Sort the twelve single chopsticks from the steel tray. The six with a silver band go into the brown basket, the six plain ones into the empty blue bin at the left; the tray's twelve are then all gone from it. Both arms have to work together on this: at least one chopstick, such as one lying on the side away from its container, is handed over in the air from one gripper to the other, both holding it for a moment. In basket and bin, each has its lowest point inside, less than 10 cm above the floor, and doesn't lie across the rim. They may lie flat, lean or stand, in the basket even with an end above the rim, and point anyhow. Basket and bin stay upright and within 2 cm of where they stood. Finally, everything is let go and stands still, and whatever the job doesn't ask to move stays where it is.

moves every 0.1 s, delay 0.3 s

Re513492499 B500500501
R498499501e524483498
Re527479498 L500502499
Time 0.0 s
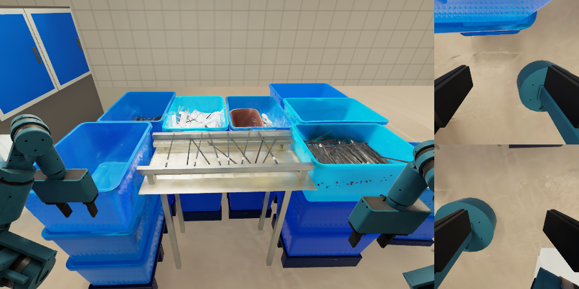C533 R602637333498600501600502499072e637620303 L396633355502600503600498499073e374617315 E500534

Re526478498
Re524476498
Re523475498
Re527469496
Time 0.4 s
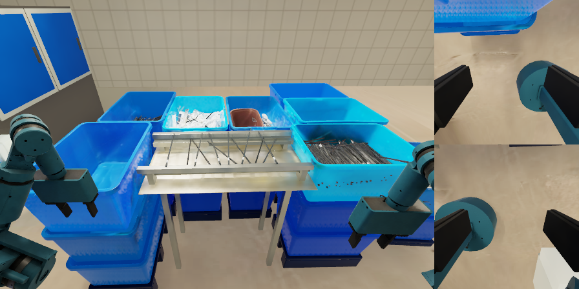C533 R602638333498600500600502499072e645614301 L396633355502600503600498499073e374617315 E500534

Re529465495
R501501498e529463494
R501502498e528460494
R502502498e527458494
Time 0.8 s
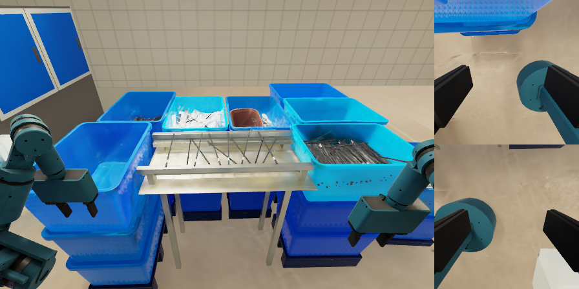C533 R602637334498600501600502500072e653605301 L396633355502600503600498499073e374617315 E500534

R501502498e524459494
R501502498e519461492
R502502498e516461490
R501501497e514459491 L499498500
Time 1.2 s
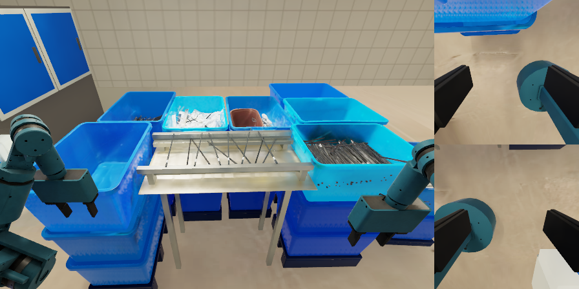C533 R602637334498600502600502500072e661594300 L396633355502600503600498499073e374617315 E500534

R501502497e512461492
R501504498e510464492 L500503499
R501506499e508467493 L500506499
R501508498e507469494 L499507500
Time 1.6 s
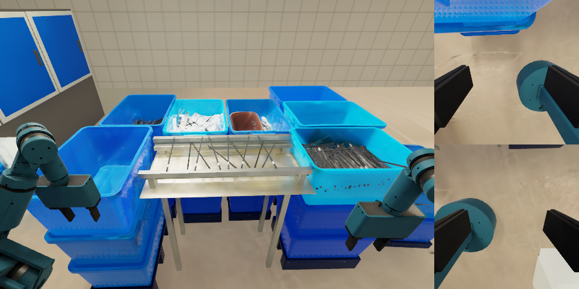C534 R603640333498600501600502500072e666584297 L397636353502600503600498500073e373617309 E500534

R500509498e505471495 L499508500
R501510499e504472496 L500509499
R501510499e503472497 L500510499
R500510499e502473498 L500510500
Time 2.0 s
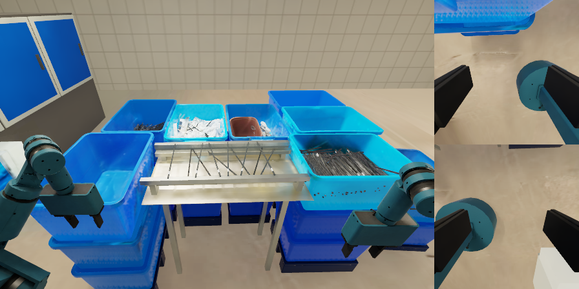C534 R602651331498600501600502500072e667585294 L396647352502600503600498500073e371624304 E500534

R500510499e501474499 L499510500
R501510498e501474499 L499510499
R501510499e500477500 L500510499
R500510499 L500510500
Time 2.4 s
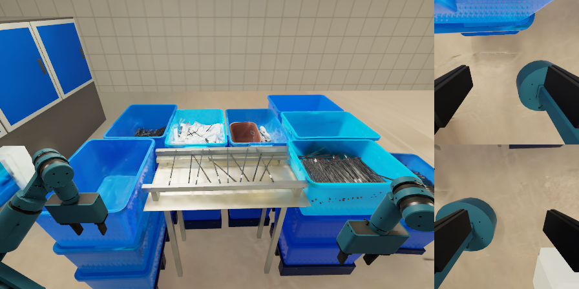C534 R601661328498600501600502499072e667585289 L396657351502600503600498499073e368629299 E500534

R500511499 L499510500
R500512499 L500511500
R500509499 L500509500
R500506500 L500507500
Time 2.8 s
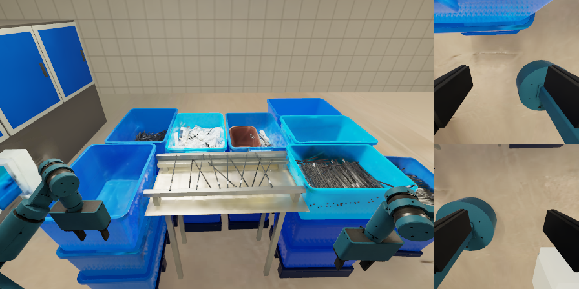C533 R603665332498600501600502499072e669582293 L398661355502600502600498499073e369629299 E500534

R500504500 L500504500
R500502500
hold
hold
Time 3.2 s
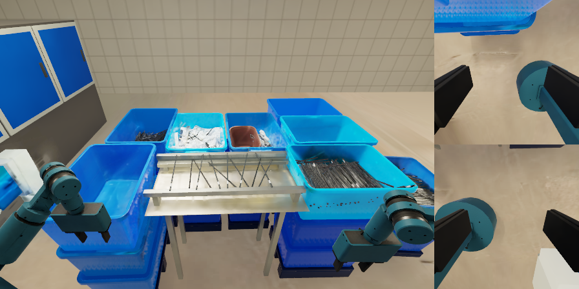C533 R603667332498600501600502500072e669582293 L398663355502600503600498499073e369630298 E500534

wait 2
R486482495498502503460 L500479500497501496460
R471464489495504507460 L501458500494503493460
R466459489495504508471e491507508 L509454497494503492471
R466459490495504508486e488508510 L516458491494503491486
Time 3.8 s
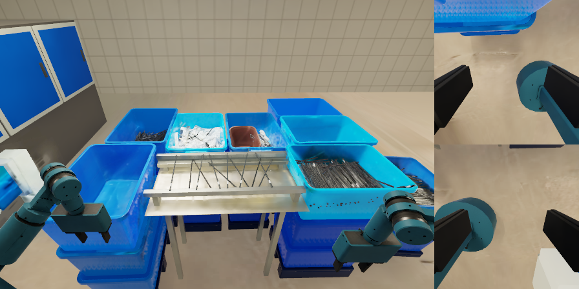C533 R602666331497600500600503498066e668582294 L397662354503600501600497498066e369629299 E500534

R465459490495503509495 L521460488494503491495
R466459490495503508500 L523460486494503492500
R466458490495504508500e481509515 L524460486494503491500e503479518
R465458489496504508500e479511516 L524461486494503491500e496477516
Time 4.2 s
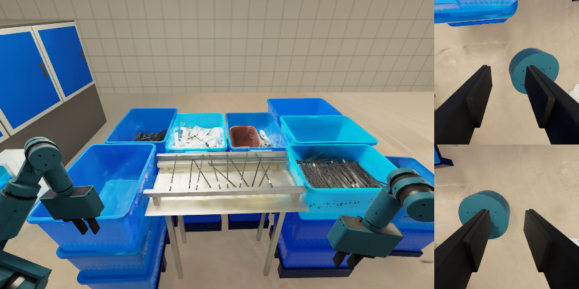C533 R587647325483598491598516490032e664585298 L403642350516598488598483494032e373620309 E500534

R465459488495504508500 L521462485494503492500
R466459489495503508500 L523461486494503492500
R481477495498501505500e483508511 L514477493497502495500e499486509
R494494499e494506502 L504494500e489493501
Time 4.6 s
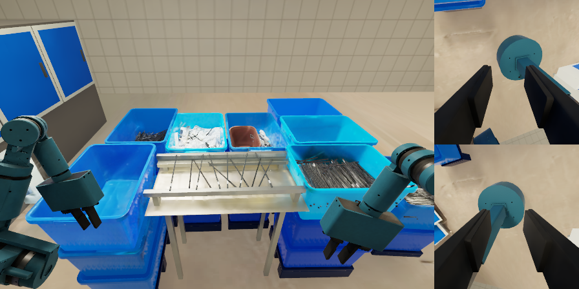C533 R574631321473595486595525482032e658587304 L412628343527594479595471493032e376613315 E500534

L497500500
hold
B505499502
B510498503
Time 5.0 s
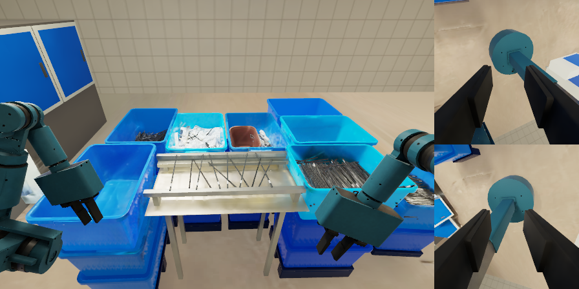C533 R567622319467593484593530480032e652589308 L416619341532591475593465492032e377609318 E500534

B515497503
B517496504
B518495505
B518495505
B518495505
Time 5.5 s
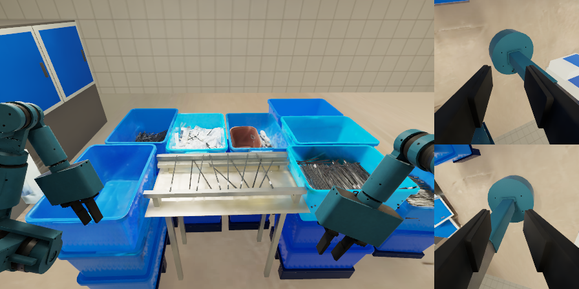C533 R567622320467593484593530480032e652589309 L416619341532591475593465492032e378609319 E500534

B518495505
B518495505
B518495505
B518495505
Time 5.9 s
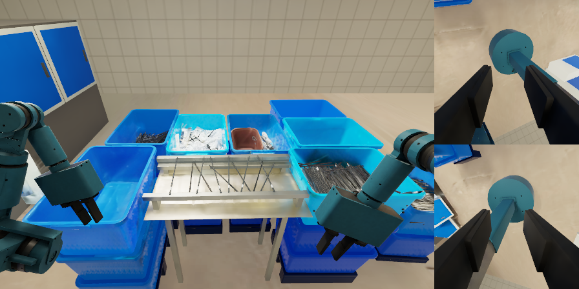C533 R565624319467593484594530481032e650590309 L414621339532591475594465493032e376610316 E500534

B518495505
B518495504
B518495504
B518495505
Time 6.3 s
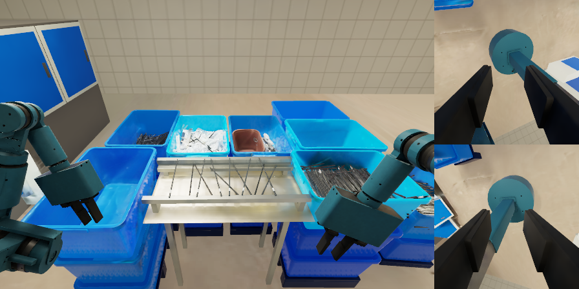C534 R568626317467593484593530480032e653592307 L417623338532591475594465492032e379613315 E500534

B518495505
B518495505
B518495505
B518495505
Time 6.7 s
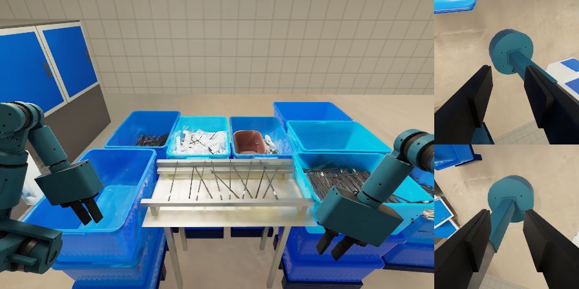C533 R570620320467593483594530482032e655586311 L419617338532591476594465494032e380607314 E500534

B518495505
B518494504
B518494504
B518495505
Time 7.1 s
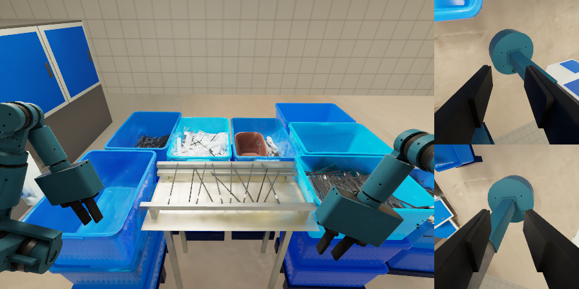C533 R571627322467593484593530480032e656593312 L420624343532591475593465492032e382613320 E500534

B518495505
B518495505
B518495505
B518495505
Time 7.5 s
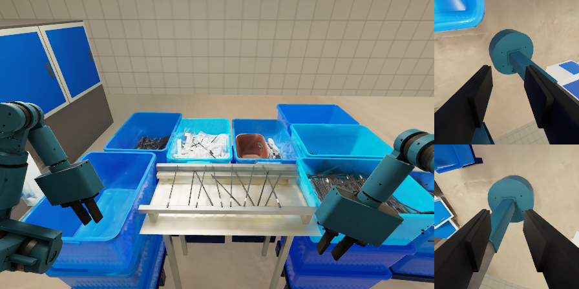C533 R566623320467593484593530480032e651589309 L415620341532591475593465492032e376609319 E500534

B518495505
B518495505
B518495505
B518495504
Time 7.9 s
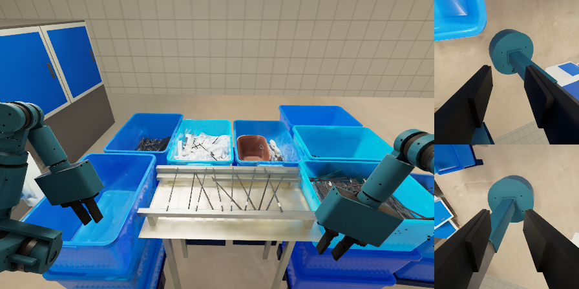C533 R568626319467593484593530480032e653592308 L417623340532591475593465492032e378612317 E500534

B518495504
B518495505
B518495505
B518495505
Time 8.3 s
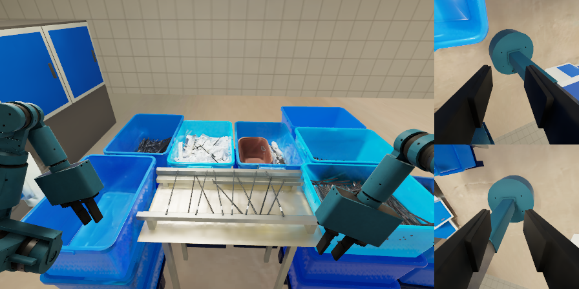C533 R567624320467593483594530482032e652590311 L415621339532591475594465494032e377610315 E500534

B518495505
B518495505
B518494505
B518494505
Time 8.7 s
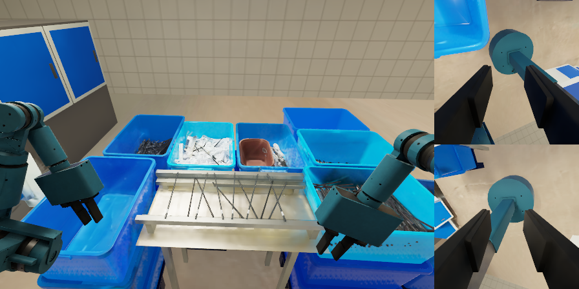C533 R569628319467593484593530480032e654594308 L418625339532591475593465492032e379615316 E500534

B518494505
B518495505
B518495504
B518495504
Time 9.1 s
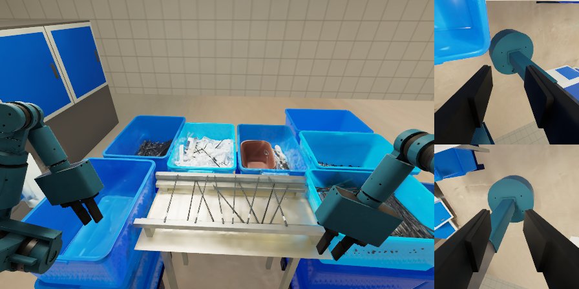C534 R567629321467593484594530481032e652595311 L416626341532591475594465493032e377615318 E500534

B518495505
B518495505
B518495505
B518495505
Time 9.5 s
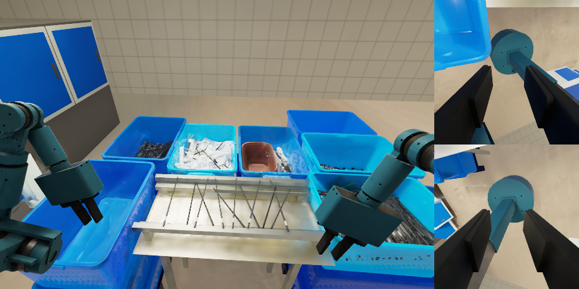C533 R565625320467593484593530480032e650591309 L414622342532591475593465492032e375611319 E500534

B518495505
B518495505
B518495505
B518495505
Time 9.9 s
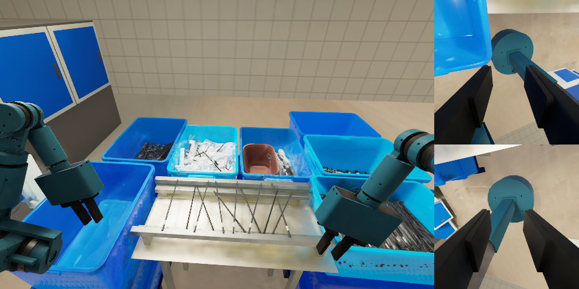C534 R565627314467593484594530481032e650593304 L414624334532591475594465493032e375614311 E500534

B518495505
B518495504
B518495504
B518495505
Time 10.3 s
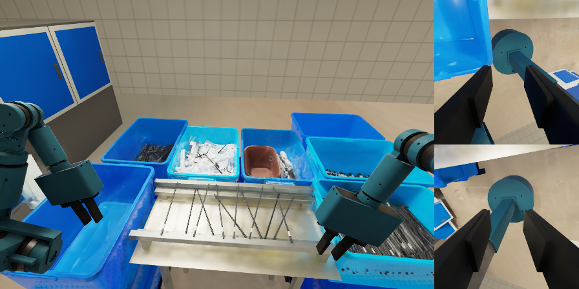C533 R568624318467593484593530479032e653590307 L417621341532591475593465491032e378611318 E500534

B518495505
B518495505
B518494505
B518494505
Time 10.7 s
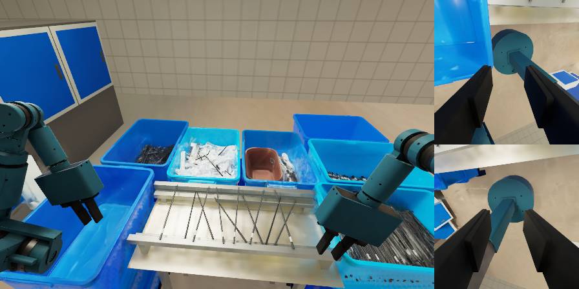C533 R566624323468593483594530483032e651590316 L414621339533591476594465496032e376610315 E500534

B518494505
B518495505
B518495505
B518495505
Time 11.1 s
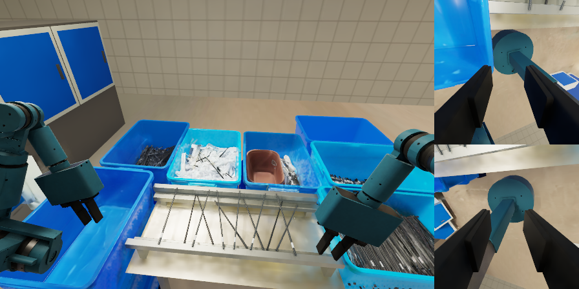C534 R566625317467593484594530481032e651591307 L415622337532591475594465493032e376611314 E500534

B518495504
B518495504
B518495505
B518495505
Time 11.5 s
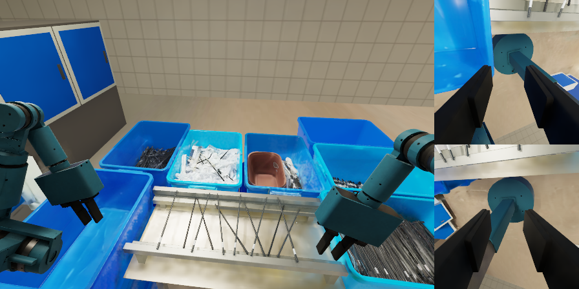C534 R568630313467593484593530479032e653596302 L417627335532591475593465492032e378616313 E500534

B518495505
B518495505
B518495505
B518495505
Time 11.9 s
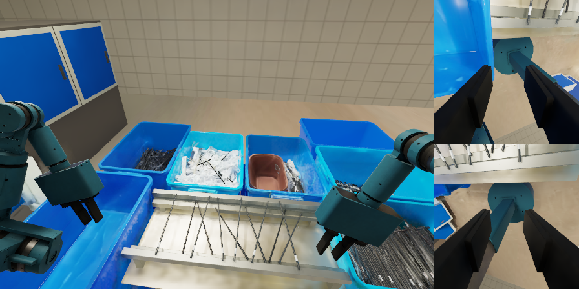C533 R565624321467593484594530481032e650591310 L414621341532591475594465493032e375611318 E500534

B518495505
B518495505
B518495504
B518495504
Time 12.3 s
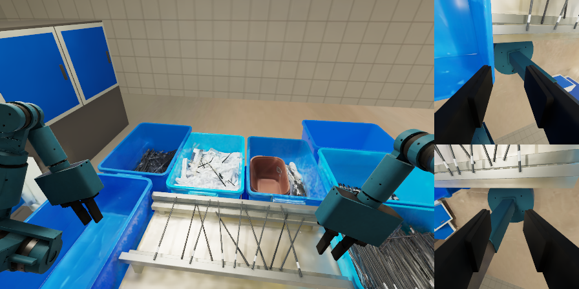C533 R567622322467593484594530481032e652588312 L416619342532591475594465493032e377608319 E500534

B518494505
B518494505
B518494505
B518495505
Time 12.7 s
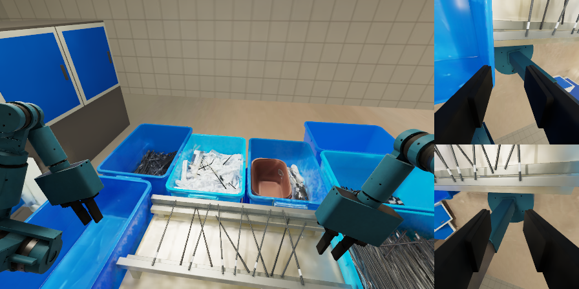C533 R566625318467593484593530480032e651591308 L415622338532591475594465493032e377612315 E500534

B518495505
B518495505
B518495504
B518495504
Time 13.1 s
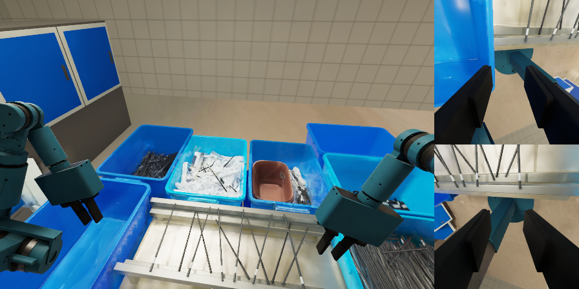C533 R568625319467593483594530481032e653591310 L417622338532591475594465494032e378612315 E500534

B518495505
B517495505
B517495505
B517495505
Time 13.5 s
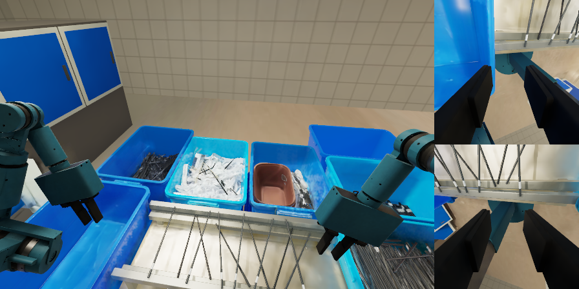C533 R566626320467593484593530480032e651592309 L415623341532591475593465492032e376612318 E500534

B518495505
B518495505
B518495505
B518495505
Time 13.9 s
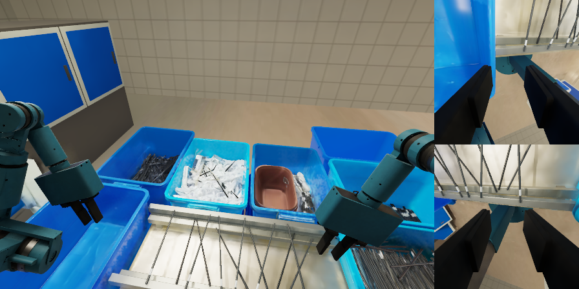C533 R569623323467593484593530480032e654589313 L418620344532591475594465493032e379609321 E500534

B518494505
B518494505
B518494505
B518495505
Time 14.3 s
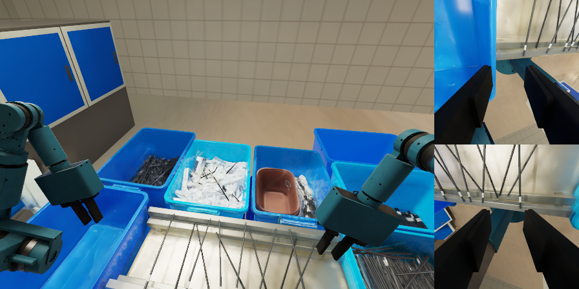C534 R570625320467593484593530480032e655591310 L419622341532591475594465492032e380612318 E500534

B518495504
B518495504
B518495505
B518495505
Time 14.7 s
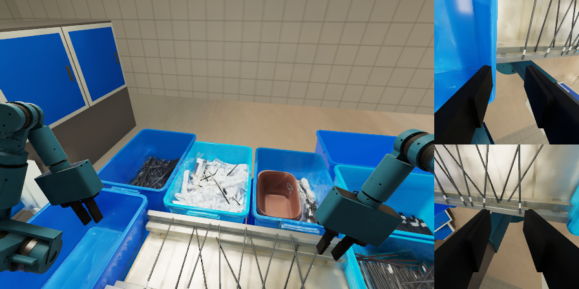C533 R567624320467593484593530480032e652590309 L416621341532591475593465492032e377610318 E500534

B518495505
B513496503
B508497502
hold
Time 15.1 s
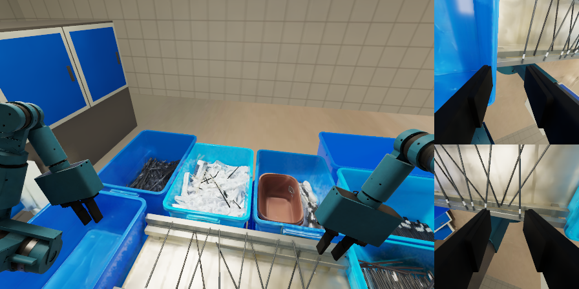C533 R568628321467593483594530481032e653594311 L416625340532591475594465493032e378614316 E500534

hold
hold
hold
R498507502499500498500e496500502
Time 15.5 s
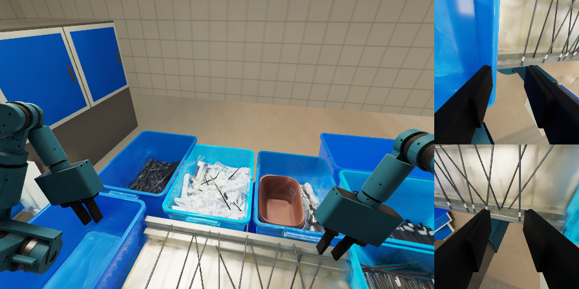C533 R569624320467593484594530481032e653590310 L418621340532591475594465493032e379611317 E500534

R493527506498499494500e487502508
R489549509497497489500e477505513
R490564508496495485500e469508516
R494567506497494484500e467509515
R499557503499494486500e471507512
R501536500499495491500e481505507
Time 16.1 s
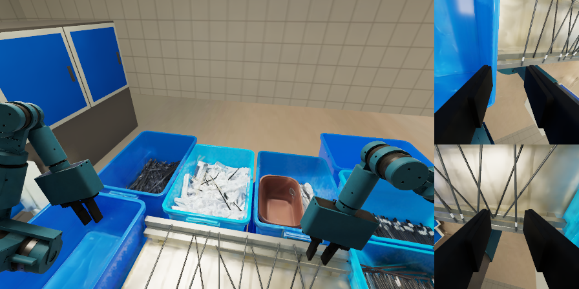C533 R566643324483596479598514483032e646592314 L418621340532591475594465493032e379611317 E500534

R500513500500498496500e492502503
R500503500
hold
hold
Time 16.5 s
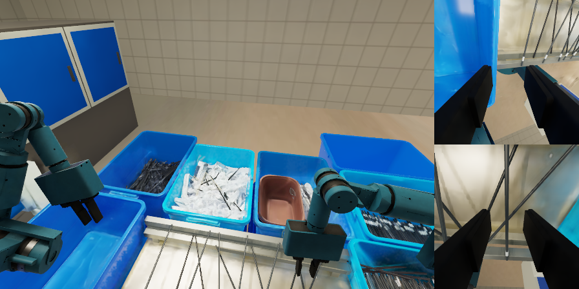C533 R565659325498597477599500490032e637594318 L418621340532591475594465493032e379611317 E500534

hold
R499510498e501500499
R498529493e502499499
R499532490e503499499
R502515495e501500499
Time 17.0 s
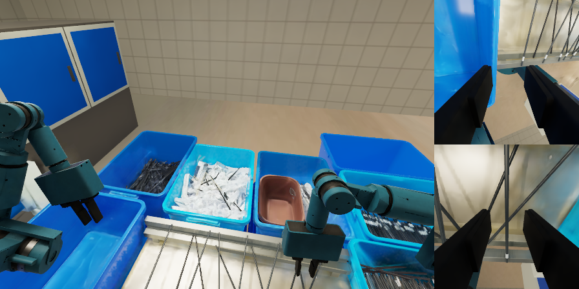C533 R565661325498597478599500490032e637595318 L418621340532591475594465493032e379611317 E500534

R502503499
hold
hold
hold
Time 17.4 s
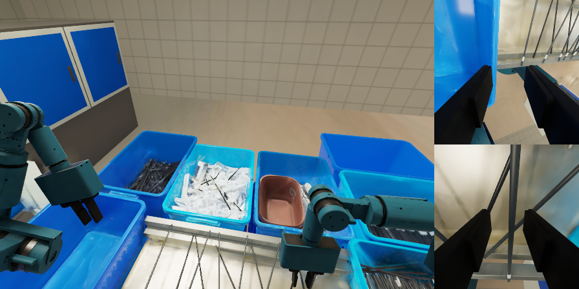C533 R564670322498597478599500490032e637595318 L418621340532591475594465493032e379611317 E500534

R500500500499500500469
R500500500499500500469
R500499500500500500482
R500499500500500500495
R500500500500500500495
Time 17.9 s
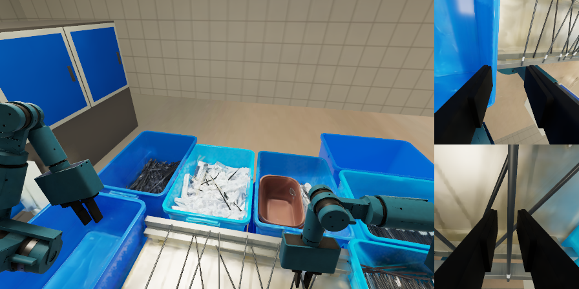C533 R565670322498597477599500490012e637595318 L418621340532591475594465493032e379611317 E500534

R500500500500500500496
R500475500
R500450500
R501451520e493496505
R501459536e485506505
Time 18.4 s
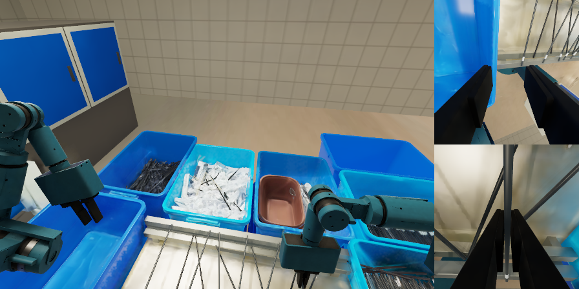C533 R565668322498597477599499490005e637594318 L418621340532591475594465493032e379611317 E500534

R499478521
R498495504
hold
hold
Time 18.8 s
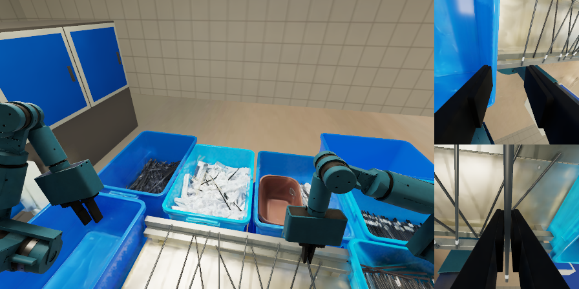C533 R566649331498597477599499489005e634592320 L418621340532591475594465493032e379611317 E500534

R497499507502500501496e498500501
R491498527505501503496e494501502
R485497551510502506496e489501504
R482494572515504507496e485502505
R486491585517504506496e480502506
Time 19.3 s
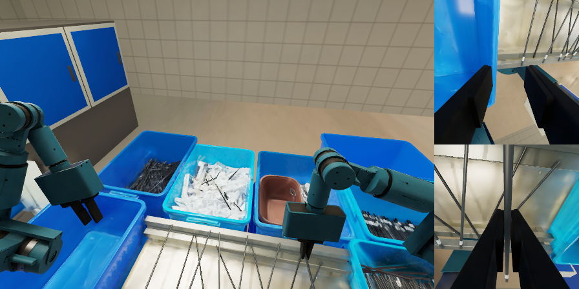C533 R564649336496598481599502489005e632592321 L418621340532591475594465493032e379611317 E500534

R494489592518503505496e477503506
R504488593519504502496e477503506
R514489586518504499496e476503505
R521492575515502496496e476503504
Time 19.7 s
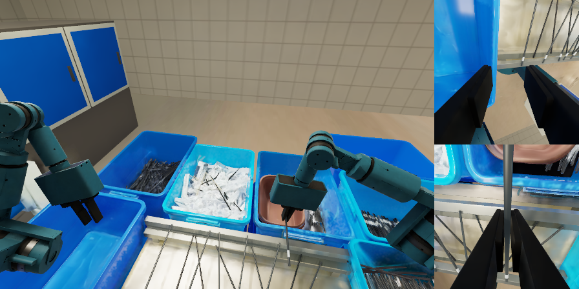C533 R559646368487599504598513487005e626593323 L418621340532591475594465493032e379611317 E500534

R525496562512502494496e478502504
R525498546510501493496e482502502
R521500531506501494496e487502501
R511501516503501497496e492500501
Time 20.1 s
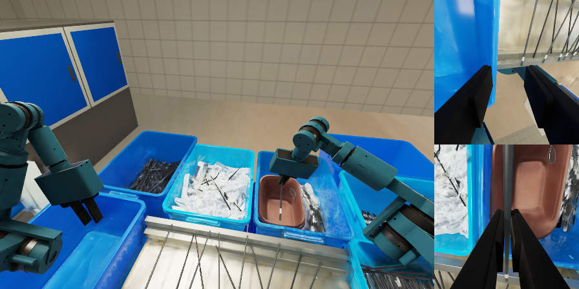C533 R567642404491595530598513486005e616594325 L418621340532591475594465493032e379611317 E500534

R503501505e498500500
R500500501
hold
hold
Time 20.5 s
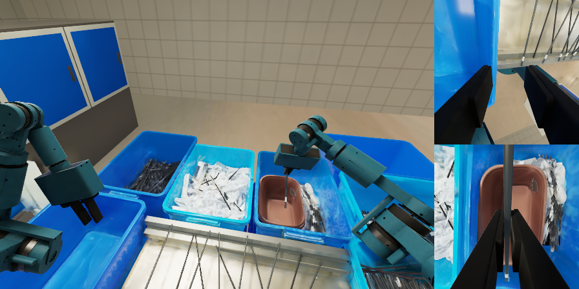C533 R574642416498593538599507486005e611595326 L418621340532591475594465493032e379611317 E500534

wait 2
R501502502e501500500
R502511508503502498496e501502499
R504522514506504497496e502505497
R505533517508505497496e503508496
R506541519510505496496e503509495
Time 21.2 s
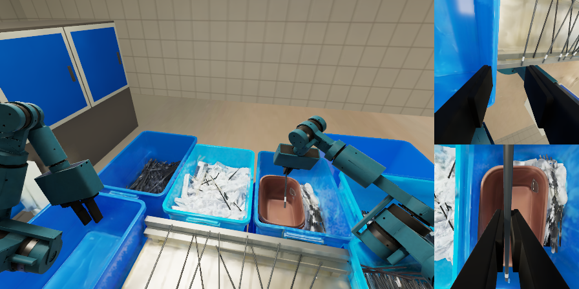C533 R574643417499592539599507486005e611595325 L418621340532591475594465493032e379611317 E500534

R506547517510503496496e502511494
R505552512509501497496e502513494
R504555507508499498496e502513493
R503556501507497498496e502513493
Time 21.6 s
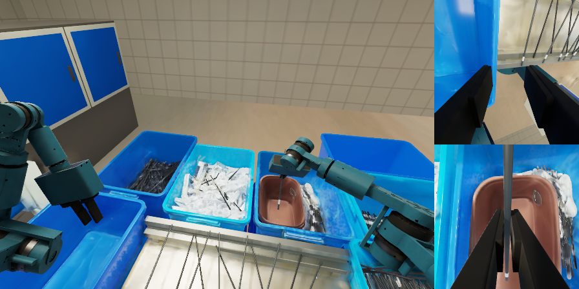C533 R574658426505586552598506480005e612598324 L418621340532591475594465493032e379611317 E500534

R503552495504496499496e502512493
R502546491502496500496e502511494
R501535492502497501496e502508495
R502521494e501505497
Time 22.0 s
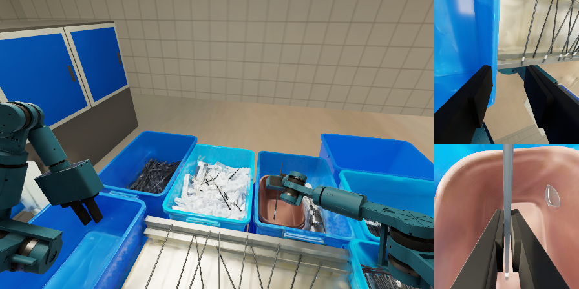C533 R575681429506579562598507483005e612604321 L418621340532591475594465493032e379611317 E500534

R502507497e500502499
hold
hold
hold
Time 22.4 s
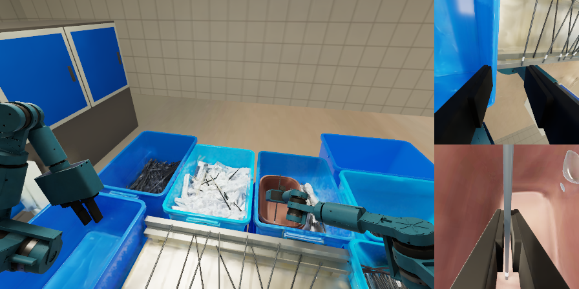C533 R575694426503577563599508486005e613607319 L418621340532591475594465493032e379611317 E500534

hold
R501500500500500500526
R500500500500500500526
R500500500500500500516
hold
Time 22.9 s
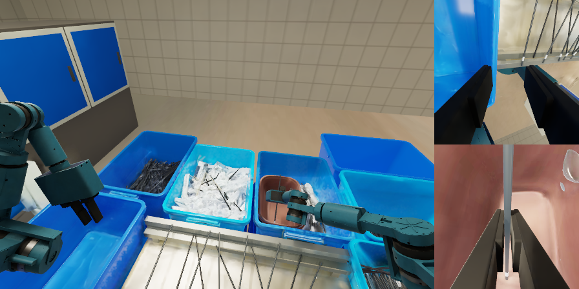C533 R576694426503577564599508486010e613607319 L418621340532591475594465493032e379611317 E500534

hold
hold
hold
R500479493
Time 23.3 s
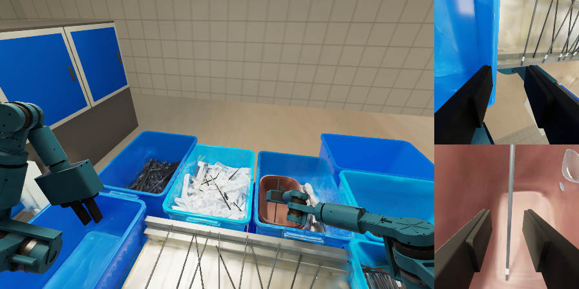C533 R576694426503577563599508486030e614606319 L418621340532591475594465493032e379611317 E500534

R500459486
R498460477495500500500
R494468466491500500500e520493498
R491469463489500501500e513499496
R490472461487501502500
R491470463488501501500
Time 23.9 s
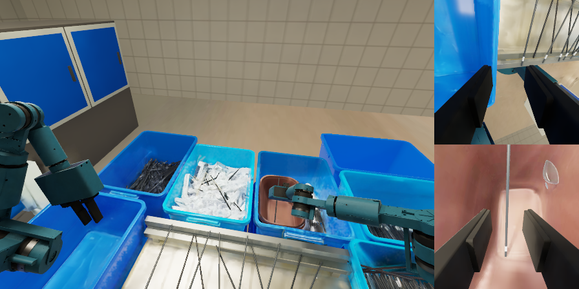C533 R576681417504581559599506485030e624600320 L418621340532591475594465493032e379611317 E500534

R491469463488501500500
R491470463487501500500e495499502
R491470464487500500500e491505501
R487472462487501502500
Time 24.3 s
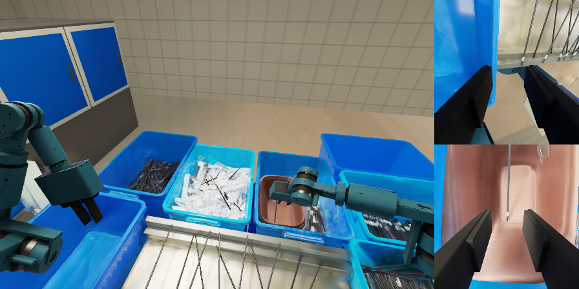C533 R572669399504591542598504483030e627597321 L418621340532591475594465493032e379611317 E500534

R490470462488501501500
R494482480494500500500
R498495498e495507499
Re496509498
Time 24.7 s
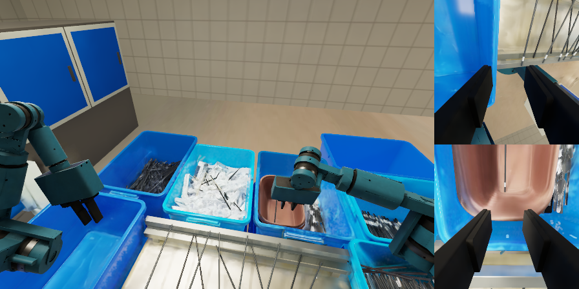C533 R568655379504598519598500481030e625595322 L418621340532591475594465493032e379611317 E500534

R498501499
hold
hold
hold
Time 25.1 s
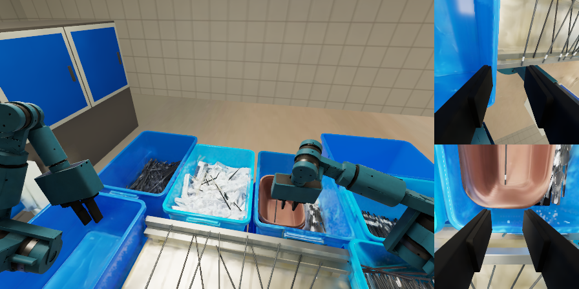C533 R567653379504598519598500481030e624595323 L418621340532591475594465493032e379611317 E500534

hold
R496501495499501501500e500500500
R486505482496503504500e499500500
R475509466492505506500e498501500
R468511452489507507500e497501500
R465511440487509507500e497501500
R468510433485510506500e497502500
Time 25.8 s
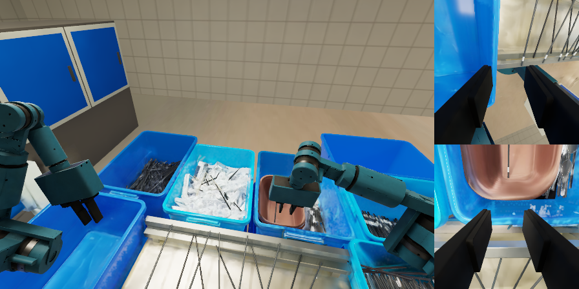C533 R563654373501599514597503477030e624595323 L418621340532591475594465493032e379611317 E500534

R474508433484509504500e497502500
R481505439485508501500e496501500
R487503452488506500500e497501500
R493501471493503500500e499500500
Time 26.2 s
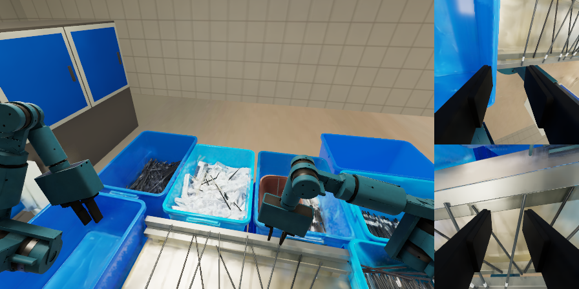C533 R549659346491599494592506462030e623596323 L418621340532591475594465493032e379611317 E500534

R498500490e500500500
hold
hold
hold
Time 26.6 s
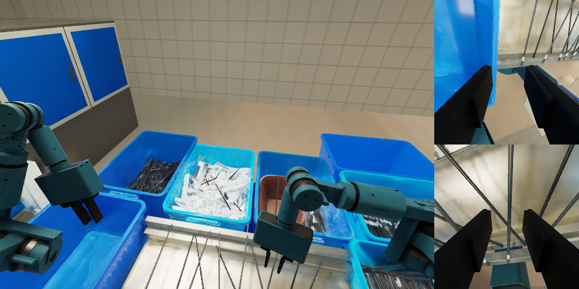C533 R544660329490597480589500454030e622596323 L418621340532591475594465493032e379611317 E500534

hold
R499510498e501500500
R498529493e502500499
R500532492e502500499
R502515496e501500500
R501502499
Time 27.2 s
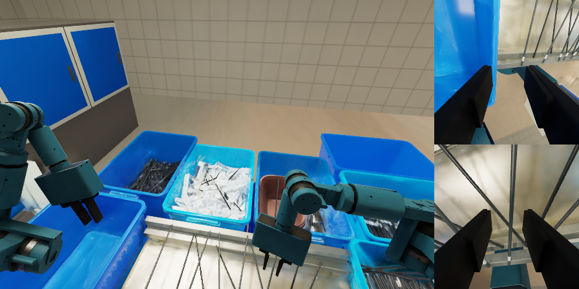C533 R542664328489597480589500454030e622596323 L418621340532591475594465493032e379611317 E500534

hold
hold
hold
R500500500500500500470
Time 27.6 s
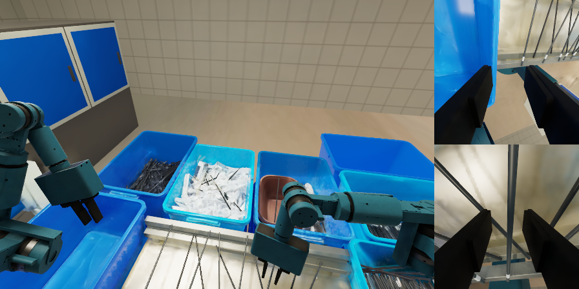C533 R542670326490597479589500455030e622596322 L418621340532591475594465493032e379611317 E500534

R500500500500500500470
R500500500500500500483
R500500500500500500495
R500500500500500500495
R500500500500500500495
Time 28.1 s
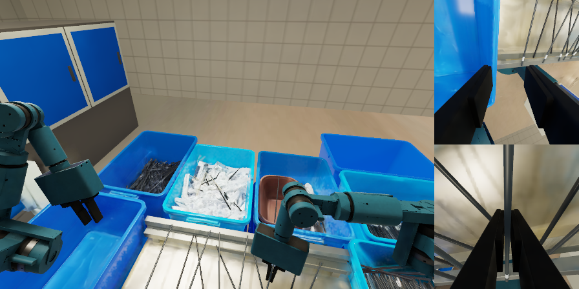C533 R542670326490597479589500455005e622595323 L418621340532591475594465493032e379611317 E500534

R500475500
R500451500
R506450519e496495503
R511458534e493505500
R505478519
R499496503
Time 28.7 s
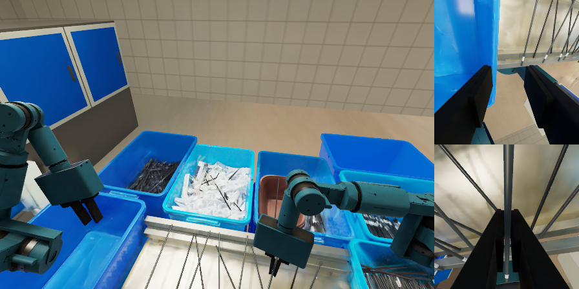C533 R544657328490597479589499454005e623592324 L418621340532591475594465493032e379611317 E500534

hold
hold
hold
R499499505501500500496e498499501
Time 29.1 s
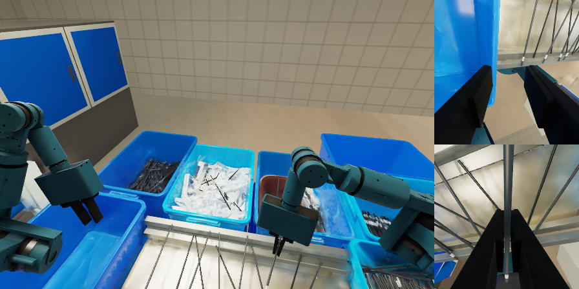C533 R546649335490597480589500454005e621593324 L418621340532591475594465493032e379611317 E500534

R496498520504500501496e496500501
R494496538508499503496e494500501
R495493553512498504496e493501501
R499491565515498504496e491502501
R504489572516498502496e489502502
R511488576516497500496e486501502
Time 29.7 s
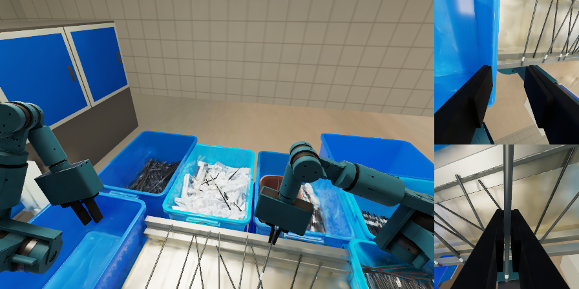C533 R544648347487599489590506456005e619593325 L418621340532591475594465493032e379611317 E500534

R519489575516497498496e486501502
R528490570515497494496e486502502
R534492562513497492496e485502502
R537495553510497491496e486502501
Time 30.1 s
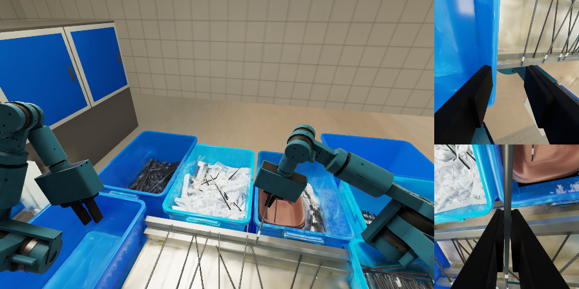C533 R548644379486598513591518464005e614594325 L418621340532591475594465493032e379611317 E500534

R539499543508497489496e487501501
R536501533506497489496e488502500
R530502524503497491496e490501500
R522502515501497493496e493500500
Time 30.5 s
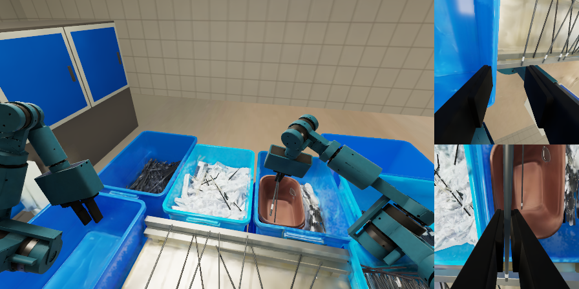C533 R564641406497595531595512472005e608595326 L418621340532591475594465493032e379611317 E500534

R513501507501498496496e496501500
R504501502e499501500
hold
hold
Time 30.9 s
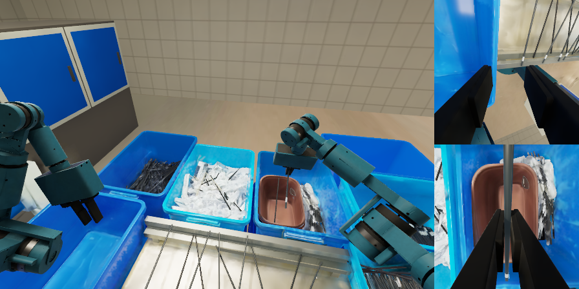C533 R576642415508593535597500477005e604595326 L418621340532591475594465493032e379611317 E500534

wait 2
R500501502500501499496e499499500
R500506505502502499496e500500500
R500512510505502498496e502502499
R500518513506502496496e502503498
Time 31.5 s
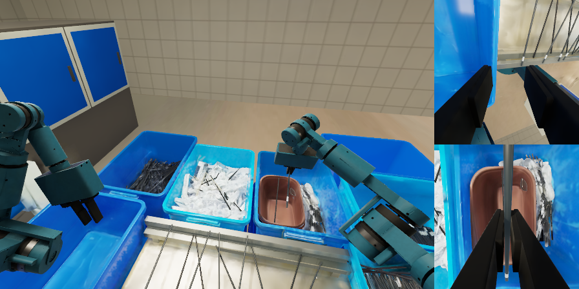C533 R577642416509593536597500477005e604596326 L418621340532591475594465493032e379611317 E500534

R500525514507502496496e502503498
R500531515508502496496e503505497
R501536514508502496496e502506497
R501540511508500497496e503507496
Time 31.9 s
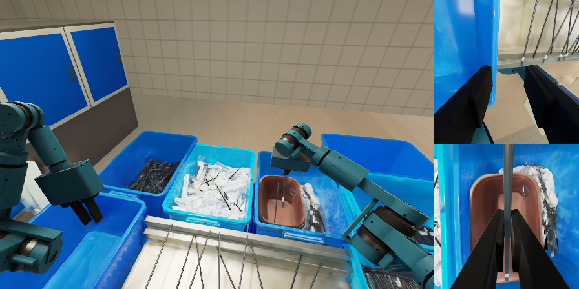C533 R575648421513589543597499474005e604596326 L418621340532591475594465493032e379611317 E500534

R501544508507499498496e504509496
R503547504506499498496e502509496
R504546501505498498496e502509496
R506545497503497499496e502509496
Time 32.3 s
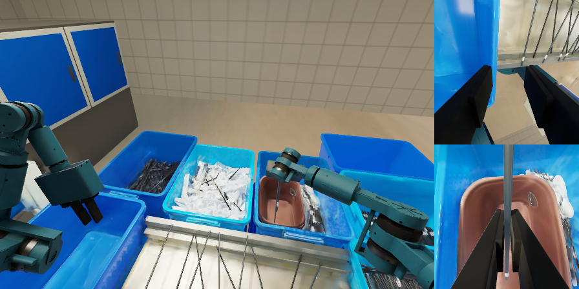C533 R575664427517582554596499472005e605599324 L418621340532591475594465493032e379611317 E500534

R506541494502497500496e503508496
R506535493e502507496
R506525494500499499496e500505497
R503514496e501503498
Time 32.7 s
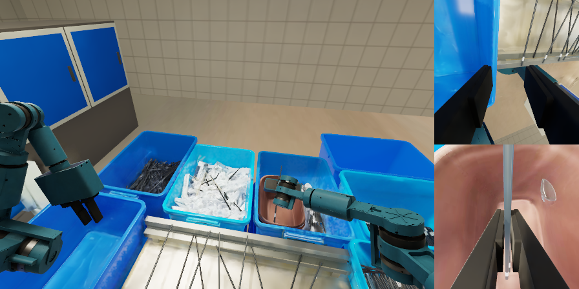C533 R575684427515578560597500476005e606603322 L418621340532591475594465493032e379611317 E500534

R501505499e501501499
hold
hold
hold
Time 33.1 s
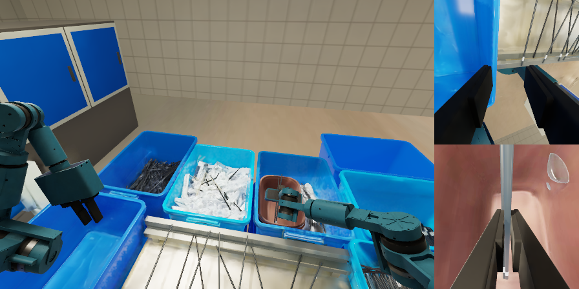C533 R577693425515578561597500477005e606605321 L418621340532591475594465493032e379611317 E500534

hold
R500500500500500501526
R500500500500500501526
R500499500500500500516
R500500500
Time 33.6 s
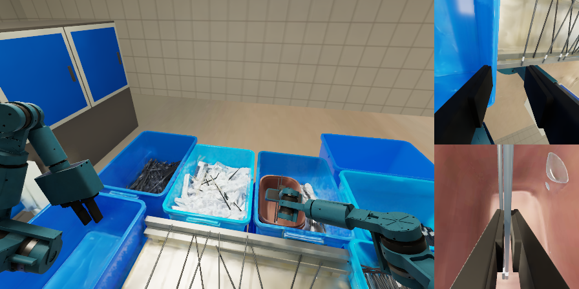C533 R578693425515578561597500477010e606605321 L418621340532591475594465493032e379611317 E500534

hold
hold
hold
R499479493
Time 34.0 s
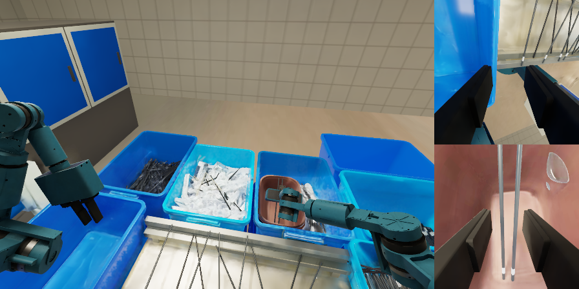C533 R578693425515578561597500477030e607605321 L418621340532591475594465493032e379611317 E500534

R497459486
R493460477496499501500
R491469467492499502500e525496496
R491470464490499503500e521502494
R490473462488499504500
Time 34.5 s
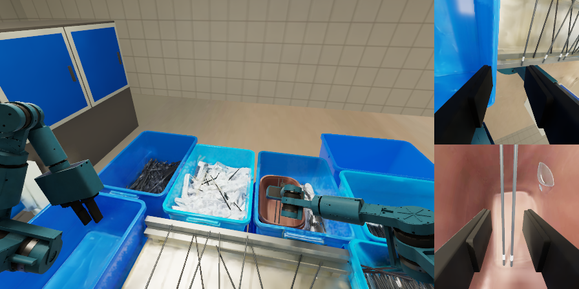C533 R576684420515579559597499477030e614601322 L418621340532591475594465493032e379611317 E500534

R489471463488499504500
R490470464488499503500
R490471464488498503500e502502498
R489471464489499503500e499509497
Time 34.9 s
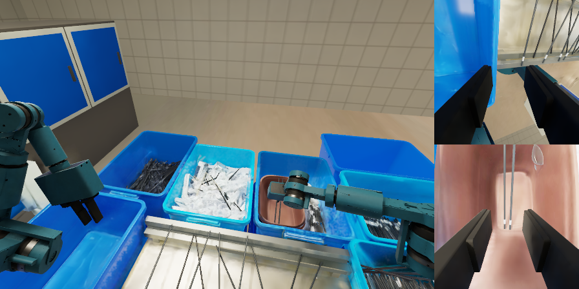C533 R572672403510589545598500478030e622597322 L418621340532591475594465493032e379611317 E500534

R487473461488499504500
R488471462488499504500
R494483481494500502500e496502501
R499495498e495507499
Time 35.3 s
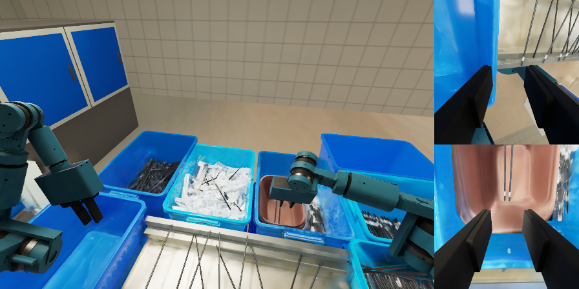C533 R569659386506596527598500480030e624596322 L418621340532591475594465493032e379611317 E500534

R498501499
hold
hold
hold
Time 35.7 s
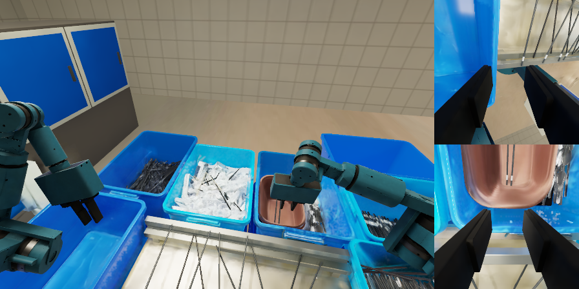C533 R566653379503598520598501480030e623595323 L418621340532591475594465493032e379611317 E500534

R488503492497500501500e494500502
R459511469491501504500e479502504
R430517441484502507500e462503506
R417516420479502506500e451504506
R421511413478502504500e447503504
R437505423481502501500e455502501
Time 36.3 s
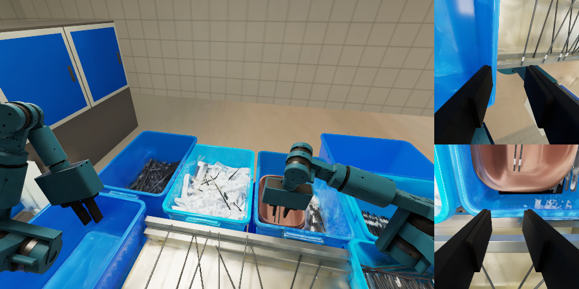C533 R554656369499600510598503478030e617595324 L418621340532591475594465493032e379611317 E500534

R463501451488501500500e470500500
R487499482496500500500e490500500
R498500497
hold
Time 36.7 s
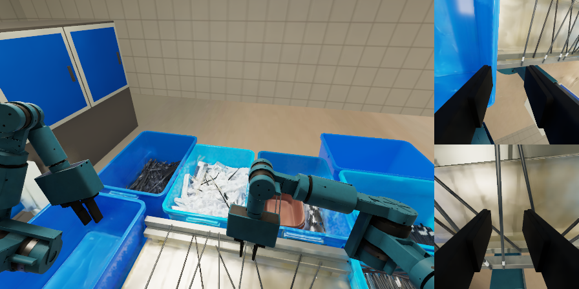C533 R524660336494598480597501474030e599597325 L418621340532591475594465493032e379611317 E500534

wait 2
R499510498e501500500
R498529495e503500500
R501532494e503500500
R503516497e502500500
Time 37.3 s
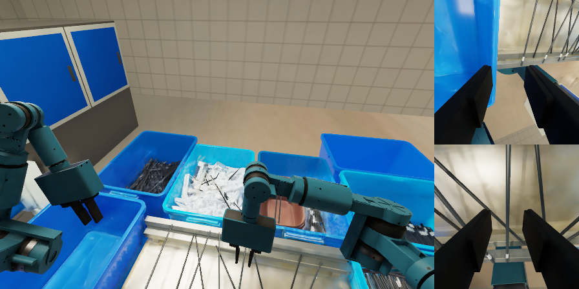C533 R522661333494597478597500474030e596597325 L418621340532591475594465493032e379611317 E500534

R501503499
hold
hold
hold
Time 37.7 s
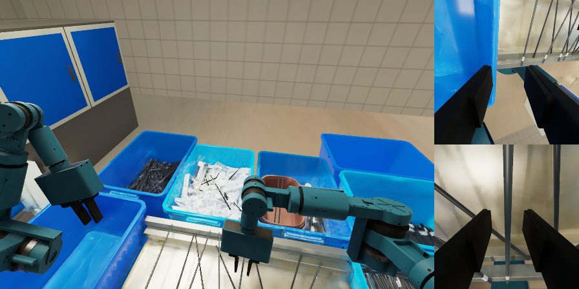C533 R522670331494597478596500473030e597597325 L418621340532591475594465493032e379611317 E500534

R500500500500500500470
R500499500500500500470
R500499500500500500483
R500500500500500500495
R500500500500500500496
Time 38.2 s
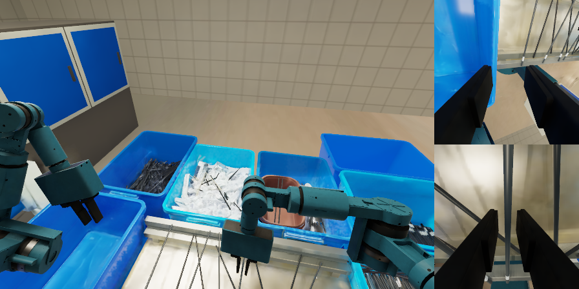C533 R522670331494597478596500473011e597597325 L418621340532591475594465493032e379611317 E500534

R500500501500500500496
R500475500
R500450500
R509451517e500494502
R518458530e500504499
R510478517
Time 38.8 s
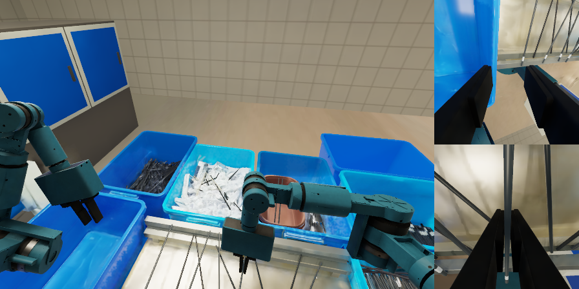C533 R522664331495597478596499473005e597595326 L418621340532591475594465493032e379611317 E500534

R500496503
hold
hold
hold
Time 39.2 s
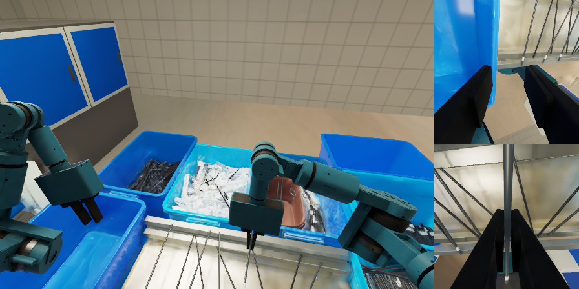C533 R527649339494597478596499473005e597593327 L418621340532591475594465493032e379611317 E500534

R500499505501500500496e500500500
R499497519504501502496e499500500
R500495537508502503496e500501500
R504493554512502503496e498501500
R509491565514503503495e498501500
R517489571515503502495e498501500
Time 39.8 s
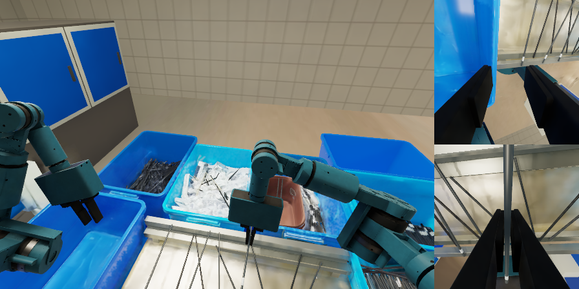C533 R527648347492599485596504473005e597594327 L418621340532591475594465493032e379611317 E500534

R528488574516503499496e497502499
R538488572516504496496e497502499
R546490566514504494496e497502499
R553493559512503492495e496503499
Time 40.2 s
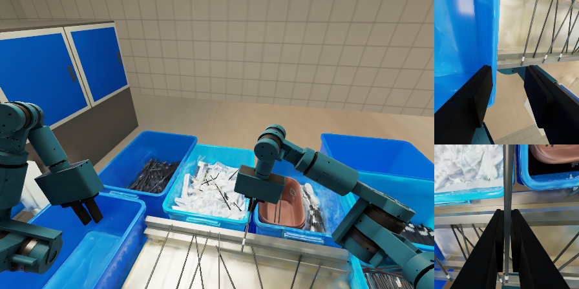C533 R535644379490599510595512471005e596594326 L418621340532591475594465493032e379611317 E500534

R555496548509502491496e497503499
R554499537506502490496e497502499
R550501527504502489496e497501500
R542502518502501490496e497502499
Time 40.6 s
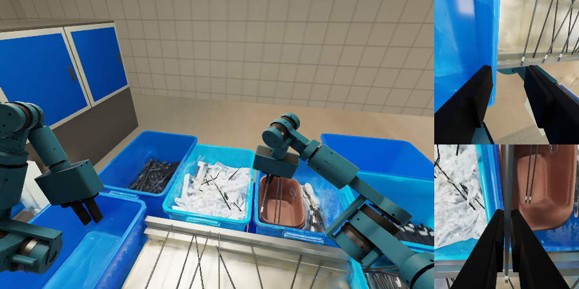C533 R555640403501596527595508470005e595595326 L418621340532591475594465493032e379611317 E500534

R530502511501500493496e498502499
R516502506501500497496e500501499
R506501502e500500500
hold
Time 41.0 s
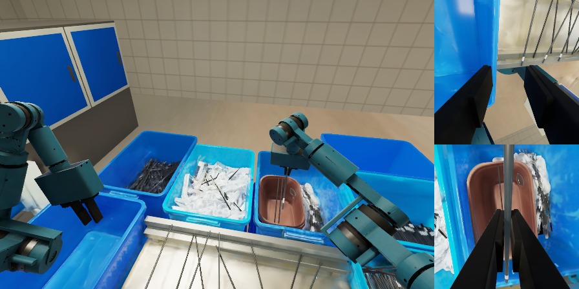C533 R576641414516593533595495468005e594596326 L418621340532591475594465493032e379611317 E500534

hold
hold
hold
R500500501e499498500
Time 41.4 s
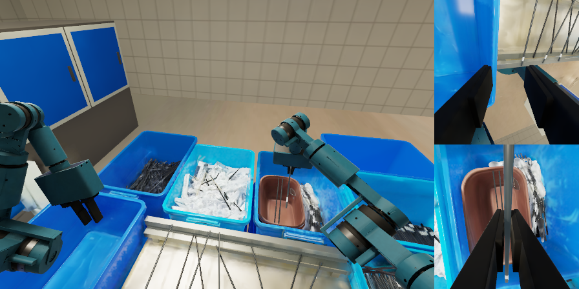C533 R578641415518593533595493468005e594597326 L418621340532591475594465493032e379611317 E500534

R499503504501500498496e499498500
R498506508504501497496e501499500
R497509511506501497496e503501499
R497513513506500497496e503501499
R496518514507500497496e503501499
R496522514507500496496e504502499
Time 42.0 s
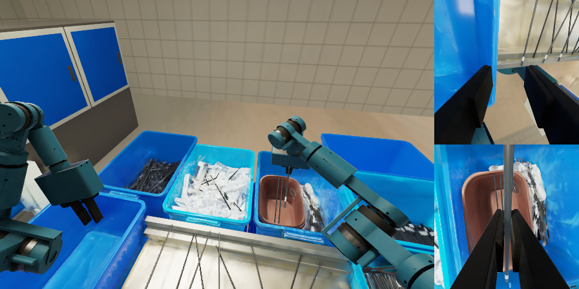C533 R577643418521591537594492467005e594596326 L418621340532591475594465493032e379611317 E500534

R497528512507500496496e503502499
R498532511507500497496e504504498
R500537508506499497496e503505498
R503540505505499498496e504506497
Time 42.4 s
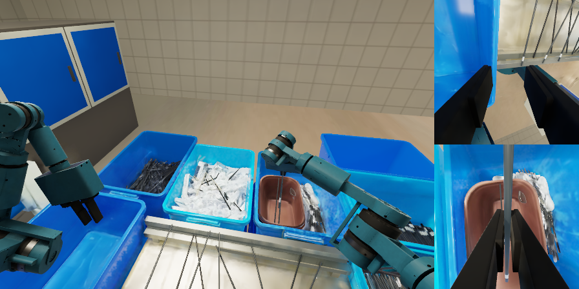C533 R574652424524585547594492467005e595597325 L418621340532591475594465493032e379611317 E500534

R506542502504499498496e504506497
R507542499503499498496e503506497
R509540497502499499496e503507497
R511538496e504507497
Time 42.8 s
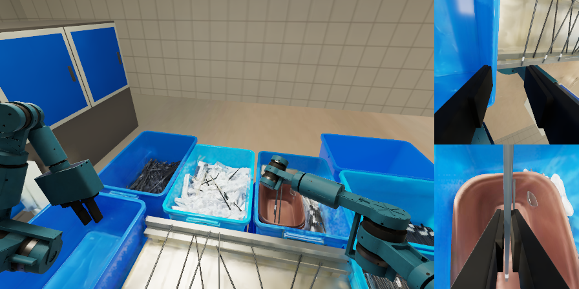C533 R573668427526580555594492467005e596600324 L418621340532591475594465493032e379611317 E500534

R513534495501499500496e503507497
R511526495e504506497
R510520496e501504498
R506511498e499501499
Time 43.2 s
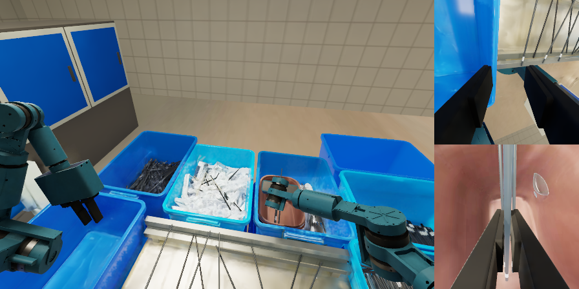C533 R578688426525578558594493468005e597603323 L418621340532591475594465493032e379611317 E500534

R503503499e500500500
hold
hold
hold
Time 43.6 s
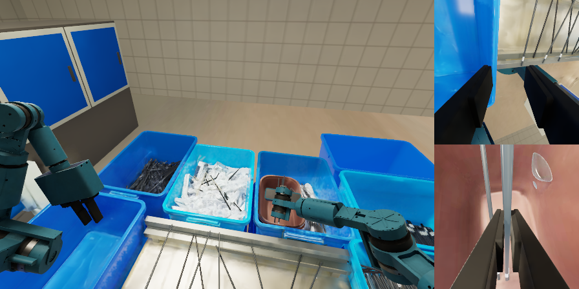C533 R580693424526578558595493468005e598604322 L418621340532591475594465493032e379611317 E500534

hold
R500499501500500500526
R500499500500500500526
R500500500500500500516
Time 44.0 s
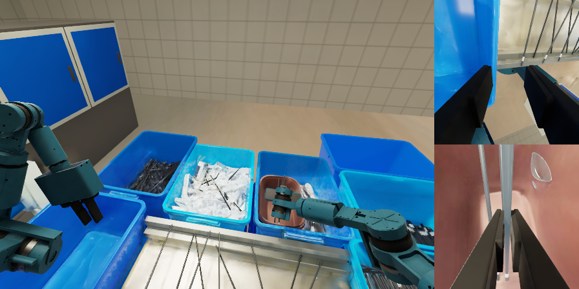C533 R581693424526578558594493468005e599604322 L418621340532591475594465493032e379611317 E500534

hold
hold
hold
hold
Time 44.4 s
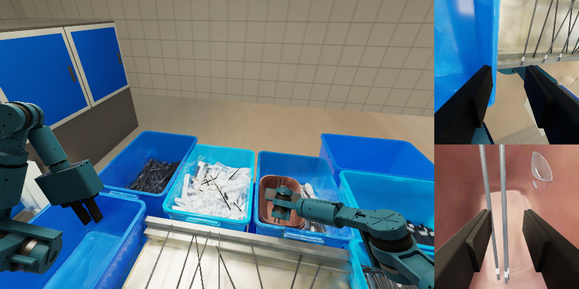C533 R581693424525578558594493468030e600603323 L418621340532591475594465493032e379611317 E500534

R497479493
R494458486
R492457478496499502500
R489466467492498504500e533493498
R489468465490497505500e529500495
R487470463488497506500
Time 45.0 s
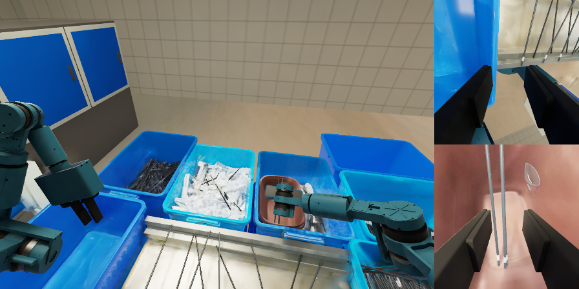C533 R579684419525579556595492468030e608598324 L418621340532591475594465493032e379611317 E500534

R488469463489497506500
R489468464489497506500e514496498
R489468464488497505500e508502497
R486469463488498506500
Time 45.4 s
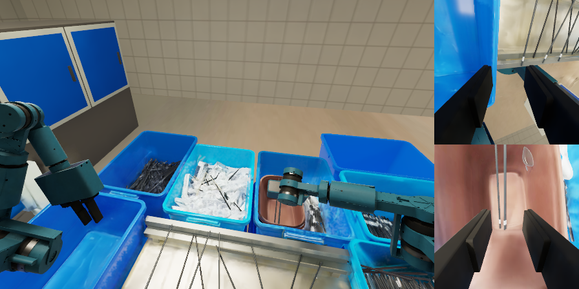C533 R573670403517589543596494474030e619594324 L418621340532591475594465493032e379611317 E500534

R486469464489498506500
R487467464489497505500e498503500
R492482480494498503500e496505499
R496496497
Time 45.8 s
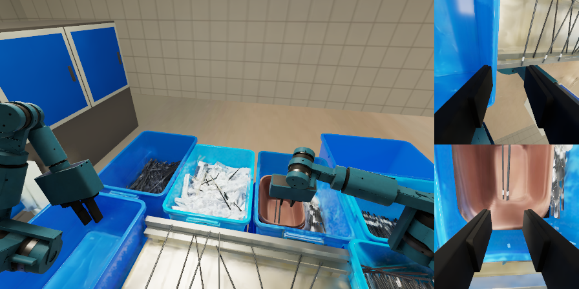C533 R569656386508596526598498478030e623592324 L418621340532591475594465493032e379611317 E500534

hold
hold
hold
R490503496498499500500e493501502
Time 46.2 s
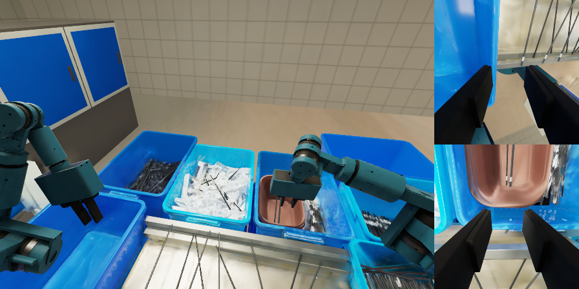C533 R566649379504598520598500481030e621592324 L418621340532591475594465493032e379611317 E500534

R466511485493497501500e474503505
R437519469488495503500e452505507
R417521454484494503500e435506505
R407519441483493502500e423505500
R408515433483492502500e422504494
R419509433484492501500e429501489
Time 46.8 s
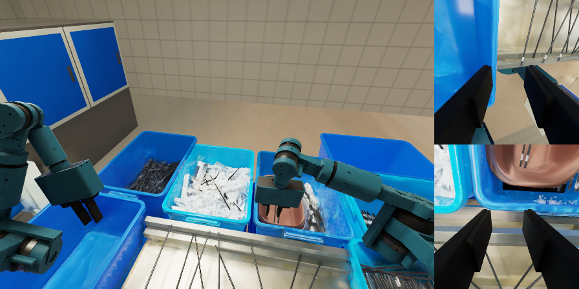C533 R547655369501600506599500486030e608594325 L418621340532591475594465493032e379611317 E500534

R438504443488494500500e443499487
R463501464493496500500e467500491
R486500486497498500500e488500496
R497500497
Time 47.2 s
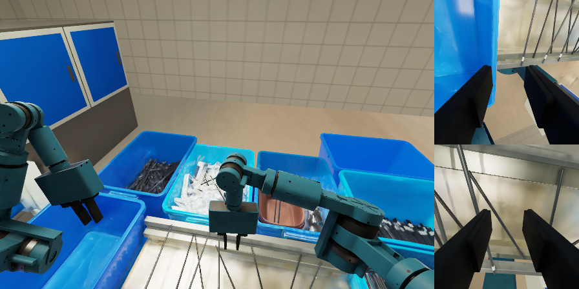C533 R511660342499598482600500496030e579595324 L418621340532591475594465493032e379611317 E500534

R500500500
hold
hold
R499509498e503501501
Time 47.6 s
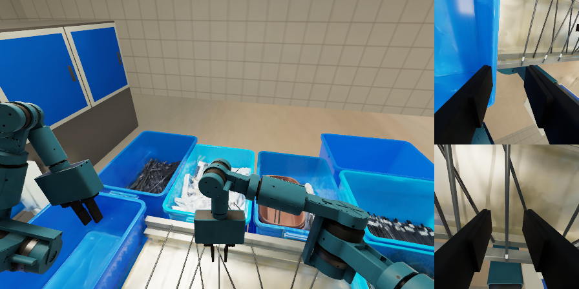C533 R504661336500597477600500499030e571595321 L418621340532591475594465493032e379611317 E500534

R499528493e507502501
R501532492500501500500e508502502
R503515497e505501501
R502502500
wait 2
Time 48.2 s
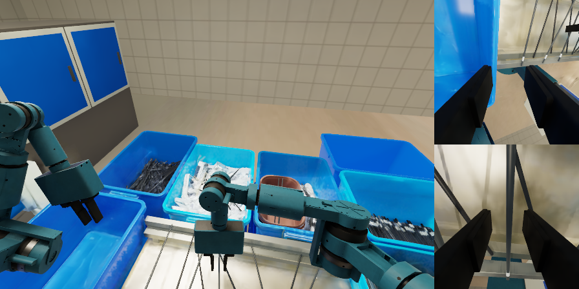C533 R504670333500597477600500498030e572595322 L418621340532591475594465493032e379611317 E500534

hold
R500500501500500500470
R500500500500500500470
R500500500500500500483
hold
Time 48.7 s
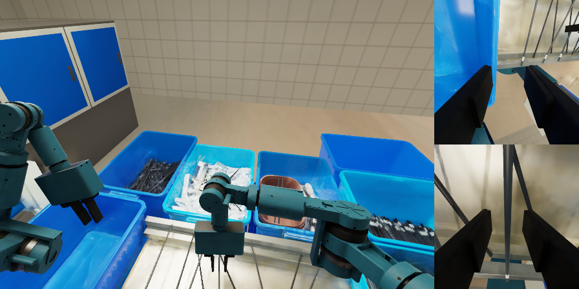C533 R504670333500597477600500498024e573595322 L418621340532591475594465493032e379611317 E500534

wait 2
R500475500
R500451500
R511451515e504494504
R521458527
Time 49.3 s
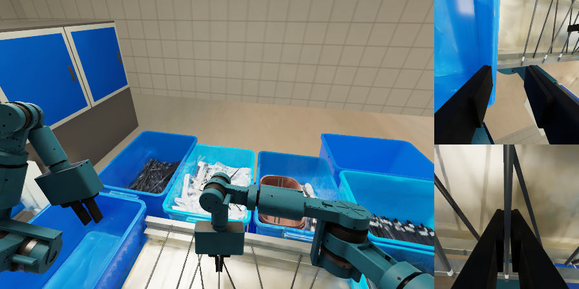C533 R504668333500597476600500498005e573595322 L418621340532591475594465493032e379611317 E500534

R512478515
R501496503
hold
hold
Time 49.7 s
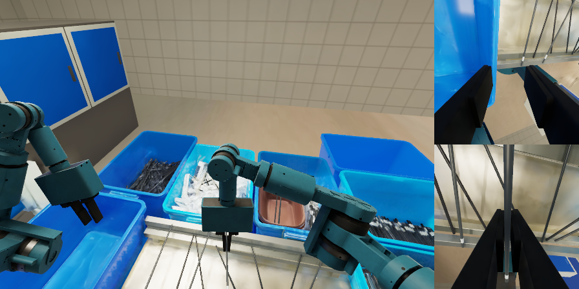C533 R510650339500597477600499498005e574592324 L418621340532591475594465493032e379611317 E500534

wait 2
R502500507502501501496e504501501
R508500526505502503496e510502502
R518499550509504504496e517502504
R531498570514506505496e524503505
R545495583517506504496e530505505
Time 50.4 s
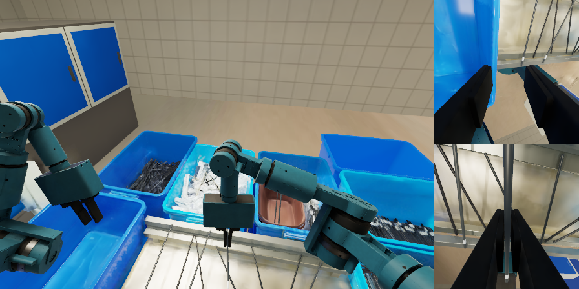C533 R511649343498598479600501497005e576592324 L418621340532591475594465493032e379611317 E500534

R560492589518507502496e532504504
R572490587519507500496e535504503
R581488580519507497496e535504501
R584486568517506495496e531503500
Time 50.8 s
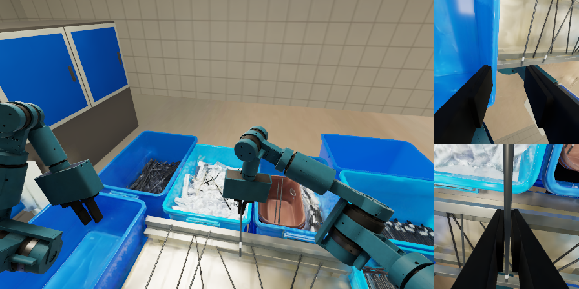C533 R530647380491599507599510490005e588593326 L418621340532591475594465493032e379611317 E500534

R577487553513505494496e526502499
R561490537509505494496e519501499
R537494520505503496496e512501499
R514498506e505501499
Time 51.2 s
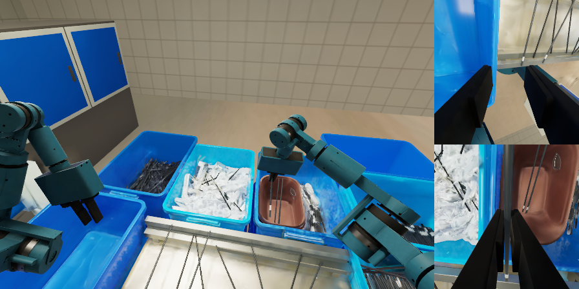C533 R561642408498595530599507485005e600595326 L418621340532591475594465493032e379611317 E500534

R503499501
hold
hold
hold
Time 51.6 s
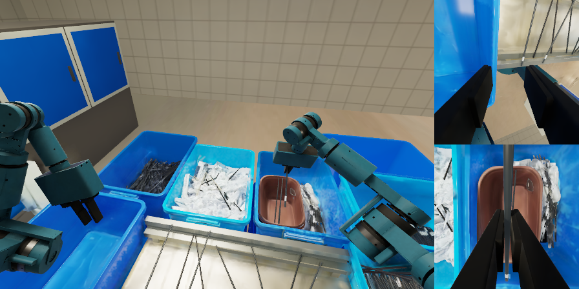C533 R574640416504593536598503482005e605595326 L418621340532591475594465493032e379611317 E500534

R500502502501500500496e501501499
R500507506503501499496e503502499
R501513511505503498496e503502498
R502520516507504497496e504503498
R502527518509503496496e505505497
R503534517509503496496e505507496
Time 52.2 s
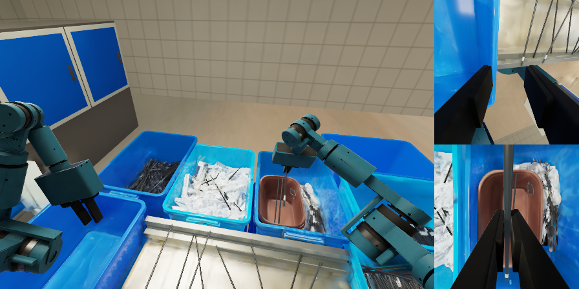C533 R574642418505592540598503481005e605596326 L418621340532591475594465493032e379611317 E500534

R503540514509502496496e505507496
R502545511508500497496e506508495
R503549506507499498496e505509495
R504550501506498498496e506510495
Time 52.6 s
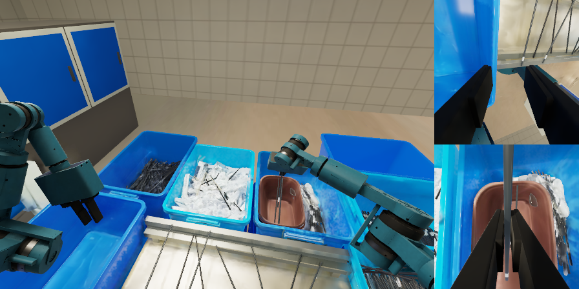C533 R574657427512583554597502476005e607598324 L418621340532591475594465493032e379611317 E500534

R505551496503497499496e505509495
R506547493502497500496e504509495
R506540492501497500496e504508496
R505531491e502506497
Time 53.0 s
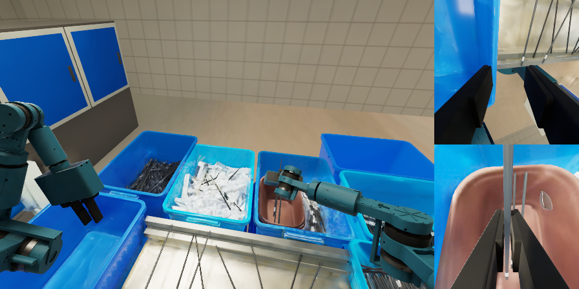C533 R574678428511578561598503479005e609602322 L418621340532591475594465493032e379611317 E500534

R503517495e501503498
R501506498e501501499
hold
hold
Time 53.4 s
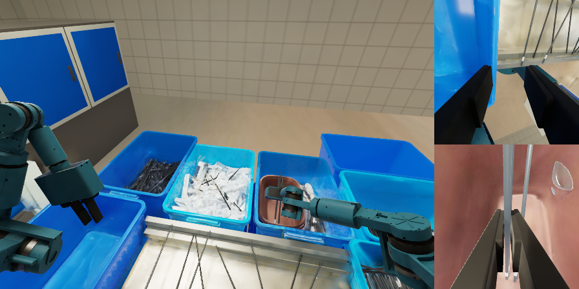C533 R576691426509578562598503482005e610605321 L418621340532591475594465493032e379611317 E500534

hold
hold
R500500500500499501526
R500500500500499500526
R502500500500500500516
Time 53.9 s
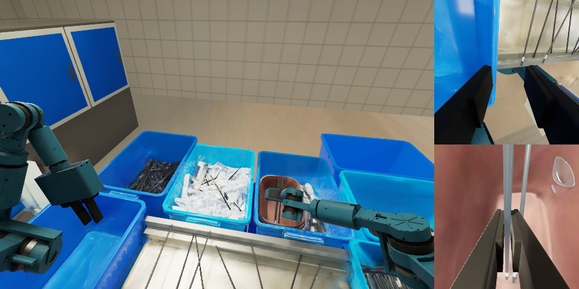C533 R576692425509578562598503481005e610605321 L418621340532591475594465493032e379611317 E500534

hold
hold
hold
hold
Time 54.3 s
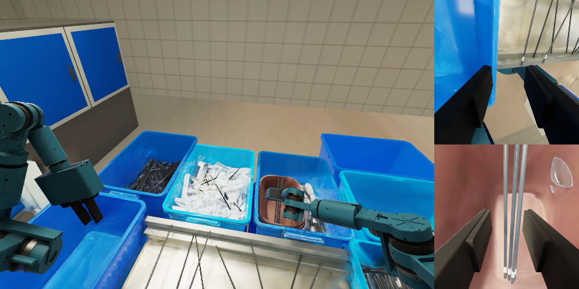C533 R577692426509578562598504481030e611605321 L418621340532591475594465493032e379611317 E500534

R499480493
R498460486
R495461477496500501500
R493469467492500501500e520496497
R492471464489500501500e514502495
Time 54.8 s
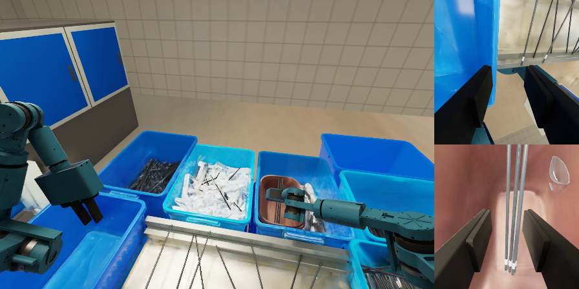C533 R576687422509578562598503482030e615603321 L418621340532591475594465493032e379611317 E500534

R489474461487500503500
R489472463488500503500
R491471464488500502500
R490472463488500502500e499502500
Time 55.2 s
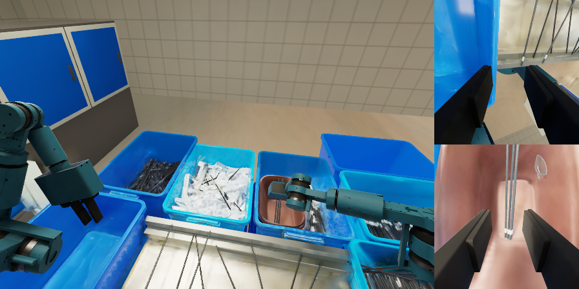C533 R572673405507588547598502481030e624599321 L418621340532591475594465493032e379611317 E500534

R490472463489500502500e495508498
R487474462488500503500
R489472463488499502500
R494483481494500501500e494501501
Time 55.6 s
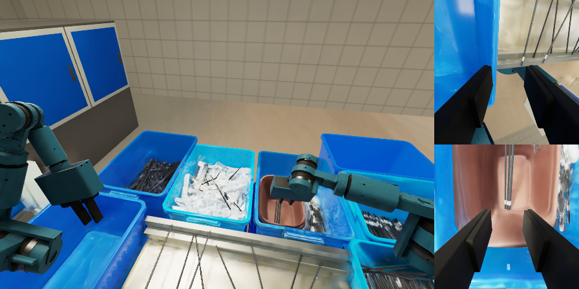C533 R570661391506594533598501480030e625595322 L418621340532591475594465493032e379611317 E500534

R498495498e495508499
R498501499
hold
hold
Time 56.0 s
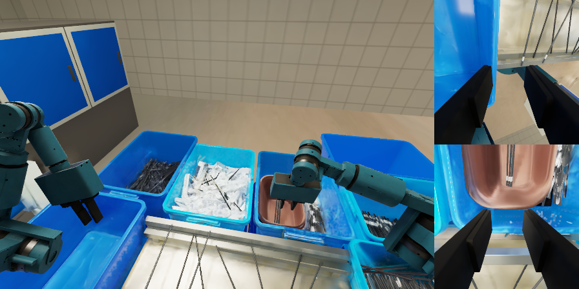C533 R566653379504598520598500480030e624595323 L418621340532591475594465493032e379611317 E500534

R489502497498500501500e494500502
R459509487494500505500e475501505
R423514473490500508500e453503507
R398516458487501510500e434503506
R386513445485501510500e425501502
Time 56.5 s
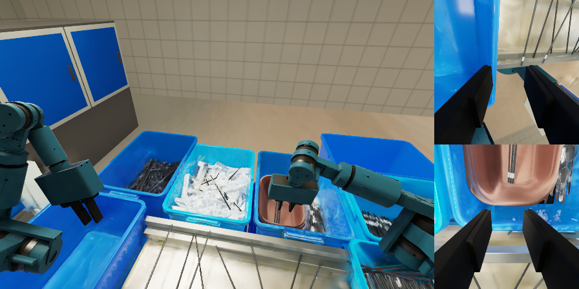C533 R561654377502599517598502480030e619596323 L418621340532591475593465493032e379611317 E500534

R388509436484501509500e423499496
R399503435485502507500e429497491
R423499444488501505500e443496489
R454498464493500503500e466498491
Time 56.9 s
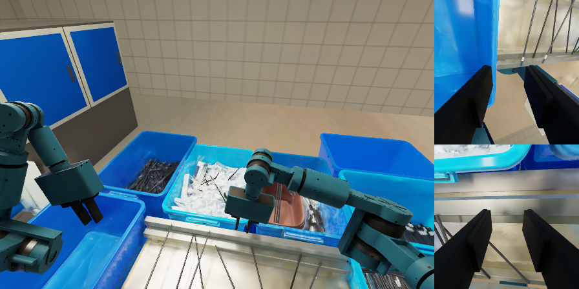C533 R518660358487599496596512476030e593596325 L418621340532591475594465493032e379611317 E500534

R483499487e487499496
R497500497
hold
hold
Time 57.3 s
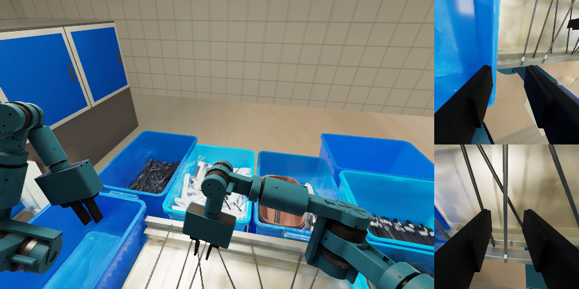C533 R490660338480596482595514473030e572596322 L418621340532591475594465493032e379611317 E500534

hold
R497509498e498499500
R494528495e496500499
R495531495500501499500e496500498
R499515497e497500499
R501503499
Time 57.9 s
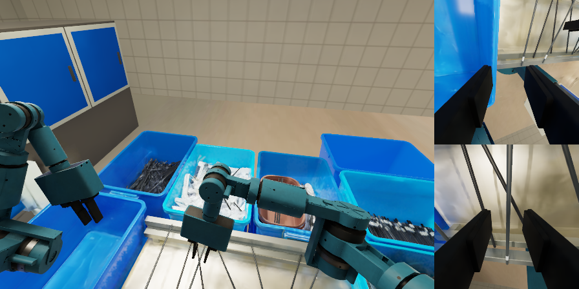C533 R488664337480596481595514472030e572596321 L418621340532591475594465493032e379611317 E500534

hold
hold
hold
R500499500500500500470
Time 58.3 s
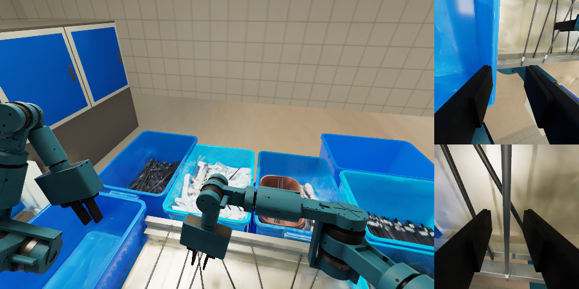C533 R488670336481596482595513472030e571596321 L418621340532591475594465493032e379611317 E500534

R500499500500500500470
R500500500500500500483
R500500500500500500495
hold
hold
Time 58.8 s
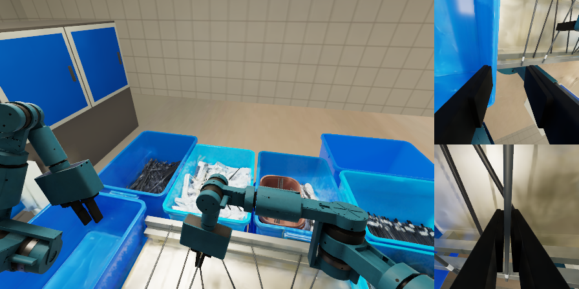C533 R488670336481596482595513471005e571596321 L418621340532591475594465493032e379611317 E500534

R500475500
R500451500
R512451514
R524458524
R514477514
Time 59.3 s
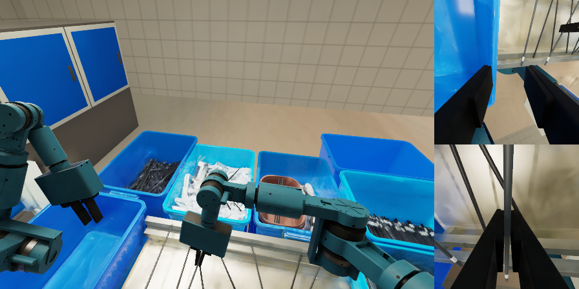C533 R488663336481596481595513471005e572594322 L418621340532591475594465493032e379611317 E500534

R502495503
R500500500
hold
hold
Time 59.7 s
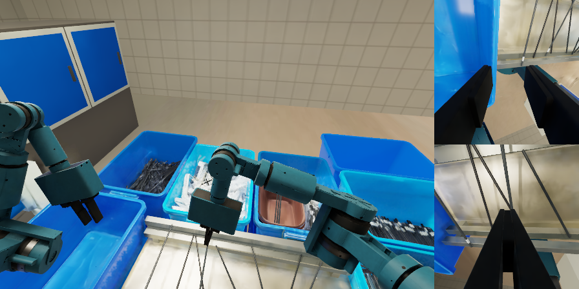C533 R494649342481596482595513471000e574591324 L418621340532591475594465493032e379611317 E500534

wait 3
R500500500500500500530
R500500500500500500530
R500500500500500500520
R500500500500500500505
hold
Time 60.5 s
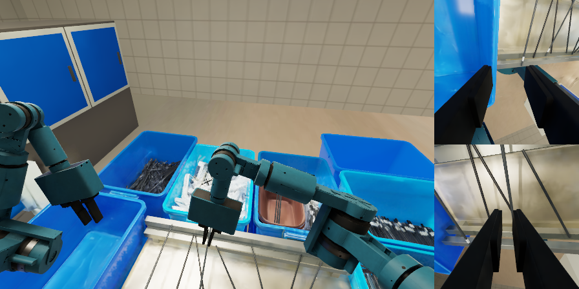C533 R494649342481596482595513471017e574591324 L418621340532591475594465493032e379611317 E500534

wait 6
R500514507504496500500e498504498
R502538520511487498500e495511494
R504541521511486497500e493512493
R502520508505494498500e497506496
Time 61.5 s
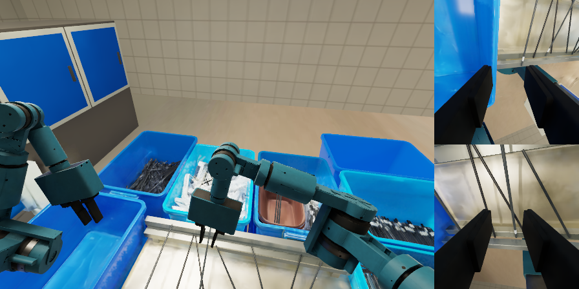C533 R494650343481597483595514473030e574592324 L418621340532591475594465493032e379611317 E500534

R500504501
hold
hold
hold
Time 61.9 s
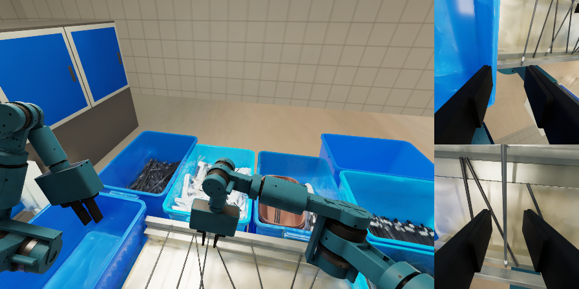C533 R495662349485599491598513488030e573595322 L418621340532591475594465493032e379611317 E500534

hold
R498510499e499500499
R494528498e496501498
R495530498e495501498
R499515499e498500499
R500503500
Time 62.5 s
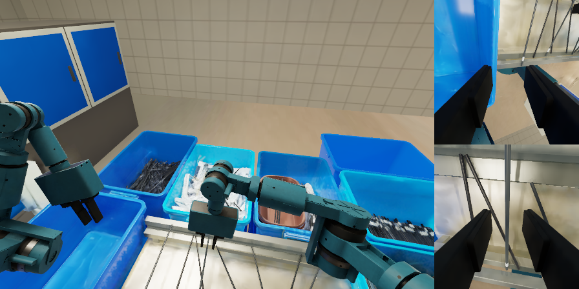C533 R494666349485599492598514488030e572595322 L418621340532591475594465493032e379611317 E500534

hold
hold
hold
R500499500500500500470
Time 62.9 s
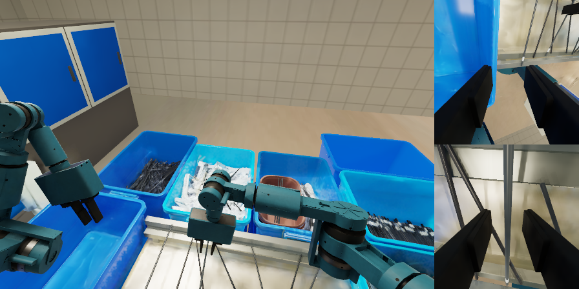C533 R493672348486599492598513488030e571595321 L418621340532591475593465493032e379611317 E500534

R500499500500500500470
R500500500500500500483
R500500500500500500494
R500500500500500500494
R500500500500500500494
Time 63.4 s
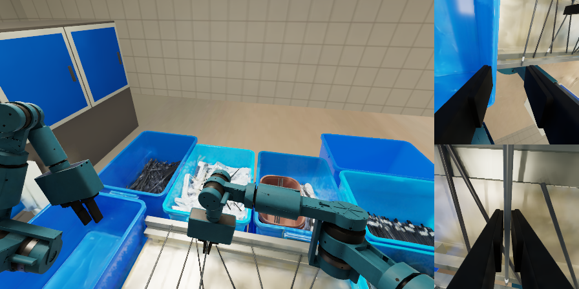C533 R493672348485599492598513488007e571595321 L418621340532591475593465493032e379611317 E500534

R500475500
R500451500
R513450513
R525458523
R514478514
R501496503
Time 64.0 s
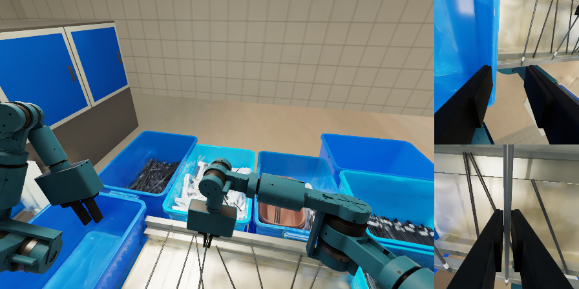C533 R494659349486599491598513488007e572592323 L418621340532591475594465493032e379611317 E500534

hold
hold
hold
R503499506501500500494e502501500
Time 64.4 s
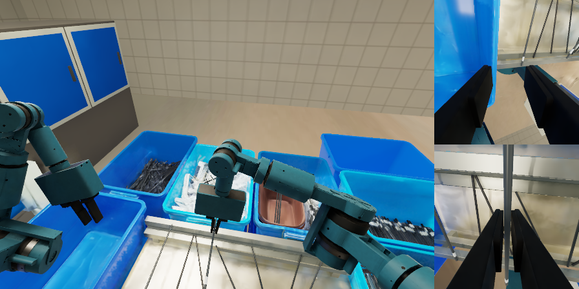C533 R500651354486599491598513488007e574591324 L418621340532591475594465493032e379611317 E500534

R512496522505501500494e507502501
R524493543509503500494e513502503
R538490559512504500494e518503504
R552487569514504498494e521504504
R565486573515505495494e522504503
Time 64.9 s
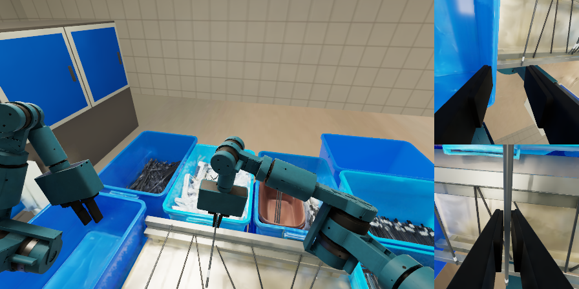C533 R503650361485599498598514488007e576592324 L418621340532591475594465493032e379611317 E500534

R577484571515507493494e524505503
R585484564514507492494e526506502
R587485554512507491494e525506501
R583486542509507491494e522504501
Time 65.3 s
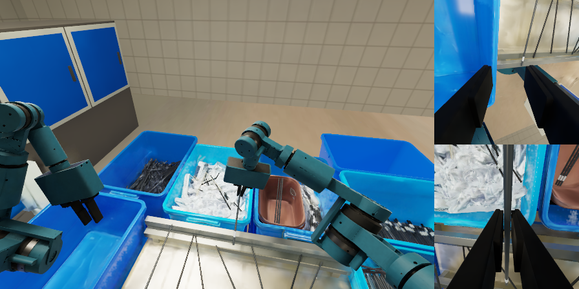C533 R528643392491597521598512485007e584593326 L418621340532591475594465493032e379611317 E500534

R573488530507506491494e519503500
R557491519505505493494e514503500
R534496510502503496494e508502500
R511499503e502499500
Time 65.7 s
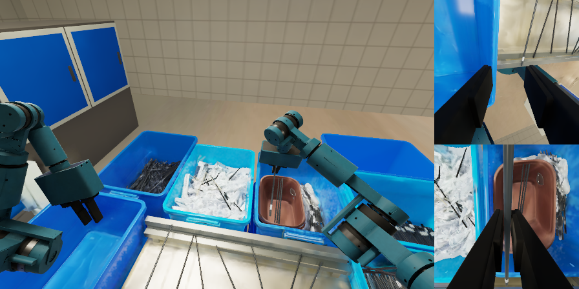C533 R565637414508592538597501476007e594595326 L418621340532591475594465493032e379611317 E500534

hold
hold
hold
hold
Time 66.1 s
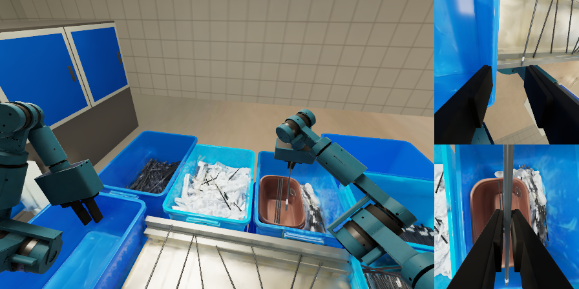C533 R578636418515591540596496472007e598596326 L418621340532591475594465493032e379611317 E500534

R500501501e500500500
R498503505502500499494e501500500
R496507509504500498494e503500500
R495512511505500497494e503499500
R495517513505500497494e504500499
R495522513505500497494e504500499
R495527513506500497494e504501499
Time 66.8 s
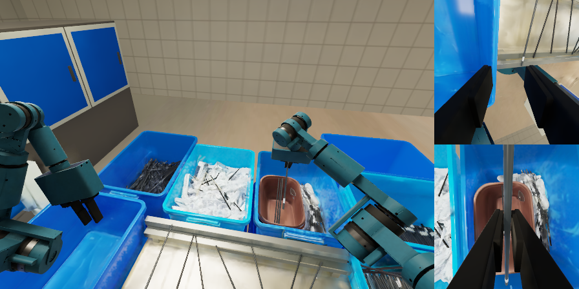C533 R575637421516588544596496473007e598596326 L418621340532591475593465493032e379611317 E500534

R497532512506499497494e505502499
R500537510505499497494e505502498
R503540508504500498494e504503498
R506542505504500499494e504504498
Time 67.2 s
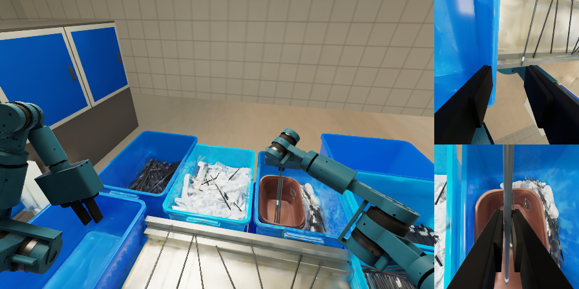C533 R572648427519583552596495473007e599596326 L418621340532591475593465493032e379611317 E500534

R508542502503499499494e505505498
R512541500502500499494e503504498
R513538499e502504498
R514533498501500499494e502504498
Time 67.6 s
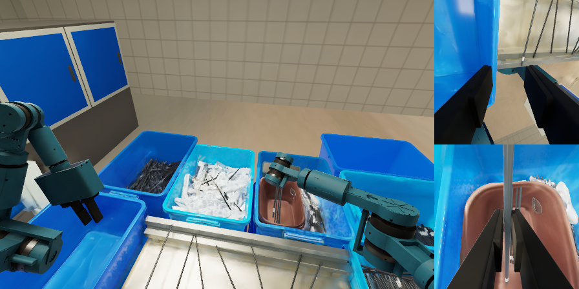C533 R573666430519579558596496473007e601597325 L418621340532591475593465493032e379611317 E500534

R513527498e503504498
R511520498e502503499
R506511499e502502499
R503504499e502501500
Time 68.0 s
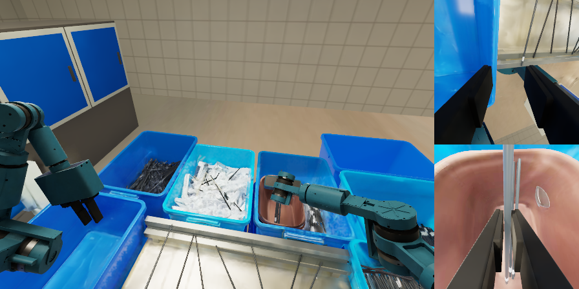C533 R577681430520578559596496473007e602599324 L418621340532591475593465493032e379611317 E500534

hold
hold
hold
hold
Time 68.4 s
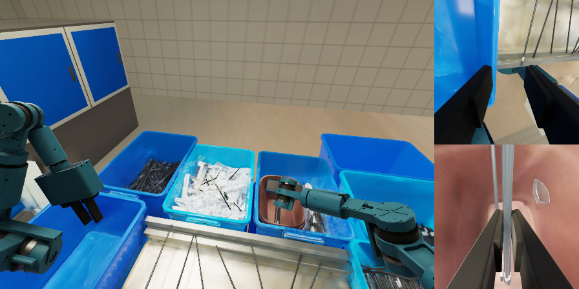C533 R580685429521578559596496472007e602600324 L418621340532591475593465493032e379611317 E500534

R500500500500500500524
R500500500500500500524
R500500500500500500515
hold
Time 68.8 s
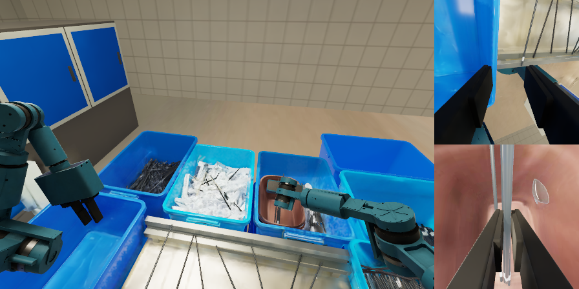C533 R580686429521578559596496472015e602600324 L418621340532591475593465493032e379611317 E500534

hold
hold
hold
R497478493
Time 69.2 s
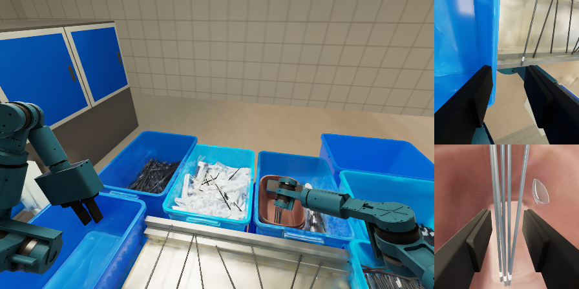C533 R580686429521578559596496472030e603599324 L418621340532591475593465493032e379611317 E500534

R494456485
R492457474497499502500e538486501
R490466463492498504500e533495496
R488470459489498505500
R488469460489498504500
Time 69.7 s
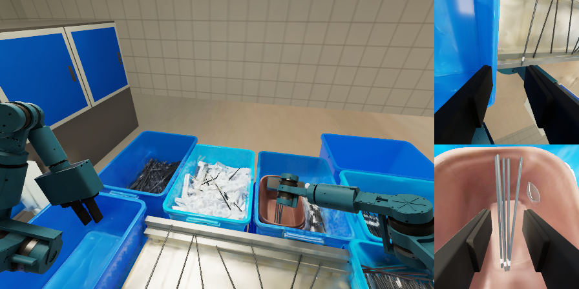C533 R578675424521579558596495472030e611594325 L418621340532591475593465493032e379611317 E500534

R488468460489498504500e511501497
R487469459488498505500
R486469460488498505500
R488469460488498504500e499505499
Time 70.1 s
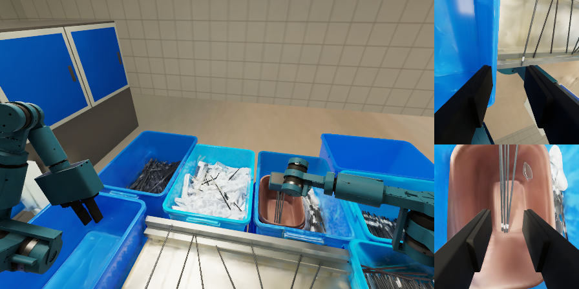C533 R574661405514588545597497476030e621592325 L418621340532591475594465493032e379611317 E500534

R487469460488498505500e495506499
R485469459488498506500
R492482478494499503500
R498495497e497503500
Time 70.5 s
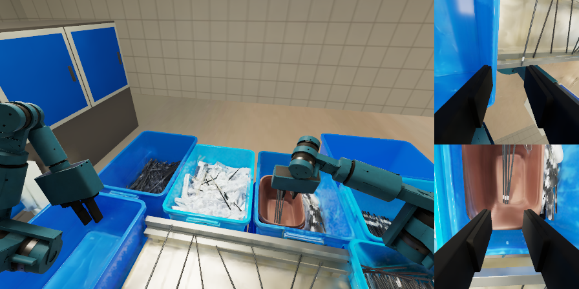C533 R569648387508596527598498478030e622592324 L418621340532591475594465493032e379611317 E500534

Re497504499
hold
hold
hold
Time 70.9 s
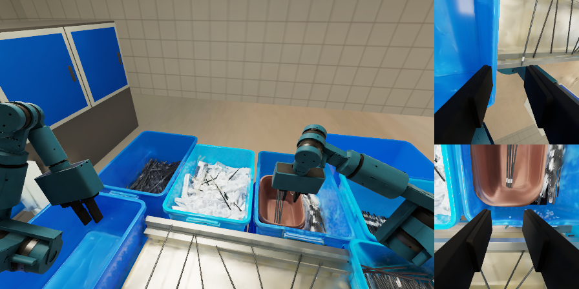C533 R566641379504598520598500480030e621592324 L418621340532591475594465493032e379611317 E500534

R491504499499499501500e496501500
R465513495497496506500e486504502
R434524487495494511500e473508502
R409531477493492515500e462511502
R390532467491492519500e453512500
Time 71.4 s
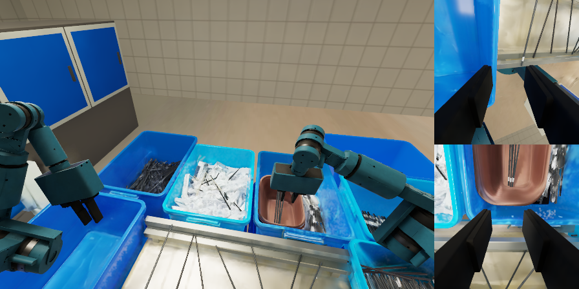C533 R559644378499598518598504483030e617594325 L418621340532591475593465493032e379611317 E500534

R382529458489493520500e447513497
R381524452489494520500e444512493
R386516449490497520500e446511490
R398508451491499518500e451509488
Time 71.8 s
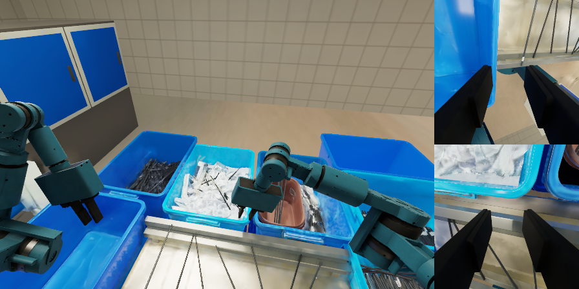C533 R513657365470595503595530491030e599598324 L418621340532591475593465493032e379611317 E500534

R416503457492499515500e458506488
R438500467494500512500e468504489
R464499480497500507500e481503493
R488500492e492501497
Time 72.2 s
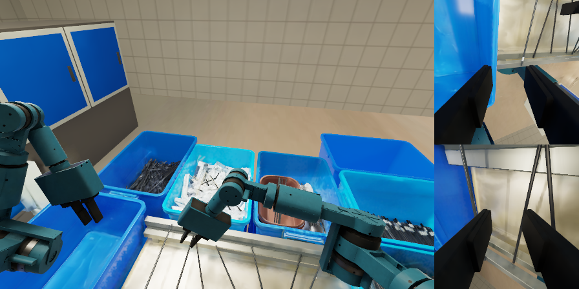C533 R468661345444582490583555488030e580602321 L418621340532591475593465493032e379611317 E500534

R498500498
hold
hold
hold
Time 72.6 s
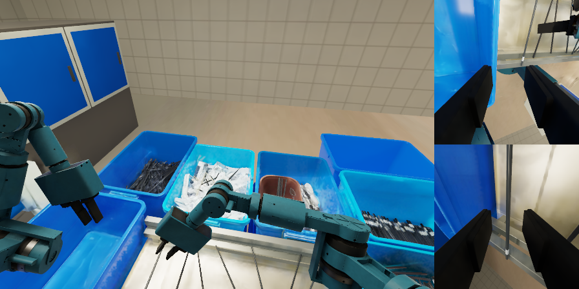C533 R459661340439579487579559486030e573603318 L418621340532591475593465493032e379611317 E500534

R493508498e491502496
R482524495499501500500e478508487
R481527493e476509485
R490513495e488504493
R497502498
hold
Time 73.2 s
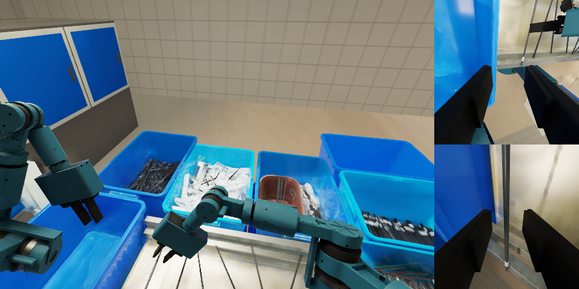C533 R454669339439578487579559485030e569605316 L418621340532591475593465493032e379611317 E500534

hold
hold
R500500500500500500470
R500500500500500500470
R500500500500500500483
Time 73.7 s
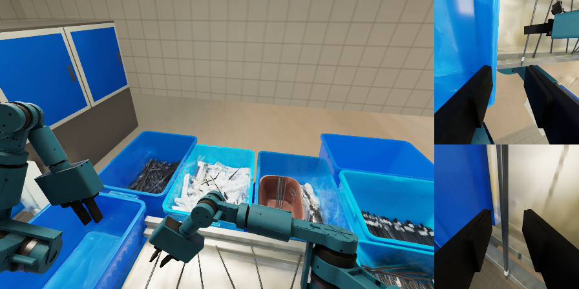C533 R453670338439578487579559485030e566606314 L418621340532591475593465493032e379611317 E500534

R500500500500500500494
R500500500500500500494
R500499500500500500494
R500475500
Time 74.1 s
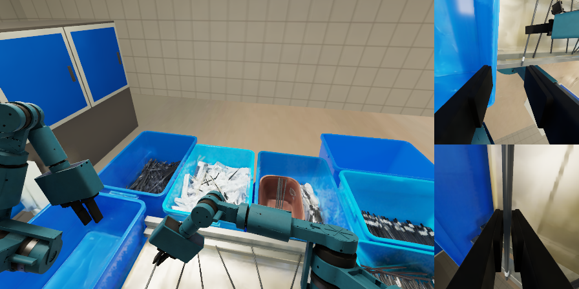C533 R453670338439578487579559485007e566605314 L418621340532591475593465493032e379611317 E500534

R500451501
R515450511
R530458519
R534460522e527492512
R535460523e524493509
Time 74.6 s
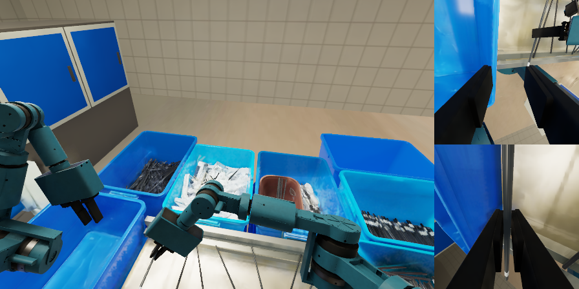C533 R454658338439578487579559485007e569601318 L418621340532591475594465493032e379611317 E500534

R519477513
R504494504
hold
hold
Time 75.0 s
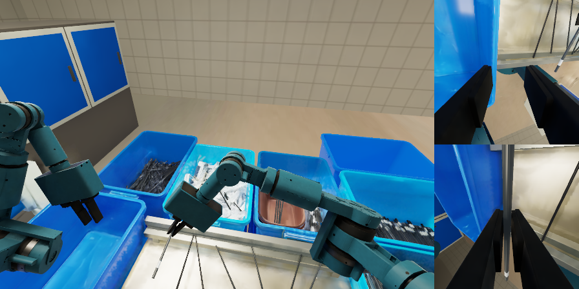C533 R469640348439579488579559484007e579596323 L418621340532591475593465493032e379611317 E500534

hold
R504501506502500499494e501499500
R514504521505502497494e503499501
R528506541509504494494e506500501
R544508557512505490494e508499502
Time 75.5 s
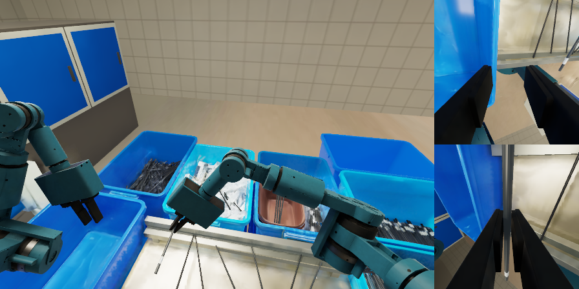C533 R469640348439579488579559485007e580595324 L418621340532591475593465493032e379611317 E500534

R560509568513506487494e511499503
R575508573514508484494e513500503
R587506572514509482494e514500503
R598503568512510480494e515499503
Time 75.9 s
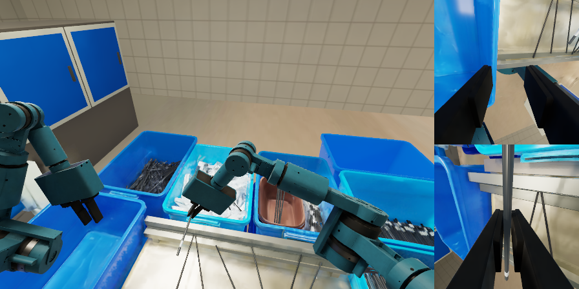C533 R487645371452588506587548489007e584596324 L418621340532591475593465493032e379611317 E500534

R604500558509511479494e514499502
R606497546507511478494e514499502
R601495534504511480494e513499502
R591493522502511482494e511499501
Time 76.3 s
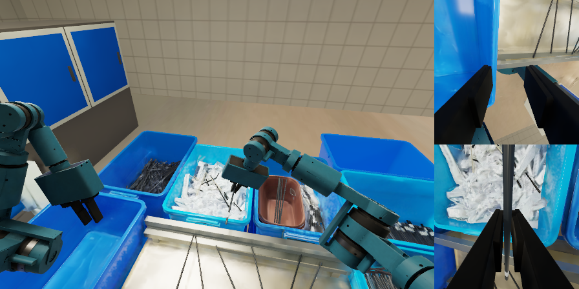C533 R524647398479594527595526484007e589596325 L418621340532591475593465493032e379611317 E500534

R575493512501509485494e510499501
R555494506500506489494e508499501
R532496503499504494494e503499501
R511498501e500499500
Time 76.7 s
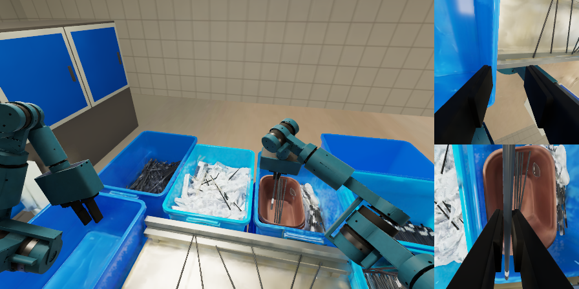C533 R567644411513594533595498469007e594596326 L418621340532591475593465493032e379611317 E500534

hold
hold
hold
hold
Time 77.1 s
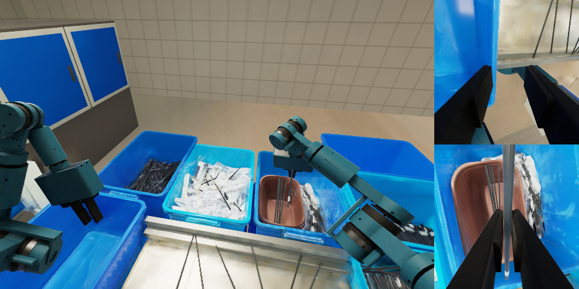C533 R579643412522592531593489464007e596595326 L418621340532591475593465493032e379611317 E500534

R500501501e501501500
R499505504502500499494e501501499
R497509507504500498494e501502499
R497515509505501497494e501502499
R497521511506501496494e500502498
R497526512506500496494e500503498
R497530511506500496494e500504498
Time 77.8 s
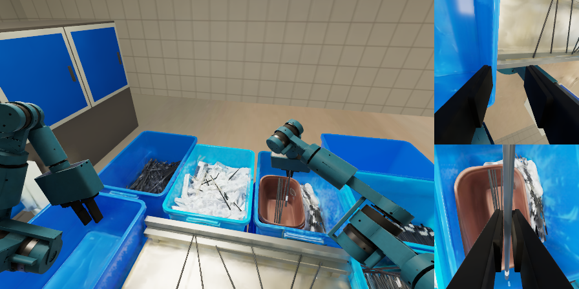C533 R578645415524590535593489464007e596596326 L418621340532591475593465493032e379611317 E500534

R499534510506500496494e500506497
R500539508506499497494e501507497
R502541505506499497494e502508496
R505542504505498497494e501508496
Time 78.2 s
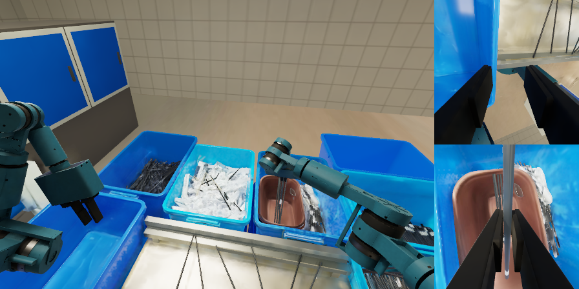C533 R575657421529585544592489462007e596597325 L418621340532591475593465493032e379611317 E500534

R507541502504498498494e500508496
R509539499503499498494e500509496
R509537498503499499494e499508496
R509532497e501507497
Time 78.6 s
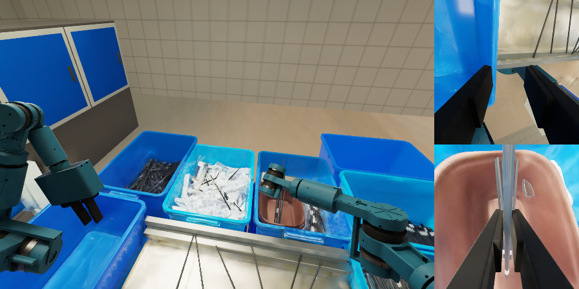C533 R576675423530580552592489463007e596600324 L418621340532591475593465493032e379611317 E500534

R510526496501499499494e500506497
R507519498e501505498
R505512498e500503499
R502504499e502501500
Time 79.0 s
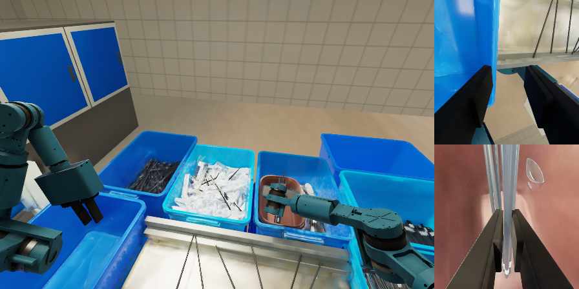C533 R580691422530577556593490464007e596604322 L418621340532591475593465493032e379611317 E500534

hold
hold
hold
hold
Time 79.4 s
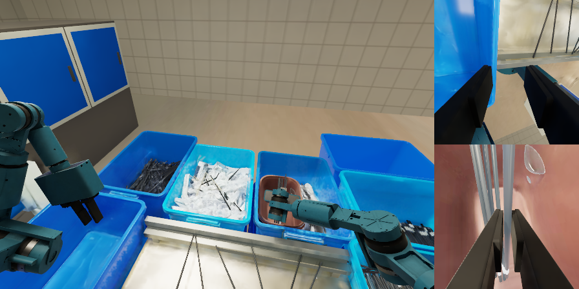C533 R581695422531577556593489464007e596605322 L418621340532591475593465493032e379611317 E500534

R500500500501499500524
R500500500501499500524
R500500500500500500514
hold
hold
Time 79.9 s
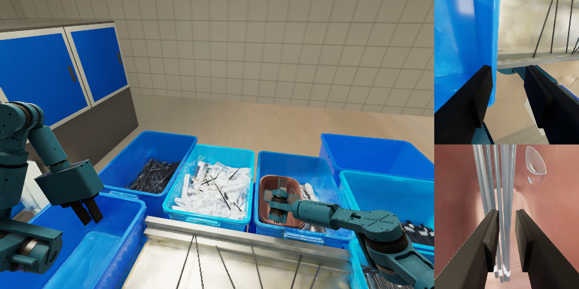C533 R581694422530577557593490464023e596605322 L418621340532591475593465493032e379611317 E500534

hold
R496478492
R492455485
R486453479497498502500
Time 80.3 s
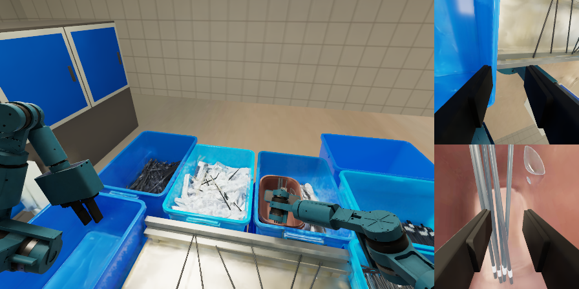C533 R582694422530577556593490464030e597604322 L418621340532591475593465493032e379611317 E500534

R482460471493496503500e529490501
R480461469490494504500e524496498
R478463468488493506500
R479462469488492505500
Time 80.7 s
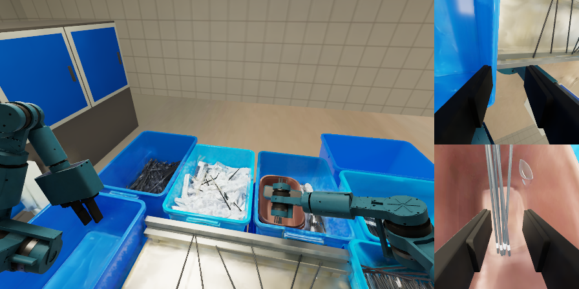C533 R576679413528579554594489467030e608595325 L418621340532591475593465493032e379611317 E500534

R480460470488492505500
R479462469488493506500e500504499
R478462468488493506500e493506499
R477463467488492505500
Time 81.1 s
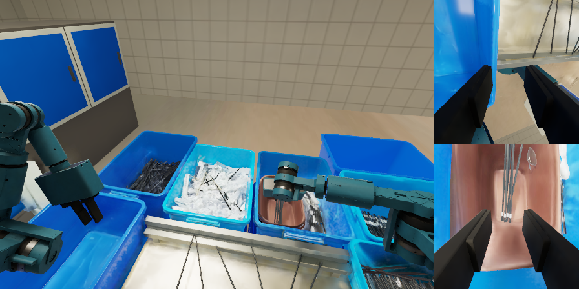C533 R568663399518590540597490480030e615592326 L418621340532591475593465493032e379611317 E500534

R477462468488493505500
R478461469488493505500e474506502
R476462467487492506500e468508501
R485479482493496504500
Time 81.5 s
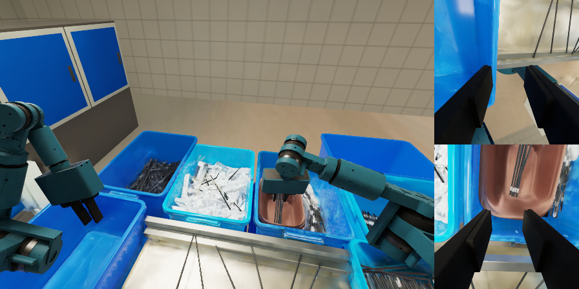C533 R558644382506598521600495494030e612593326 L418621340532591475593465493032e379611317 E500534

R494495497
hold
hold
B497496495
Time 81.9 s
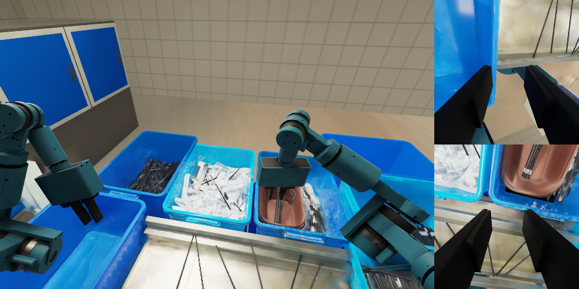C533 R552634374499599510600500501030e604594326 L418621340532591475593465493032e380611317 E500534

B495492491
B492488487
B490485485
B490484483
B490484483
B490484483
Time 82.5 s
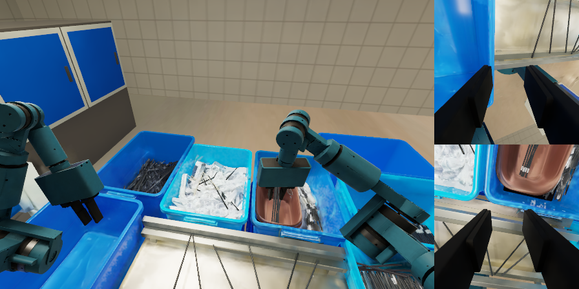C533 R550634371500599510600500501030e602594324 L416621338532591475593465492032e377611315 E500534

B490484483
B489485483
B489485483
B489485483
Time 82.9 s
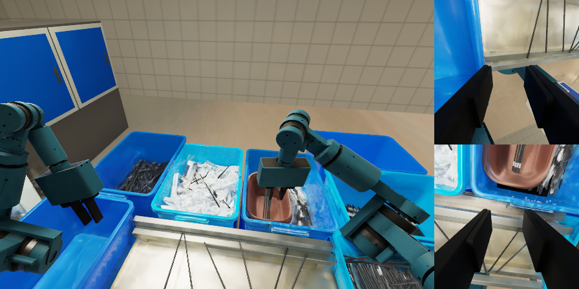C533 R554638370500599510600500499030e605598321 L419625338532591475593465491032e380614316 E500534

B490484483
B490484483
B490484483
B490484483
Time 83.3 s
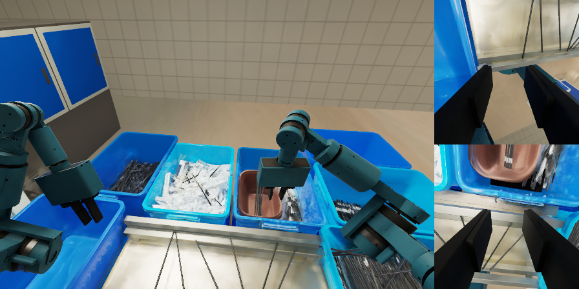C534 R550636372500599510600500501030e602596324 L416623338532591475593465492032e377612315 E500534

B490484483
B489485483
B489485483
B489485483
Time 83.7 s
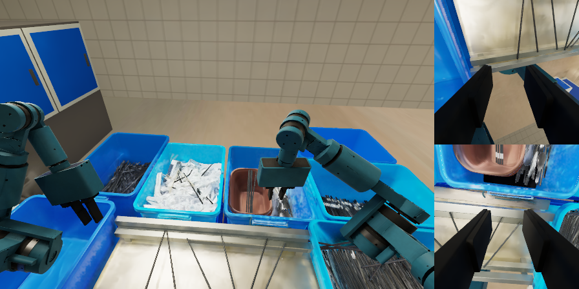C533 R549635372500599510600500500030e601595324 L415622339532591475593465492032e376611317 E500534

B490484484
B490484483
B490484483
B490484483
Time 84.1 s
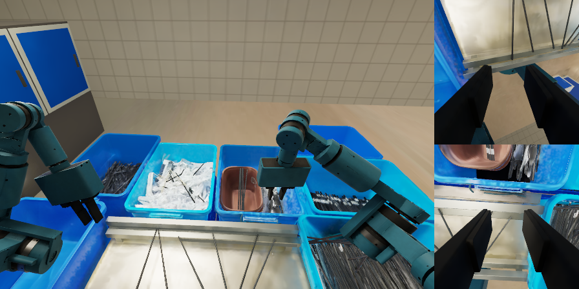C533 R549637369500599510600500500030e600597321 L415624337532591475593465491032e376614315 E500534

B490484483
B490484483
B490485483
B489485483
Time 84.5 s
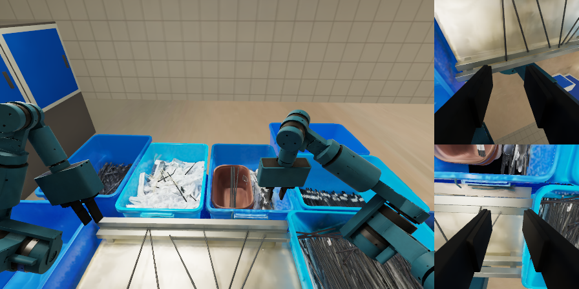C533 R549636369499599510600500502030e601596321 L415623334532591475594465493032e377613311 E500534

B489485483
B492488488
B495492493
hold
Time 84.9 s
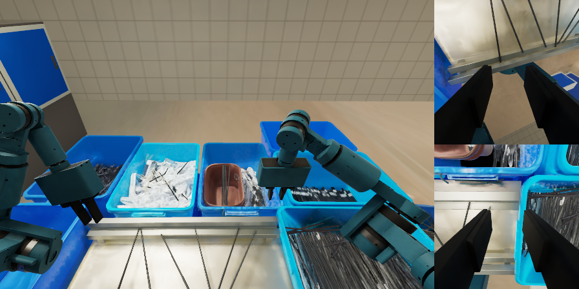C534 R553633373500599510600500501030e605592326 L419620340532591475593465492032e380609317 E500534

hold
hold
hold
hold
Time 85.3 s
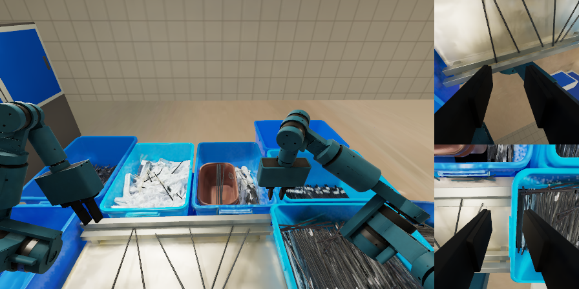C533 R555636374500599510600500501030e607596327 L421623341532591475593465492032e383613318 E500534

L502501500e499499500
L506506503499499502500e496498500
L510514506499498505500e491495501
L512522508499497508500e487494500
L513530508498496509500e485492500
L511539507499496510500e483492500
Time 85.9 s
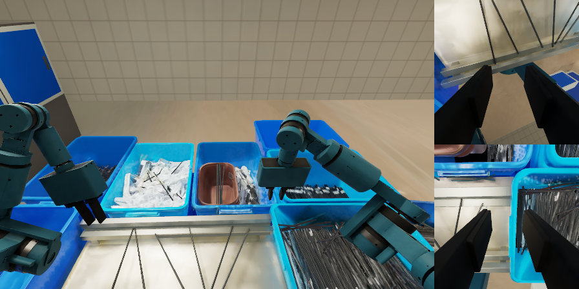C533 R555636374500599510600500501030e607596327 L424625342530592475594467493032e381612318 E500534

L506547505500496511500e483492499
L502552503500497511500e484492499
L497554500500498511500e486492499
L492551497500498510500e487494498
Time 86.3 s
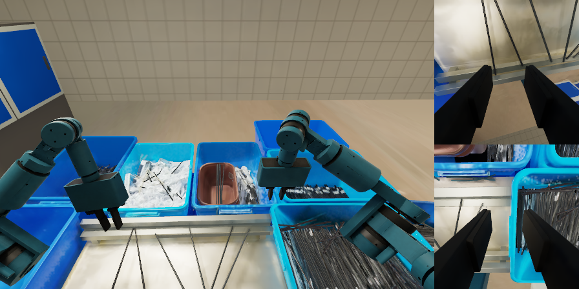C533 R555636374500599510600500501030e607596327 L430640346520595475598480500032e375609318 E500534

L489544496501499509500e489495498
L490535496501500507500e492496499
L493521497500500504500e495498499
L497507498e498500499
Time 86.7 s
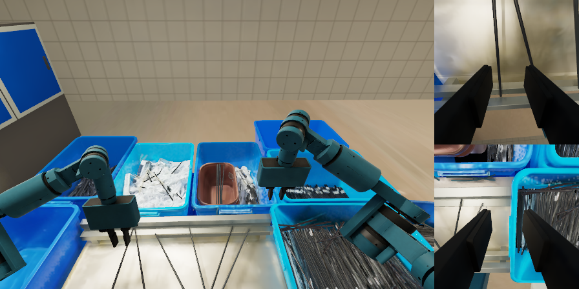C533 R555636374500599510600500501030e607596327 L429662346506597477600494503032e369606318 E500534

hold
hold
hold
hold
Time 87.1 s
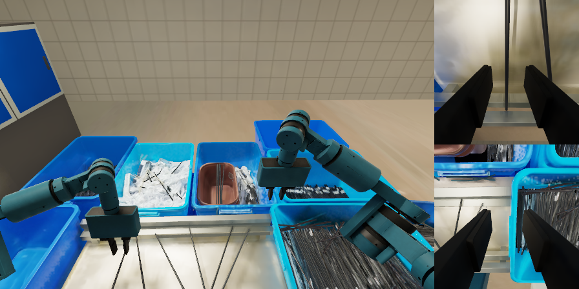C533 R555636374500599510600500501030e607596327 L427670345501597477600500504032e367606317 E500534

L499511498e499506496
L499531493e498516490
L499533491e498517489
L499516494e499508494
L499503498
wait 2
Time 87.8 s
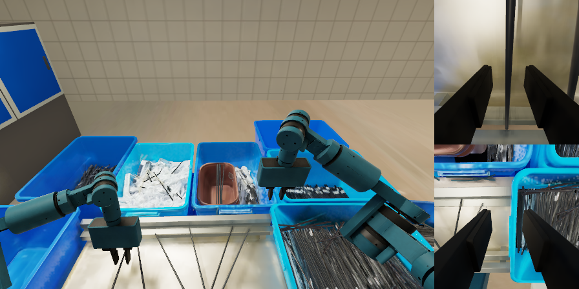C533 R555636374500599510600500501030e607596327 L426680343501597477600500504032e367611315 E500534

hold
L500500500500501500469
L500500500500501500469
L500500500500500500482
L500500500500500500495
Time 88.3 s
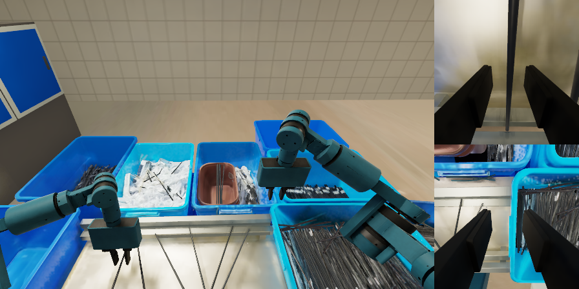C533 R555636374500599510600500501030e607596327 L426680342501597477600500504025e367611314 E500534

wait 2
L500475500
L500451500
L483451500e490491499
L466458498e479495490
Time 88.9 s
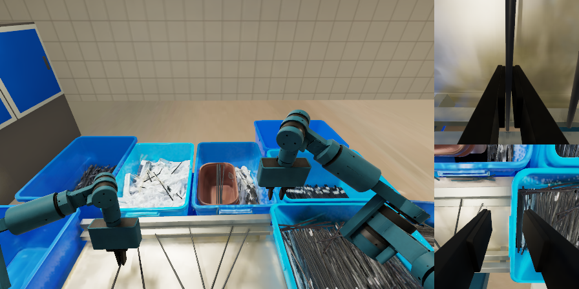C533 R555636374500599510600500501030e607596327 L426676342500597476600500503006e366610314 E500534

L463462496
L461461496
L460460496
L460460496
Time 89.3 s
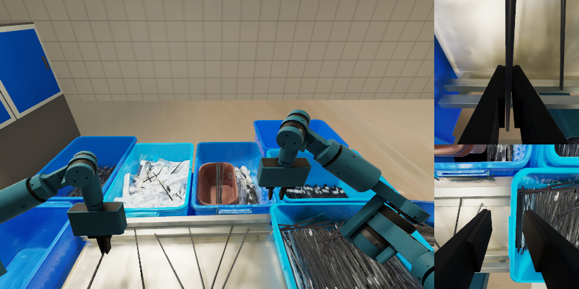C533 R555636374500599510600500501030e607596327 L417659341501597477600500503006e360604314 E500534

L477478499
L495495501
hold
hold
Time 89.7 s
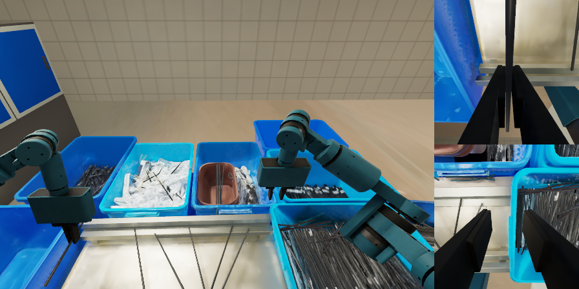C533 R555636374500599510600500501030e607596327 L400643340501597477600500504006e349594311 E500534

hold
L494501500e495497497
L477504500499501500496e482489489
L455506499498501500496e469479479
L436505496e460471469
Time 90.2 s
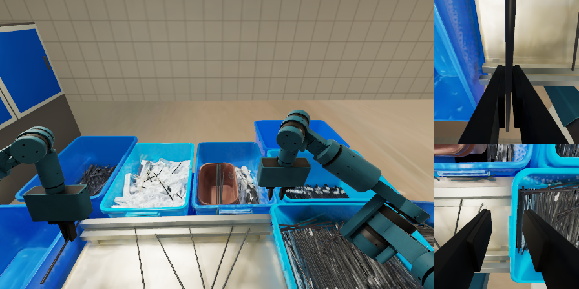C533 R555636374500599510600500501030e607596327 L400642340501597478600500503006e346592309 E500534

L424503494499500500496e457463462
L417500490e459458457
L416496486e465458456
L424493485501498501496e472461459
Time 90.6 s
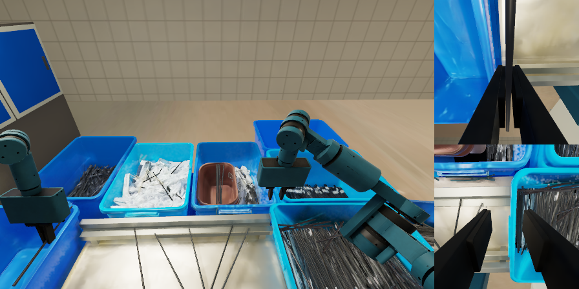C533 R555636374500599510600500501030e607596327 L375645339502597475600498500005e332581297 E500534

L440492486502498501496e481469466
L463494491e489481479
L486497496e496493492
L498499499
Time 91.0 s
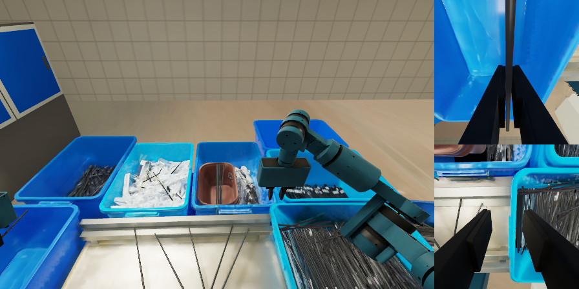C533 R555636374500599510600500501030e607596327 L346643334501597477600499501005e320567283 E500534

hold
hold
hold
L499509503e500504501
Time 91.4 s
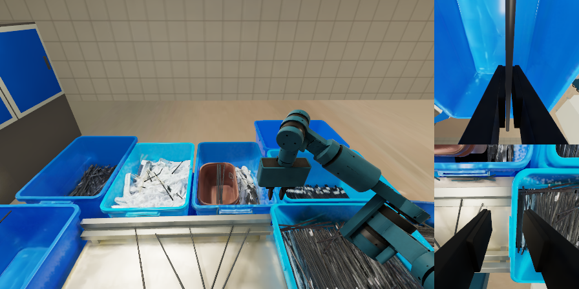C533 R555636374500599510600500501030e607596327 L339642332501597477600500502005e318564279 E500534

L496535511501499499496e503517506
L491567515502499497496e506534509
L485593509501499497496e509548508
L478609496e512557505
L473613479498499501496e514559499
L473605465497500503496e513555492
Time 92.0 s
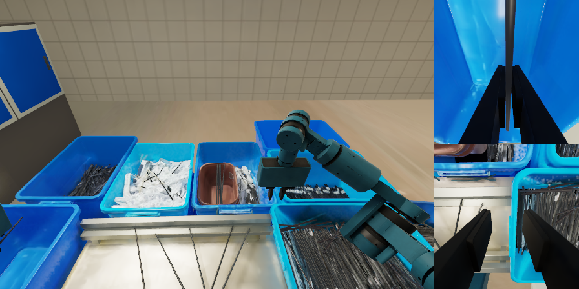C533 R555636374500599510600500501030e607596327 L336662338504598480600496503005e320573281 E500534

L476582461497501503496e511544489
L486549471e507526491
L495518487e502509496
L501502498
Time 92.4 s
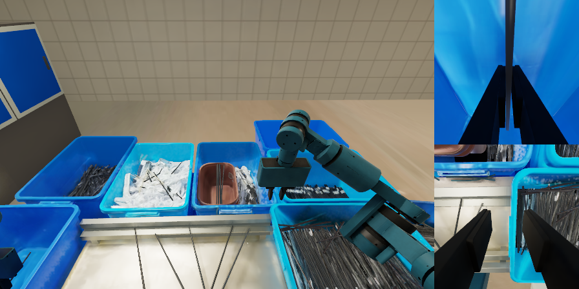C533 R555636374500599510600500501030e607596327 L324707329502598479600499503005e325595280 E500534

hold
hold
hold
L500500500500500500526
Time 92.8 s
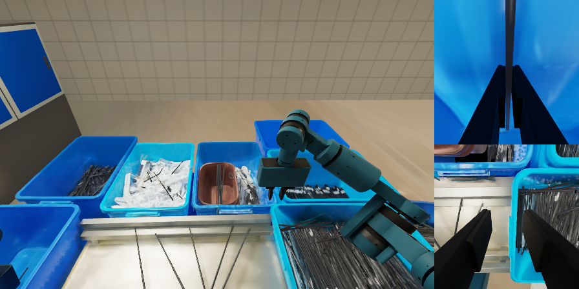C533 R555636374500599510600500501030e607596327 L322716324501597477600500503005e326601278 E500534

L500500500500500500526
L500500500500500500516
hold
hold
hold
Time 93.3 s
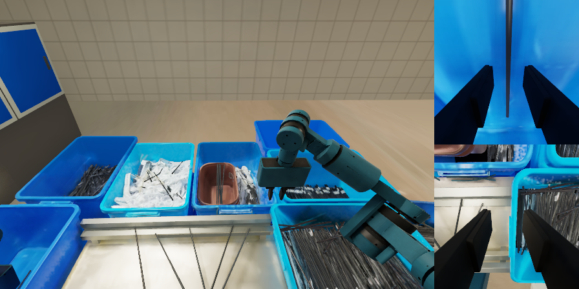C533 R555636374500599510600500501030e607596327 L322716324501597477600500503030e326601278 E500534

hold
L511480505
L522460511
L524455513
L525455514
L525454514
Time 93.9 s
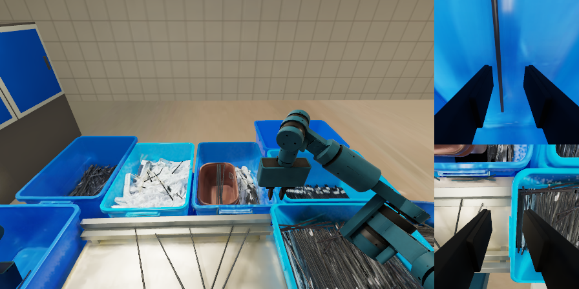C533 R555636374500599510600500501030e607596327 L326710326501597477600500503031e325599278 E500534

L525454514
L525455514
L526454515
L527455513
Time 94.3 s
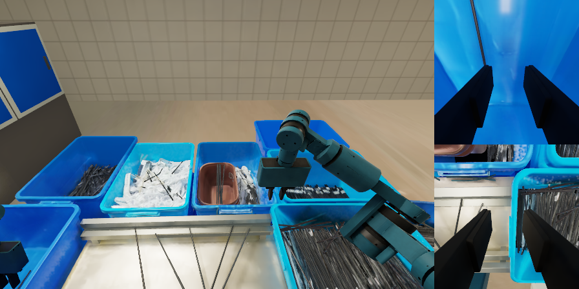C533 R555636374500599510600500501030e607596327 L338688332501597477600500503031e323589280 E500534

L528456513
L533459510501499500500
L538462507
L538462506
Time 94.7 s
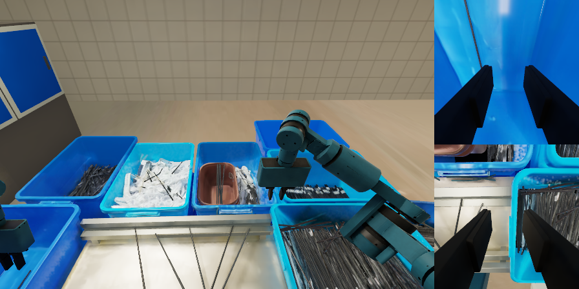C533 R555636374500599510600500501030e607596327 L348671336501597477600500503031e323584284 E500534

L538462506e513500520
L538462506e515501522
L539462506
L522478504
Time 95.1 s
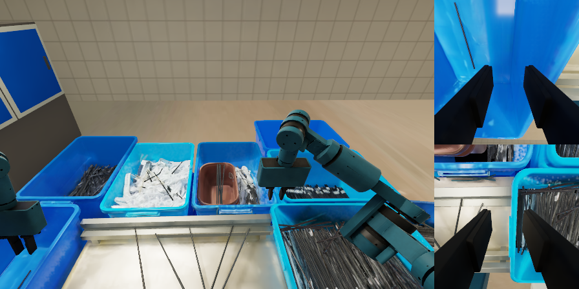C533 R555636374500599510600500501030e607596327 L364654338501597477600500504031e326581291 E500534

L506495502
hold
hold
hold
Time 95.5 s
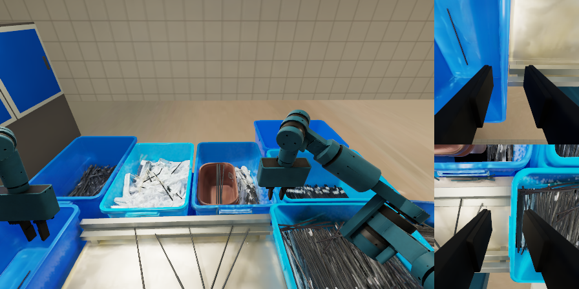C533 R555636374500599510600500501030e607596327 L376642340501598478600499503031e332581298 E500534

L505504502500498500500e504504504
L522515508500495501500e514514513
L544527514500491501500e528526524
L563536516500488500500e541536529
L577541514499487499500e551542530
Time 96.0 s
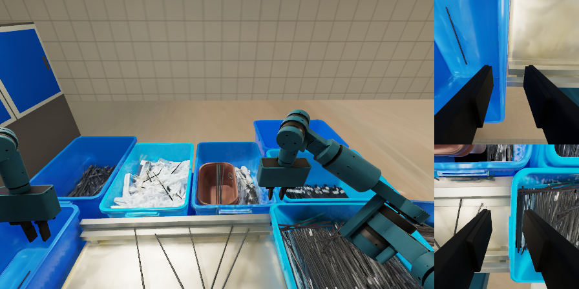C533 R555636374500599510600500501030e607596327 L378643341501598478600500507031e334583300 E500534

L586540510499486499500e558542527
L588535505500487499500e560539522
L581528499500489499500e555532516
L565519497500491499500e545524510
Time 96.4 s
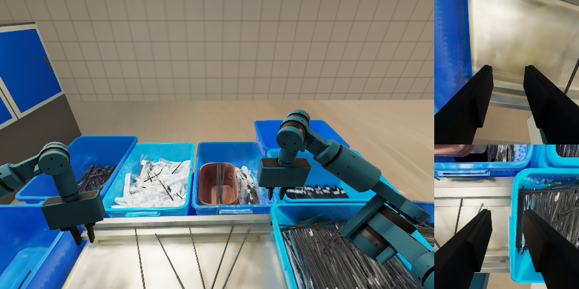C533 R555636374500599510600500501030e607596327 L406659348505597478596501527031e351597311 E500534

L540510497500495499500e527514505
L515504498e510505502
L502501500
hold
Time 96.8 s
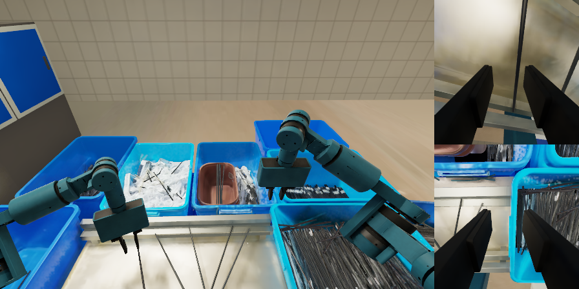C533 R555636374500599510600500501030e607596327 L437670348510597480591500542031e372610317 E500534

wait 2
L501510498e501506497
L502529493e502517490
L502532491e502518489
L501516495e502509495
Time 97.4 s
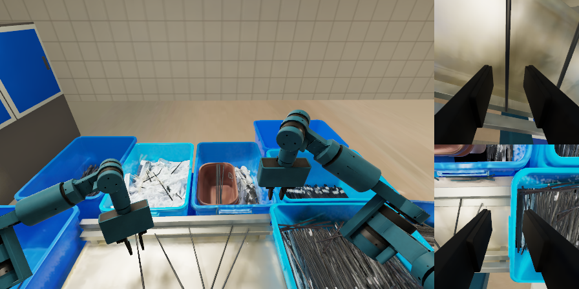C533 R555636374500599510600500501030e607596327 L439671347510597480590500543031e374611317 E500534

L500503499
hold
hold
hold
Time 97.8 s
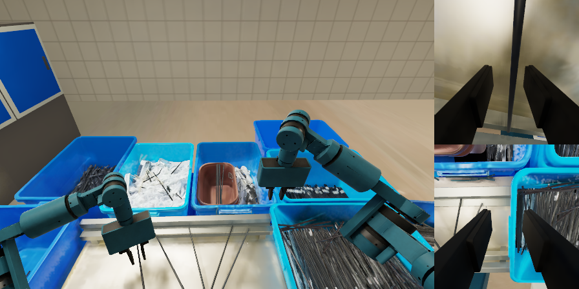C533 R555636374500599510600500501030e607596327 L439681345510597479590500543031e374616314 E500534

L500500500500501500470
L500500500500501500470
L500500500500500500483
hold
hold
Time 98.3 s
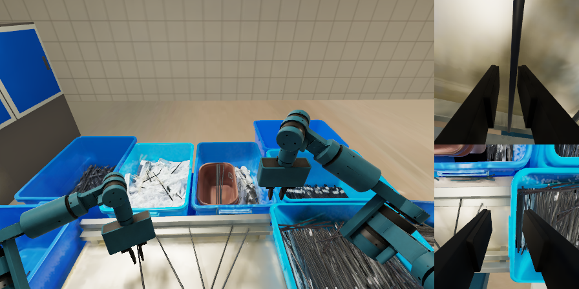C533 R555636374500599510600500501030e607596327 L439681345510597479590500543012e374617314 E500534

hold
L500475500
L500450500
L483451500e491489503
L466458497e479492495
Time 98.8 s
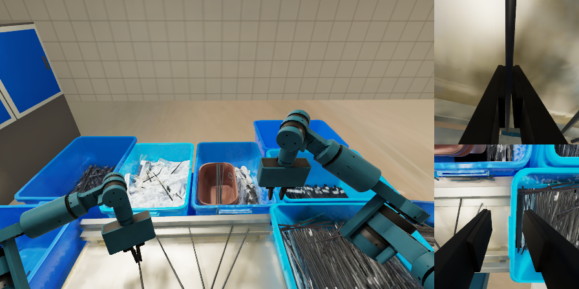C533 R555636374500599510600500501030e607596327 L439679345509597479590500543005e374616314 E500534

L463462495
L461461497
L460461496
L460460496
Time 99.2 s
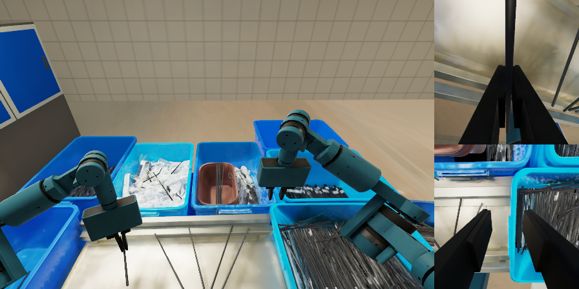C533 R555636374500599510600500501030e607596327 L430659343510597479591500542005e368610315 E500534

L477477499
L495495501
hold
hold
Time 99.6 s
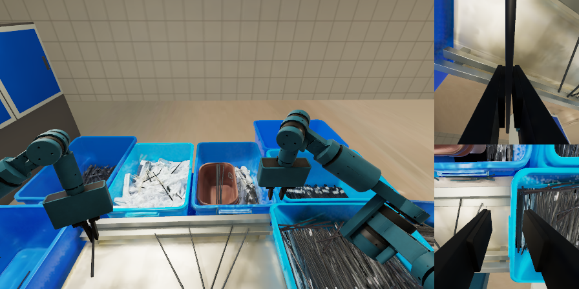C533 R555636374500599510600500501030e607596327 L414643342510597479590500543006e356600313 E500534

hold
L498501500e498499499
L491502500500502500496e493496497
L482503500499504500496e486492494
L472504501499505501496e480488490
L463505500499507501496e475484487
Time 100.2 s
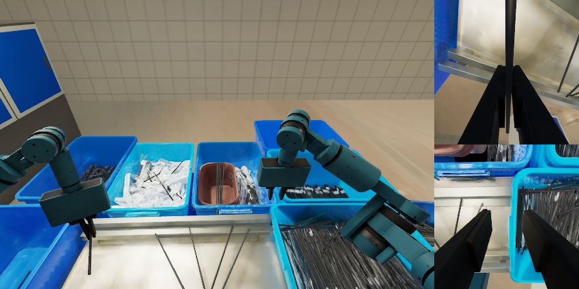C533 R555636374500599510600500501030e607596327 L413642342510597480591500542006e354599313 E500534

L457505499499508500496e471481483
L451504498500507500496e469478480
L446503496500507501496e468475477
L444502494499508501496e469472476
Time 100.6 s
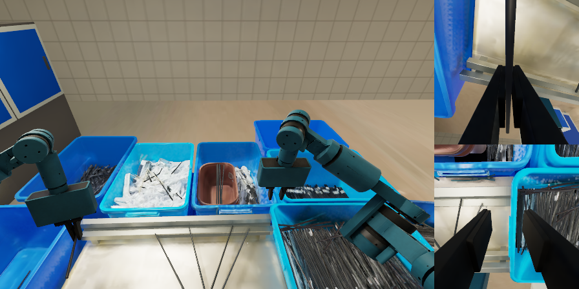C533 R555636374500599510600500501030e607596327 L398645342507597477595500530005e344592307 E500534

L443500493499508500496e471471474
L442498491500507500496e473471472
L443496489500507500496e475471471
L446494489500506500496e479472473
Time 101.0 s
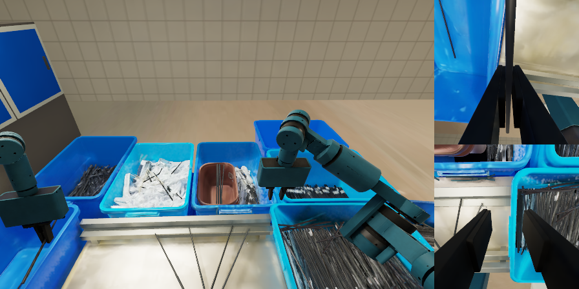C533 R555636374500599510600500501030e607596327 L374646340504597476599500517005e331581296 E500534

L451494488501505501496e483475474
L457494488501505501496e486478476
L465494490501504500496e490481481
L474495492e493486486
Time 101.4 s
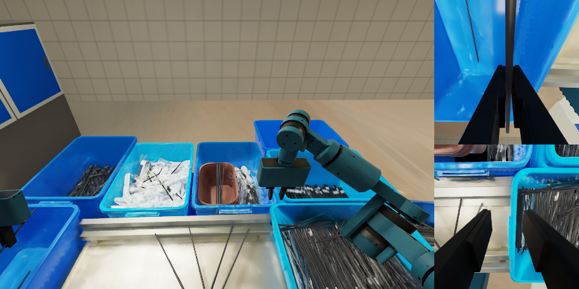C533 R555636374500599510600500501030e607596327 L354644336503597477600499507005e322571286 E500534

L485497495500501501496e496492492
L495499498e499497498
hold
hold
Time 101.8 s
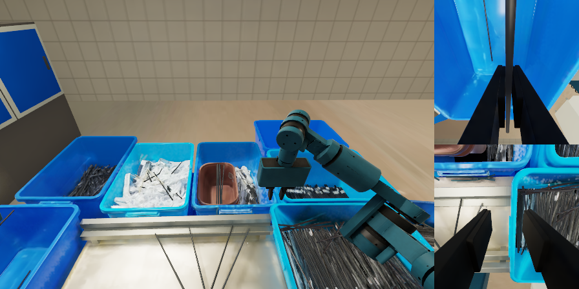C533 R555636374500599510600500501030e607596327 L340642332501597478600499502006e318564279 E500534

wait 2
L499509503e501505502
L497535510500499498496e503518506
L493567514501499497496e506534510
L488593509501499498496e509547509
L482609495e512556505
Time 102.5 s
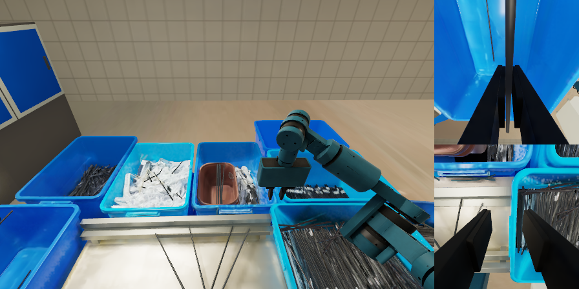C533 R555636374500599510600500501030e607596327 L339645334501598478600499502005e318566279 E500534

L478613479e513559498
L477605465497500502496e513554492
L480582462497501503496e512543491
L489549472e507526492
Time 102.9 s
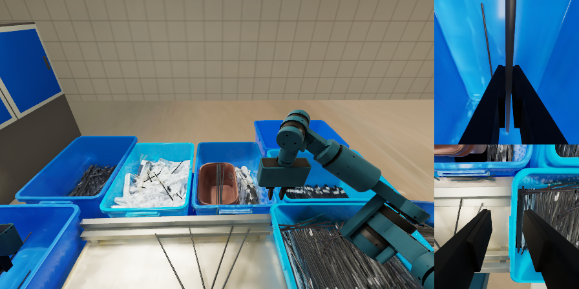C533 R555636374500599510600500501030e607596327 L332686336504598481600497503005e322584282 E500534

L497518488e503510497
L500503498
hold
hold
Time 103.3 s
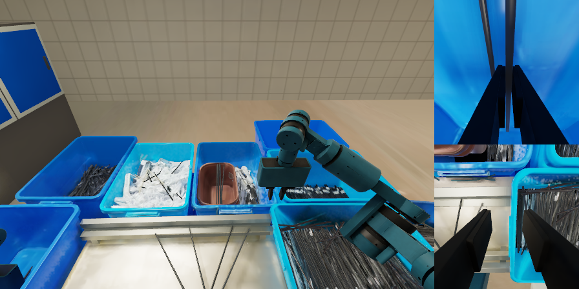C533 R555636374500599510600500501030e607596327 L326716324501597478600499502006e326601278 E500534

hold
L500500500500500500526
L500500500500500500526
L500500500500500500516
hold
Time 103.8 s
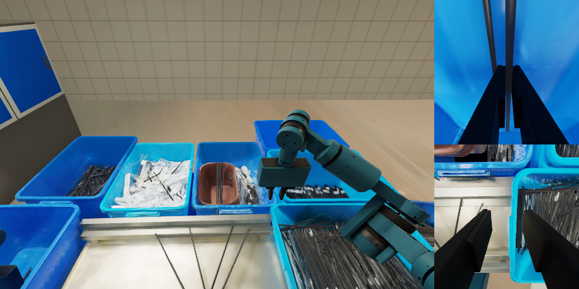C533 R555636374500599510600500501030e607596327 L325716324501597478600499502010e326601278 E500534

hold
hold
hold
L510480505
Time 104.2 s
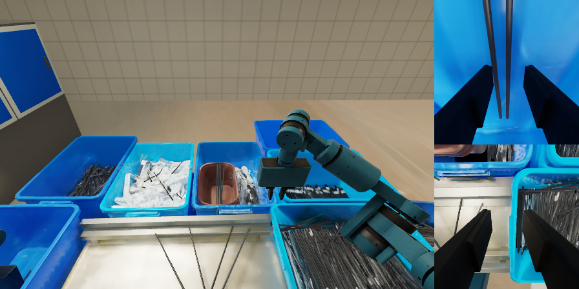C533 R555636374500599510600500501030e607596327 L325716324501597478600500502031e326600278 E500534

L520459511
L521454513
L522454514
L522454515
L522454514
L523453515
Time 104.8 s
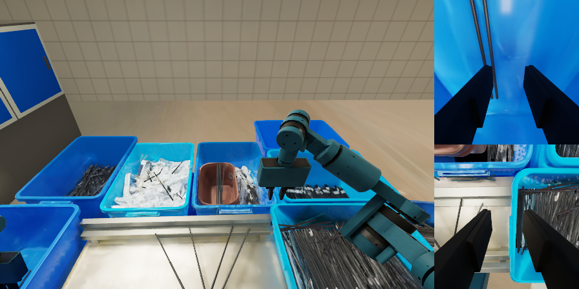C533 R555636374500599510600500501030e607596327 L333700328501597478600500502031e323593279 E500534

L523453514500499500500
L525455513e504493510
L528457512e505495512
L533460509
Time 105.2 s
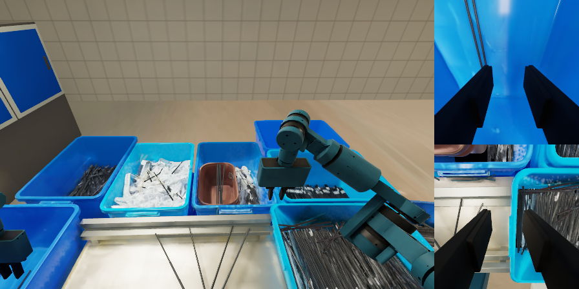C533 R555636374500599510600500501030e607596327 L343680334501597477600500503031e323586282 E500534

L536462507
L538463506
L538462506
L538462506500500500500
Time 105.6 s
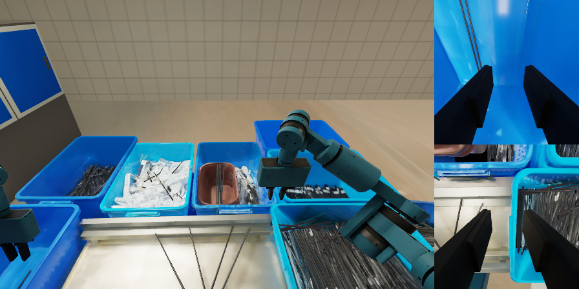C533 R555636374500599510600500501030e607596327 L355661337501597477600500504031e325583287 E500534

L538463506
L522479504
L505495502
hold
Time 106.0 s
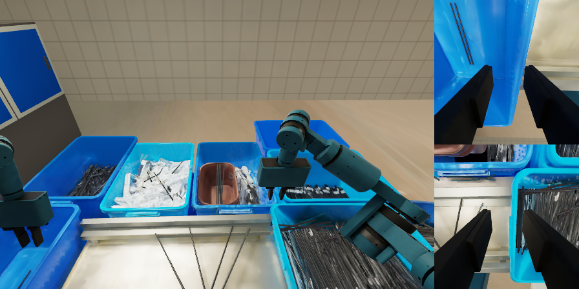C533 R555636374500599510600500501030e607596326 L372645339501597476600500505031e329580295 E500534

hold
hold
L504502502500499500500e502502501
L514509506500496500500e508509507
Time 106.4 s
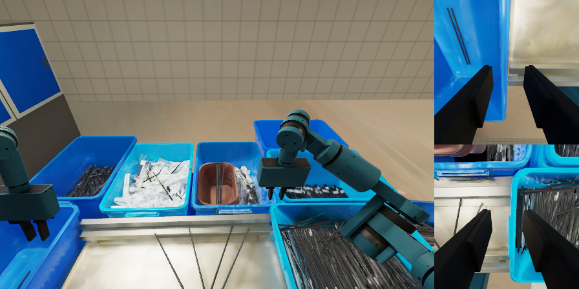C533 R555636374500599510600500501030e607596327 L376642340501597477600500504031e333580299 E500534

L528517510501494501500e517518515
L541524512500492501500e526526521
L554529514500490500500e536532525
L565531513500488500500e543536525
L573531510500487500500e551537525
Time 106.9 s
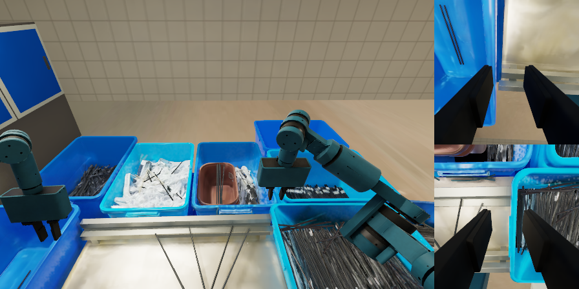C533 R555636374500599510600500501030e607596327 L384647343502597478599501512031e338585303 E500534

L580530507500487500500e556537522
L583527502500487500500e559535518
L583521498500487499500e559532513
L579516495500487498500e556527508
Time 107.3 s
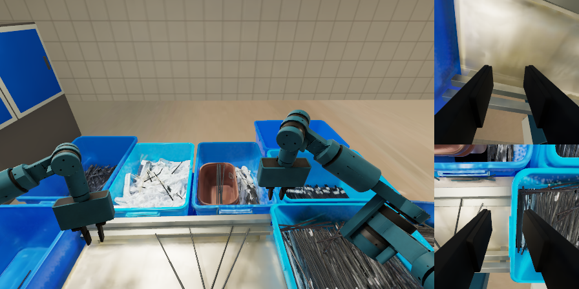C533 R555636374500599510600500501030e607596327 L413660349505598479595502532031e357600314 E500534

L572511492500489498500e551522505
L560507492500491498500e544517502
L545504493500493498500e533511500
L526502495500497499500e519506500
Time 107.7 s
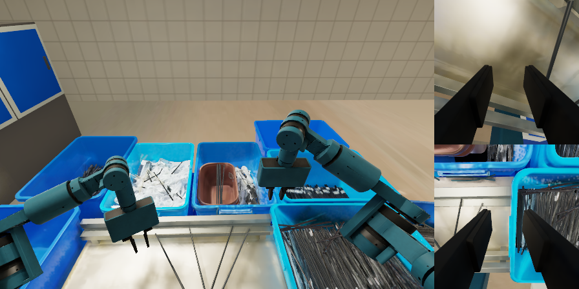C533 R555636374500599510600500501030e607596327 L447669348510598480586501551031e381612319 E500534

L509500498e508502500
L502500499
hold
hold
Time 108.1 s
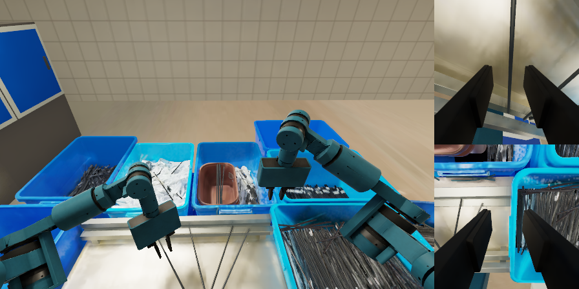C533 R555636374500599510600500501030e607596327 L463671345514597481581500558031e393617319 E500534

hold
L502509499e502504497
L506527496e506514491
L506530493e507515490
L503515495e503507495
L501503499
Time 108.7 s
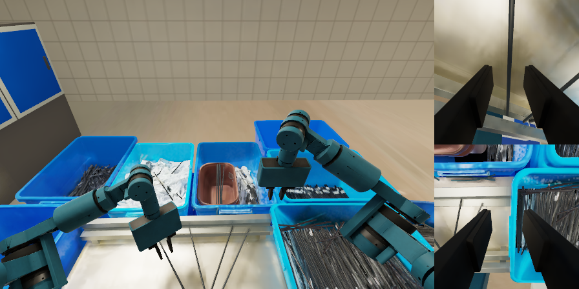C533 R555636374500599510600500501030e607596327 L464676345514597482581499559031e394619318 E500534

hold
hold
hold
L500500500499501500470
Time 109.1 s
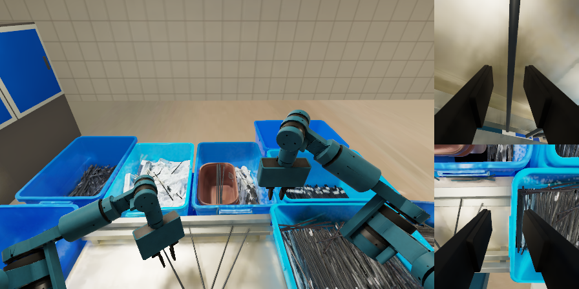C533 R555636374500599510600500501030e607596327 L465680343513597481581500559031e395622316 E500534

L500500500499501500470
L500500500500500500483
hold
hold
hold
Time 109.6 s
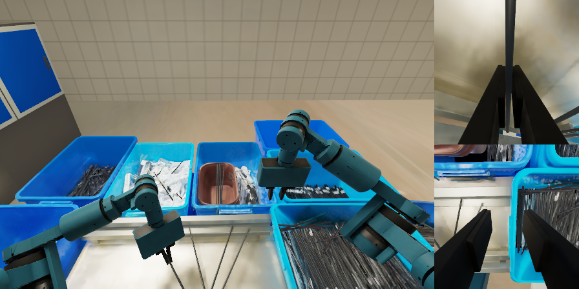C533 R555636374500599510600500501030e607596327 L465680344513597481582500558005e395622317 E500534

L500475500
L500451500
L483451500e495491505
L466458498e483496499
L463461497
L461461498
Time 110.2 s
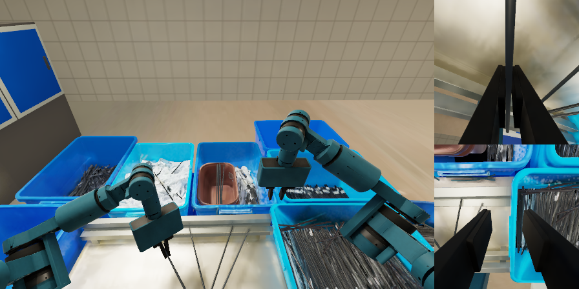C533 R555636374500599510600500501030e607596327 L463667343513597481582501558005e394618319 E500534

L460461498
L460461498
L478478500
L496495501
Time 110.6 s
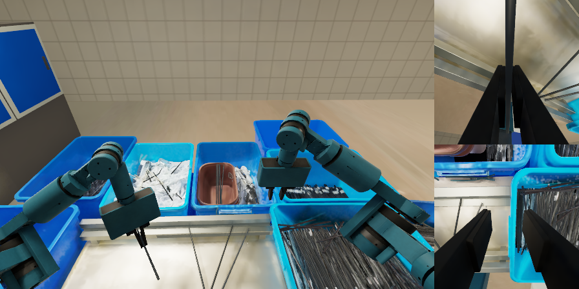C533 R555636374500599510600500501030e607596327 L447650341513597480582500557005e385613320 E500534

hold
hold
L498501500e498499500
L492502501500502501496e492497499
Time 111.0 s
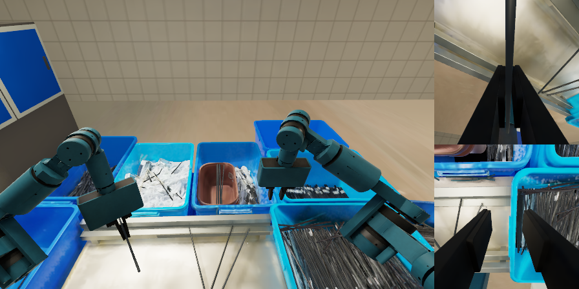C533 R555636374500599510600500501030e607596327 L439642342513597481581500558006e378608320 E500534

L483504502500504501496e485495497
L474507504500506501496e477493494
L466508504499507501496e470489492
L458508504499508501496e465486490
L452508503500509501496e461484487
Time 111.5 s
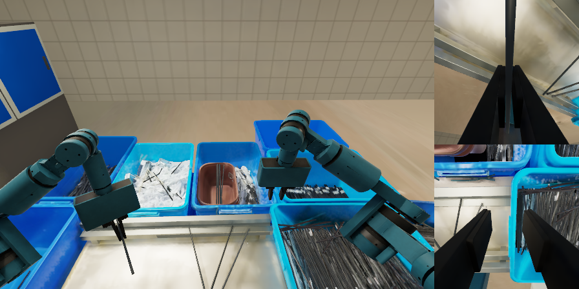C533 R555636374500599510600500501030e607596327 L434643342512597480584500554006e373607319 E500534

L447508502499509501496e459480484
L442507501499509501496e458476482
L438504499499509501496e457474478
L436502496499510501496e458472476
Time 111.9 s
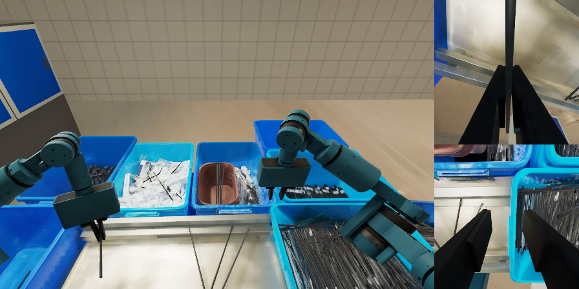C533 R555636374500599510600500501030e607596327 L413647344508597478592502539005e356599313 E500534

L435500495499509500496e460470473
L435498492500508500496e463469471
L436496490500508500496e466468469
L439494489500508500496e470468470
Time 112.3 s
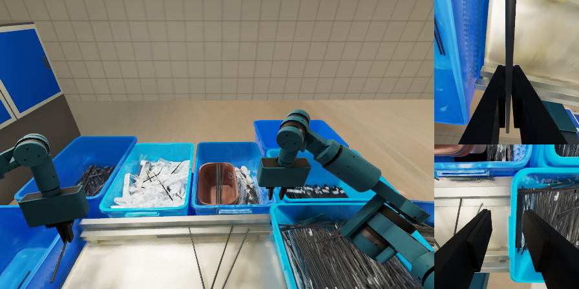C533 R555636374500599510600500501030e607596327 L390649343505597476597502525005e341590305 E500534

L442491488501506500496e474470470
L448491487501505500496e478472471
L453491487501505500496e483474474
L460491487500505500496e486478477
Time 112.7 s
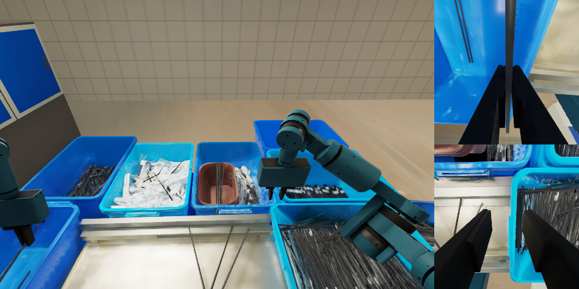C533 R555636374500599510600500501030e607596327 L363647339502597476599500512005e327576292 E500534

L468492489500503500496e490482482
L477494492501502500496e493486486
L487496495e496492491
L496498498e499497497
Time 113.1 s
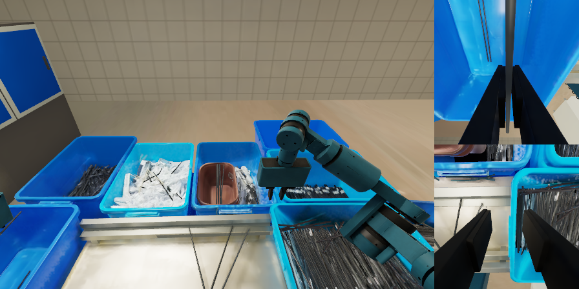C533 R555636374500599510600500501030e607596327 L345643334501597477600500503005e319566282 E500534

hold
hold
hold
hold
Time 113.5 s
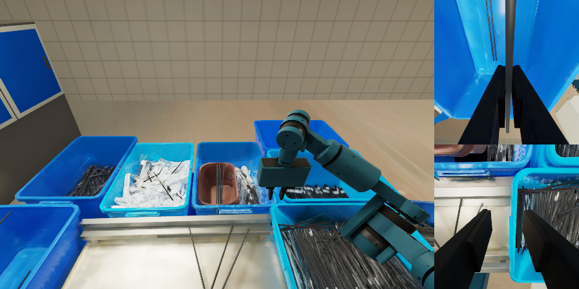C533 R555636374500599510600500501030e607596327 L340642332501597478600500502005e318564278 E500534

L499510503e501505502
L497535509500499498496e503518507
L495567512501499497496e506533510
L491593507e509547510
L487609495e512556506
L484612480e513558499
L482604467498500502496e513554493
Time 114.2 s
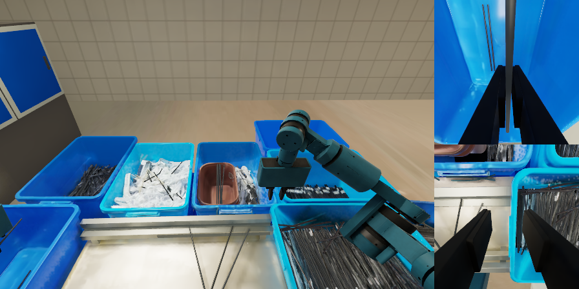C533 R555636374500599510600500501030e607596326 L337668337503598480600497503005e320576280 E500534

L485582464497501502496e511543491
L491549474e507526493
L497517489e502509496
L501502498
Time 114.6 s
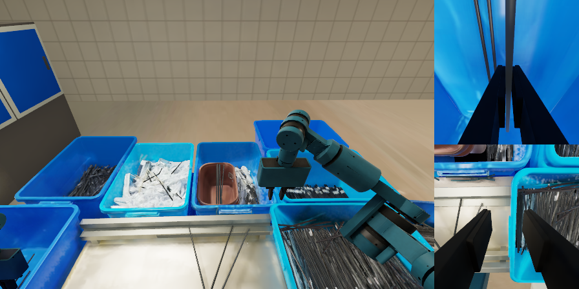C533 R555636374500599510600500501030e607596327 L330707329502598479600499503005e324594280 E500534

hold
hold
hold
L500500500500500501526
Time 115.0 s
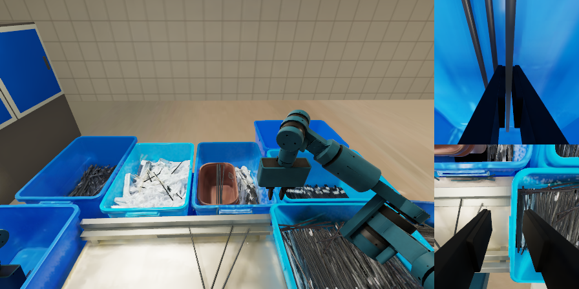C533 R555636374500599510600500501030e607596327 L328716324502597477600499502005e326601279 E500534

L500500500500500501526
L501500500500500500516
hold
hold
hold
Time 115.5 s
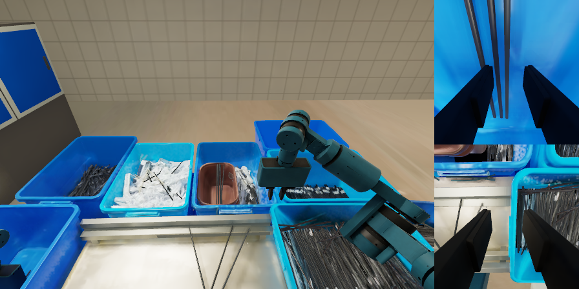C533 R555636374500599510600500501030e607596327 L328716324501597477600500503030e326600279 E500534

hold
L509478506
L518457512
L520450516
L521450515
L520451515
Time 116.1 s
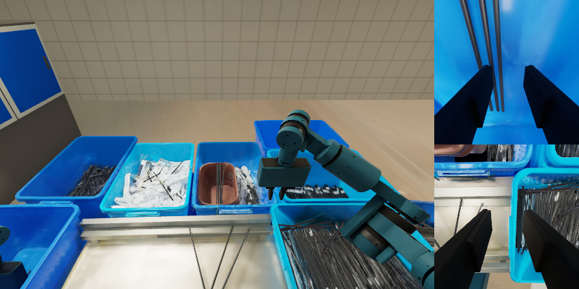C533 R555636374500599510600500501030e607596327 L331710326501597477600500502031e325598279 E500534

L520451515e499488505
L521451516e501490507
L522451516
L525452513501499500500
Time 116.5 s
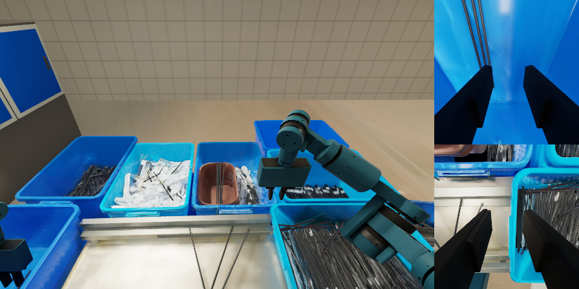C533 R555636374500599510600500501030e607596327 L340688331500597477600500502031e323589281 E500534

L529454510
L532456508
L534456506
L534456506
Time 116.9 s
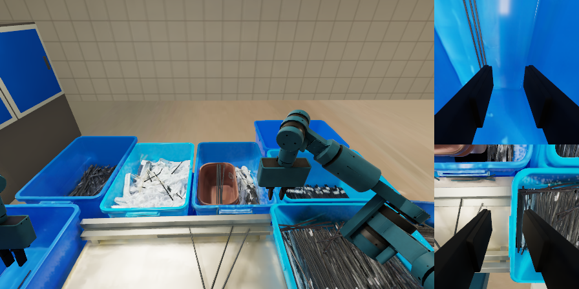C533 R555636374500599510600500501030e607596327 L350667336500597477600501504031e323583285 E500534

L534456506
L535457506501500500500
L535456506
L520475504
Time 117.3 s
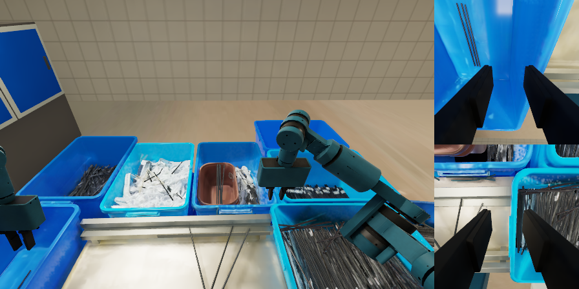C533 R555636374500599510600500501030e607596327 L365648338500597477600500504031e327579292 E500534

L505494503e504503504
Le502505501
hold
hold
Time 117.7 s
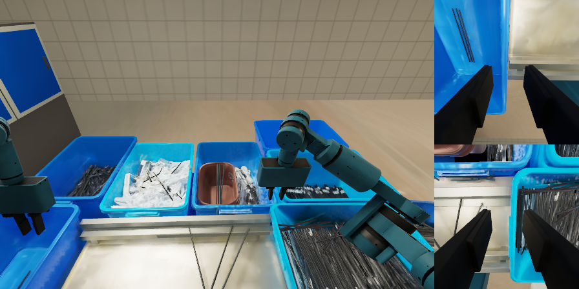C533 R555636374500599510600500501030e607596327 L376634340501598478600500504031e331576299 E500534

hold
L504503502500499500500e503503503
L515510508499498500500e511510511
L530520515499496500500e522518521
L547528521499495499500e533526527
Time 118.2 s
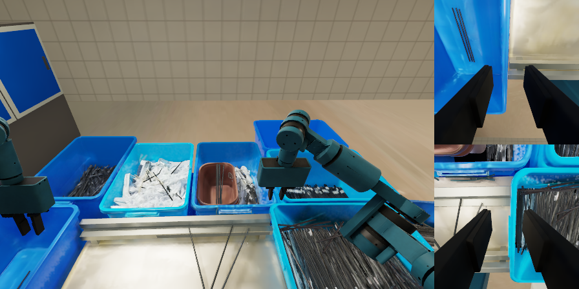C533 R555636374500599510600500501030e607596327 L376634340501597478600500504031e333577300 E500534

L561533522499495499500e545532532
L574537521499494499500e555535533
L585539518499494499500e565536532
L593537512499495499500e573534528
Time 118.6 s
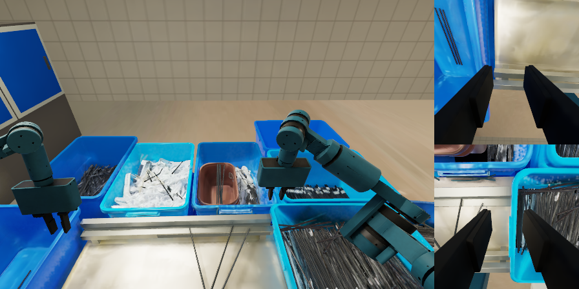C533 R555636374500599510600500501030e607596327 L392644347503597477599500511031e344586309 E500534

L599533505499495500500e579531523
L601528498499495500500e582526516
L599522492500495500500e579521509
L592515488501496500500e574515503
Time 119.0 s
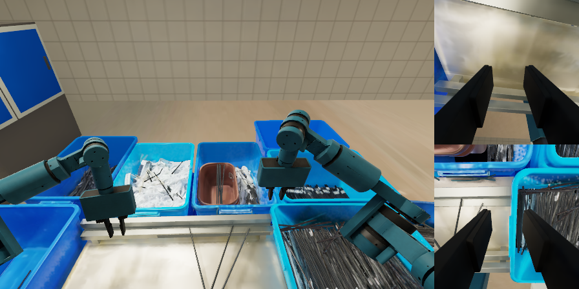C533 R555636374500599510600500501030e607596327 L429660355505597476598500522031e372600322 E500534

L581509486501497500500e566510499
L567505485501497500500e555505497
L550502487e540503496
L529499492500499499500e523501497
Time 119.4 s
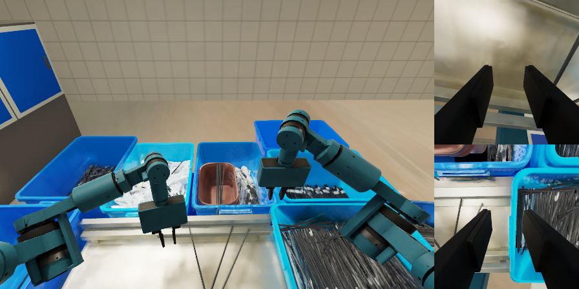C533 R555636374500599510600500501030e607596327 L469669352506597477596501530031e404608326 E500534

L511499497e507501499
hold
hold
hold
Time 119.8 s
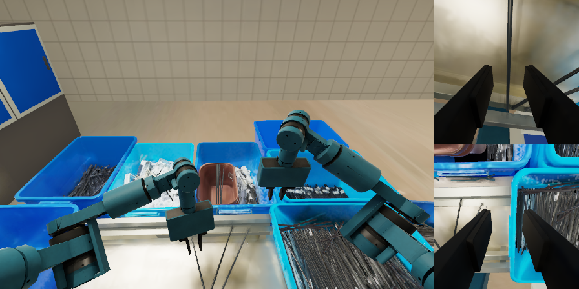C533 R555636374500599510600500501030e607596327 L488670347508597478595500532031e420610324 E500534

hold
L501510498e501505497
L502529495e501514492
L501532493e501516490
L500516495e501508495
L500503498
hold
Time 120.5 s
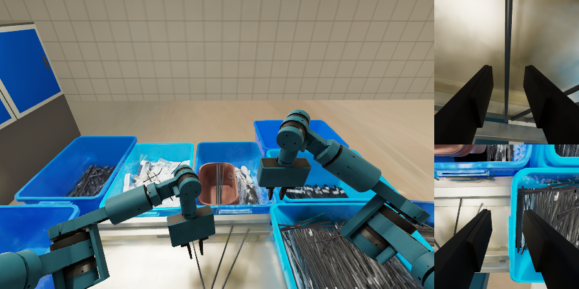C533 R555636374500599510600500501030e607596327 L488677346508597478595500533031e420613322 E500534

hold
hold
L500500500500501500470
L500500500500501500470
L500500500500500500483
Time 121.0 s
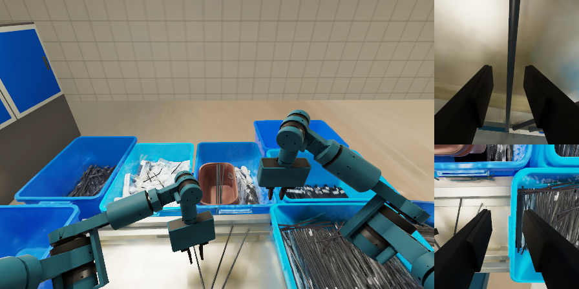C533 R555636374500599510600500501030e607596327 L488680345508597478595500533031e420615321 E500534

hold
hold
hold
L500476500
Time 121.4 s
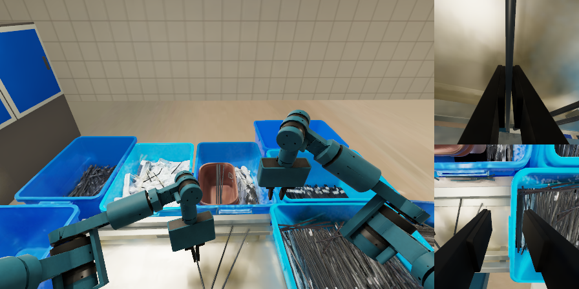C533 R555636374500599510600500501030e607596327 L488680345508597478595500532006e420614321 E500534

L500451500
L484451500e493494504
L467458499e480503500
L463462497
L461462497
L460461498
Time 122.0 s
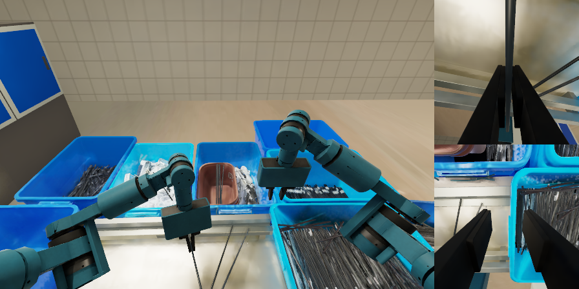C533 R555636374500599510600500501030e607596327 L483662345507597478595500531006e418611324 E500534

L461461498
L461461498e477488504
L461461498e477486504
L480478499
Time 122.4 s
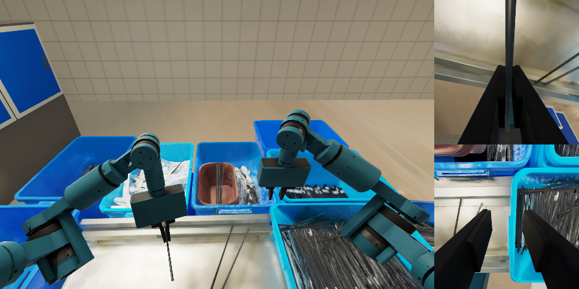C533 R555636374500599510600500501030e607596327 L466645343507597478595500532006e406608326 E500534

L496495501
hold
hold
L496501501e496499500
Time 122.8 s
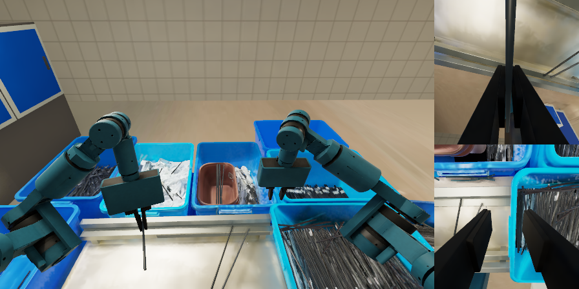C533 R555636374500599510600500501030e607596327 L453633343507597479595500532006e397603327 E500534

L487505503500502500496e487499499
L474510506499503501496e474498497
L461514507499504501496e462496494
L449516508499505500496e451493491
L439518508498505501496e443489486
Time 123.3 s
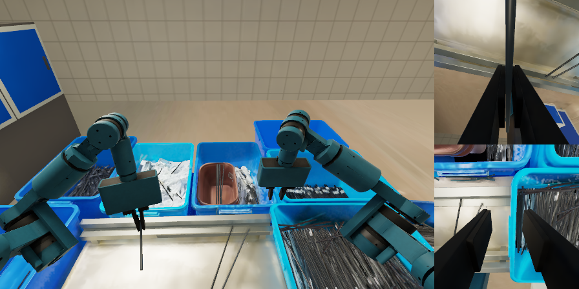C533 R555636374500599510600500501030e607596327 L450634344507597478595500530006e393603327 E500534

L430518506498505501496e438485482
L423516502499505500496e434481475
L417513498499505500496e434476470
L413509495499504501496e436471465
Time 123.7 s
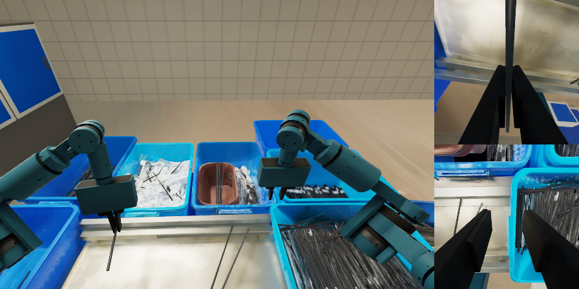C533 R555636374500599510600500501030e607596327 L427642347505597476598500521005e372599322 E500534

L413505491500504500496e441467461
L414501486500504500496e446465457
L417496483501503501496e453463457
L424493481502503501496e460463457
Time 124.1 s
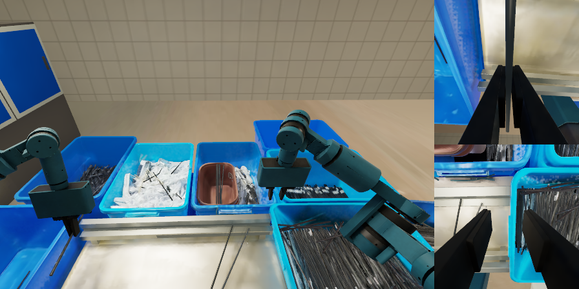C533 R555636374500599510600500501030e607596327 L387647346504597475599498510005e342587306 E500534

L432491480501503501496e469465460
L441490481501502501496e476469464
L453491483502501501496e482474469
L466492486e488480477
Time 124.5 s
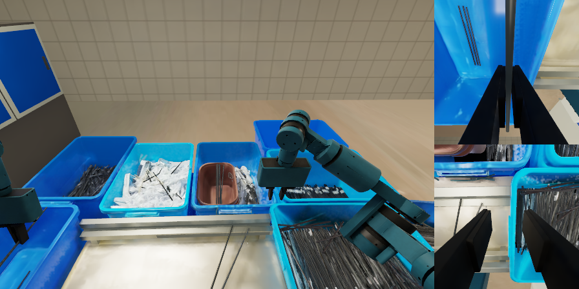C533 R555636374500599510600500501030e607596327 L358645339502597476600499504005e325574291 E500534

L480495491e494489488
L492498497e498496496
hold
hold
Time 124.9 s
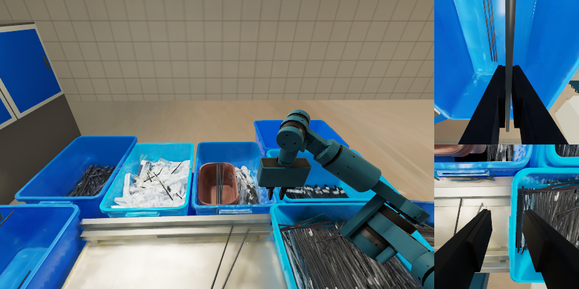C533 R555636374500599510600500501030e607596327 L340642332501598478600499502005e318564279 E500534

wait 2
L500509503e501505502
L499535509501500499496e504517507
L497568512e507533510
L494593506500499499496e510547511
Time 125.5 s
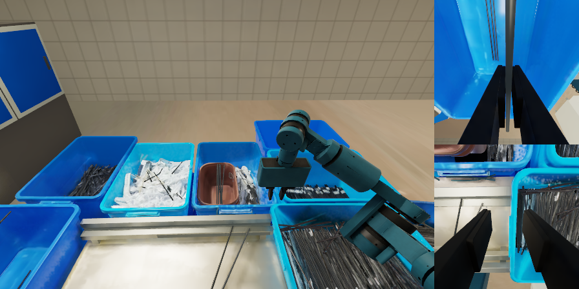C533 R555636374500599510600500501030e607596327 L339642332501597478600499503005e318565279 E500534

L492609495e512556506
L489612480e514558500
L488603468498501501496e513553493
L489581465497501502496e511543491
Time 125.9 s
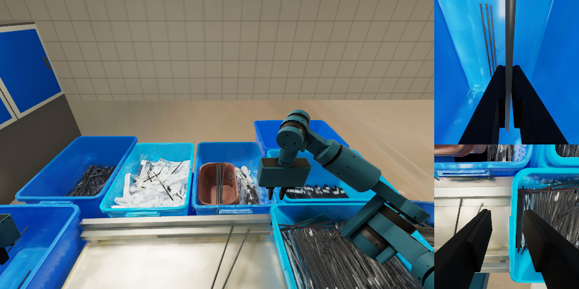C533 R555636374500599510600500501030e607596327 L337674337503598480600498503005e321578281 E500534

L493548475e508526493
L498518489e503510497
L501503498
hold
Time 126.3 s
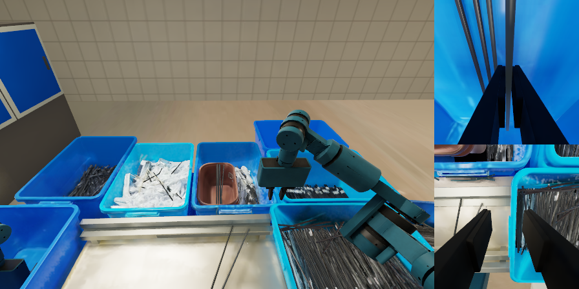C533 R555636374500599510600500501030e607596327 L332713326501597478600500503005e325598280 E500534

hold
hold
L500500500500500500526
L500500500500500500526
L500500500500500500516
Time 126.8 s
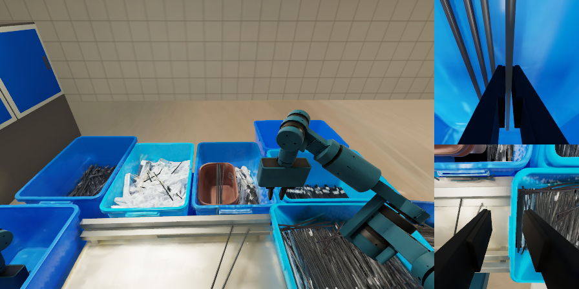C533 R555636374500599510600500501030e607596327 L332716324501597477600499503005e326601279 E500534

hold
hold
hold
hold
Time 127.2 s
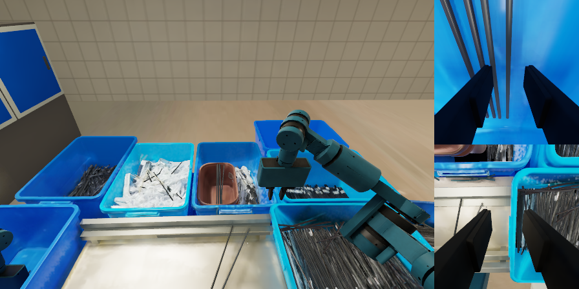C533 R555636374500599510600500501030e607596327 L332716324501597477600499503031e326600279 E500534

L508479506
L515459511
L516453514
L516453514
L516453515e497487502
L516453515e498489504
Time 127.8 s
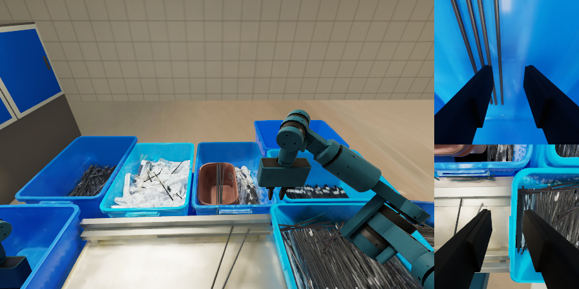C533 R555636374500599510600500501030e607596327 L336705327501597477600500503031e324596280 E500534

L517453515
L517453515
L521455513
L525457511
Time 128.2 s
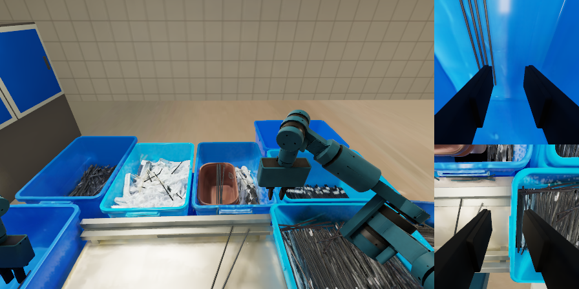C533 R555636374500599510600500501030e607596327 L343684333501597477600500502031e323589282 E500534

L530460509
L535463507501499500500
L537464506
L537464505
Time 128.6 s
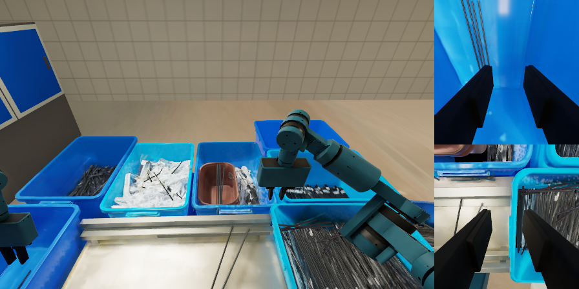C533 R555636374500599510600500501030e607596327 L352665337500597477600500503031e324583286 E500534

L536463505
L537463506
L521479504e511502514
L505495502e504505503
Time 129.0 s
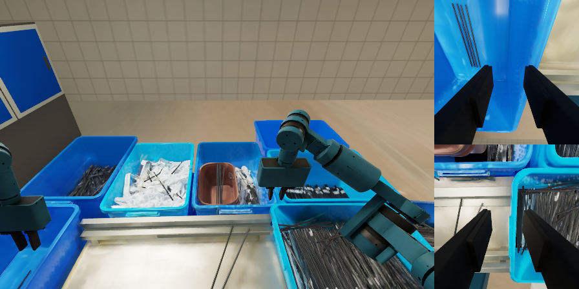C533 R555636374500599510600500501030e607596326 L368649339501597477600500504031e328581293 E500534

hold
hold
hold
L504502502e502502502
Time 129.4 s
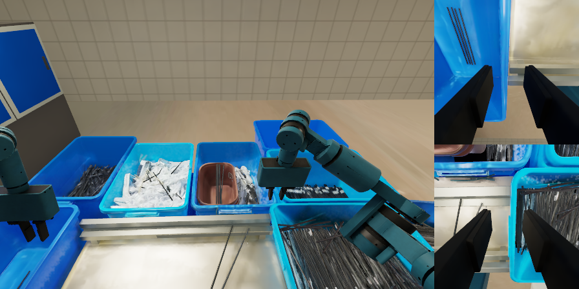C533 R555636374500599510600500501030e607596327 L376641340501597478600500504031e332581298 E500534

L513508509500500498500e509507509
L527514518500501496500e518514517
L541520524499503494500e529520525
L555525528499504493500e539524530
L568528529499504493500e549526533
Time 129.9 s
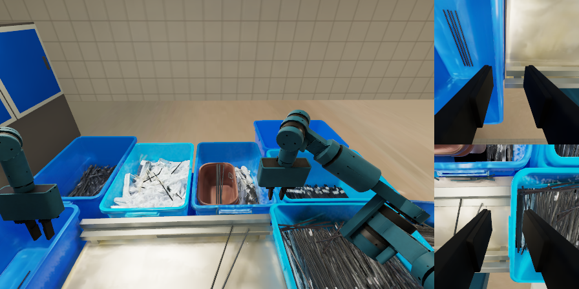C533 R555636374500599510600500501030e607596327 L380644343503597478600498504031e335583301 E500534

L579529528499505493500e559526534
L589529524498506493500e568525533
L596527518498506493500e575522529
L601523512499507493500e579517524
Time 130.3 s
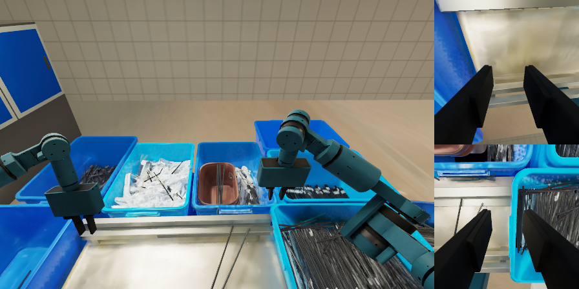C533 R555636374500599510600500501030e607596327 L405656355511596476599488498031e354593314 E500534

L602519505499508494500e583512519
L601515497499509496500e585506513
L598510490499509497500e583501506
L591505485500509497500e576497500
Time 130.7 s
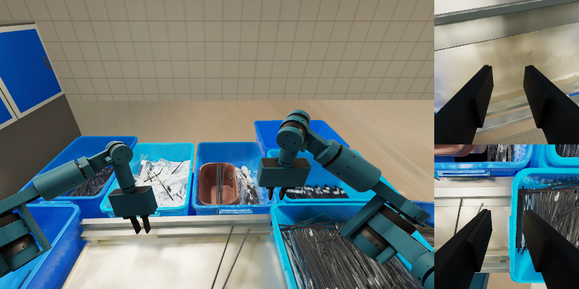C533 R555636374500599510600500501030e607596327 L446667362519594472597478489031e385602325 E500534

L581502481501509497500e567494496
L568499480501507498500e557493493
L555497481501506499500e547492492
L539497485501505499500e534492493
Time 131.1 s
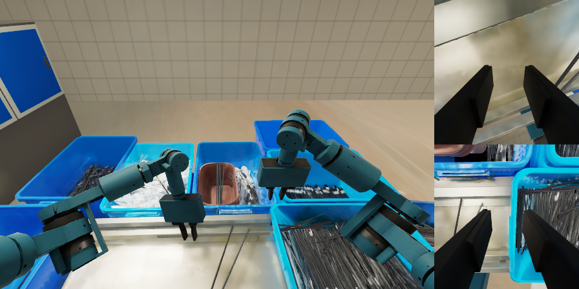C533 R555636374500599510600500501030e607596327 L487672358519593469594473477031e419602328 E500534

L522498491500503499500e519495496
L508499497e508498498
hold
hold
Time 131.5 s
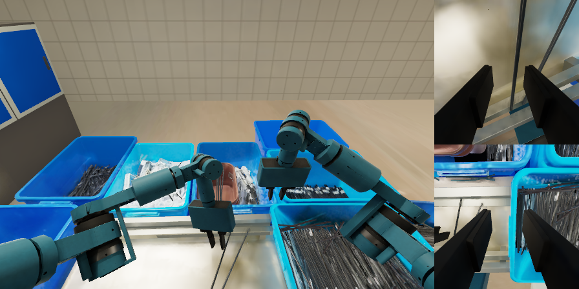C533 R555636374500599510600500501030e607596327 L508671350518593469591472468031e437599325 E500534

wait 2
L503509496e502503498
L509526489e505508495
L509529487500501500500e506508495
L504514493e503504497
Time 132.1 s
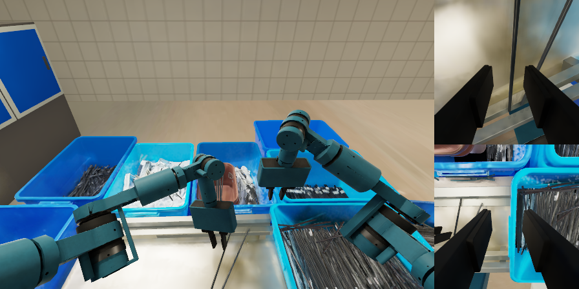C533 R555636374500599510600500501030e607596327 L509672351518593469591472468031e439600324 E500534

L500503498
hold
hold
hold
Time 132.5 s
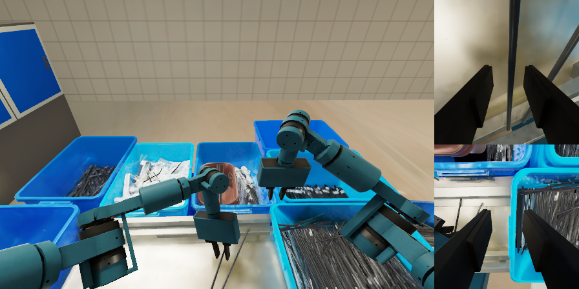C533 R555636374500599510600500501030e607596327 L511680347518593469590472468031e440602323 E500534

L501499500500500500470
L500500500500500500470
L500500500500500500483
L500500500500500500495
L500500500500500500495
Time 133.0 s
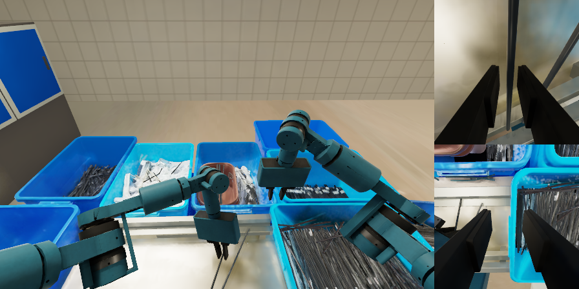C533 R555636374500599510600500501030e607596327 L511680347518593469590472468012e440602323 E500534

L500500500500500500495
L500475500
L500451500
L483451501
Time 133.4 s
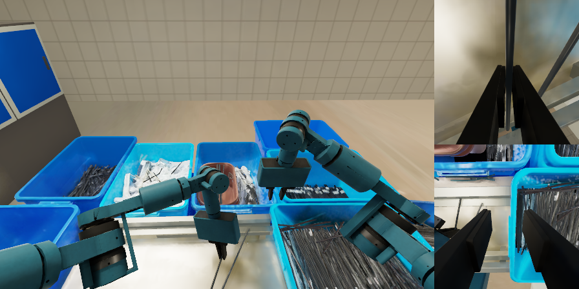C533 R555636374500599510600500501030e607596327 L511680347518593469590472468006e439601323 E500534

L466459499e465509506
L459462499e465511504
L462461496
L461462497
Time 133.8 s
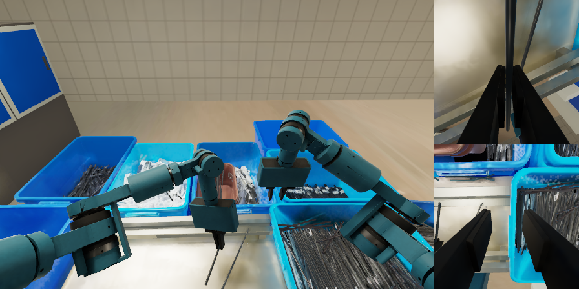C533 R555636374500599510600500501030e607596327 L504659346518593469590472467006e431598327 E500534

L461462499
L461461498
L461460498
L478478500
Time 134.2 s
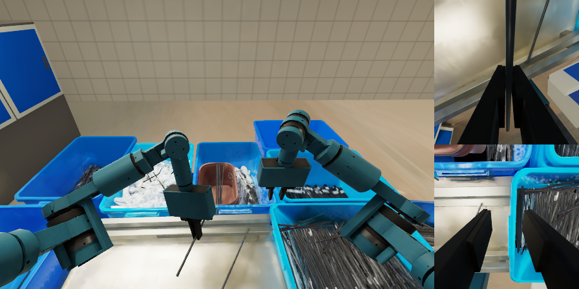C533 R555636374500599510600500501030e607596327 L489645344518593469590472467006e418599329 E500534

L495496501e500502499
Le504504498
hold
hold
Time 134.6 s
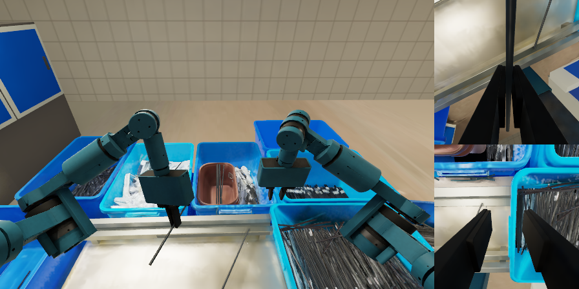C533 R555636374500599510600500501030e607596327 L476632344518593469590472467005e408595331 E500534

hold
L496501502e497500500
L484506506500499501496e486501500
L468513511500497502496e471501498
L451518515500495502496e456501496
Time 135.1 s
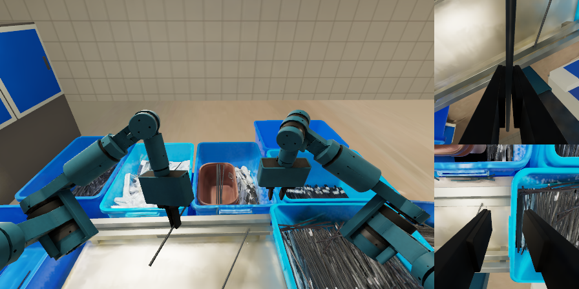C533 R555636374500599510600500501030e607596327 L476633344518593469590472467005e407596331 E500534

L436520516500494503496e445500492
L423522515500494504496e437498488
L413522512501493505496e430494482
L404519507501492505496e426489475
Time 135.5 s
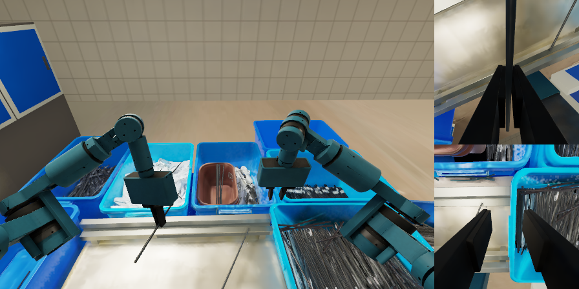C533 R555636374500599510600500501030e607596327 L460638349518594470592474472005e393596329 E500534

L397515501500492505496e425483468
L395511494500492506496e428478462
L395506487501492507496e432473457
L398500481501492507496e438469453
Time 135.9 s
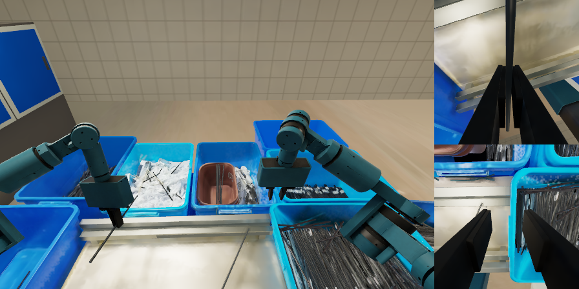C533 R555636374500599510600500501030e607596327 L416648354514595473597481482005e360591318 E500534

L404495475501492507496e446466451
L412491472501493507496e455465451
L422488471500494506496e464466455
L435487472500495505496e473469460
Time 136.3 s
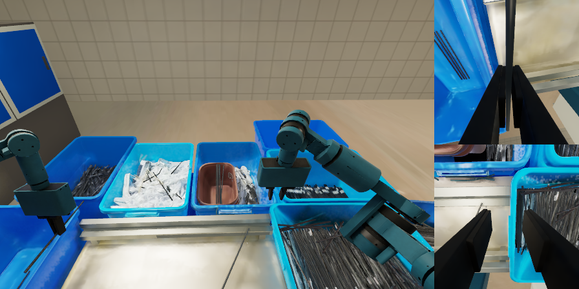C533 R555636374500599510600500501030e607596327 L378648348509597476599489492005e335581302 E500534

L448488475501496505496e480473466
L464490481500497504496e487480475
L479494489e494488486
L493498496e497495494
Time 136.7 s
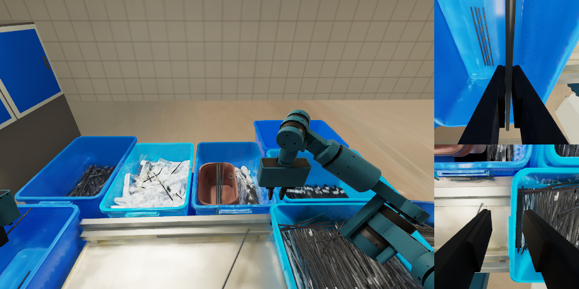C533 R555636374500599510600500501030e607596327 L347644336503597478600497500005e321568284 E500534

hold
hold
hold
hold
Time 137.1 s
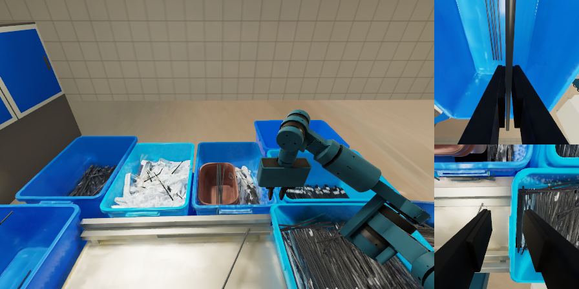C533 R555636374500599510600500501030e607596327 L340642332501597477600500501005e318563278 E500534

L500509503500499500496e501504501
L499535509501499499496e503517506
L498567511501499498496e506533510
L497593505e510547511
L495608494e512556507
L494612480e513558500
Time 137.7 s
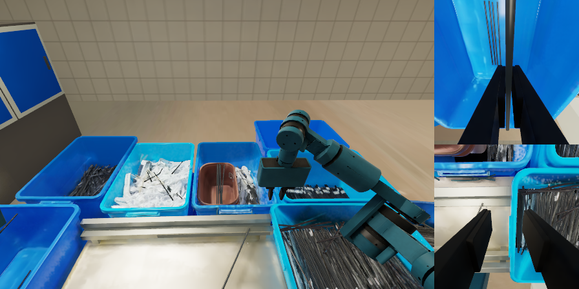C533 R555636374500599510600500501030e607596326 L339657336503598479600498503006e319571280 E500534

L493604468498500501496e513554494
L494581465497501502496e511543491
L497549475e508527493
L500518490e503510497
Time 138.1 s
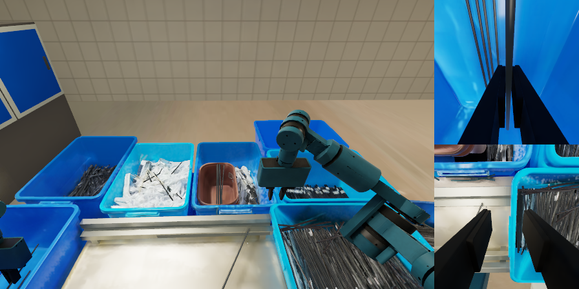C533 R555636374500599510600500501030e607596327 L336698332502598480600498503006e323589282 E500534

L501503498
hold
hold
hold
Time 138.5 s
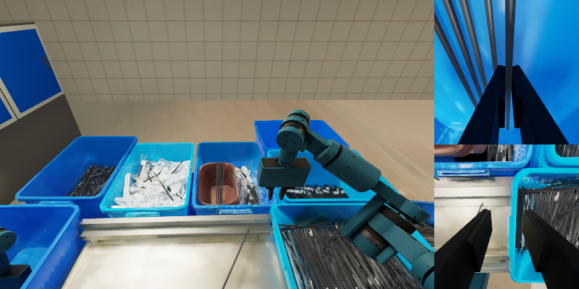C533 R555636374500599510600500501030e607596327 L335716324501597477600499502006e326601280 E500534

L499500500500500500526
L500500500500500500526
L500500500500500500516
hold
hold
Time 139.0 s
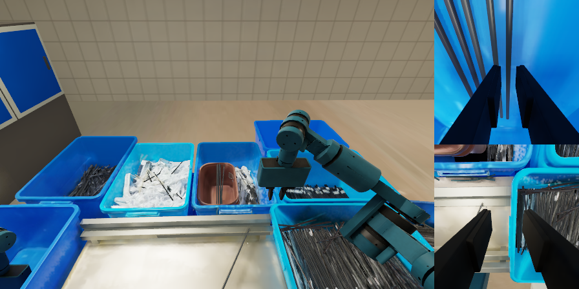C533 R555636374500599510600500501030e607596327 L335716324501597477600500502022e326601280 E500534

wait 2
L506479505
L512458511
L512452514
L513453514e495486500
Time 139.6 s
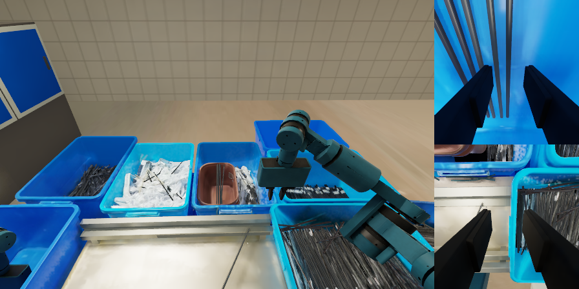C533 R555636374500599510600500501030e607596327 L336713325501597477600500502030e326599280 E500534

L513453515e497488501
L514454515
L513452515
L513452515
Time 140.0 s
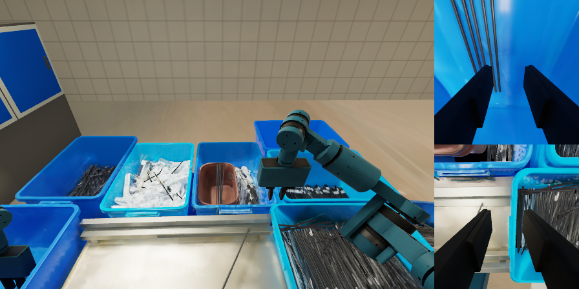C533 R555636374500599510600500501030e607596327 L342692330501597477600500502030e323591281 E500534

L518455513501499500500
L523458511
L530461509
L535463506
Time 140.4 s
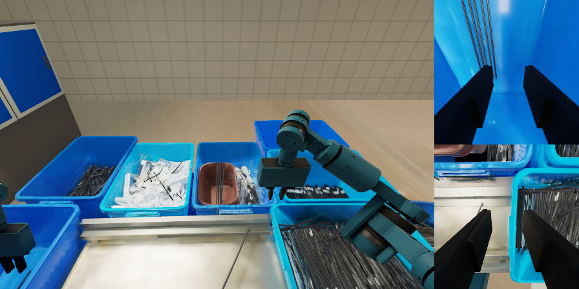C533 R555636374500599510600500501030e607596327 L347674335500597477600500503030e323585284 E500534

L536464505
L536464506
L536464506e514500520
L536464506501499500500e516500522
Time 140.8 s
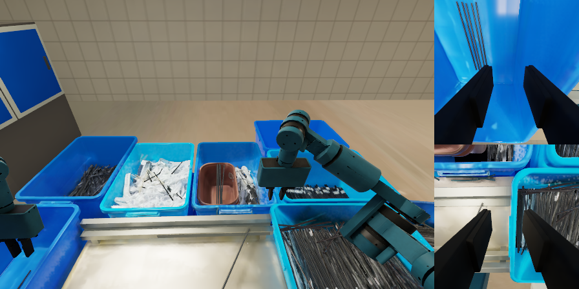C533 R555636374500599510600500501030e607596327 L362655338501597477600500504030e326581291 E500534

L521480504
L505495502
hold
hold
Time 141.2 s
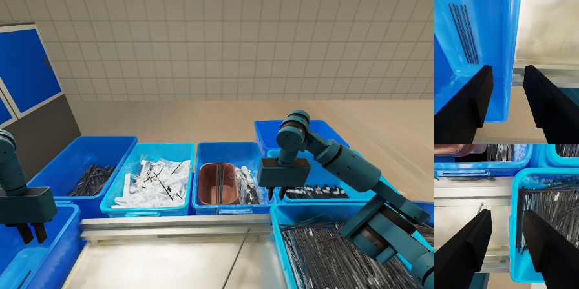C533 R555636374500599510600500500030e607596326 L376641340501598478600500504030e331581298 E500534

hold
R496503499e499500500
R485510493498503502500e496500500
R472519484496506503500e493501500
R462527476494508503500e489501499
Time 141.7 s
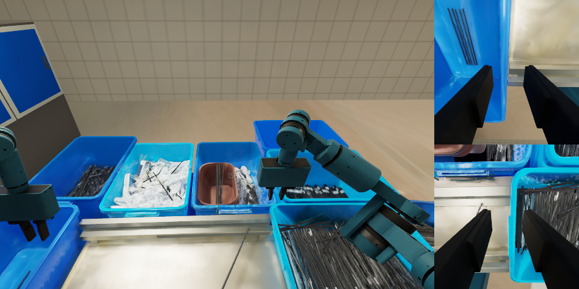C533 R555636374500599510600500500030e607596327 L376641340501598478600500504030e331580298 E500534

R456533468492510504500e487502499
R456537461491512503500e487503498
R458539456489514502500e486504498
R462539453488515501500e486504498
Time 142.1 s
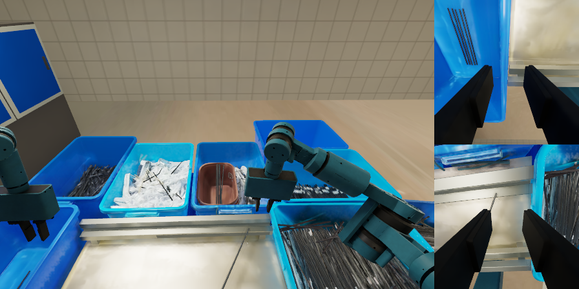C533 R541646366495600503599505489030e604597326 L376641340501598478600500504030e331580298 E500534

R469535455489514500500e487503498
R476529461490512500500e489503498
R484522469492510499500e491503498
R491513482496506499500e494501499
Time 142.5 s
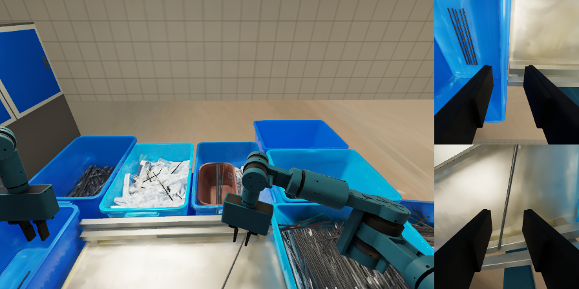C533 R523663347491599488594505465030e598598326 L376641340501598478600500504030e331580298 E500534

R497505494e497500500
hold
hold
hold
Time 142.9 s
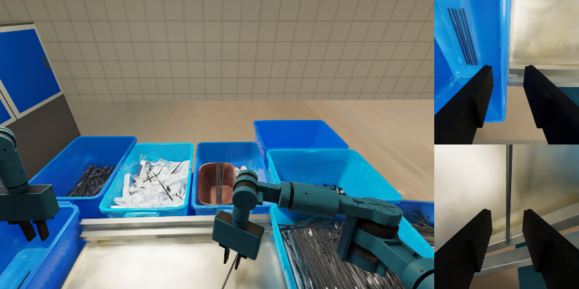C533 R517671336489597480589500454030e595599325 L376641340501598478600500504030e331580298 E500534

hold
R498509497e498502499
R496527492e497508496
R498530491499501499500e497509496
R501514495e498504498
R500502499
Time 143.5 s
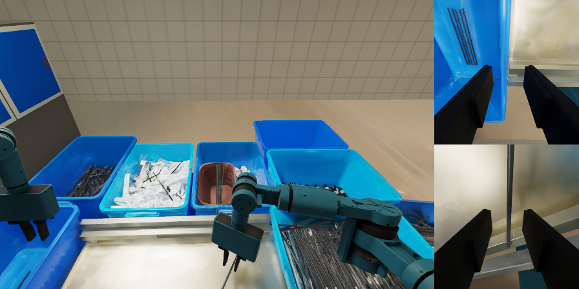C533 R516674335489597480589501454030e594600325 L376641340501598478600500504030e331580298 E500534

hold
hold
hold
R500500500500500500470
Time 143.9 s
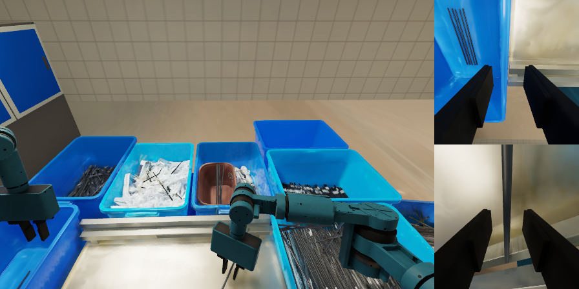C533 R516680333490597479588499453030e594601324 L376641340501598478600500504030e331580298 E500534

R500500500500500500470
R500500500500500500483
hold
hold
hold
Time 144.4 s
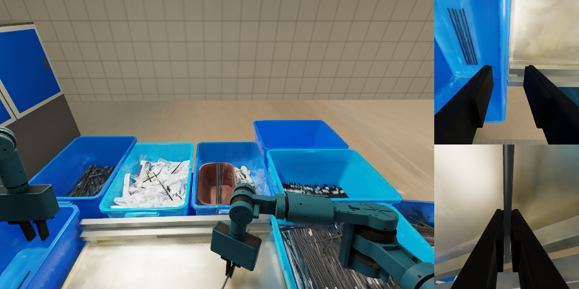C533 R516680333490597479588499453005e594601324 L376641340501598478600500504030e331580298 E500534

R500476500
R500451500
R495460503502496507496e509500501
R490476503504491513496e514519494
R489481499503491514496
R490481500503492513496
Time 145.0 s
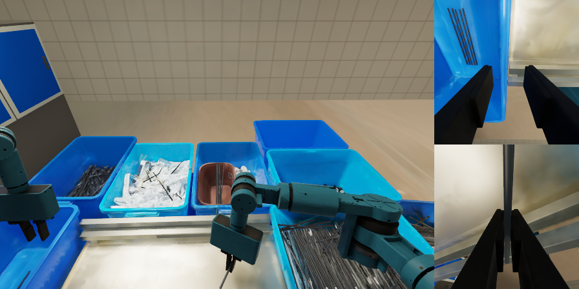C533 R515668333488597479589501454005e595597326 L376641340501598478600500504030e331580298 E500534

R491481501503491513496e510520491
R490481502503491514496e506525488
R489482500502492514496
R490481500502492514496
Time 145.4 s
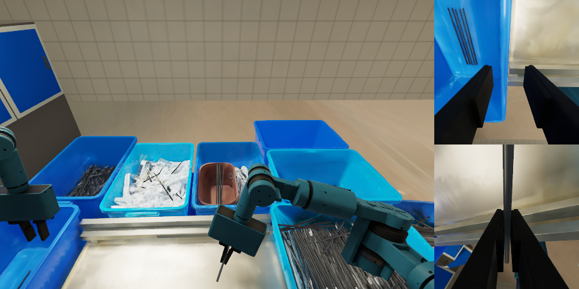C533 R510657335469593482592525470005e602603323 L376641340501598478600500504030e331580298 E500534

R490481501503491514496e504516491
R491481501503491513496e500518490
R489481499502492514496
R489481501503492514496
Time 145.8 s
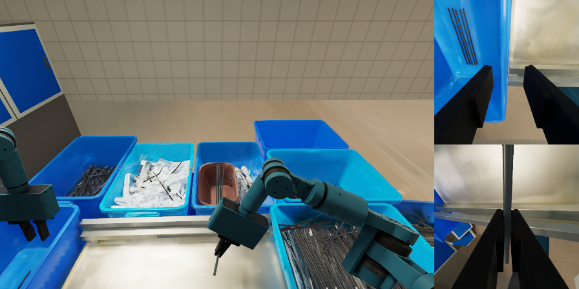C533 R506650335454587481588543482005e605609320 L376641340501598478600500504030e331580298 E500534

R490481501503491513496
R490480500503491513496e495511493
R494489501502496508496e494510494
R498497499
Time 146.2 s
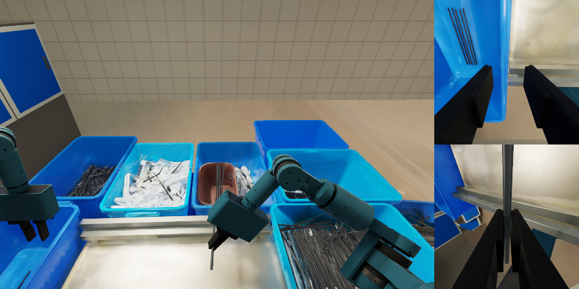C533 R501641334439576477579562497005e605615317 L376641340501598478600500504030e331580298 E500534

R500500500
hold
hold
L508502504500501498500e504503504
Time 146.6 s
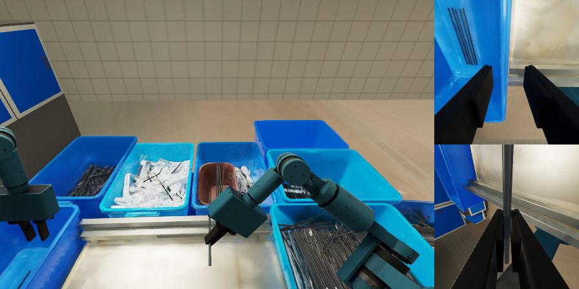C533 R499637335434571475572569503005e604617316 L376641340501598478600500504030e332581299 E500534

L528505514501501494500e513511512
L554508526503501489500e525520522
L579508534504501484500e537526529
L600505536504501481500e549530534
L615500535503501478500e559532535
L626492529502501476500e568530533
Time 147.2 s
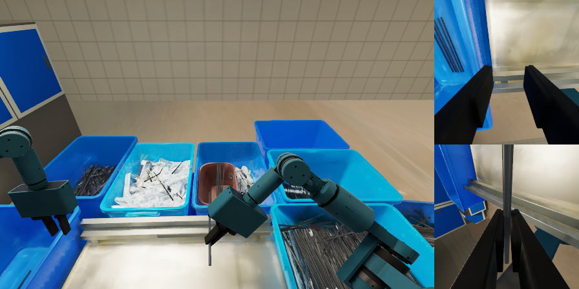C533 R499637335434571475572569503005e605617316 L393644348513597481599487503030e340587305 E500534

L627484521500501477500e572526528
L622477512499502478500e573521523
L611473505498501480500e567515516
L592474499497501483500e558510510
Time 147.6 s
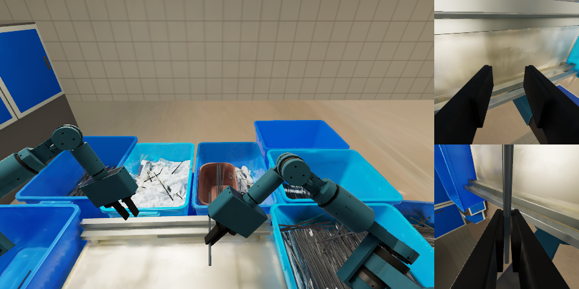C533 R499637335434571475572569503005e605617316 L443643362544588484589455501030e365599319 E500534

L569477496498501487500e545507506
L540486497498501493500e526503503
L515495498e510500501
L503498499
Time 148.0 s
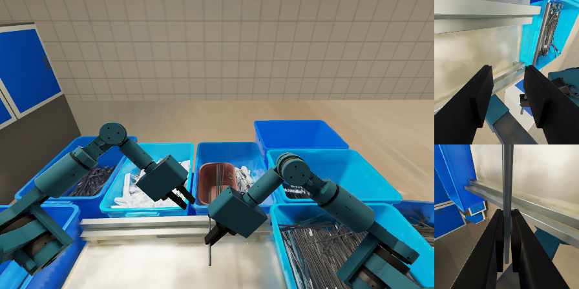C533 R499637335434571475572569503005e605617316 L487632364567572481573432502030e391605325 E500534

hold
hold
hold
L508508498e504506498
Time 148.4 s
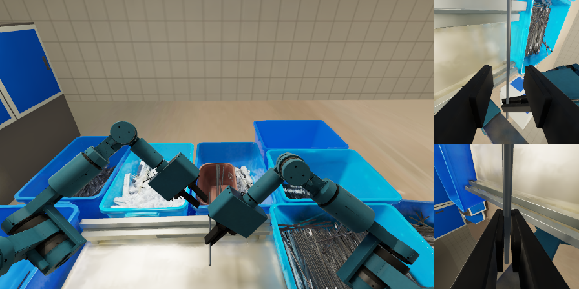C533 R499637335434571475572569503005e605617316 L494630363570569479571429502030e398607325 E500534

L523523494e514514494
L526525492e516515493
L513512495e508508496
L502502498
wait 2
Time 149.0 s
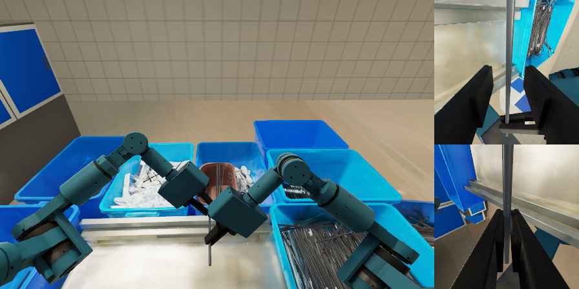C533 R499637335434571475572569503005e605617316 L502637361570569479571429503030e402610324 E500534

hold
L500500500501500500470
L500500500500499500470
L500500500500500500483
hold
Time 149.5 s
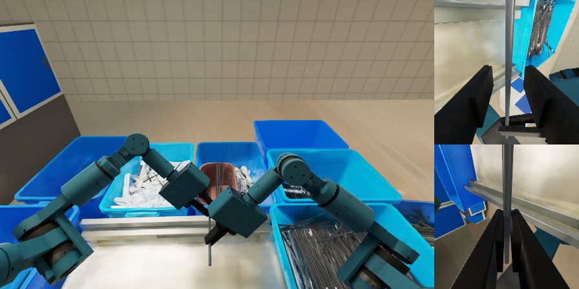C533 R499637335434571475572569503005e605617316 L502637361570569479570429502024e402610324 E500534

hold
hold
hold
hold
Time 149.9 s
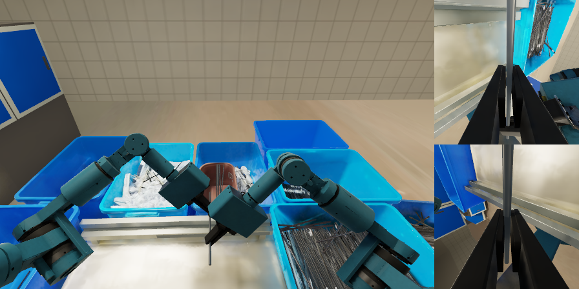C533 R499637335434571476572569502005e605617316 L502637361570569480571429501005e402611324 E500534

hold
hold
R500500500500500500526
R501500500500500500526
R500500500500500500516
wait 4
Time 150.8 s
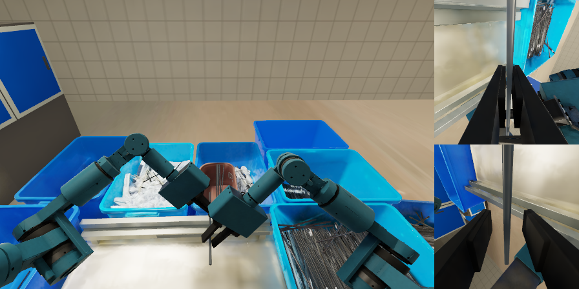C533 R499637335434571476572569502030e605617316 L502637361570569480571429502005e402611324 E500534

R504495500 L499499500
R508491500 L498498500
R510490501 L498498500
R510490501 L498498500
R510490501e497502499 L498498500
R509490501e495504498 L498498500
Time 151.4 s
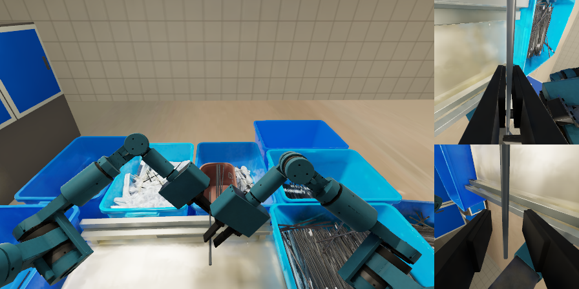C533 R502635334434570475572569502030e606617316 L502637361570569480571429502005e402610324 E500534

R506490500 L498498500
R517481501 L482481499
R528470501 L467465498
R518481502 L479478501
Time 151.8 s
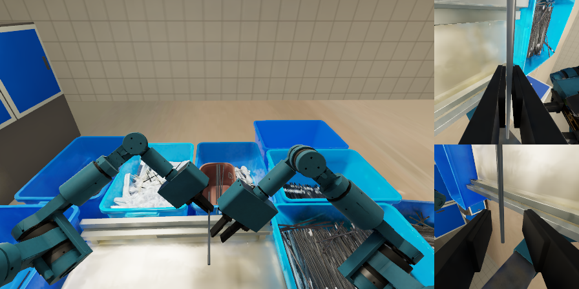C533 R506631335434571475572569502030e608616316 L501636361570569480571429502005e400609324 E500534

R504495502e496501500 L495495502
Re493503499
hold
hold
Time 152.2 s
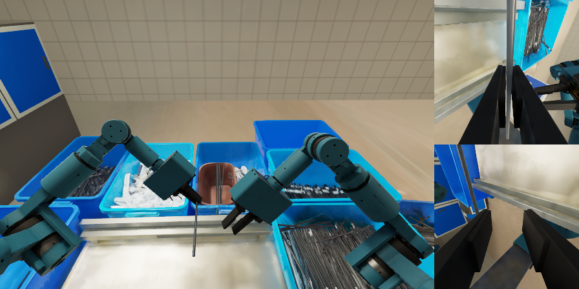C533 R513623335434571476572569503030e611614318 L492627361570569481571429502005e395606325 E500534

hold
L493503502500499501496e495500499
L472513507502499505496e482498498
L444525514503499509496e466494496
L418533517504499513496e452490492
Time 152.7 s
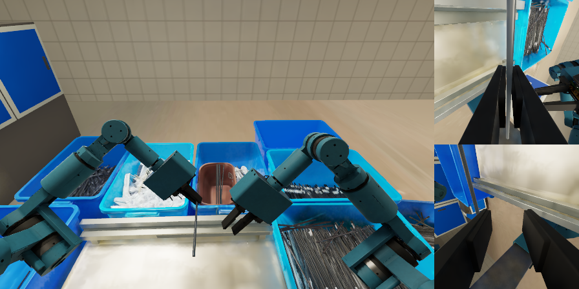C533 R513623335434571476572569503030e610615318 L492627361570569481571429502005e393606325 E500534

L395536516504499517496e441485488
L376534511503499519496e433479482
L362528503502499521496e430474475
L354519493500498522496e430469469
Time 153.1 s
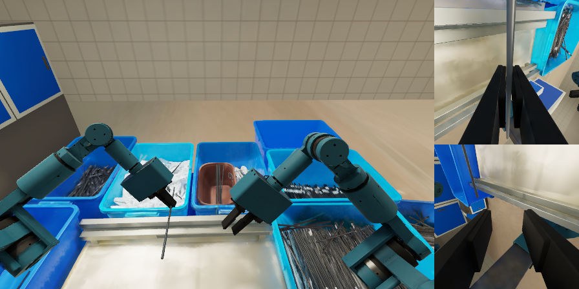C533 R513623335434571476572569503030e610615318 L464639367558580485581441499005e378603322 E500534

L355509482498499521496e434465464
L360499472497499519496e441462460
L373490464496498517496e448462458
L390484461495498515496e459465461
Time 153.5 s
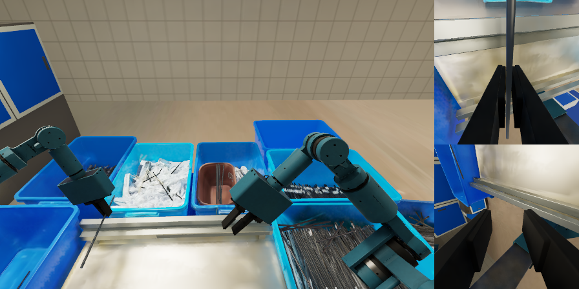C533 R513623335434571476572569503030e610615318 L405650366530594486595469498006e349592311 E500534

L412482463495498512496e469470466
L437485469496498509496e479476473
L464490481498499505496e488486484
L487496493e496495494
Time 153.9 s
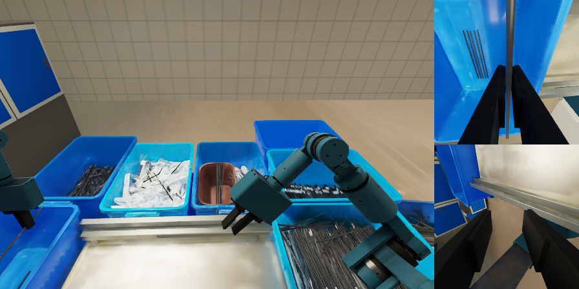C533 R513623335434571476572569503030e610615318 L353645351507598480600493500006e329577295 E500534

L498500499
hold
hold
hold
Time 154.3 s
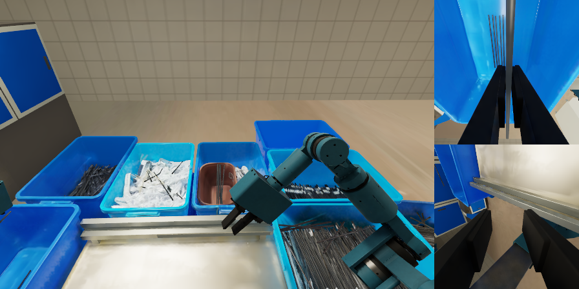C533 R513623335434571476572569503030e610615318 L339642344501598478600500502006e323572289 E500534

L500509502e501504501
L501535507500499499496e505517504
L502568509500498498496e509532507
L502594504e513544506
L500609493e515552502
L498612481e516554496
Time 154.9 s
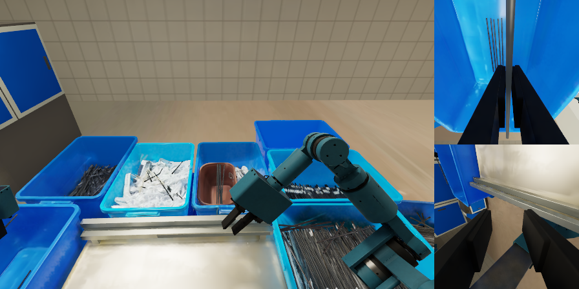C533 R513623335434571476572569503030e610615318 L339653347502598479600498503006e325577289 E500534

L497601472498501501496e516549492
L498580470e513539490
L499548478499501501496e508524493
L499518489e503509496
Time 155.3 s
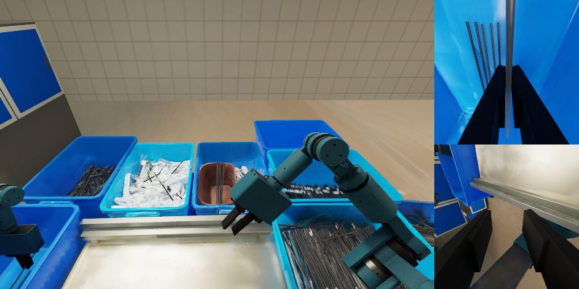C533 R513623335434571476572569503030e610615318 L338698344502598479600498504006e331597290 E500534

L500503498
hold
hold
hold
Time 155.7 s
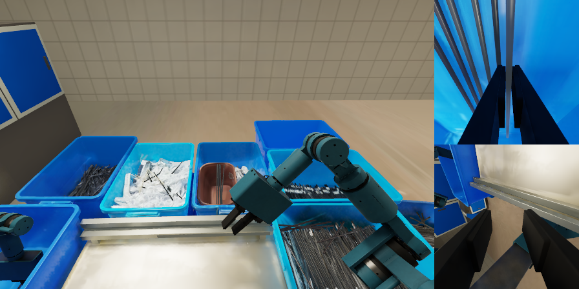C533 R513623335434571476572569503030e610615318 L337716336501597477600500502006e334607287 E500534

L500500500500500500526
L500500500500500500526
L500500500500500500516
hold
hold
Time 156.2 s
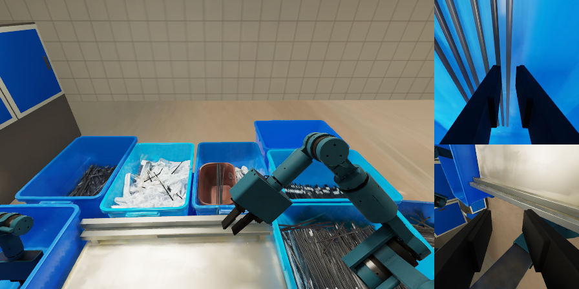C533 R513623335434571476572569503030e610615318 L337716336501597477600500502022e334607287 E500534

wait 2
L500476500
L500452500
L498445501
L498446500
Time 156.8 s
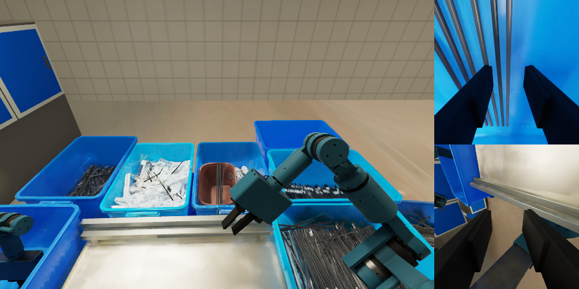C533 R513623335434571476572569503030e610615318 L338714336501597477600500502031e333605287 E500534

L498445501
L499445501500499500500
L499445501
L499445501
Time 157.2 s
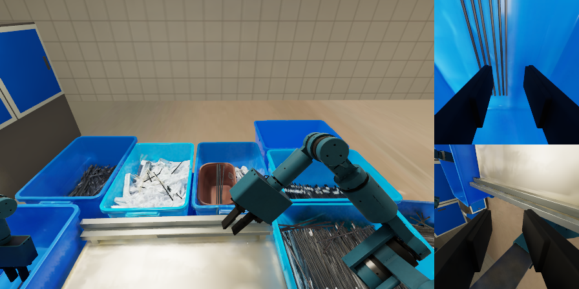C533 R513623335434571476572569503030e610615318 L338688336501597477600500502031e325591284 E500534

L499445502
L499446502501499500500
L499445502
L499445501
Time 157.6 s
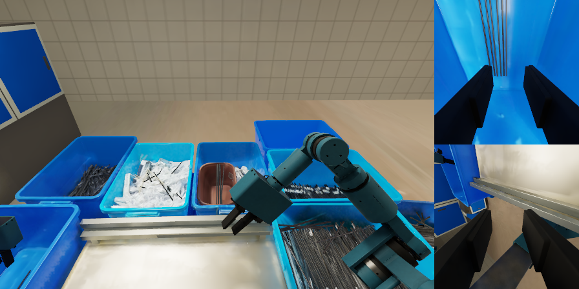C533 R513623335434571476572569503030e610615318 L338667336501597477600500503031e321581282 E500534

L500469502
L500493502
hold
hold
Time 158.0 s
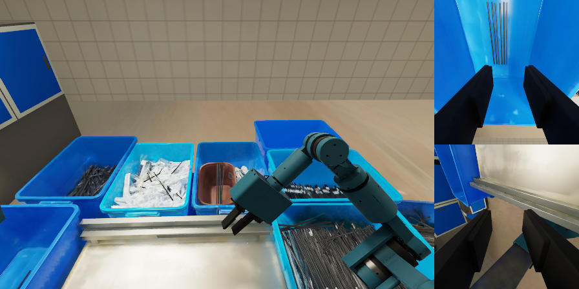C533 R513623335434571476572569503030e610615318 L337644337501598478600500504031e320571281 E500534

hold
hold
hold
hold
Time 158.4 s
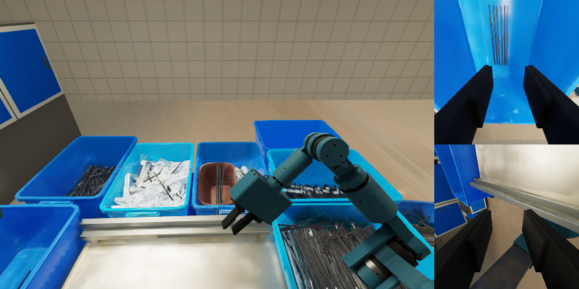C533 R513623335434571476572569503030e610615318 L337644337501598478600500504031e319571281 E500534

hold
hold
hold
hold
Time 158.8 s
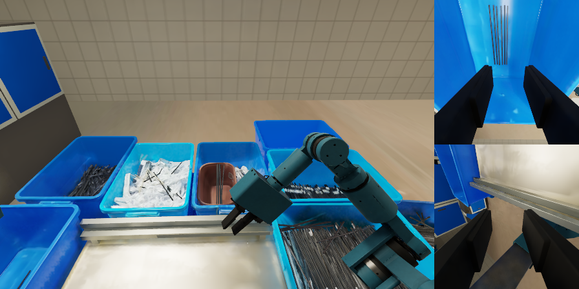C533 R513623335434571476572569503030e610615318 L337644337501598478600500504031e319571281 E500534

hold
hold
hold
hold
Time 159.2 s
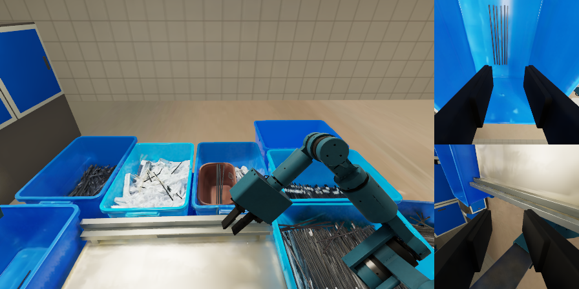C533 R513623335434571476572569503030e610615318 L337644337501598478600500504031e319571281 E500534

done
